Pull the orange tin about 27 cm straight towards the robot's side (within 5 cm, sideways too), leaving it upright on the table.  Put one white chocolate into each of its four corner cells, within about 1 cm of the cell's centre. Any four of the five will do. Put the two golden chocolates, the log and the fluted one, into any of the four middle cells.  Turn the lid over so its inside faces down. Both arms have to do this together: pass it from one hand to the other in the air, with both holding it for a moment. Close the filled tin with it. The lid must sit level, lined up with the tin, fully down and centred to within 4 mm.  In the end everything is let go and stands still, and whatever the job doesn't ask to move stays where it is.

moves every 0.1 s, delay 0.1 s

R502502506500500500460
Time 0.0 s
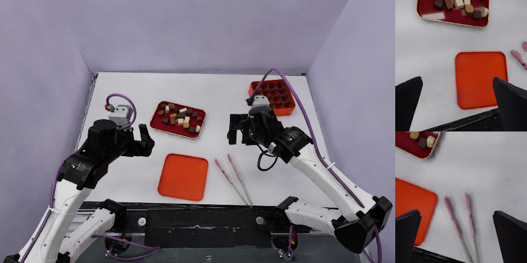C559 R539684358475567569597518518087 L454677348532556577595476479087

R505504511500500499460
R511509528499500498460
R516513542499500497485
R521516561499499496489
R522514574501497496500
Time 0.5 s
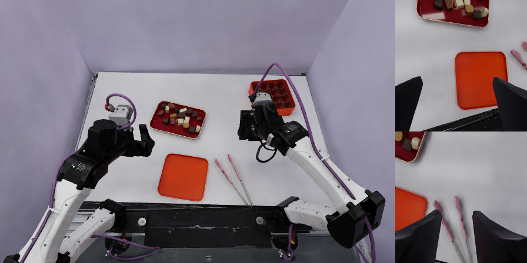C559 R546692367482574565598514510034 L454677348532556577595476479087

R522509584504496496500
R521503590507495497500
R521501592508495497500
R523502592507495496500
R525503593507495495500
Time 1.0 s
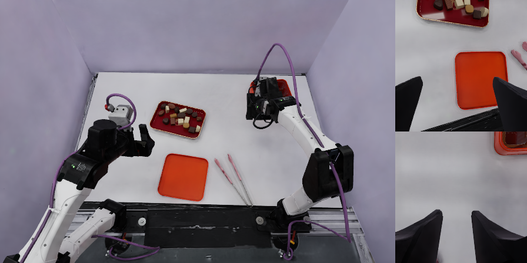C559 R557702394489579560599509507034 L454677348532556577595476479087

R527506591506496494500
R526511585505496494500
R526515579504497495500
R519516557503497496500
R512517537502497497500
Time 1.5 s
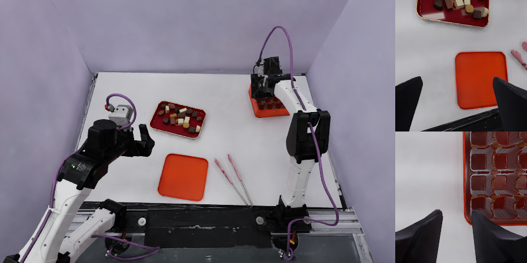C559 R568712426494579561600502507034 L454677348532556577595476479087

R505511517501497498500
R501503512503497499500
R499494512505497500500
R498490512506498500500
R498490512506498500500
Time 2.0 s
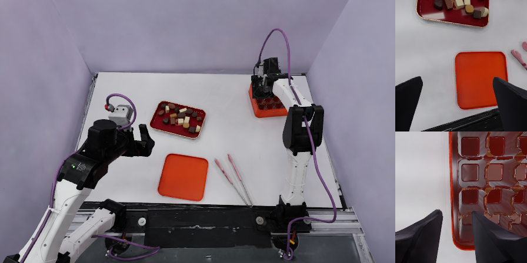C559 R571720430495581559600500508034 L454677348532556577595476479087

R498490511505498500500
R498491511505498500500
R498491510505498500500
R498491510505498501500
R499492508504499501500
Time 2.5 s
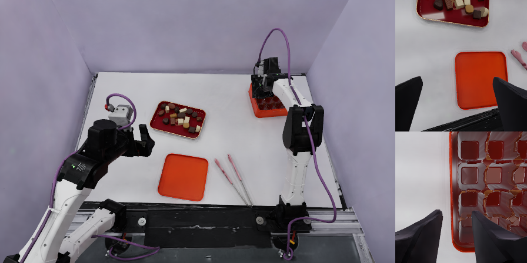C559 R570719432495580560600499509034 L454677348532556577595476479087

R499493506
R499495504
R499498502
hold
R500502499
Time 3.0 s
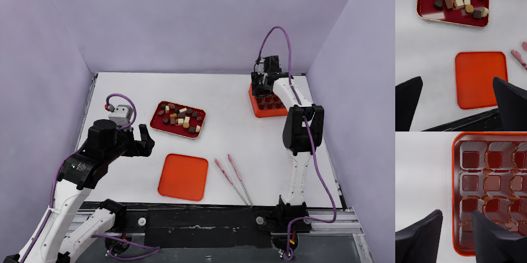C559 R570717433494577563599500510034 L454677348532556577595476479087

R500502498
R500502498
R500502499
R500502499
R500502499
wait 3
R500503496
R500506494
R500512493
R500517492
R500520493
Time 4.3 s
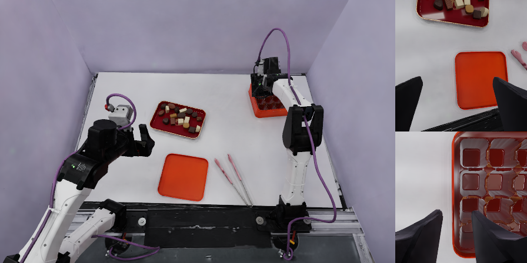C559 R570721432494579561599500510034 L454677348532556577595476479087

R500520497
R500518500
R500516503
R500512502
R500511500
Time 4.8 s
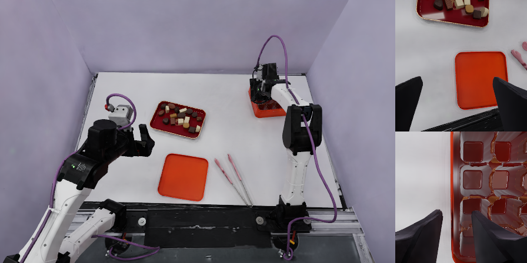C559 R570725433494577563599500510034 L454677348532556577595476479087

R500510497
R500509496
R500509496
R500509495
R501508495498500500466
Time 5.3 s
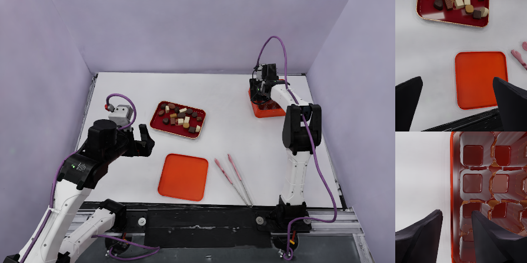C559 R570726433494577563599500510034 L454677348532556577595476479087

R501505497498500500466
R501502499499500500478
R500501499500500499490
R500501500500500499490
R501501500499500499490
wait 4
R500496499
R501492499
R501492487
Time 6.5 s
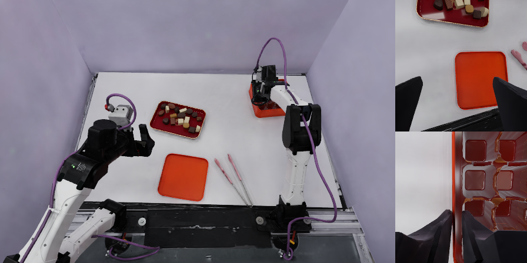C559 R570728432494578562599500510010 L454677348532556577595476479087

R501492474
R501493453
R501493435
R501494427
R501494428
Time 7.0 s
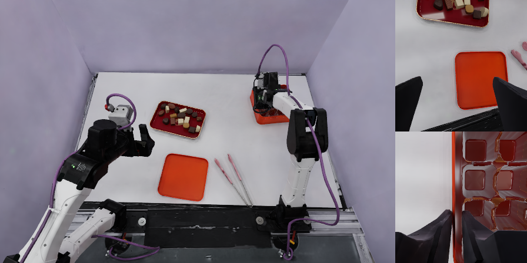C559 R571728416494579561599500511011 L454677348532556577595476479087

R500494431
R499493432
R498494432
R497494433
R498494434503501501490
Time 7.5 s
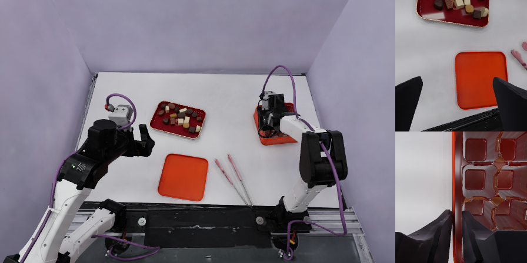C559 R571728389493580560599500512010 L454677348532556577595476479087

R499495434503501501490
R499496440503502501490
R499496448502502500490
R499499463
R500501475
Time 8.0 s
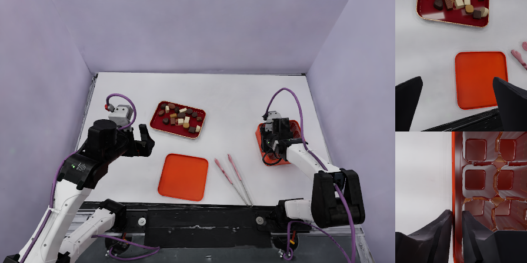C559 R571728368492579561599500512010 L454677348532556577595476479087

R502501487502502500490
R501500492
R501500494
R501500495
R501500495501502500523
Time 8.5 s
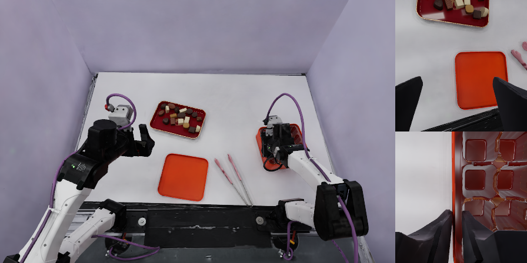C559 R571728364493578562599500512010 L454677348532556577595476479087

R501500495501502500523
R501500496501502500521
hold
R499498501
hold
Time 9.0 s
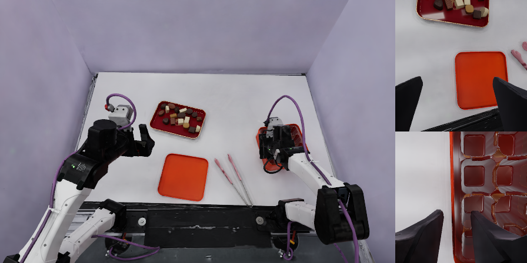C559 R571728363494578562599500510032 L454677348532556577595476479087

hold
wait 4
R500493501
R500487501
R499470501
R499453503
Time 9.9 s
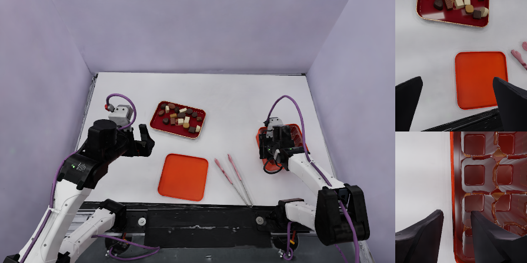C559 R571727362494579562599500510032 L454677348532556577595476479087

R488446508501497500509
R479451508499496500509
R455473510495491499507
R438490514493488498500
R424500520492486498500
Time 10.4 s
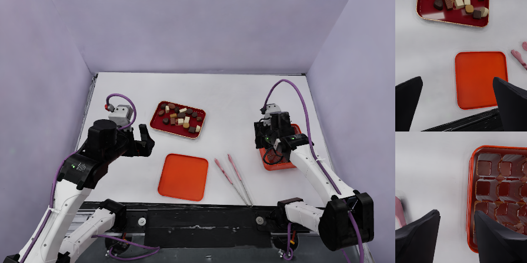C559 R559710368487577563598499521041 L454677348532556577595476479087

R420501525494486498500
R420496531497487499500
R419493533499487499500
R416494534499486499500
R413495533498485499500
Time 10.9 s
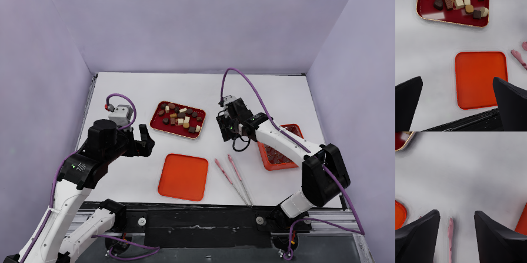C559 R525712377476581553590499543041 L454677348532556577595476479087

R417502533497486499500
R423509532496486498500
R443518525496489498500
R459523520496491498500
R475531516497493498500
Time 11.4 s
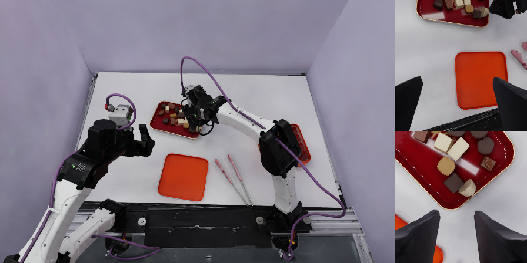C559 R496716391469582549584499555041 L454677348532556577595476479087

R480534519498495499500
R483530518499496500500
R483522518500496501500
R486507514502497503500
R488496512503497504500
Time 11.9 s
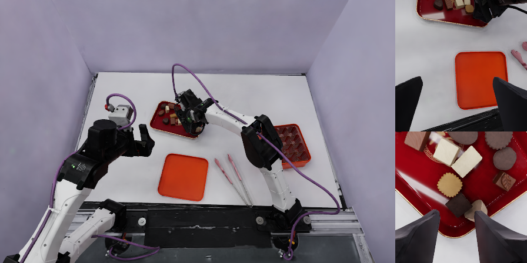C559 R492730394472585544583498556041 L454677348532556577595476479087

R491492509503497504500
R492492508502497503500
R493493507502497503500
R493493507501497503500
R495495506501497502500
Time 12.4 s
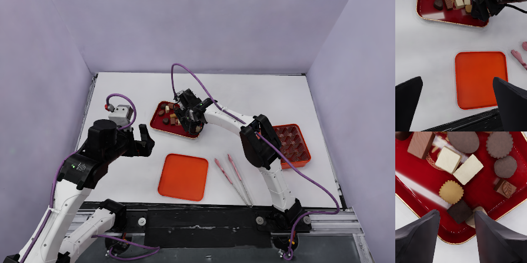C559 R490728396470584546582498557041 L454677348532556577595476479087

R497498504
R499503501
R501505500
R501504500
hold
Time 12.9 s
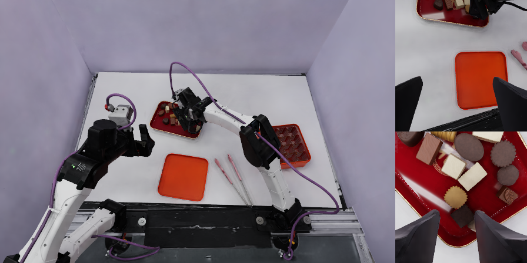C559 R489728396468583545580499559041 L454677348532556577595476479087

R501498501
R501497501
R501497501
R501498500
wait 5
R500501500
R498503501
R496506502
R495509503
R493513506
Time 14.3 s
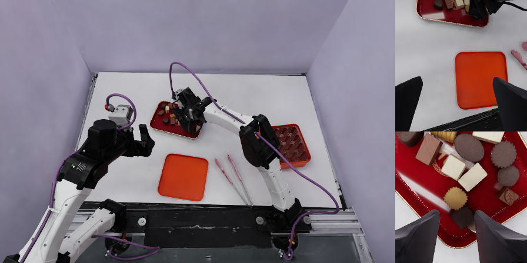C559 R488728397468583545581499559041 L454677348532556577595476479087

R492518507
R492518507
R492516507
R494510505
R494505505
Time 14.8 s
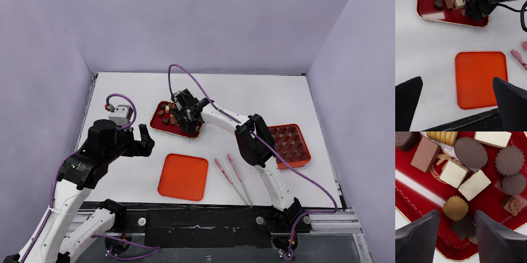C559 R487733398469584544581499559041 L454677348532556577595476479087

R495503504
R496503503
R496504503
R497505502
R497505502
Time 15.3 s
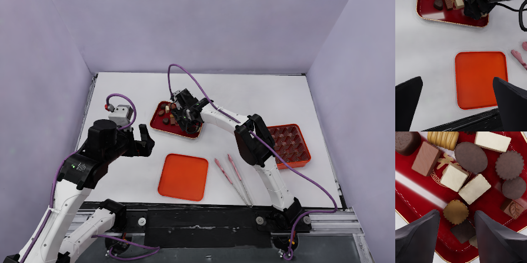C559 R486733399468584545581499559041 L454677348532556577595476479087

R498503501
R498500500
R498498500
R499498500
hold
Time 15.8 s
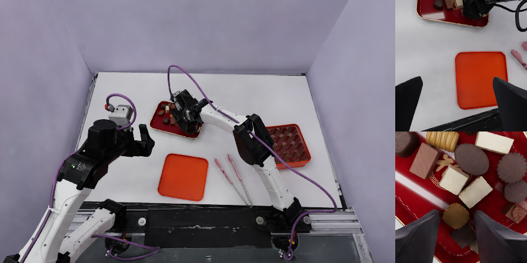C559 R486734399468583545581499559041 L454677348532556577595476479087

hold
hold
R500499499500501500478
R500499499500501500478
R500499499500501500483
R501499500500501500489
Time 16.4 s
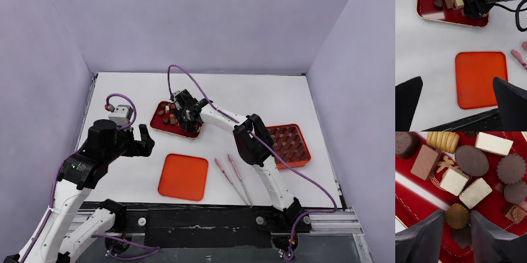C559 R486734399468583545581499559030 L454677348532556577595476479087

R501499500500501500489
R501499500500500500489
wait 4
R498496500
R496494500
R495487501
R495482501
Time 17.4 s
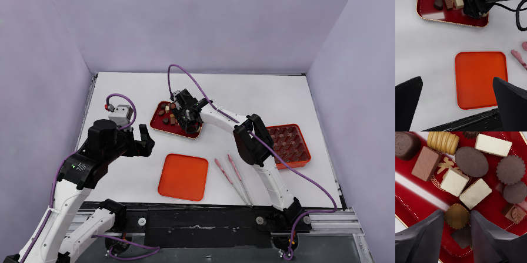C559 R485732400467582546581500559030 L454677348532556577595476479087

R497472498
R500465495498500498490
R509458491497501497490
R517454488496502496490
R544464481494506496490
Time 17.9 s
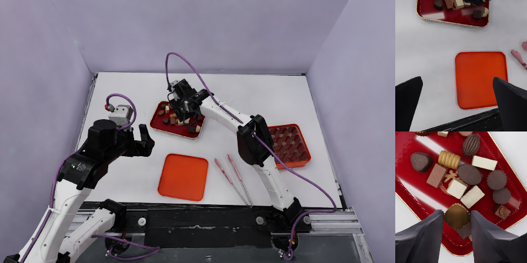C559 R484720402466582547581500558030 L454677348532556577595476479087

R568468477494509496490
R589474473495512497490
R598479477496514498490
R595487479497514499490
R589495480497513500490
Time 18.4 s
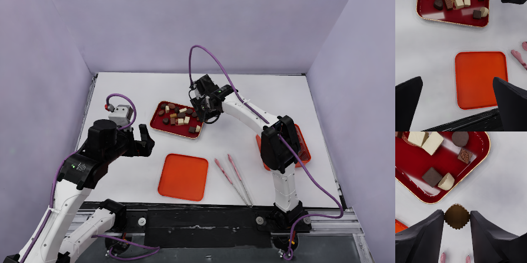C559 R515711393478587545589499546030 L454677348532556577595476479087

R586499479497512500490
R586499478497511500490
R585497478497510500490
R585497477497509499490
R585499475496508499490
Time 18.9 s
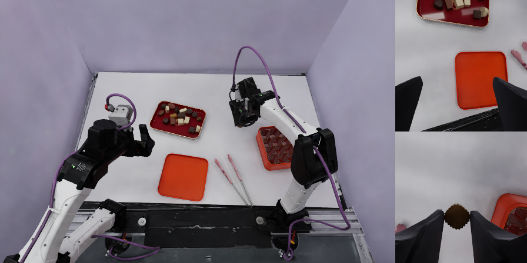C559 R551710387488588546597500525030 L454677348532556577595476479087

R587503471494507499490
R579511469493506499490
R569517469492504499490
R544524473493500499490
R524527479494497500490
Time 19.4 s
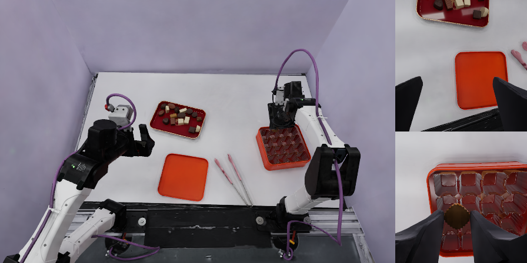C559 R582711381498590544600499508030 L454677348532556577595476479087

R507525486496495501490
R501521493499495501490
R499513498500496501490
R499509498500496501490
R498506498500497502490
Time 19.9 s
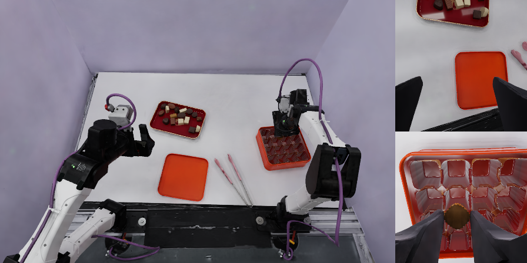C559 R586718377498591541600498510030 L454677348532556577595476479087

R498506496499497502490
R498507495498497502490
R498507494498497501490
R498506495498498501490
R498505496
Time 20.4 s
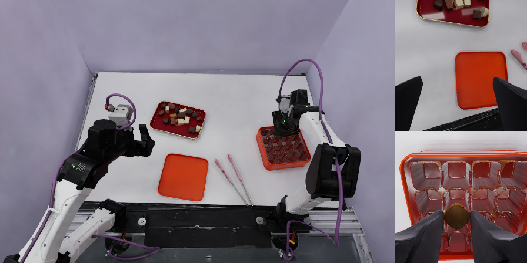C559 R586719377496591541599499512030 L454677348532556577595476479087

R499502499
hold
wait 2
R501503500
R501505500
R501510500
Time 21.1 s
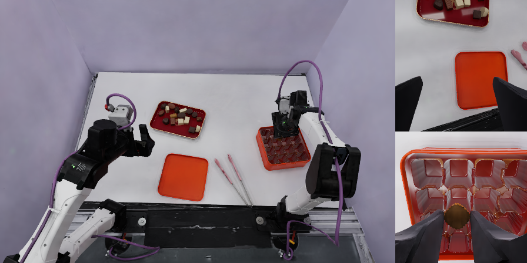C559 R586719376495591541599499512030 L454677348532556577595476479087

R501513500499501500490
R501517500
R501519501
R501519503
R501516505
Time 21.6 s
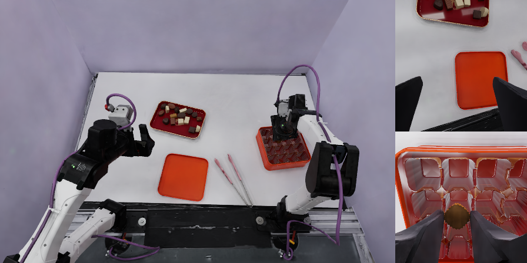C559 R586725375495592539599500512030 L454677348532556577595476479087

R501510506
R501506505
R501503503
R501503501
R501503500
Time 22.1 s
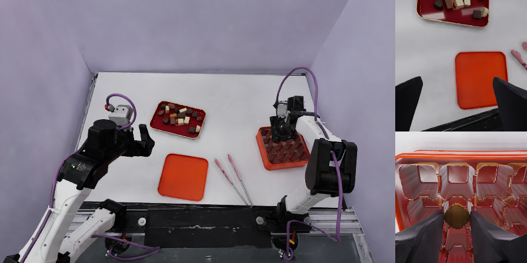C559 R586727377495591541599500512030 L454677348532556577595476479087

R501503500
R501503499499501500514
R501502499500501500506
hold
hold
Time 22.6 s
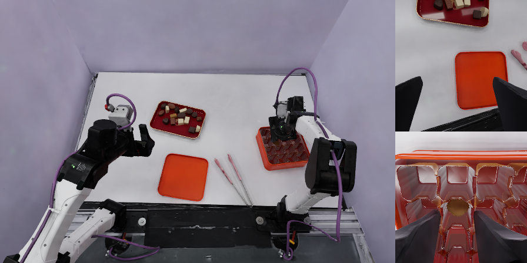C559 R586728377495592540599500512036 L454677348532556577595476479087

hold
R500498501
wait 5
R500492500
R500485500
R499468501
R498450501
R487443506501493500508
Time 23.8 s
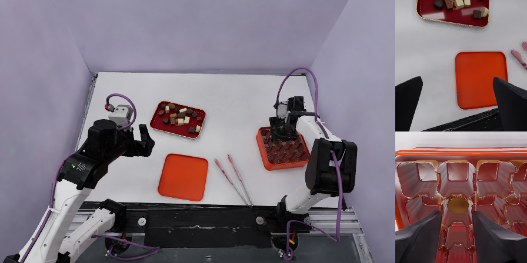C559 R586723377496592540599500511036 L454677348532556577595476479087

R476447505501487500508
R450469505498472501506
R429486505497460502500
R416495509497452502500
R412501513498449502500
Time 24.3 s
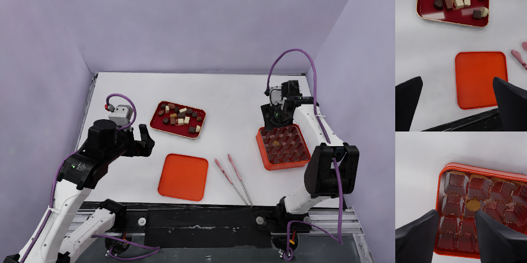C559 R569710382483590541592499539043 L454677348532556577595476479087

R413502515499448502500
R414500517500447503500
R412498517501445503500
R410498516500444503500
R409504511500444503500
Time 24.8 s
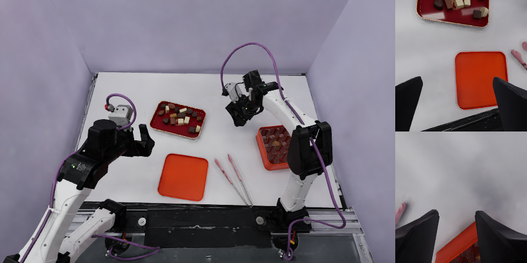C559 R536710392461589524552499586043 L454677348532556577595476479087

R409510507499445503500
R427519498497456502500
R444524493496466501500
R462533486495479500500
R470536487496487501500
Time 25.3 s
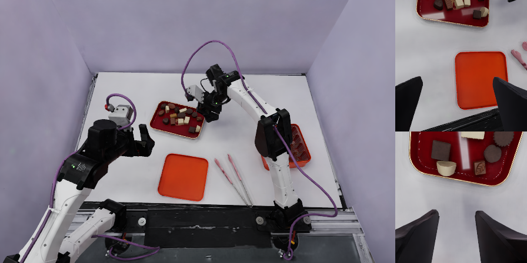C559 R510717397453588505508498600043 L454677348532556577595476479087

R475532489497492502500
R477529492498494502500
R483522494497495502500
R488515495497496502500
R492510494497497502500
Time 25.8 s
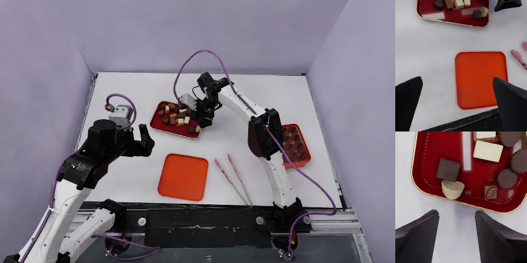C559 R504726396453588501501499600043 L454677348532556577595476479087

R493506494497497502500
R493505494497497502500
R493505493497497502500
R494505493497497501500
R495505495498498501500
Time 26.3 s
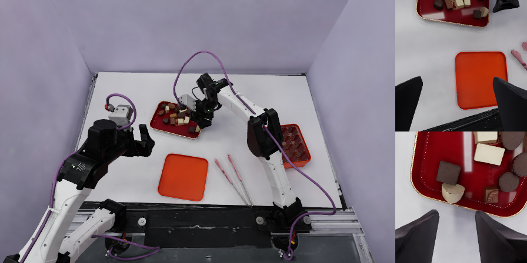C559 R503726396452588500500500600043 L454677348532556577595476479087

R497503496
R499500498
hold
hold
hold
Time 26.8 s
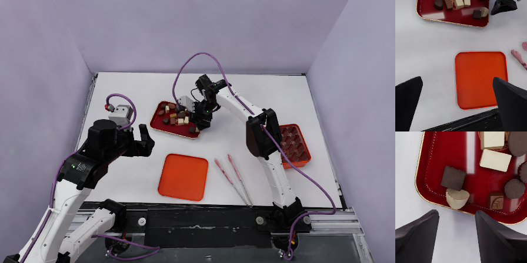C559 R502728394451587498498502600043 L454677348532556577595476479087

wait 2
R499502500
R497504500
R494507501
R492511501
R490515501
R490519501
R491519501
R492519502
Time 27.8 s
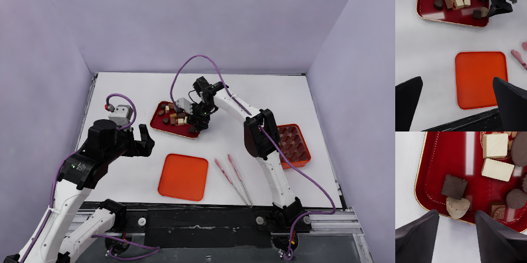C559 R499730394451587497497501600043 L454677348532556577595476479087

R495513503
R497509503
R499506503
R499505502
R500505502
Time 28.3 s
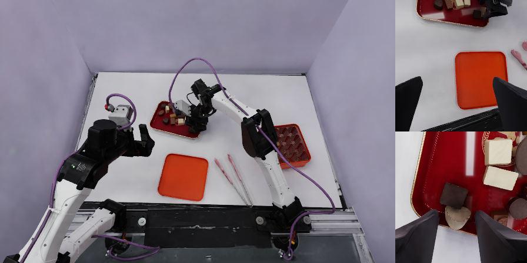C559 R497733394451587497496501600043 L454677348532556577595476479087

R500505502
R500505501
R501505501
R501503501
hold
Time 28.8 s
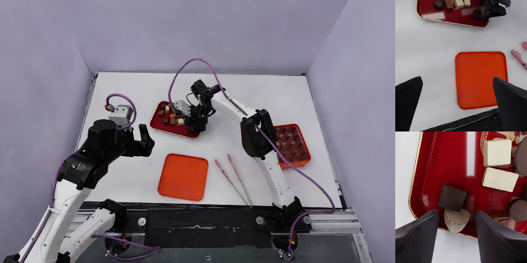C559 R497734394451587497498502600043 L454677348532556577595476479087

hold
hold
hold
R501499500500499499477
R500499500500499500477
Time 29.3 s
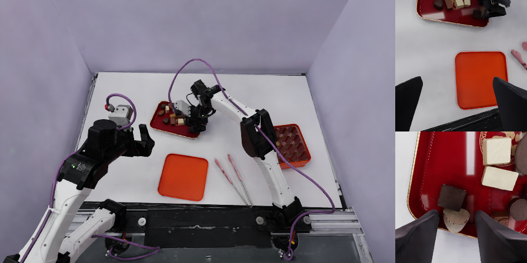C559 R497735394451587498499502600037 L454677348532556577595476479087

R500499500500499500483
R500499500500499500489
R500498500500499500489
R500499500500499500489
hold
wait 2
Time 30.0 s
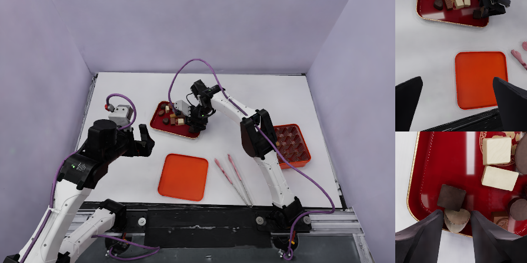C559 R497735394452587498499502600032 L454677348532556577595476479087

hold
R500498500
R500497500
R499496503
R498494506
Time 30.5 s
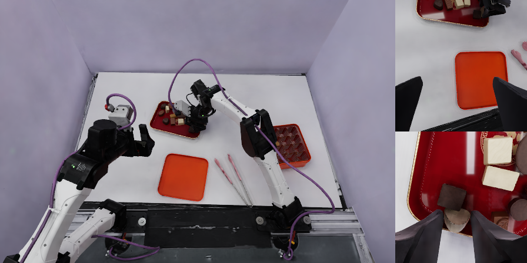C559 R497734394452588497498502600032 L454677348532556577595476479087

R497488508
R498483507
R501470503
R502460500
R507447497500503501490
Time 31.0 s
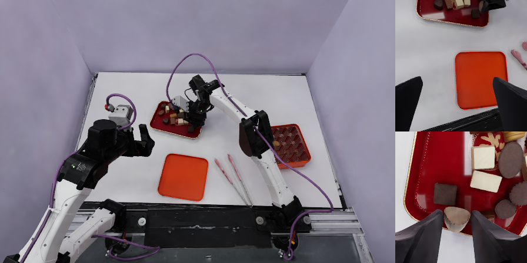C559 R495727398451587499497500600032 L454677348532556577595476479087

R511440494501505502490
R532451485497511498490
R551452480495518496490
R573456475496527497490
R590464475499535498490
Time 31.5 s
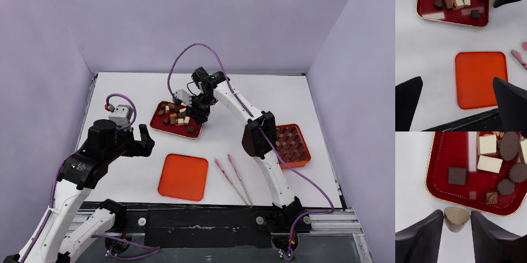C559 R505715391455589498506506600032 L454677348532556577595476479087

R596476477501539498490
R591483485505541499490
R586488489506541499490
R587493486505541498490
R589494483505540497490
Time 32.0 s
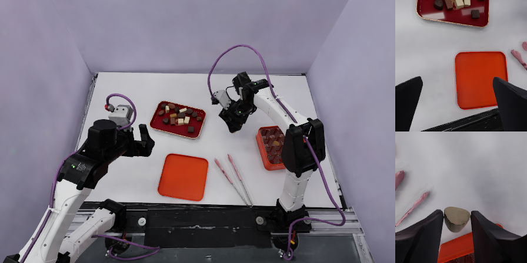C559 R542711379463592512551509586032 L454677348532556577595476479087

R590494482504540497490
R591495479504540496490
R591497477503539496490
R592499474502539495490
R592500472501538495490
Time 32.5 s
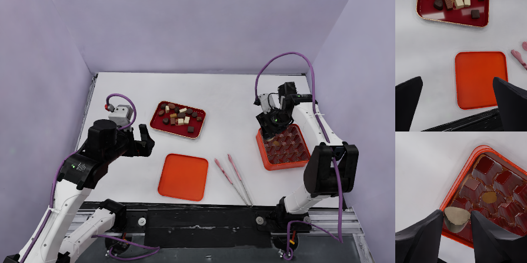C559 R578710370478594527586505551032 L454677348532556577595476479087

R586506473500535495490
R578512472499532496490
R555519478499523496490
R537522486501516497490
R519521495502509497490
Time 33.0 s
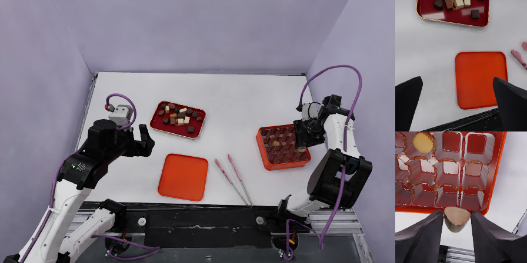C559 R605714360492595529599503515032 L454677348532556577595476479087

R511519500503505497490
R508513502503504497490
R508509502503504497490
R507506501502504498490
R506505500502504498490
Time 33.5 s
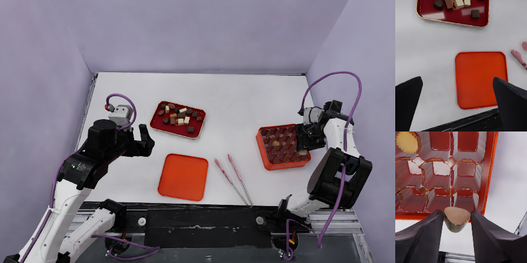C559 R607718361494595531599502515032 L454677348532556577595476479087

R505505499501504499490
R505505498501504499490
R504504498501503499490
R503502499
hold
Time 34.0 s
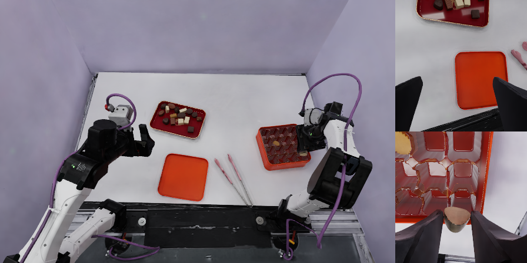C559 R608720360495595531599501512032 L454677348532556577595476479087

R501497501
R501497501
R500497500
R500497500
R500498500
R500498500
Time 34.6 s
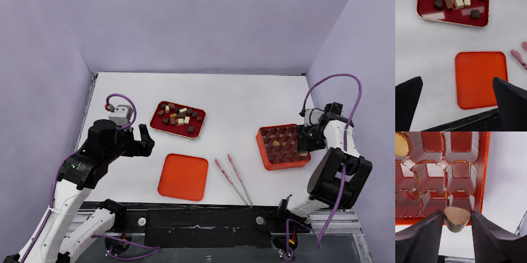C559 R608720360496595532599501512032 L454677348532556577595476479087

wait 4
R499502499
R499505499
R499510499
R499514499
R500517500
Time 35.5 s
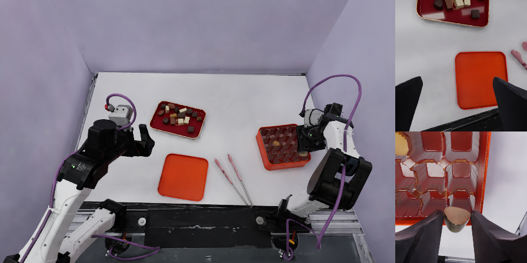C559 R608721360496595532599501512032 L454677348532556577595476479087

R501519501
R502519504
R502519505
R502515505
R501512504
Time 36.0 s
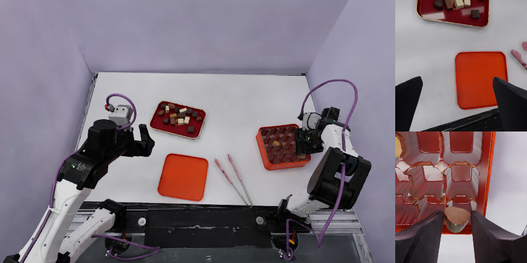C559 R608725360496594533599500511032 L454677348532556577595476479087

R500509502
R500508501
R499509500
R499509500
R499508499498500501514
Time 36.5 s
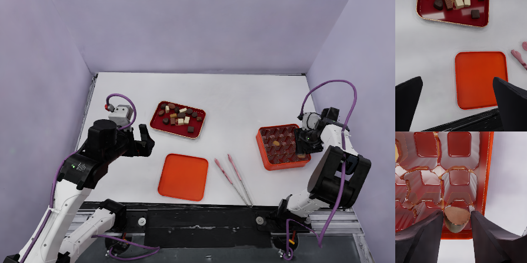C559 R608727361497594533599500511032 L454677348532556577595476479087

R499505499498500501505
hold
hold
hold
hold
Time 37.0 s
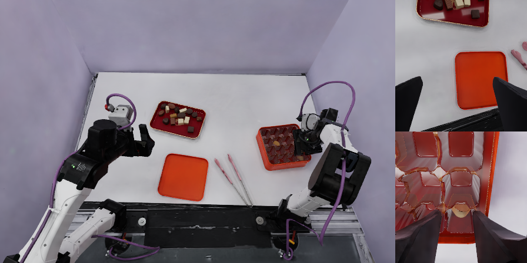C559 R608728360496595532599501511037 L454677348532556577595476479087

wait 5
R500492500
R500485500
R499467501
R499450503501499499500
R487447506503496500507
R474450506503492501507
R445467512503484504506
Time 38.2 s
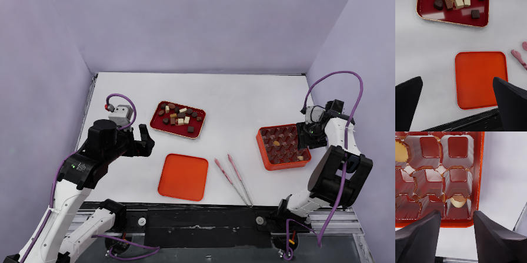C559 R607715364496594534599499514043 L454677348532556577595476479087

R424480520504478506500
R410489528505475507500
R406491532507474508500
R408491537509475509500
R410492543510475510500
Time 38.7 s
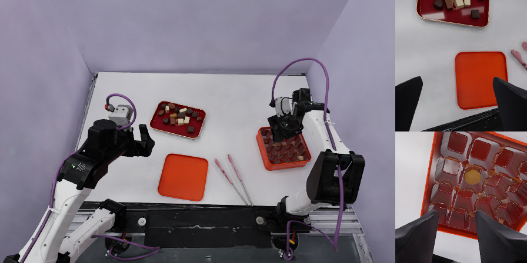C559 R576712371480593531588503547043 L454677348532556577595476479087

R409491545511475510500
R407490546512474511500
R406489545512473511500
R405488544512472512500
R403488544511471511500
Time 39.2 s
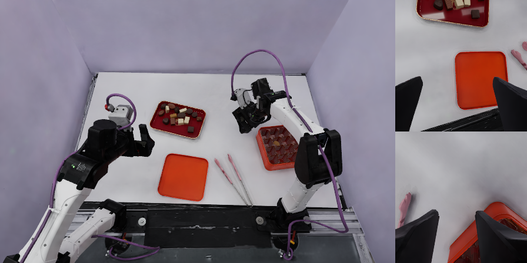C559 R546713384464589529570506571043 L454677348532556577595476479087

R401488543512470511500
R400493541511469511500
R402499536510470511500
R420507527507476509500
R439514516504482506500
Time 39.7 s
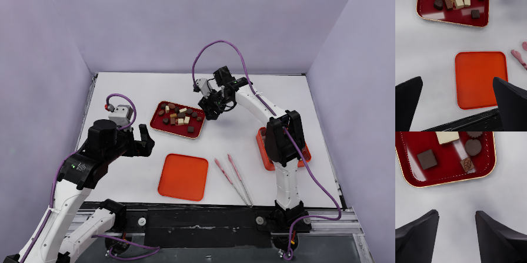C559 R506715403445580522539501592043 L454677348532556577595476479087

R456522507502488504500
R463527506502492503500
R468523505502494504500
R471516507503496504500
R477502507504497505500
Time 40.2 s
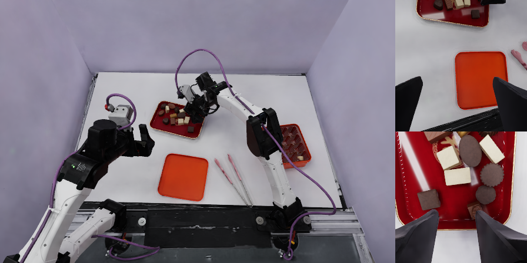C559 R495729403444582515531504595043 L454677348532556577595476479087

R483490508505498506500
R486485507505498506500
R488485506505498505500
R489486505504498505500
R489486505504498505500
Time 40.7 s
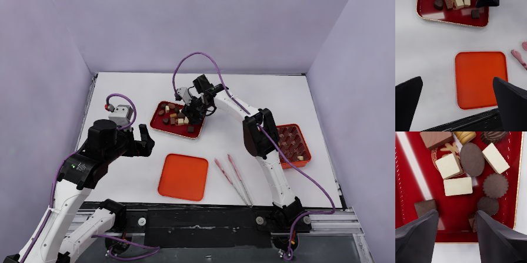C559 R493730404443581516531503595043 L454677348532556577595476479087

R489487504503498505500
R491489502503498504500
R494492500501499503500
R497496499
R500497499
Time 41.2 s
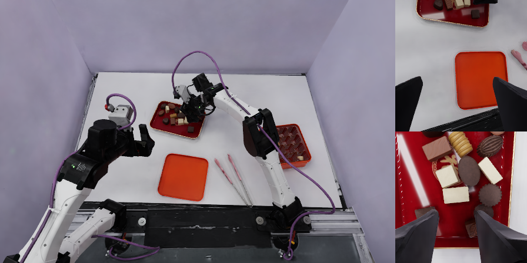C559 R490728406440578517529501596043 L454677348532556577595476479087

R501497499
R501498500
R501498500
R501498500
R501498500
R501498500
R501498500
R501498500
R501498500
R501498500
R501498500
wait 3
R500501500
R498503501
R495507502
R493511503
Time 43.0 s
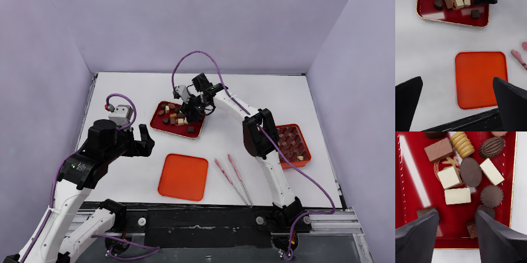C559 R490728405440578517529502596043 L454677348532556577595476479087

R491517503
R489524502
R489530502
R490536502499500497500
R493536502498500497500
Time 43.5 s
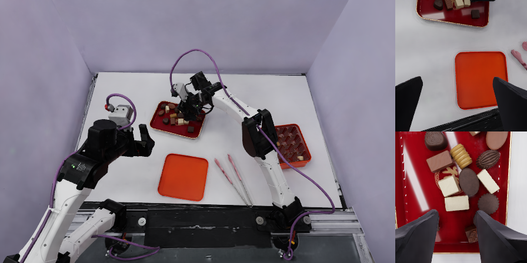C559 R487726406438576518529500596043 L454677348532556577595476479087

R496531502499500497500
R498526503499501497500
R499523503
R499523503
R500524503
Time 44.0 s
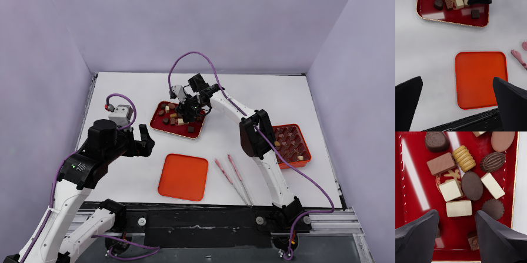C559 R486728406438577518529501596043 L454677348532556577595476479087

R500523502
R501517501
R500506501
R499498501
R499495501
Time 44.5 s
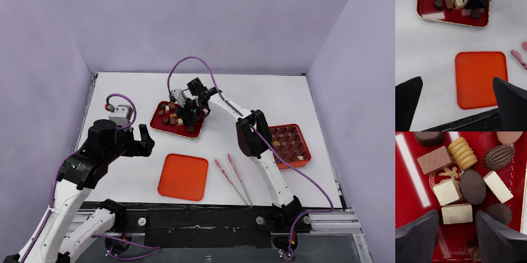C559 R486735407441579517529501596043 L454677348532556577595476479087

R500496500
R500496500
R500496500
R501497499
R500497499
R500497499
R500497499
R500497499
R501497499
R500497500
R500497499
R500497499
R500497499
R500497499
R500497500500500500479
R500497499500500500479
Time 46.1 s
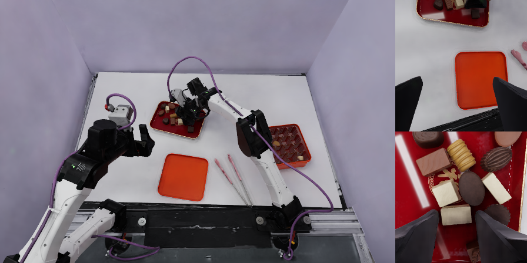C559 R486735407441578517529501596041 L454677348532556577595476479087

R500497500500500500485
R501497500500500500488
R500497499500500500488
R500497499500500500488
R500498500
hold
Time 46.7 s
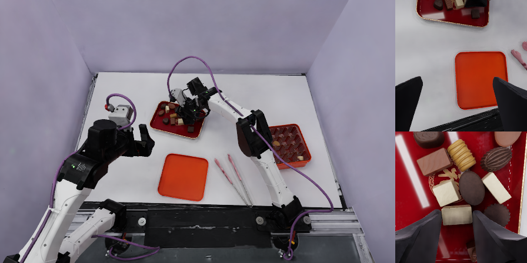C559 R486735407441578518529501596036 L454677348532556577595476479087

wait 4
R500499501
hold
R500494502
R500490503
R500481503
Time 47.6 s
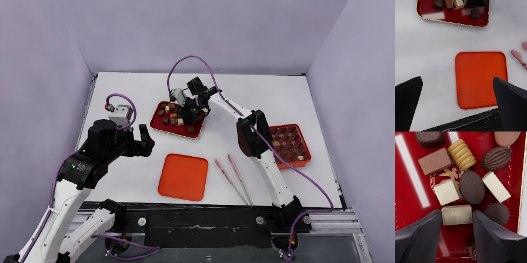C559 R486733407440578518529501596036 L454677348532556577595476479087

R501477501
R503464499
R504454497499500499490
R515452494498503499490
R526462490495505497490
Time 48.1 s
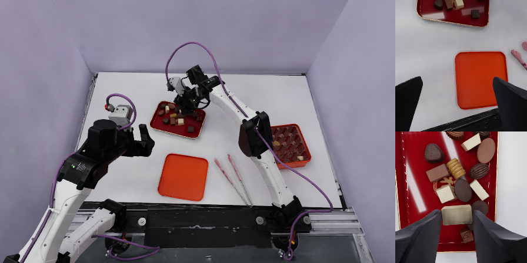C559 R484712410437574523530496595036 L454677348532556577595476479087

R554486484491513494490
R575496484491519494490
R596503487492525495490
R599500497498529497490
R595502504501529498490
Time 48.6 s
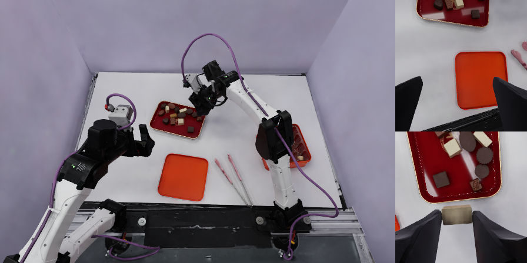C559 R506707400446581522545505589036 L454677348532556577595476479087

R591509502501529497490
R590513499500528497490
R592515496499528497490
R595514495498528496490
R595513494498528496490
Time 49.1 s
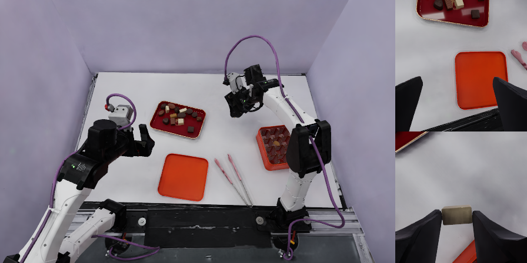C559 R546706397461583540576504565036 L454677348532556577595476479087

R595514492497528496490
R595516489496527496490
R596517487495527496490
R596518485495527496490
R588524483494524496490
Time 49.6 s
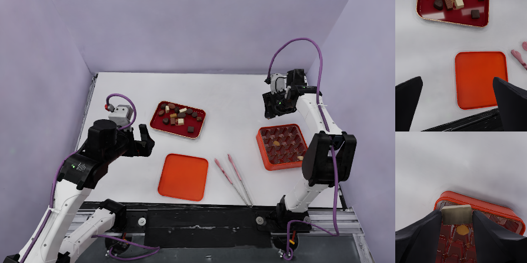C559 R583705395481584550594502533036 L454677348532556577595476479087

R578530482493522497490
R554536486494515497490
R536540490495510498490
R518541495495504499490
R512539498496502499490
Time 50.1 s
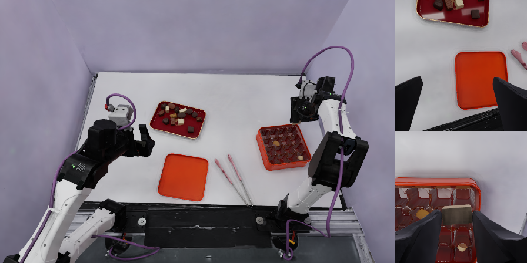C559 R603711390493586550599501513036 L454677348532556577595476479087

R509533500496501499490
R509530499496501499490
R508527498496501499490
R507526497495501500490
R507527496495501500490
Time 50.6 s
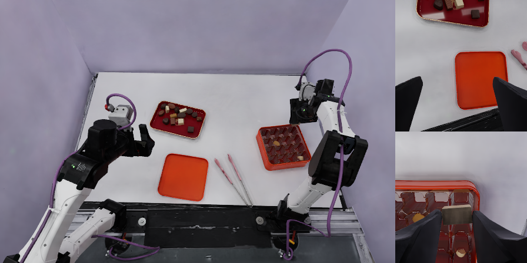C559 R604712391494585552599500512036 L454677348532556577595476479087

R507526495495501500490
R506524495495501500490
R504515497497500499490
R502504501
R501498502
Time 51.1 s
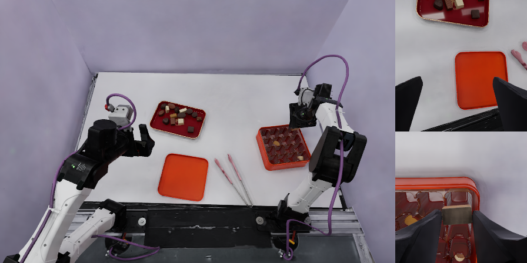C559 R606719390494588547599501511036 L454677348532556577595476479087

R500498501
R499499499
R499499499
R498499499
R498498499
R499498499
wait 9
R498501499
R497504498500499501490
R497511498
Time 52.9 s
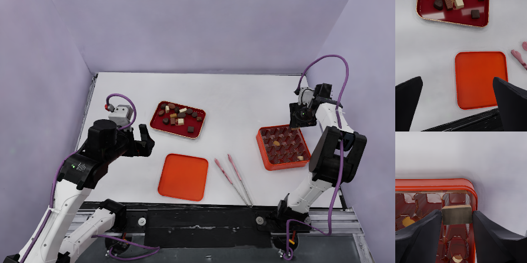C559 R606720389495588548599500512036 L454677348532556577595476479087

R498515500
R499517504
R501516509
R501512510503498500490
R501509509
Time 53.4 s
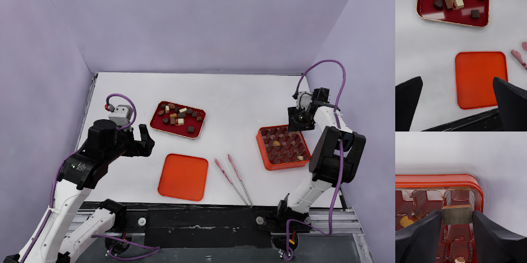C559 R605724388494588547599500512036 L454677348532556577595476479087

R501509507
R500509506
R499510505
R499510505
R499509504499499501514
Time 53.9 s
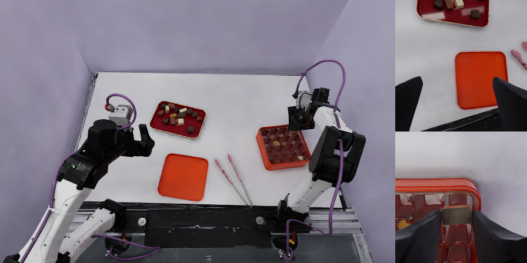C559 R606724389495588548599499512036 L454677348532556577595476479087

R498506503500499501506
R498502502
hold
hold
hold
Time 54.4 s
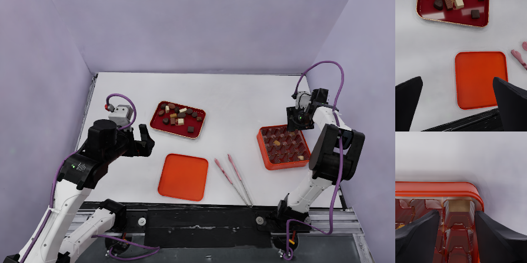C559 R606726390494587548599500513041 L454677348532556577595476479087

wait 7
R499494499
R499487499
R499470499
R498453499
R488444501
R479441502503500500500
R450454499505500500500
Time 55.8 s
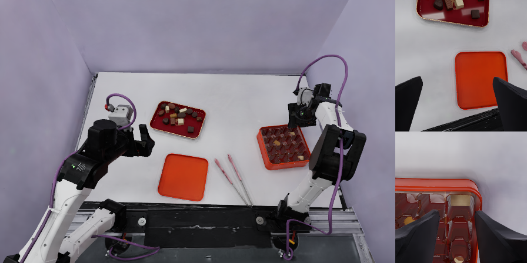C559 R604717391492588547599501515041 L454677348532556577595476479087

R430466497505501500500
R416476498506502500500
R414485498507505500500
R419488503509508499500
R422487507511510499500
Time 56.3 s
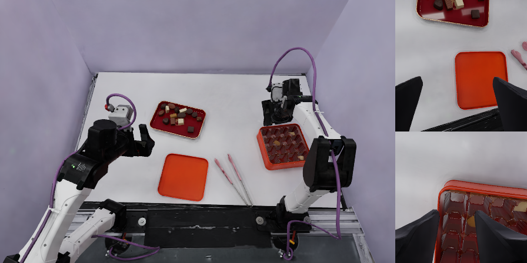C559 R569713387486587547597503524041 L454677348532556577595476479087

R422483511512510499500
R422482512513511500500
R421484514513511501500
R419484518513511501500
R417482521514511502500
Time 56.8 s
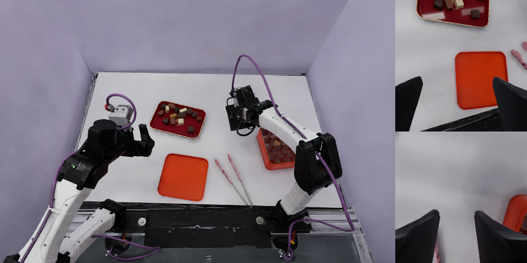C559 R534714385486584552596500526041 L454677348532556577595476479087

R416479522515511502500
R414479521515511503500
R413480519515511503500
R419487520513510502500
R427494520512510501500
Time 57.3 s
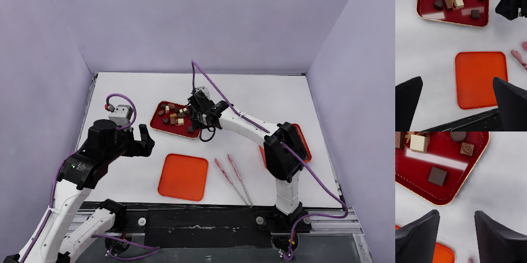C559 R496714388483578561596501527041 L454677348532556577595476479087

R451502523509510500500
R472507525508510499500
R491514529506509499500
R498517535506508500500
R500512534507507501500
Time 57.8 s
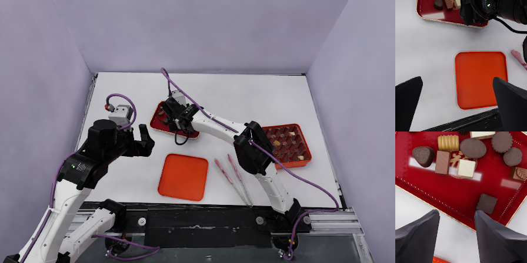C559 R480725393485577562597498524041 L454677348532556577595476479087

R500505534508507502500
R498491527509506503500
R495480522509504503500
R495475519509504503500
R496475518509504503500
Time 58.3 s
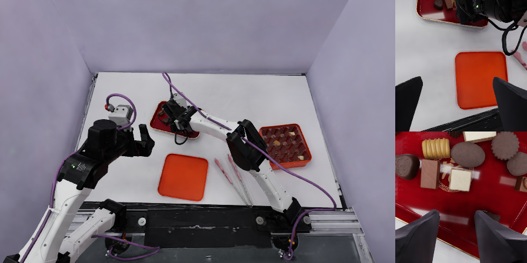C559 R481731397487577563598499522041 L454677348532556577595476479087

R498479516508504502500
R500481515507504501500
R500482513507504501500
R501487510505503501500
R503495505503502500500
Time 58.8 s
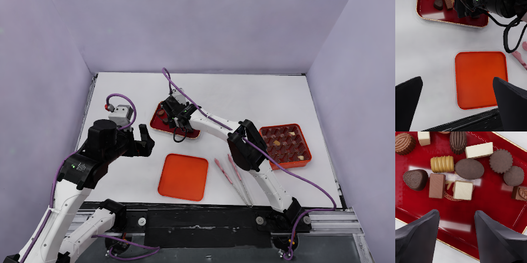C559 R480727401487573568598499520041 L454677348532556577595476479087

R503498502
R502499501
hold
hold
R500500498
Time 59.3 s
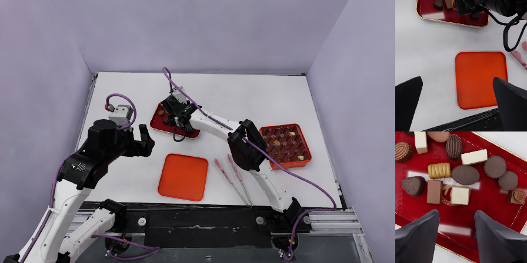C559 R480726402488572569598499518041 L454677348532556577595476479087

R500500498
R500500498
R500500498
R500500498
R500500498
R500500498
R500500498
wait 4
R500501502
R501504505
R501509509
R501513512
R499517514
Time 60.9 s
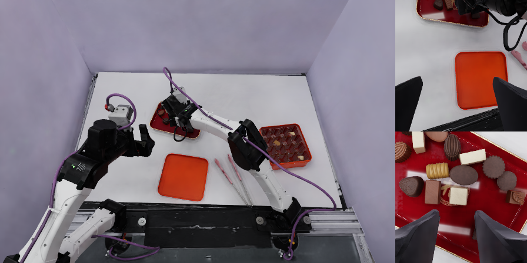C559 R481727403488572569598499518041 L454677348532556577595476479087

R497523514
R494526513
R492525513
R492517511
R492509510
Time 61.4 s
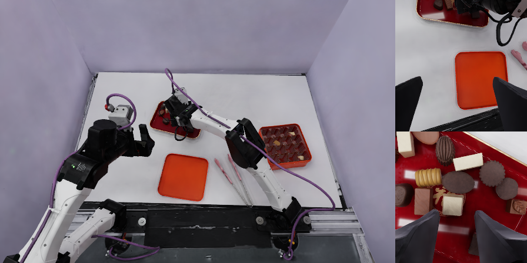C559 R482733405490573568598497518041 L454677348532556577595476479087

R493505508
R494504507
R494505507
R494506506
R495506505
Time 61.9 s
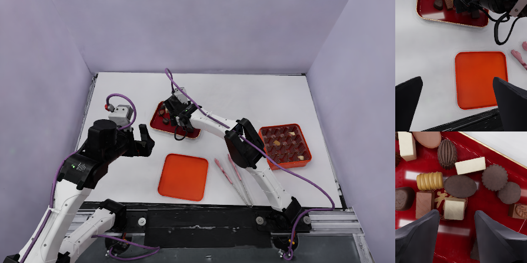C559 R481733407488572569598499518041 L454677348532556577595476479087

R498506503
R499504501
hold
R499498501
R500498500
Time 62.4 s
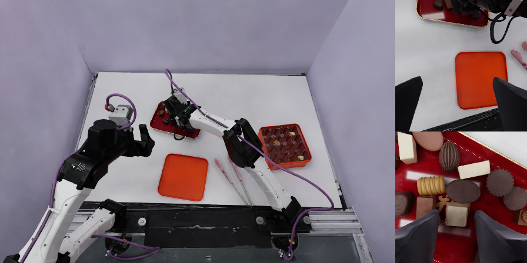C559 R480734408488572568598499519041 L454677348532556577595476479087

hold
hold
R501499499499500499474
R501499499499500499474
R501499499499500499481
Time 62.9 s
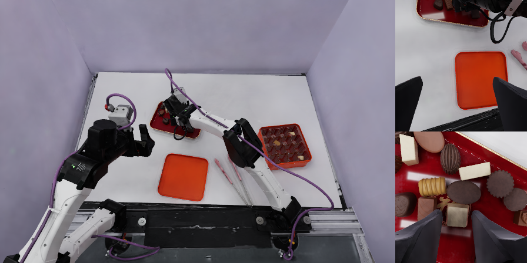C559 R480734408487571569598500519025 L454677348532556577595476479087

R502502498499500499492
R503504497498500498492
R503504497499500499492
R502503498
R501502499
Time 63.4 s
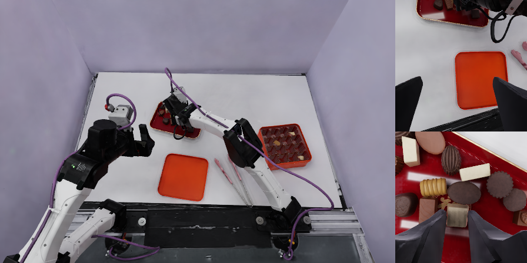C559 R480734408488572569598499519024 L454677348532556577595476479087

R501502499
R501502499
R501502499
R501502499
R501502499
R501502499
R501502499
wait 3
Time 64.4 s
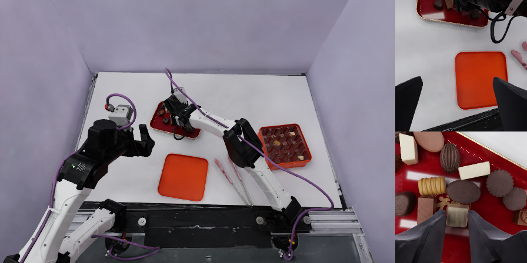C559 R480734408488572568598499519024 L454677348532556577595476479087

R500498500
R500497499
R500493500
R498488500
R498476500
R498465500
R498445501
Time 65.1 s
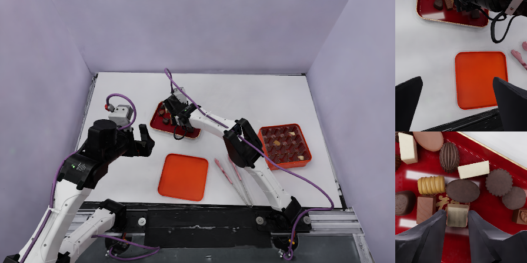C559 R480733407489573567598498519024 L454677348532556577595476479087

R498430501
R512429493500500501490
R526436485
R554458468496501498490
R572467460496501499490
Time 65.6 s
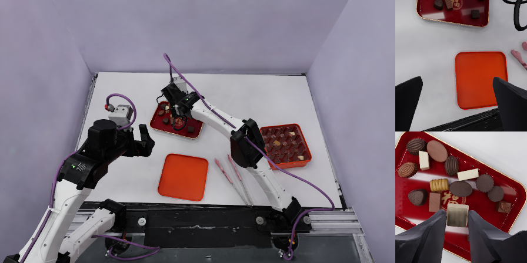C559 R485716405489574566598497519024 L454677348532556577595476479087

R581472457498501501490
R576470464502501505490
R570473468504501507490
R568478468503500507490
R568482467502499506490
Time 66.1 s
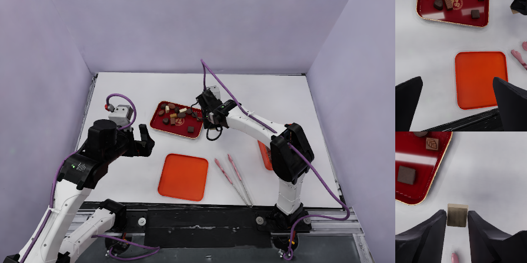C559 R522713385495580559599495515024 L454677348532556577595476479087

R569484466502499505490
R570486465502498504490
R571488463501497503490
R572490462500497502490
R572493460498496501490
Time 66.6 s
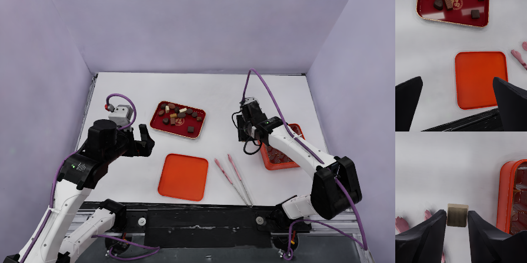C559 R554710370495580559599499510024 L454677348532556577595476479087

R567502459496495500490
R561511459495494500490
R539519468495492500490
R521522477496491500490
R503519489497490501490
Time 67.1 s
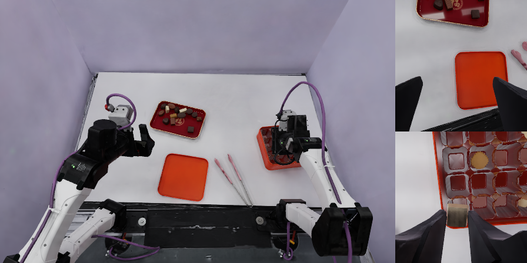C559 R580715357498583556600498506024 L454677348532556577595476479087

R497515497500492501490
R497505504502495501490
R497500507504497501490
R497495508504498502490
R497495508503498502490
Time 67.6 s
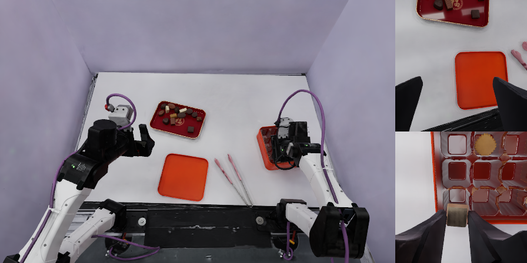C559 R580719354495585553599499512024 L454677348532556577595476479087

R497495506503499502490
R497495506503499501490
R498496506
R498496505
R499497503
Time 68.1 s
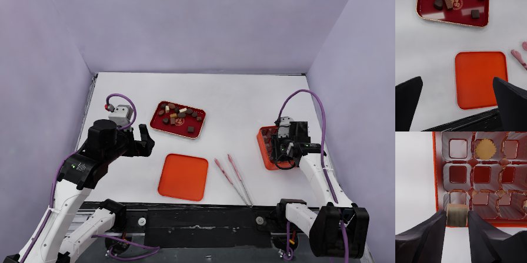C559 R580719355493583555599499513024 L454677348532556577595476479087

R499498502
R500498501
R500498501
R500498501
R500498501
hold
R500498501
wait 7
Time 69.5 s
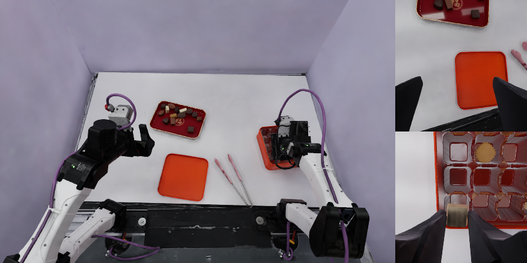C559 R579718356493583556599499513024 L454677348532556577595476479087

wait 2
R500503500
R500506500
R500511501
R500516501
R500522499
R500527496
R500527496
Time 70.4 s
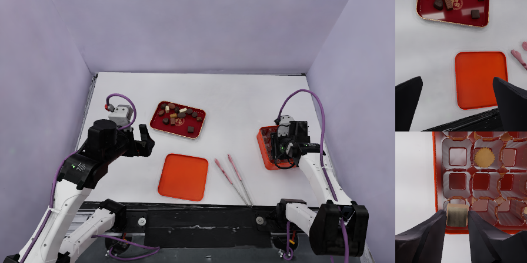C559 R579721357493582556599499513024 L454677348532556577595476479087

R500525499
R500519500
R500514498
R500511496
R500510495
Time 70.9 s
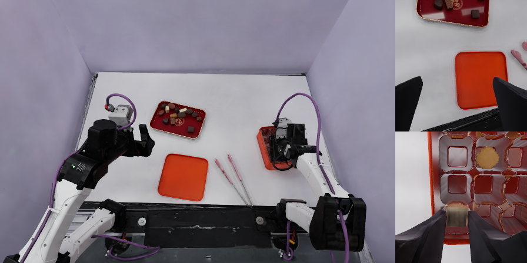C559 R580724358493582557599499513024 L454677348532556577595476479087

R500511494
R500511493
R500510494497500500514
R500508494497500500506
R500508493497500500500
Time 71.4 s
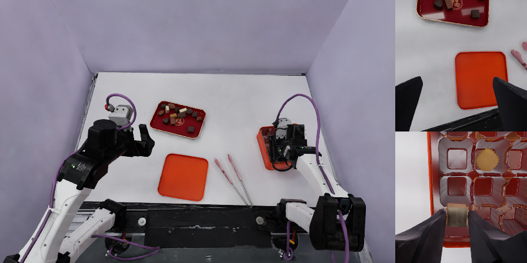C559 R579726358493582557599500513034 L454677348532556577595476479087

R500503496498500500495
hold
hold
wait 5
R500492500
R500485500
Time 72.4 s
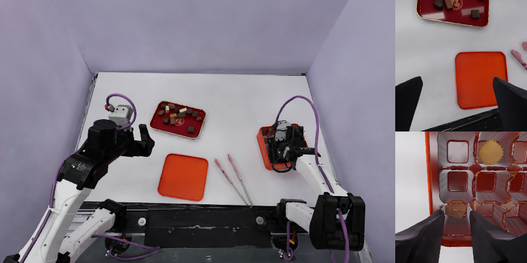C559 R579727356493583555599500513029 L454677348532556577595476479087

R500468501
R499452505
R489448510504499500512
R479454511504497501512
R455474516503495501510
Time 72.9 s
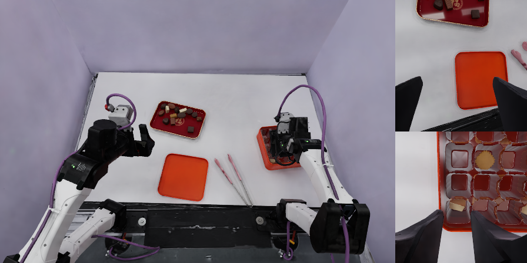C559 R576713359491582557599500516040 L454677348532556577595476479087

R438487524503494502500
R425495534504494502500
R423495544508496503500
R422489553513498504500
R420484558516498505500
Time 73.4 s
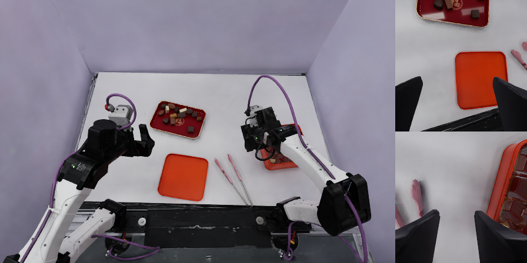C559 R548714365482584551595501532041 L454677348532556577595476479087

R417483559516498506500
R416483559516497507500
R416484557515496507500
R415484555515495507500
R412484555514494507500
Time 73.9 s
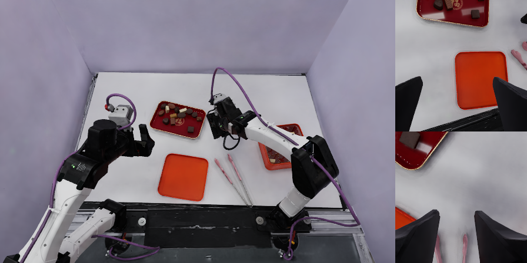C559 R516713382474578557591500542041 L454677348532556577595476479087

R410485555514493507500
R413491554513494506500
R418497553512494505500
R438505545510496504500
R456511538508497503500
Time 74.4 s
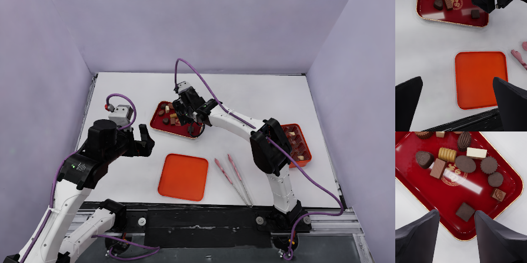C559 R481715400462570561586502551041 L454677348532556577595476479087

R475521532506499501500
R480525534506499501500
R484521531506499501500
R488514528506500502500
R492500521506500503500
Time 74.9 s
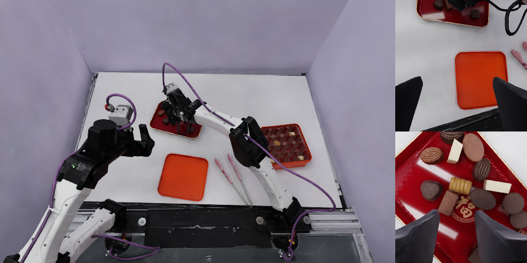C559 R474729407464572559585500552041 L454677348532556577595476479087

R493488518507500504500
R494483516508500504500
R495484516507500504500
R496485515507500504500
R496486515507500504500
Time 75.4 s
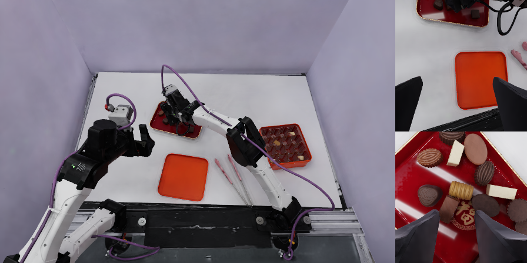C559 R473730408463571560585500553041 L454677348532556577595476479087

R497487513506500503500
R499490510504500502500
R500493507
R500497503
hold
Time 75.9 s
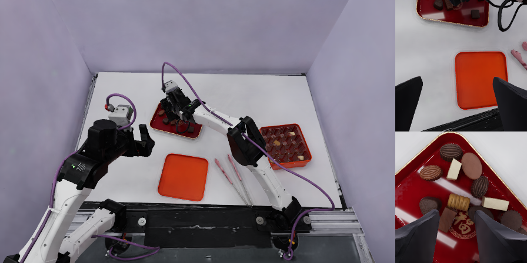C559 R472726411460566564585500553041 L454677348532556577595476479087

R501503498
R501504498
R501504498
R501504498
R501504498
R501504498
R501504498
R501503498
R501503498
R501503498
R501503498
R501503498
R501503499
R501503499
R501506499
R500507500
R498510503
R497513505
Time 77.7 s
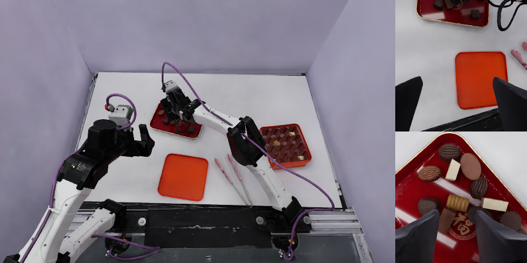C559 R472727412461567564585499553041 L454677348532556577595476479087

R495514508
R492509511
R490502513503500503500
R492506512
R496506508
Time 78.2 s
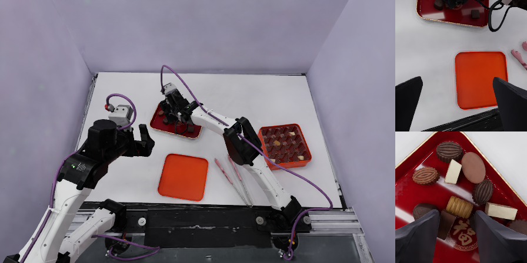C559 R470732413461567563585499553041 L454677348532556577595476479087

R498506505
R500506503
R501506502
R501506503
R501506502
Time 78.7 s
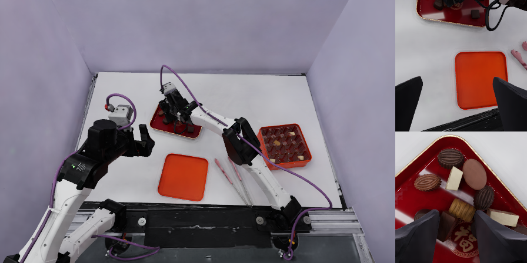C559 R469732415460566564585500553041 L454677348532556577595476479087

R501505501
R502505500
R503505500
R503505499
R503505499
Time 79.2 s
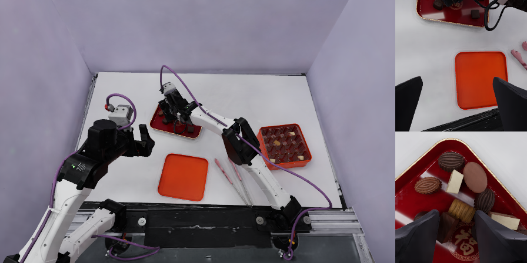C559 R469733415460565565585500553041 L454677348532556577595476479087

R503504499
R500495499
R498492498
R498492498
R498492498
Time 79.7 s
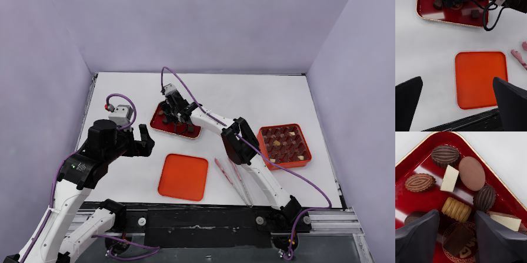C559 R470736415461567564585500552041 L454677348532556577595476479087

R498492498
R498493498
R498493498
R499493498
R499493499
R499493499
R500493499
R500493500
R500494500
R498494501
R497494501501501502477
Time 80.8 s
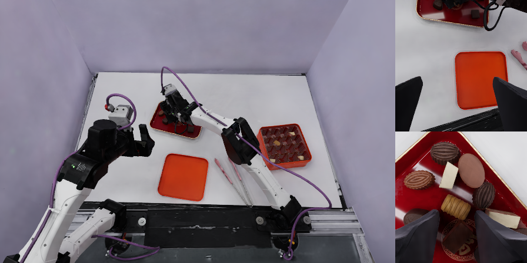C559 R471736415462568563585499553041 L454677348532556577595476479087

R497494502501501502477
R498494503501501502483
R498494503
R498494503
R497494502
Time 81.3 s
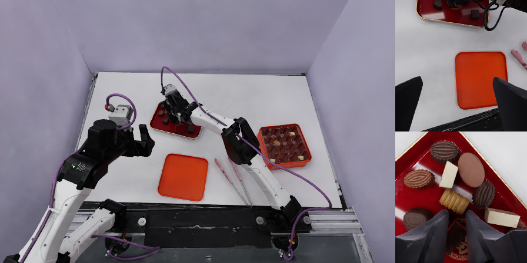C559 R471736415462568563585499552019 L454677348532556577595476479087

R497494502
R497494502
R498494503
R498495503
R498495502
R498495502
R498496502
R499497502
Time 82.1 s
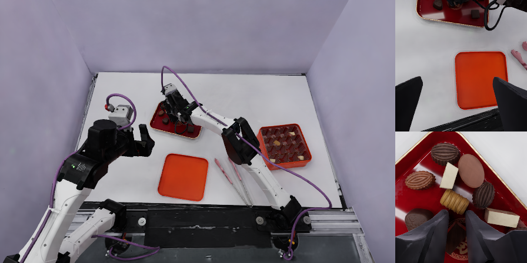C559 R470735415462567563585500552019 L454677348532556577595476479087

R499498501
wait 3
R500495501501500500500
R499490502502500501500
R497480504504500503506
R496470506506501504506
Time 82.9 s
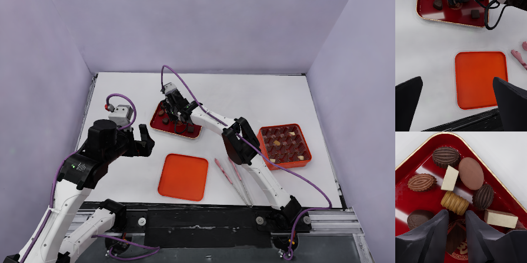C559 R470733415461566564585500552020 L454677348532556577595476479087

R489467513510506507500
R483468519514510509500
R481478522515512509500
R480492519513512507500
R486515512507509503500
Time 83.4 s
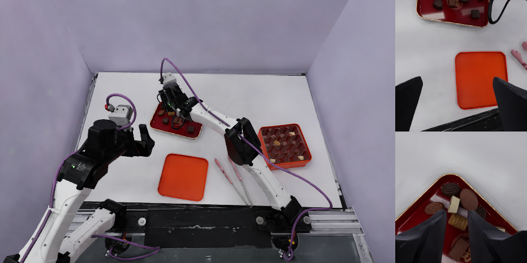C559 R465715422460550577589503545024 L454677348532556577595476479087

R493538507502507498500
R501557502496505494500
R503563500494503493500
R502553498495502494500
R501543498496501495500
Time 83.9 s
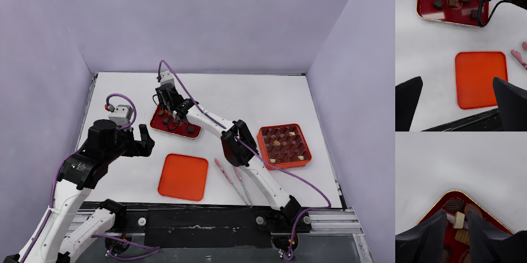C559 R463719424463547580591503540024 L454677348532556577595476479087

R501536498497501495500
R501535498497501495500
R501535498497501495500
R501535498497501496500
R501534497497501496500
R500526497497500497500
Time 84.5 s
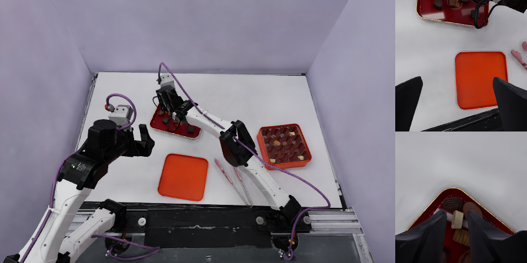C559 R463724424465549580592501539024 L454677348532556577595476479087

R500514497
R500503498
R500498499
R501498500
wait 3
R501498500
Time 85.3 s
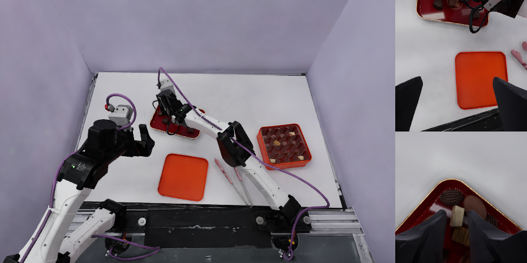C559 R463729423466551579592500539024 L454677348532556577595476479087

R500496500
R500495500
R500495500
R500496500
R500494501
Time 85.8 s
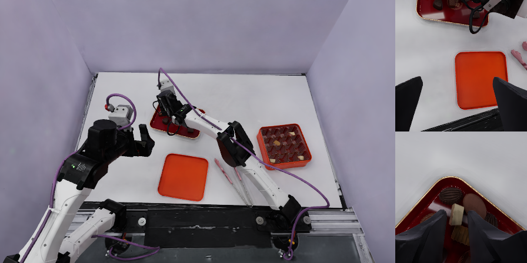C559 R463729423466551579592500539024 L454677348532556577595476479087

R499494501
R499494501
R499494501
R499495501
R499498500
R499501500500500500500
R499504499
R499508499499500499500
R499511499
R499513498499500498500
R499513498
R499513499
R499513498
R499513498
R499513498
R499513498
R499512499
R499512499
R499512499
R501510500
R501505500
hold
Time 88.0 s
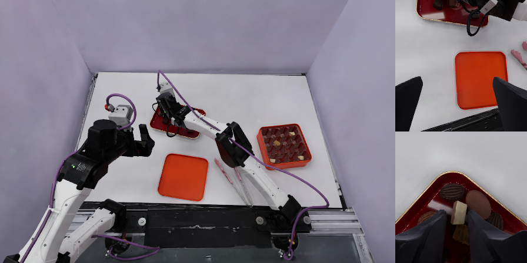C559 R463733422467553578592499540024 L454677348532556577595476479087

R501497501
R501497501
hold
hold
R501499500500500500482
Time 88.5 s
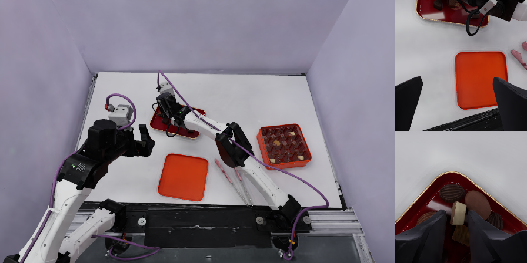C559 R463733423467552579592499539024 L454677348532556577595476479087

R501499500500500500481
R501499500500500500487
R501500500499500500494
R501500500499500500494
R501500500499500500494
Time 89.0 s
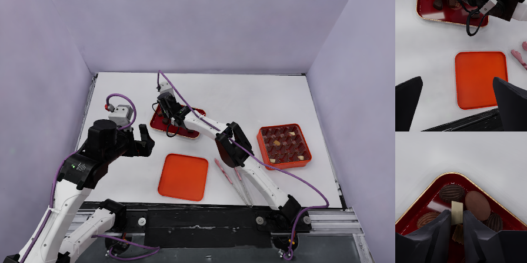C559 R463733423467552579592499539013 L454677348532556577595476479087

R501500500
hold
hold
hold
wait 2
R498494500501500501490
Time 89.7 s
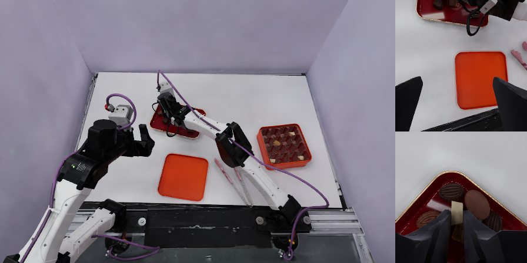C559 R463733422467553578592499539013 L454677348532556577595476479087

R496490500
R496478501503500503490
R496466502504500505490
R497449502507500507490
R497428502509500509490
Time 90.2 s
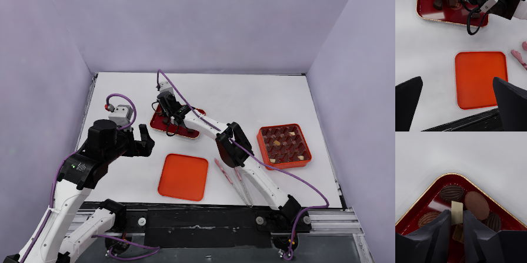C559 R463731423467553578592499539013 L454677348532556577595476479087

R507416499510501510490
R516412496510501511490
R542432487507503508490
R560452482504504506490
R578472479501506504490
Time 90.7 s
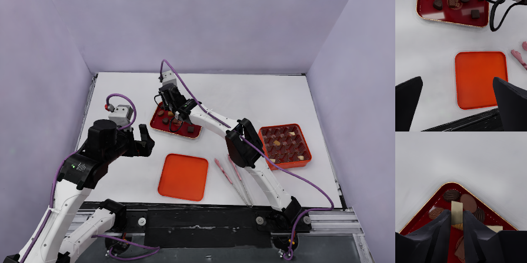C559 R469712418465548581592501539013 L454677348532556577595476479087

R583478480501507504490
R582480479501506505490
R578481476501505505490
R577482475501504504490
R578485474501504503490
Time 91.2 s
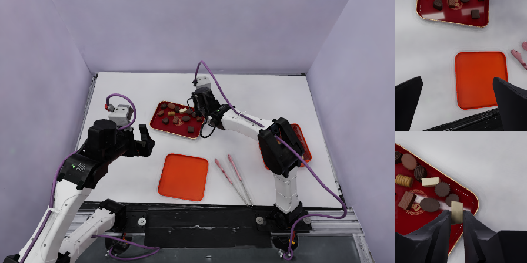C559 R508710407476554581596501527013 L454677348532556577595476479087

R579489473500504502490
R580493472500503501490
R580495471499502500490
R580499469498501499490
R581502468497501497490
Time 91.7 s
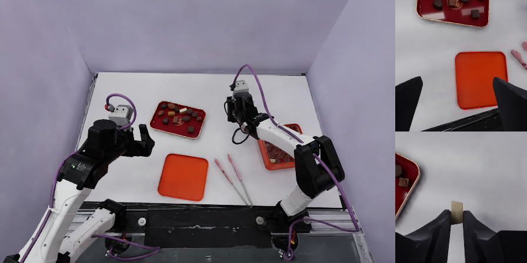C559 R543706398485556582599503516013 L454677348532556577595476479087

R581506465495500496490
R572515466494499496490
R562523467493497497490
R538531473494495497490
R520535480495493498490
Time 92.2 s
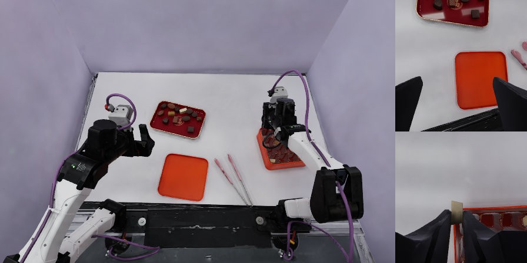C559 R575708388495560580600501506013 L454677348532556577595476479087

R504530487497493499490
R497522494500493500490
R497513500502495500490
R498509501502496500490
R498508501502497500490
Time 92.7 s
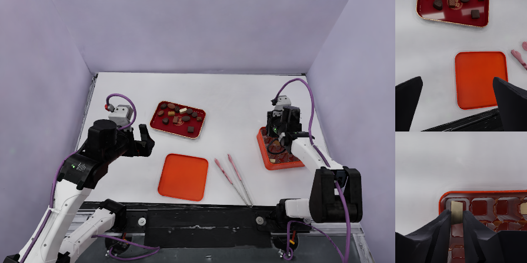C559 R576715385492563577600500510013 L454677348532556577595476479087

R498507500502497500490
R498508499501497500490
R498508498501497500490
R498507499
R499504500
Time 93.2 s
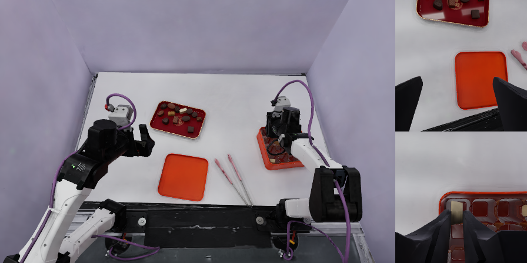C559 R575716385491563577599500512013 L454677348532556577595476479087

hold
hold
hold
hold
hold
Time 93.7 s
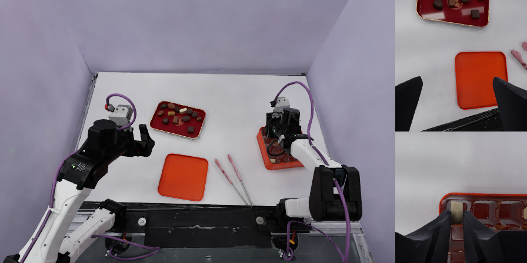C559 R575717385490562578599500513012 L454677348532556577595476479087

hold
R501505497
R503510496
R503516496499501500490
R502518499
R500519502
R500519503
R500516505
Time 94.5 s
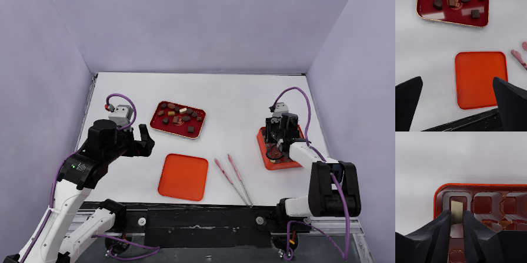C559 R576724383490563577599500512012 L454677348532556577595476479087

R500518504
R500512504
R500503505
R500498504
R500497503
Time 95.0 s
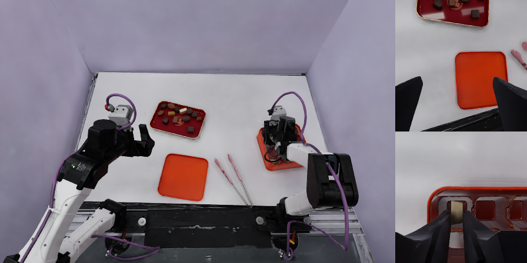C559 R576729384490563577599500512012 L454677348532556577595476479087

R500498502
hold
R500499501500501500514
R501500500500501500506
hold
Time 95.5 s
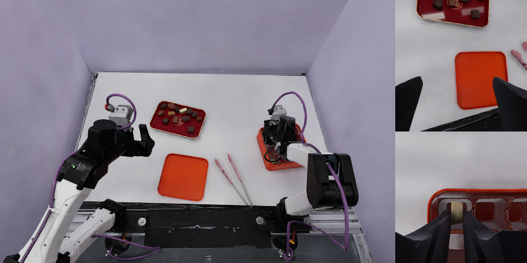C559 R576729384490562578599500512021 L454677348532556577595476479087

hold
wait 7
R500493500
R500486500
R499468500
R498450502
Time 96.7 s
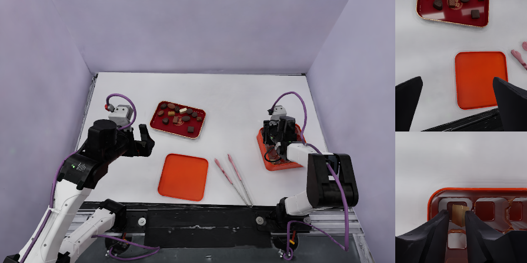C559 R576728383490564576599501512018 L454677348532556577595476479087

R486442508503498500494
R474448508502496501494
R446472508500492501500
R427489511498490501500
R414495517500489502500
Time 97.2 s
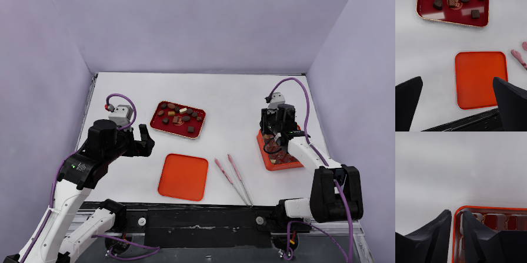C559 R562711388482558579598501521013 L454677348532556577595476479087

R413496523502489502500
R415491527505491503500
R414484532508491504500
R410480535510491505500
R409480535510490505500
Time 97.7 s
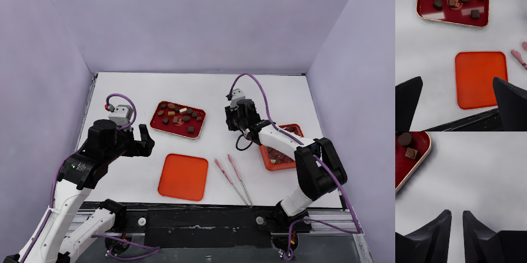C559 R527714395467559574592502540013 L454677348532556577595476479087

R407483533509489504500
R406486532508489504500
R424495526506491503500
R443504519504493501500
R470514511500497499500
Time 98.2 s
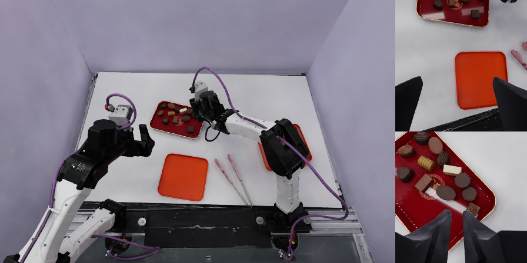C559 R493715404453553571584502554013 L454677348532556577595476479087

R482518508499498497500
R490524505497499496500
R493531502496499495500
R495530500496499495500
R497525499497499496500
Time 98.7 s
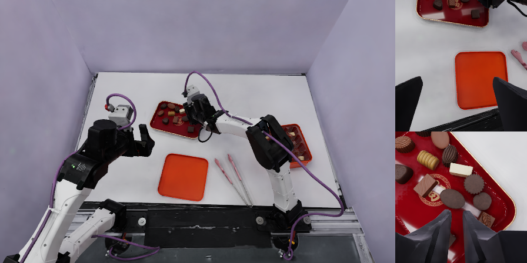C559 R491728406456559567584502554013 L454677348532556577595476479087

R496516500498499497500
R496510500499499497500
R495504501
R495500501
R494496502
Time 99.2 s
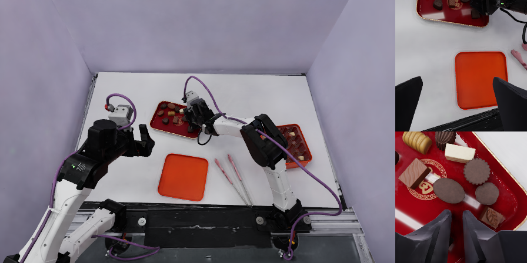C559 R492735405458563565584501554013 L454677348532556577595476479087

R494494502
R494494502
R494494502
R495495502
R498499500
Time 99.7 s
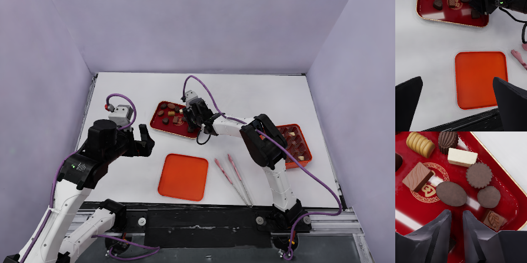C559 R490732406456562566584501555013 L454677348532556577595476479087

R502503499
R503505499
R502504499
R501502500
hold
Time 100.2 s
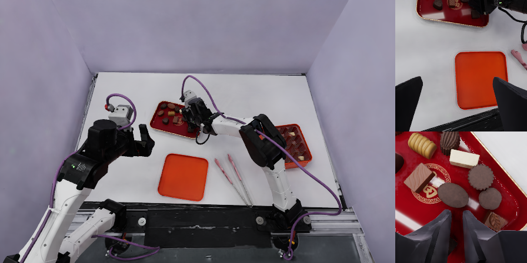C559 R490733405458563565584500555013 L454677348532556577595476479087

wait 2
R497499503
R494499506
R491499509
R490499511
R490500510
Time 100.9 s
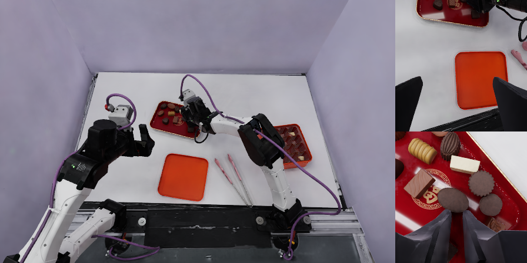C559 R488733408457562565584500555013 L454677348532556577595476479087

R490500508
R493501504
R496501501
R498495499500500501500
R498489500501500502500
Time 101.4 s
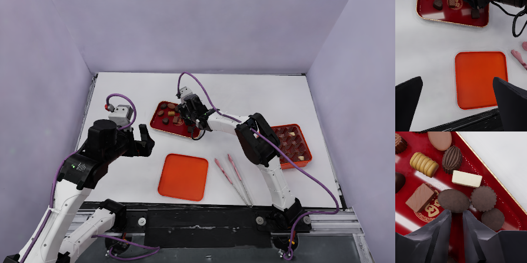C559 R486733410457563565584499555013 L454677348532556577595476479087

R496475502504501504529
R495462503506501505529
R488456506507506507521
R482451509509511508500
R472452513511519510500
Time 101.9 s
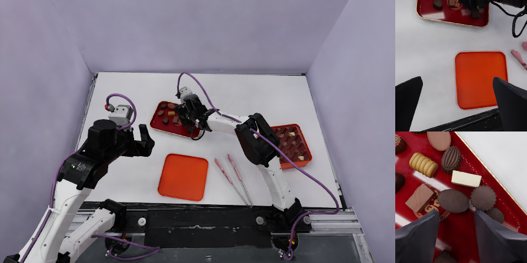C559 R484731411459561568585498553041 L454677348532556577595476479087

R466461515511525510500
R467477516508530509500
R471498516505533507500
R484515512501531504500
R494520509500529502500
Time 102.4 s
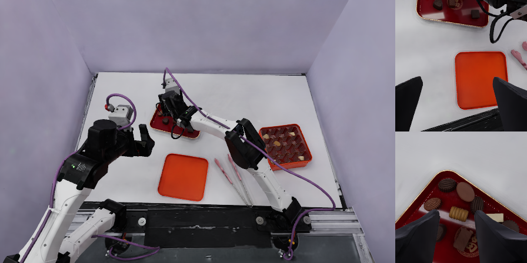C559 R466719417474546585596503528041 L454677348532556577595476479087

R504521505498521500500
R509519503498516499500
R512519500497510498500
R510519500497507497500
R506513500498504499500
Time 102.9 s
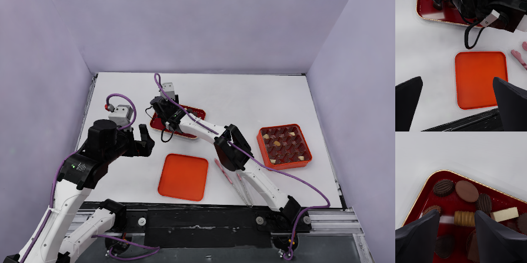C559 R466727418488548587599501513041 L454677348532556577595476479087

R504507500499504500500
R504502500500503501500
R503499500500503501500
R503500500
R503499500
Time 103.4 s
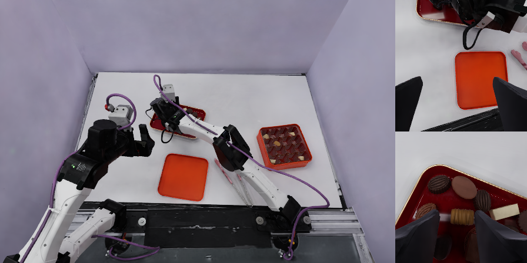C559 R467729418490549587599500511041 L454677348532556577595476479087

R502500500
hold
hold
hold
hold
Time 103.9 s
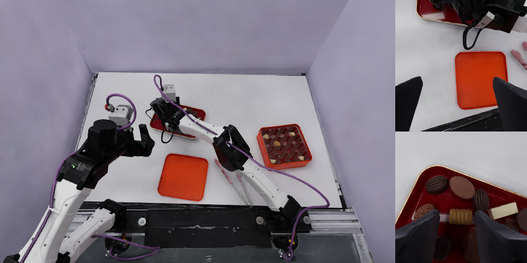C559 R467729418492549587600501509041 L454677348532556577595476479087

hold
R501502501
R502504501
R502508501499500499500
R503512501
R503515500499500498500
R503518500498500497500
R503517500498500497500
R503514500
R502508501
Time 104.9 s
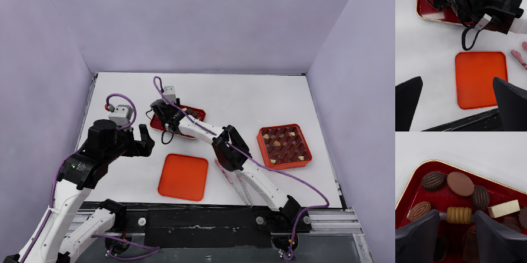C559 R468734418493551586600498509041 L454677348532556577595476479087

R501501502
R501500502
R500500502
R500500502
R500500502
R501501501
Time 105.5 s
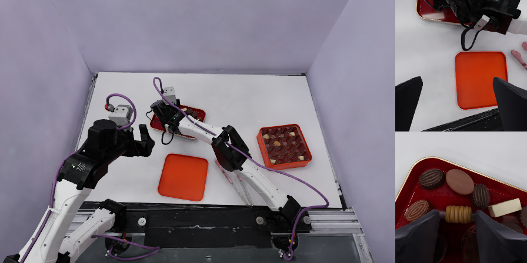C559 R468733418493550586600499509041 L454677348532556577595476479087

R501503501
R501502500
R501502500
hold
hold
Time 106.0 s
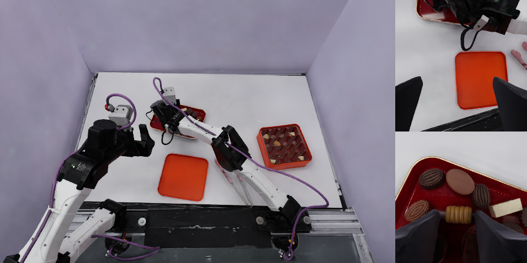C559 R468734418493551586600498509041 L454677348532556577595476479087

hold
R500500500500499500477
R500500500500499500477
R500500500500499500483
R499500499500499500488
R499500499500499501488
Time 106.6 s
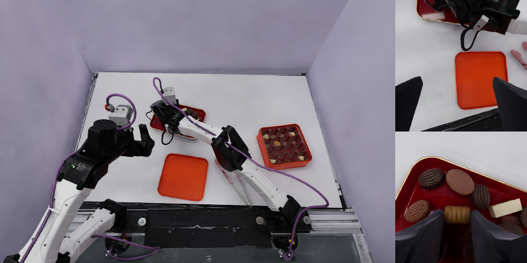C559 R468734418493551586600498509031 L454677348532556577595476479087

R499500499500500501488
hold
R500500498
hold
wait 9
R500495499500499500490
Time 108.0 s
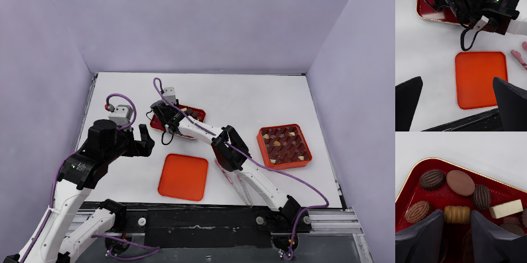C559 R468734418493550586600499509031 L454677348532556577595476479087

R500490500501499501490
R499477501502499502490
R496465503504499504490
R494444504507499508490
R493423506510500511490
R503413503511500513490
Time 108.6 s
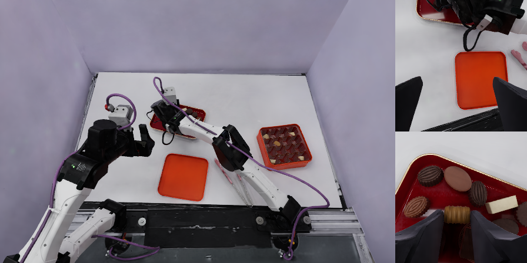C559 R469730416492551586600498510031 L454677348532556577595476479087

R511411500511500513490
R536433489508500510490
R553450486506500509490
R568467481504500507490
R569471482504499506490
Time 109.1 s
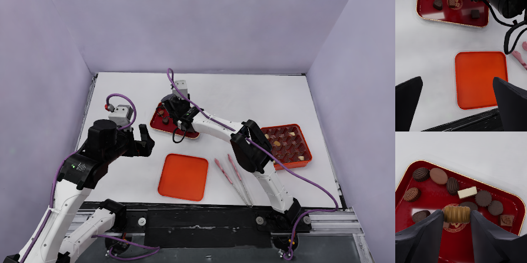C559 R488715407492552585600501509031 L454677348532556577595476479087

R566471482504498507490
R564471481504497506490
R564473481504497505490
R565476480504496503490
R566480480503496502490
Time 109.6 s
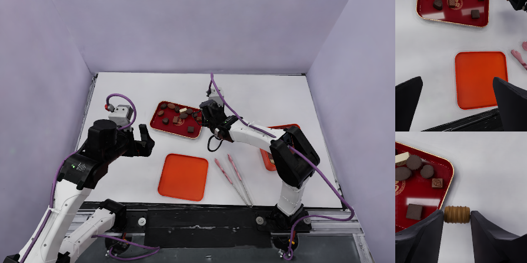C559 R521712394493558582600503506031 L454677348532556577595476479087

R566483479503495501490
R567485479502494500490
R568487477501494499490
R569490476500493498490
R569493473498492497490
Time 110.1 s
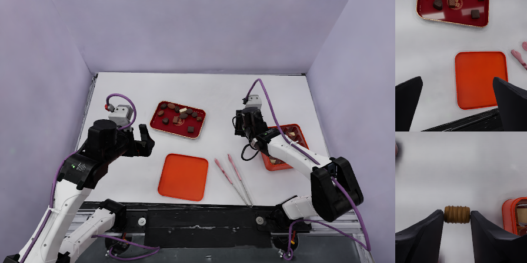C559 R553709382494560580600505504031 L454677348532556577595476479087

R571497471496491496490
R571499470495490495490
R561506472495489495490
R550513475496487496490
R528520484497486496490
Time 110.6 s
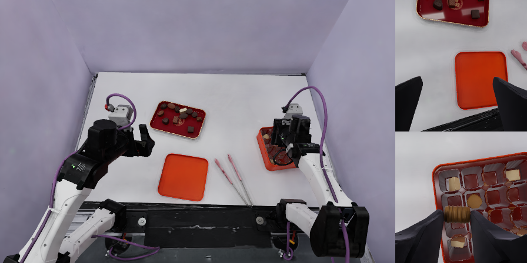C559 R585710369499565576600502499031 L454677348532556577595476479087

R514520493499486497490
R503514503502488497490
R500509509504490498490
R501502514506493498490
R502495517507494497490
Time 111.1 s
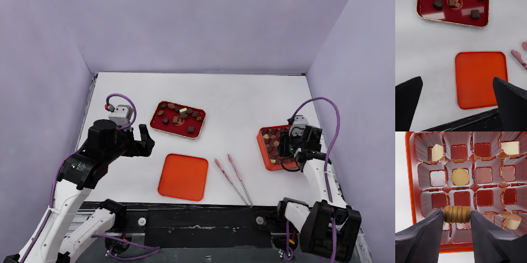C559 R588720362492571570600504507031 L454677348532556577595476479087

R502490518508495497490
R503489518508496497490
R503490517507496497490
R502490516507496497490
R502491514506497498490
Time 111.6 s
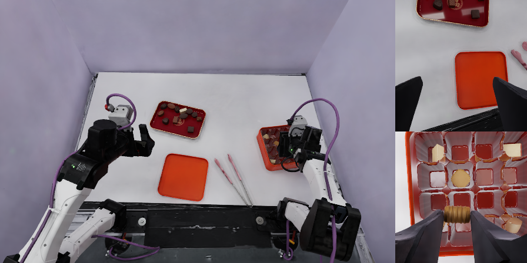C559 R588720364491570571600502510031 L454677348532556577595476479087

R502490512506498498490
R502491509504499499490
R502493506503500499490
R502495504
R501496503
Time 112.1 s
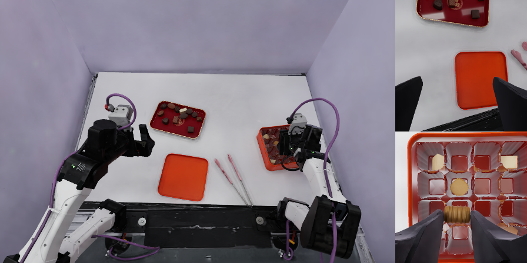C559 R588719366491567574599501512031 L454677348532556577595476479087

R501496502
R501497501
hold
hold
hold
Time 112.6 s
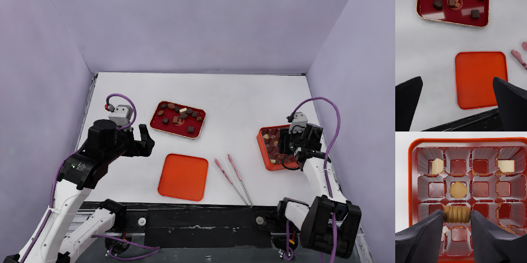C559 R588718367491566575599500512031 L454677348532556577595476479087

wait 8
R500504497499499500490
R501506495
R501511494
R499515493
R497521493499497500490
R496525494500496501490
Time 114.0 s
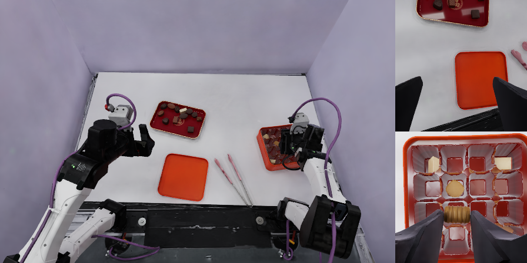C559 R589719366492567574599500510031 L454677348532556577595476479087

R497523498501496500490
R497522502501497500490
R496515503501497500490
R496510502502497500490
R496507500502497500490
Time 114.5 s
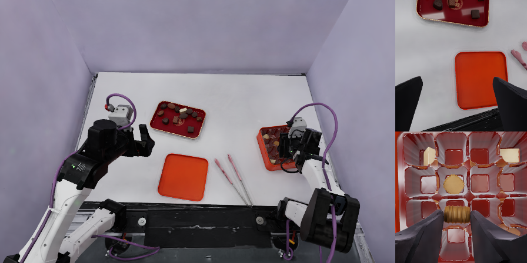C559 R590724366492567574599500510031 L454677348532556577595476479087

R496508498
R495508497500497500490
R494508497500497500490
R495508497499497501514
R496507497499498501505
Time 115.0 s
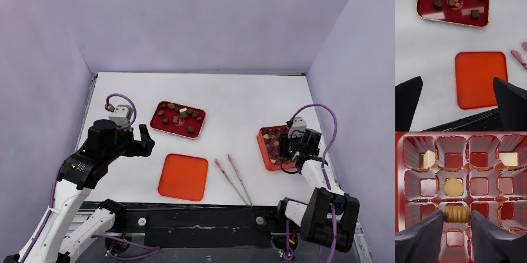C559 R590725367492565576599500511031 L454677348532556577595476479087

R497506496
R499503498
hold
hold
hold
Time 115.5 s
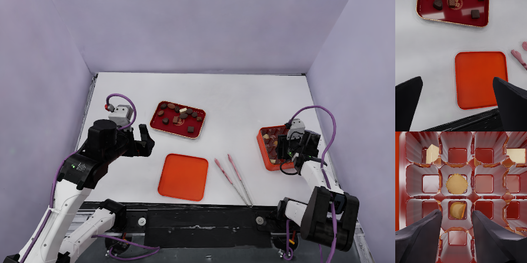C559 R589727365490566574599501513036 L454677348532556577595476479087

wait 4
R500492500
R500485500
R499468500
R498451501
R484449502499495497500
R469459497495490496500
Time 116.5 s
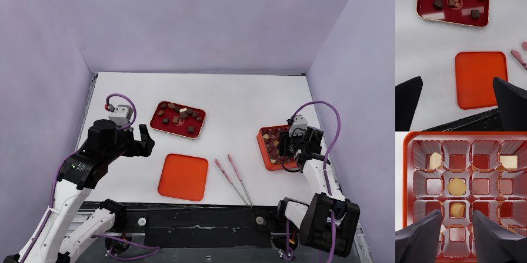C559 R589715367490563577599499514036 L454677348532556577595476479087

R440483490488481493500
R426499486483477489500
R418505487483474486500
R419507489483475484500
R423505492485476484500
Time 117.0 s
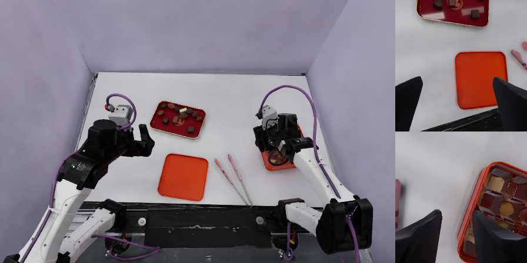C559 R556711365468575557584495554036 L454677348532556577595476479087

R424501495487476484500
R423500496488476484500
R422500495489475484500
R422500494488473483500
R423501492488471482500
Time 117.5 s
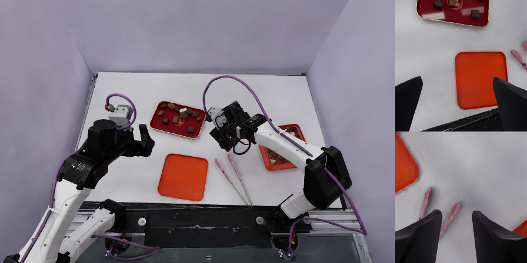C559 R519713364464588531556494583036 L454677348532556577595476479087

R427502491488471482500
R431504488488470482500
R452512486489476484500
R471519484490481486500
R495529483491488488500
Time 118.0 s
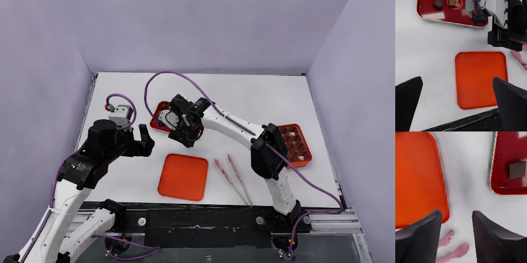C559 R488717365470595511523496597036 L454677348532556577595476479087

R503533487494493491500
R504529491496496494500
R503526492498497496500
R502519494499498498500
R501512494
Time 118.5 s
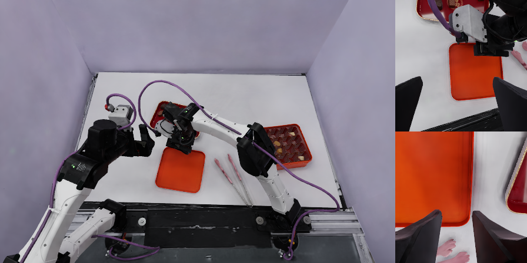C559 R489727363476597505518500598036 L454677348532556577595476479087

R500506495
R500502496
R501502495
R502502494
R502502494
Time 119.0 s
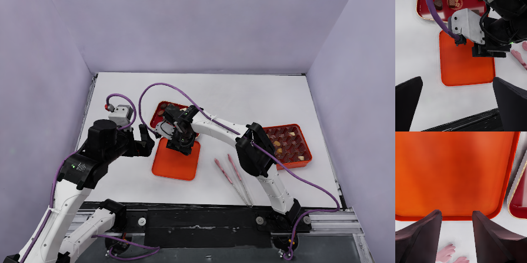C559 R488728363475597505518499598036 L454677348532556577595476479087

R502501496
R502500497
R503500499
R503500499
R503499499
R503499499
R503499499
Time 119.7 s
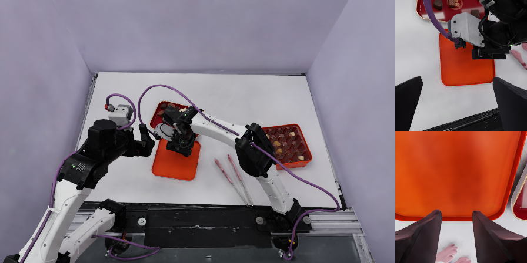C559 R488728362476597504517500599036 L454677348532556577595476479087

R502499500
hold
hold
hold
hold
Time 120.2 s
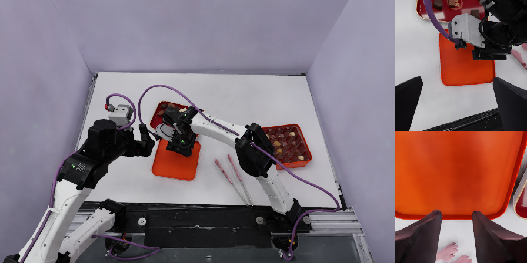C559 R489729361477597504517500599036 L454677348532556577595476479087

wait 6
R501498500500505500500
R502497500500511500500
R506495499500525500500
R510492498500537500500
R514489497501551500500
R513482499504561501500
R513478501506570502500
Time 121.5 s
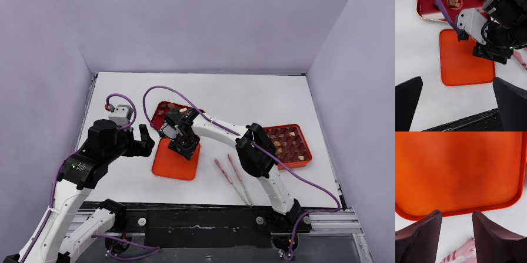C559 R493729358484598508552502586036 L454677348532556577595476479087

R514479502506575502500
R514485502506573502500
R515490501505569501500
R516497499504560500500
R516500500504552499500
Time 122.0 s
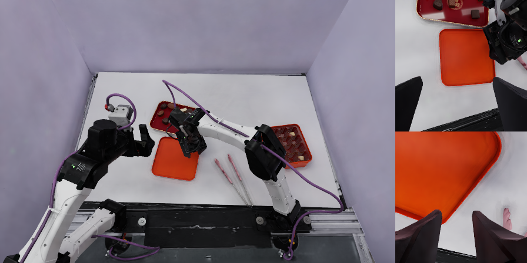C559 R497725357495598520597499525036 L454677348532556577595476479087

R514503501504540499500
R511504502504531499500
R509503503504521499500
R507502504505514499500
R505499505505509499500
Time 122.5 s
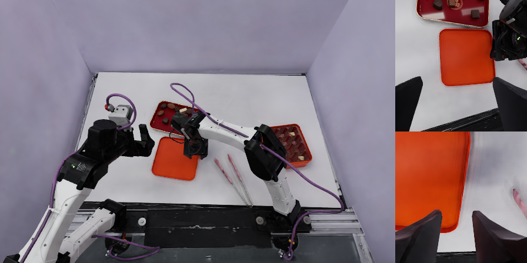C559 R499728356504598520600498492036 L454677348532556577595476479087

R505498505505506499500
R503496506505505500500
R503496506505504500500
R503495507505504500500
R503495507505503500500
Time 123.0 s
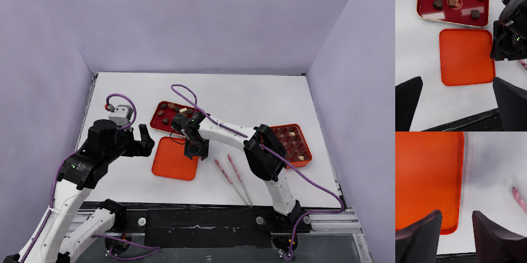C559 R500729356505598520599497489036 L454677348532556577595476479087

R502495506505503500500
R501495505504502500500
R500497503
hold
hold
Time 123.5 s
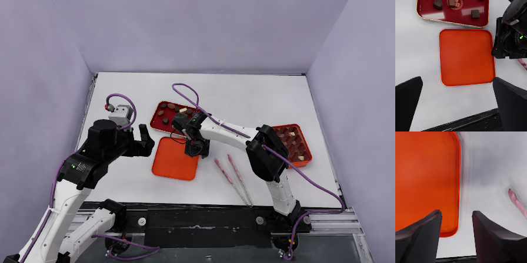C559 R500727358506597525599498486036 L454677348532556577595476479087

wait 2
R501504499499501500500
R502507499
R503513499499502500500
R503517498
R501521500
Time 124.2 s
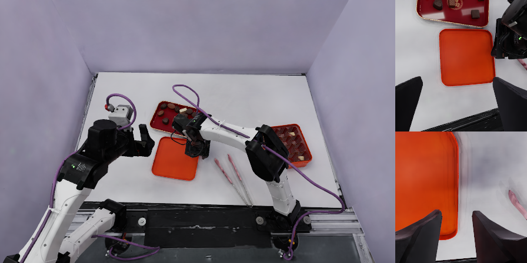C559 R501730357507597524599497485036 L454677348532556577595476479087

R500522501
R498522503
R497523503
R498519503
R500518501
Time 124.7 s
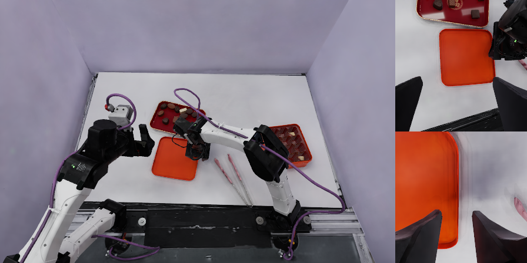C559 R500733358504596526599500485036 L454677348532556577595476479087

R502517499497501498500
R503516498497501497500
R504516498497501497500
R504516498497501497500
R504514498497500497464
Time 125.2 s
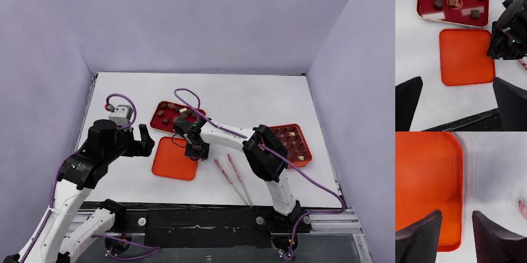C559 R500735358505596526599500484036 L454677348532556577595476479087

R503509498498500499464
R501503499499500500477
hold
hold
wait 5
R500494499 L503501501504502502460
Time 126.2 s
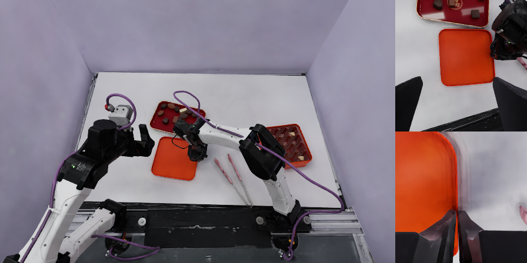C559 R501737358506597525599498483002 L454677348532556577595476479087

R500488499 L507502501507505503460
R500475499 L517504503517512508464
R500463499 L523506505526517513491
R499442500 L529505509535521517494
R499424501 L531501513541522518500
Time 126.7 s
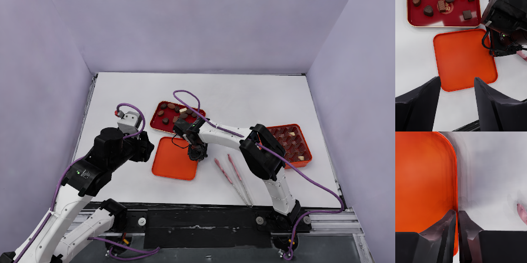C559 R501735358508597523599496483002 L461682346542547578590489458041

R510421502501498502499 L532496517545522518500
R523423502501496503499 L533491518548522518500
R545437501500493502499 L534487517550523517500
R558448502500490501499 L536484515551524516500
R564459502500487501499 L538483513551526516500
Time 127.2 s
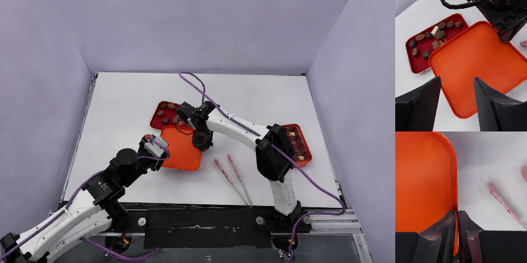C559 R510714362507597525599497484002 L473689349558521578571535438040

R565466501499485501499 L542483510550529516500
R562468502499483502499 L544484506550531516500
R560469504500482502499 L545483502551532516500
R559469503500482503499 L544480500553533515500
R559470503501481503499 L544478498554534514500
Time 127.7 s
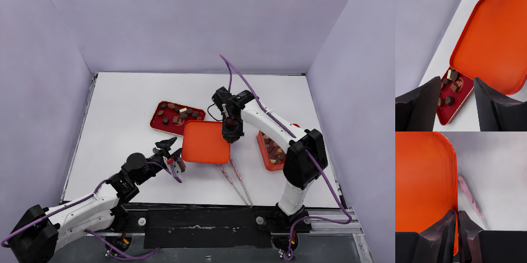C559 R538706365505597524600496493002 L488694354580507560534577445040

R558470502500481503499 L546479496554535513500
R558471501500480502499 L548482494553535513500
R555472501500480502499 L549476494547531509500
R552473501500480502499 L547473497541525505500
R538474500501482503499 L541478498531518501500
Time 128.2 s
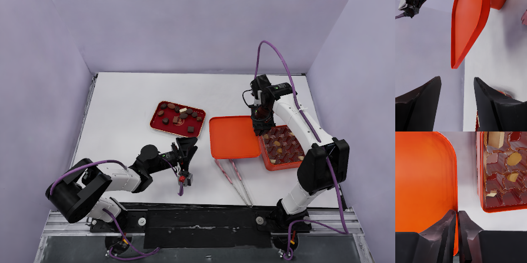C559 R564701369503598522600496505002 L505697356595505529501598481040

R524474500503484504499 L537489498521512501500
R507476500504487504499 L532495497513508500500
R496478499504489505499 L527495499509505499500
R492479500505492504499 L517493500506502498500
R492479501505494504499 L509493502505501498500
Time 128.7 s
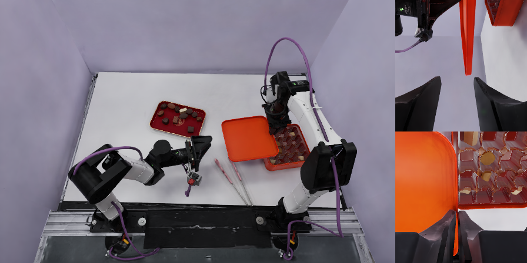C559 R572699369501598519599496515002 L516697355598503519497600496040

R492480501505495504499 L504493501503500498500
R493479501505496504499 L503493502503500498500
R493482500505497504499 L503494502
R495488499503498503499 L503495502
R497496498 L502496502
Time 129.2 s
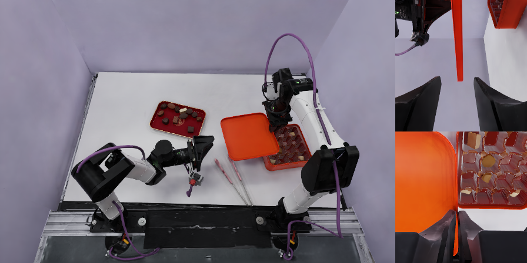C559 R571694369497597524598499518002 L516696356598502519498600498040

R498501500 L501497501
R499503501
R499503501
R500503502
R500503502
R500503502
R500503502
R500503502
R500502501
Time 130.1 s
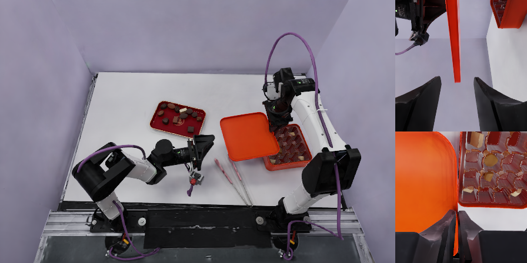C559 R570694369496597523598500518002 L517695356598501519499600499040

hold
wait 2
R495500501
R490501501
R482502500501500501499
R477503501502500501499
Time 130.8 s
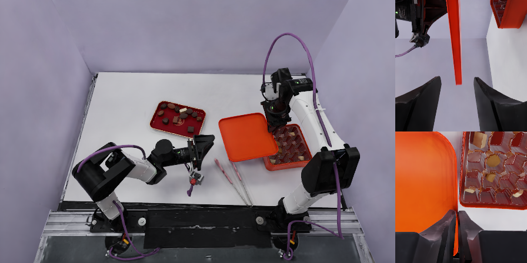C559 R567694368495597523598500521002 L517695356598501519499600499040

R476503500
R477504499
R482504498501504500499
R486504498500504500499
R494504500500504499499
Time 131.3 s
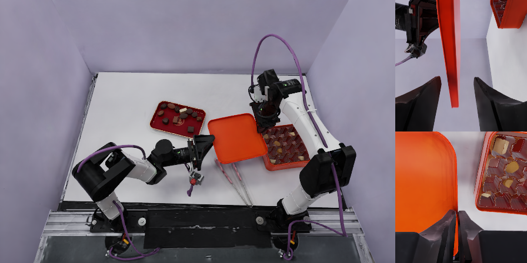C559 R557694367492597524597502523002 L517695356598501519499600499040

R499504501500504499499
R503504501500504498499
R503503502500503498499
R504503502500503498499 L500500500500500501460
R503503501500502498499 L500500500500500501460
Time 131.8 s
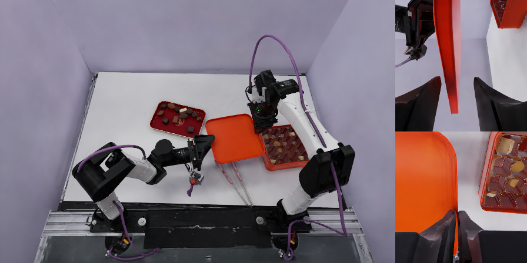C559 R556694367492597524598502522002 L517695356598501519499600499033

R503502501 L500500500500500500474
R502502501 L500500500500500500490
R502502501 L500500500500500500490
R502502501 L500500500500500500490
R502502501
R502502501
R502501501
R502501501
R502501501
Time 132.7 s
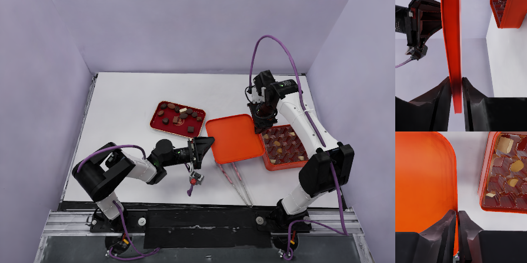C559 R556695367493597524598502521002 L517695356598501519499600499011

R502501501
hold
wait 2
R501500500501500500523
R501500500501500500523
R501500500500500500519
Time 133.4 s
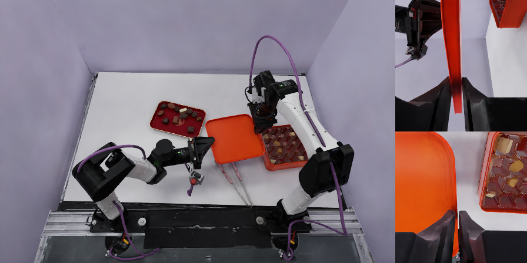C559 R557695368495597525598500519022 L517696356598502519498600499011

R498499496
R497498495
R497498495
R497499495
R498491495
R498484496
R499464497
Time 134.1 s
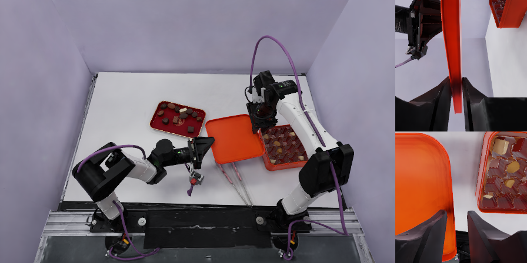C559 R557695368496597525598499519023 L517696356598502519498600499011

R498447499
R507445499502501501540
R517452494502502500540
R540476490507507499540 L501499500494500499490
R557493493513510499526 L502499500487500498490
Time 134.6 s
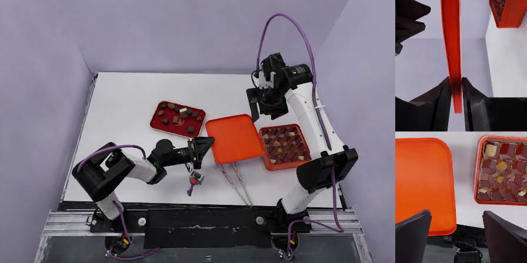C559 R561676370495594533599500515066 L517696356598502519499600499011

R570505496520512499521 L504498501469500494490
R573505505529512500510 L507497502453500492490
R568502517533510499500 L510495504437500488490
R562503524533508499500 L511497503425500487490
R545499528528504498500 L512502503420500487490
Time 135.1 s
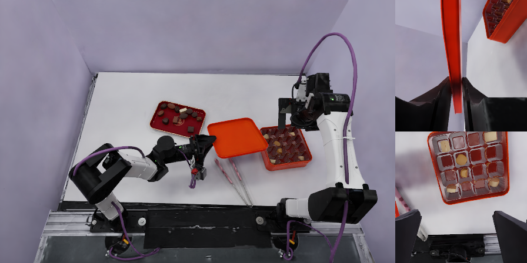C559 R587682364505587549600499492086 L519694357598500518507592461011

R532496527523500498500 L512507501419501489490
R515491525517497498500 L511507501425501490490
R505489520513495498500 L511508502430501491490
R501489515510495498500 L516513504428501492490
R500492511507496498500 L522517505424502492490
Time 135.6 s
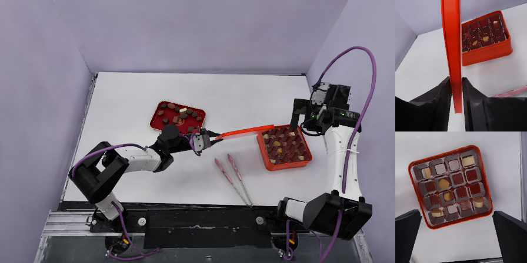C559 R598683369508577564599500487086 L526692359598498518518525405011

R500493508506497499500 L530519508420502491490
R500494507505497499500 L535519510419501491490
R500495506504498499500 L544523513416501491490
R500496504503498499500 L552525514415501491490
R500498502 L551526513423500492490
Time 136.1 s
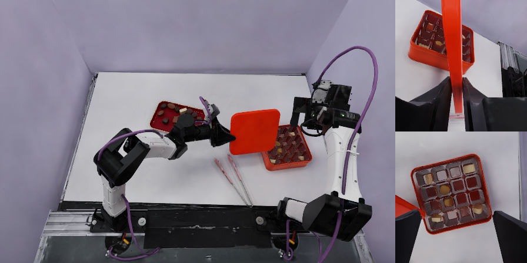C559 R598682370507573567599500490086 L541698365598502517515440421011

L547527509431500493490
L541525507442500495490
L538523511450499496490
L536522513457498497490
L534523512462498498490
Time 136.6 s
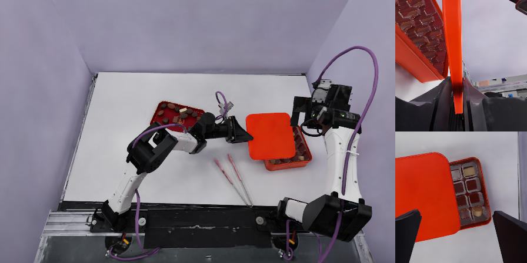C559 R598681371507573568600500490086 L558709369599504513507403476011

L527520507471498499490
L522516503480498500490
L516510500487498500490
L515506501492498500490
L510504502495498500490
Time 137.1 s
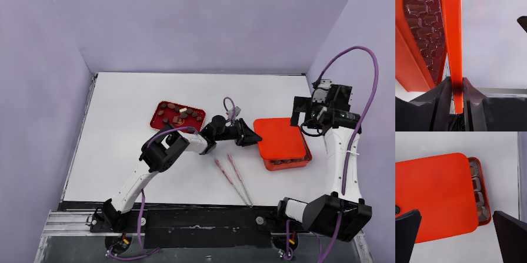C559 R598681371507573568600500490086 L567713369599505513505400498011

L506506503496498501490
L502507504496498502490
L501507504497498502490
L501507504497499502490
L501506504497499502490
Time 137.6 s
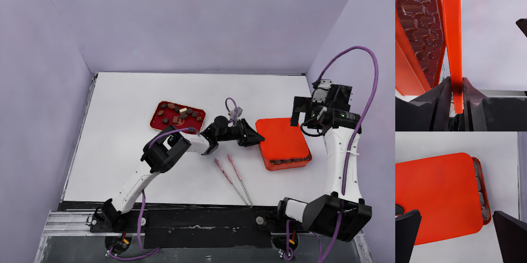C559 R598681371507573568600500490086 L568713369599505513505400500011

L501506503
L500505502
L500503501
hold
hold
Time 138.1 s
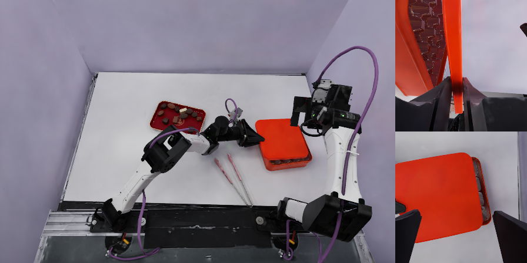C559 R598681371507573568600500490086 L568715370599508514507400503011

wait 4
L504501499
L509503498501499500490
L515505496
L519509493501498501490
L520511492
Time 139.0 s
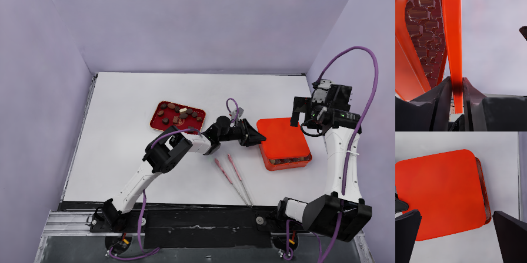C559 R598682371507573568600500490086 L572715370599506515506400502011

L518512493500497502490
L511513497500497502490
L505514500501497501490
L501514502
L501513502
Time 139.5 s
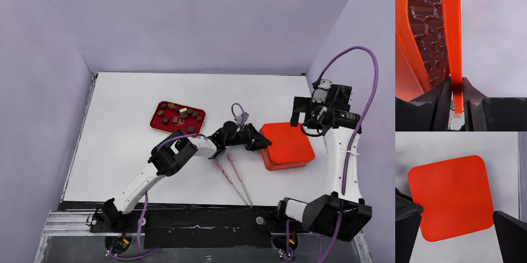C559 R598682371507573568600500490086 L576720367598509517508400503011

L500506501
hold
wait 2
L498499500
L495499499
L493499499502500499514
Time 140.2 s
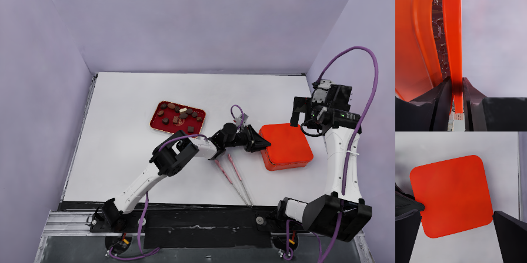C559 R598682371507573568600500490086 L576722368598508517508400503011

L490499498501500500510
L488499496501501501508
L486499496
L483499496
L480498498
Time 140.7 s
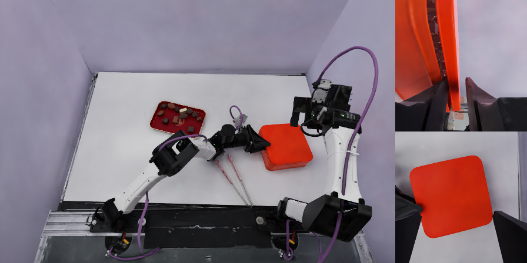C559 R598682371507573568600500490086 L575722367598506518506400501020

L478496498
L477495498
L470489497
L464481496
L457467494502502499540
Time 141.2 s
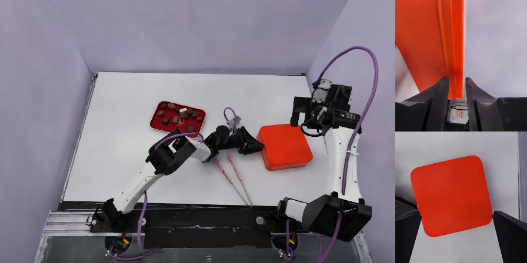C559 R598682371507573568600500490086 L568725366598510519510401504020

L453457494504502497540
L460459493504502497540
L468467493504503498530
L480480492503503499525
L487492491502504500513
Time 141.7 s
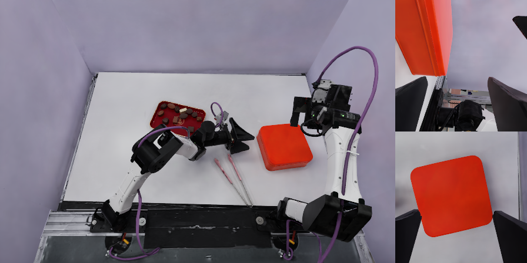C559 R598682371507573568600500490086 L554713366598507520507400503086

L491497492501503501500
L493497494501503501500
L493498495
L493498495
L493497496
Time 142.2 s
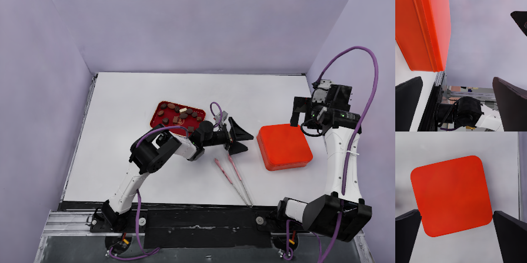C559 R598682371507573568600500490086 L553713365598508518507400503087

L495495498
L498494499
hold
L500503500
L500505500
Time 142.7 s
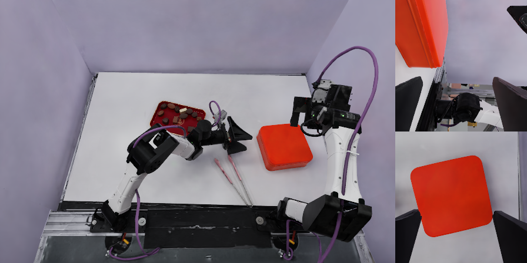C559 R598682371507573568600500490086 L552711364598506517506400500087

L500505500
L500505500
L500505500
L500504500
L500504500
L500503500
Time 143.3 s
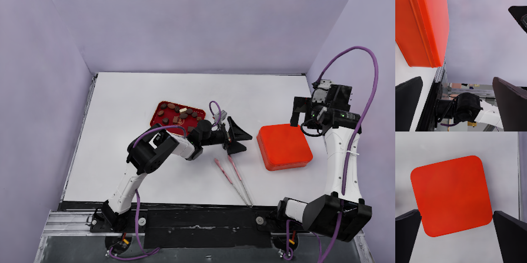C559 R598682371507573568600500490086 L552711364598507517507400501087

L500503500
L501502500
L500502500
L501502500
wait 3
R496505500498502501460
R492510500495504502460
R481525499488509504460
R472540499482513506460
R461560497473519508460
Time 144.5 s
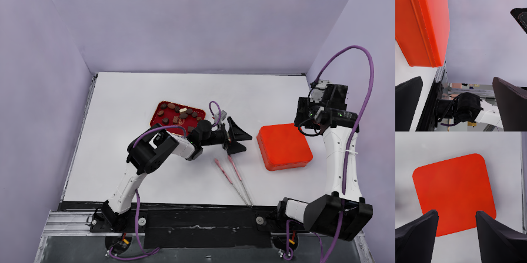C559 R593685371507577563599501487029 L552711364598507517507400501087

R456572494467525509471
R458574491466527508493
R462570490469527506500
R477554491479522503500
R488542493488517501500
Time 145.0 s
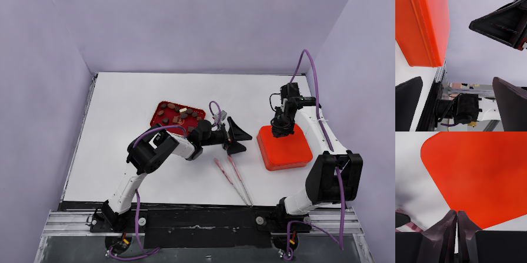C559 R576711370509596527594501465000 L552711364598507517507400501087

R496531495495511500500
R499526498498507499500
R499523502500503498500
R499521503
R499520502
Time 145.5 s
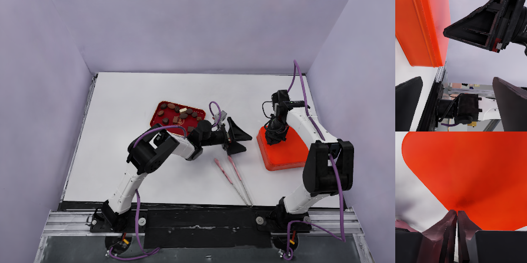C559 R576720368510597522590500457000 L552712364598508517508400501087

R499518502
R499514502
R499510501
R499507501
R499507500
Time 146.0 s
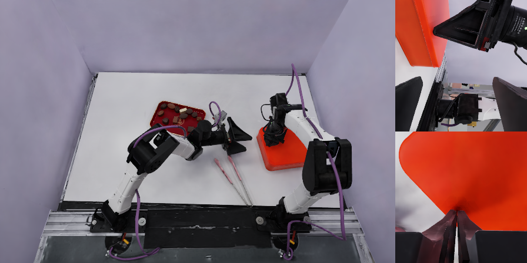C559 R575723369510597523590501457000 L552712364598508517508400501087

R499507500
R499507500
R500506500
R500506500
R500506500
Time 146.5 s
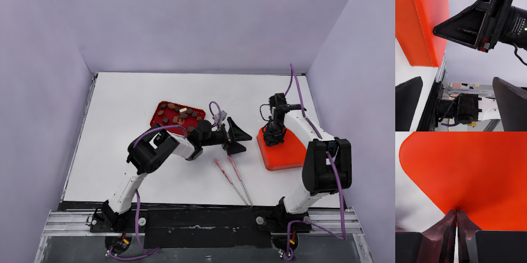C559 R575723369512597523590499457000 L552712364598508517508400501087

R500506500
R500500500
R500493500
R502478500499500500540
R504462500500499500540
R517443501509494497540
R530431500516488495540
R544420495524481492540
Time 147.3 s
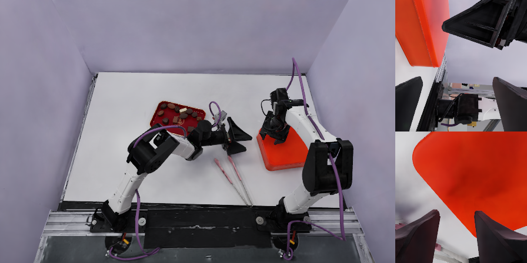C559 R577714371512595528591501459054 L552712364598508517508400501087

R552412497530477490532
R546419498529474490510
R538428502527473490505
R523446507521476492500
R513456510517479494500
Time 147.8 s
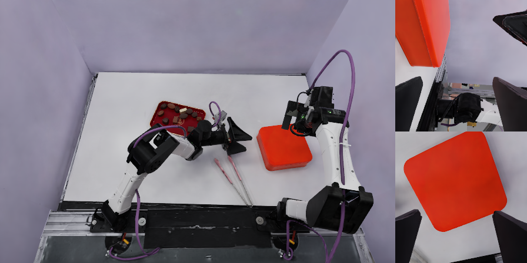C559 R597690368514580558597501476086 L552712364598508517508400501087

R503468510513484496500
R499473508510488498500
R498476507509492498500
R498476506508494499500
R498476506508495499500
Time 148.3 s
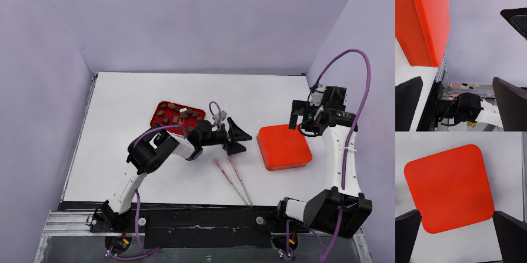C559 R598688369509578562599500486086 L552712364598508517508400501087

R498477506508495499500
R499481504507496499500
R499488501505498499500
R500494501
hold
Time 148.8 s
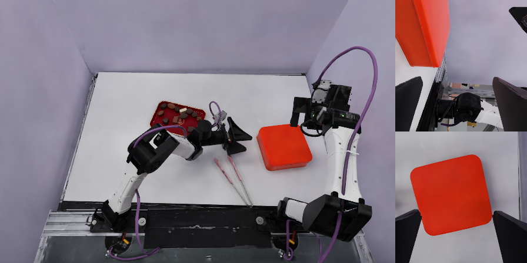C559 R598682370507573568599500490086 L552712364598508517507400501087

hold
R501502501
R501502501
R500502500
R500502500
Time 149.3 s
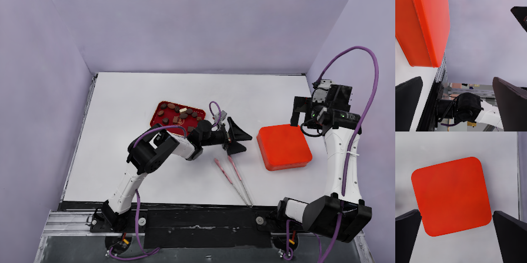C559 R598681371507573568600499490086 L552712364598508517507400501087

R500503500
R500502500
R500502500
R501502500
R501503500
R501502499
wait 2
R499507503497500501460
R498513507494500501460
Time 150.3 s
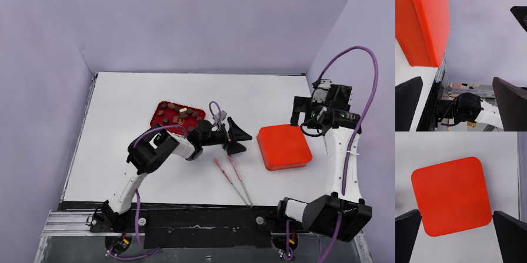C559 R598681371507573568600500490076 L552712364598508517507400501087

R494530518486501502460
R490542527481501502460
R486557537473501503460
R485568540468502503471
R488567535469503503494
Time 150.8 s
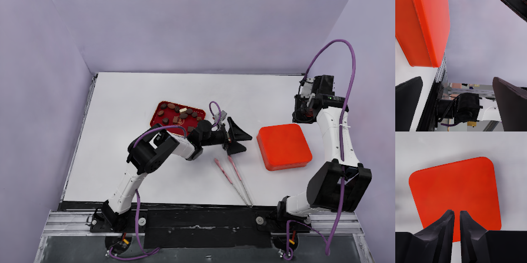C559 R594699384503588548600501492000 L552712364598508517507400501087

R489563525471504502500
R492549507480504501500
R495536497488503500500
R497525490493502499500
R498521491496501499500
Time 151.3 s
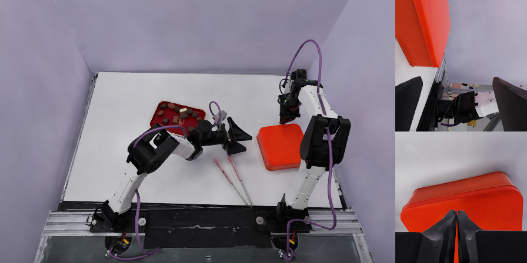C559 R592719393502596527599501489000 L552712364598508517507400501087

R498522491496501499500
R497522492496500499500
R497518492496500499500
R497514492496500499500
R497510491496500500500
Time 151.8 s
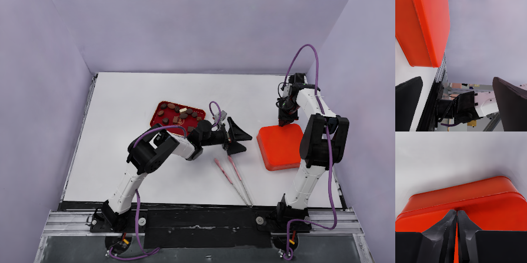C559 R592723394503596527599501489000 L552712364598508517507400501087

R497509490495500500500
R497509489495500500500
R497509488495500500500
R497509488495500500500
R497509488495500500500
R497508489495500500500
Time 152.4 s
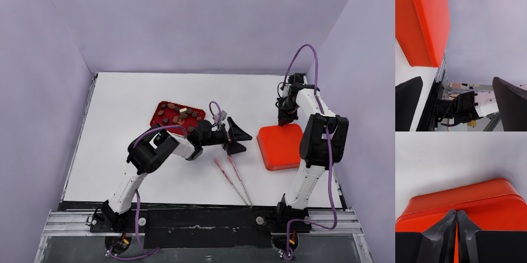C559 R592723394503596528599500489000 L552712364598508517507400501087

R497508489495500500500
R497508489495500501500
R497508489495500501500
R497510489495500501500
R498510489495500501500
R497510489495500501500
R497510489495500501500
R497515489495500501500
R498516489495500501500
R497517489495500501500
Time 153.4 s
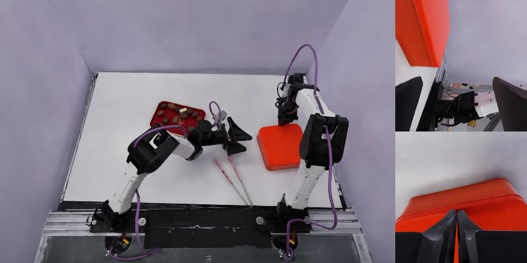C559 R592723394504596529599500488000 L552712364598508517507400501087

R497517489494500501500
R497518489494500501500
R497518489494500501500
R498519489494500501500
R498519489494500501500
R497519489494500501500
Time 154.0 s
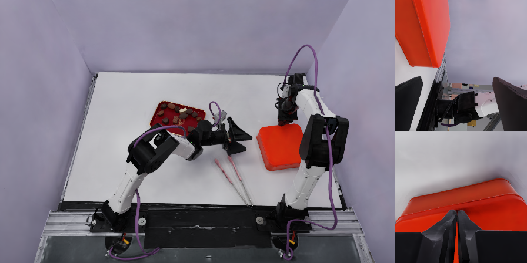C559 R592723394504596529599500488000 L552712364598508517507400501087

R497520489493500501500
R497520489493500501500
R497520489493500501500
R498520489493500501500
R498521489493500501500
R500500500500500500500
hold
R500500500
R500499499
R500498499
R500497499
R500497499
R500497499
R500497499
R500497499
R500497499
R500497499
R500497499
R500497499
R500498499
R499492497
R499486495
R499471489501500500540
R499457483503500500540
R503437472512500499540
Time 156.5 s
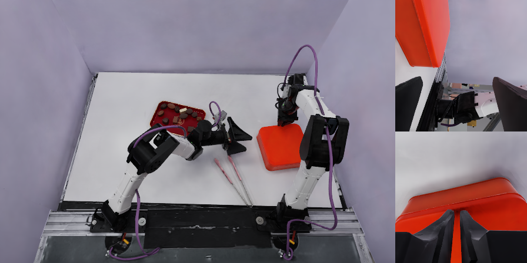C559 R592722392504596528599500488037 L552712364598508517507400501087

R507421466522499498540
R512413457530499497540
R516412457534498496532
R515423466533497496510
R512435473529496496505
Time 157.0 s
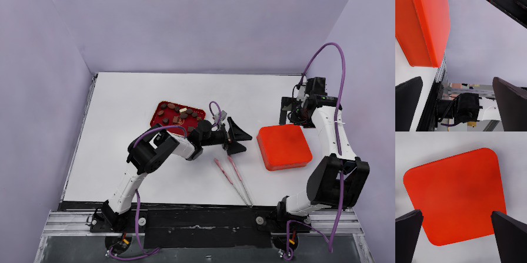C559 R596693375509582556599499485086 L552712364598508517507400501087

R506454484521495497500
R503469491515494498500
R500481498509494499500
R499488501506495500500
R499490503505496499500
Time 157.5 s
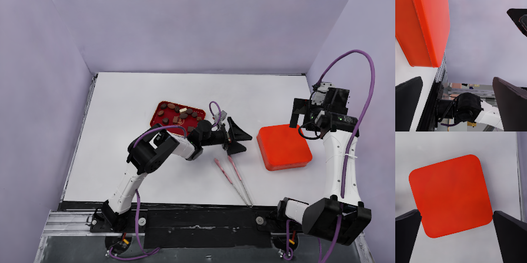C559 R598683370509572568599500487086 L552712364598508517507400501087

R499490503505497499500
R500490503505497499500
R500490503505497499500
R500491502505497499500
R500492502504498499500
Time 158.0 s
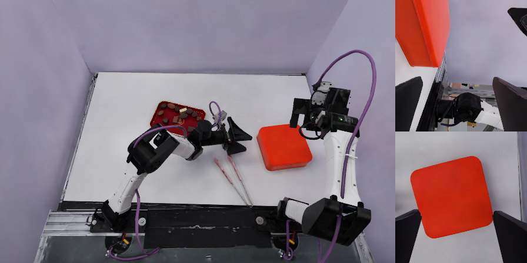C559 R598682370508571570599500489086 L552712364598508517507400501087

R500495501503499499500
R500498501
hold
hold
hold
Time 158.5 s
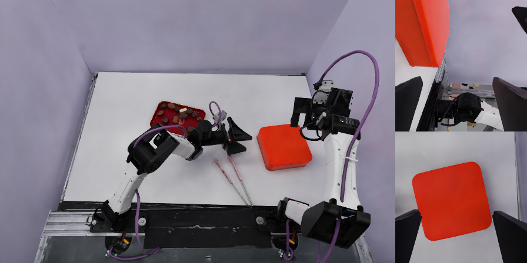C559 R598680371508569572599499490086 L552712364598508517507400501087

hold
hold
hold
hold
hold
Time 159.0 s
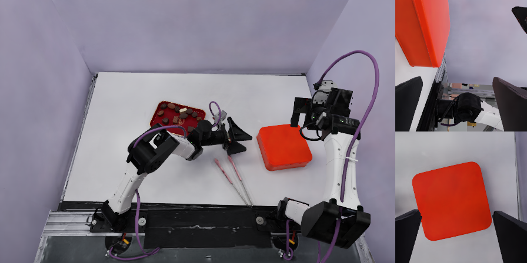C559 R598680371508569572599499490086 L552712364598508517507400501087

hold
hold
hold
hold
hold
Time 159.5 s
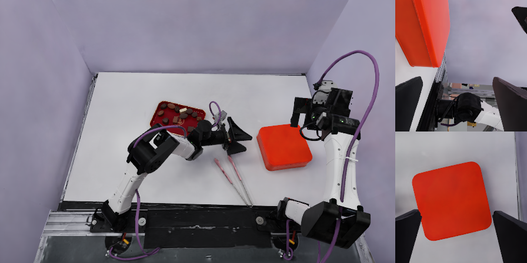C559 R598680371508569572599499490086 L552712364598508517507400501087

done
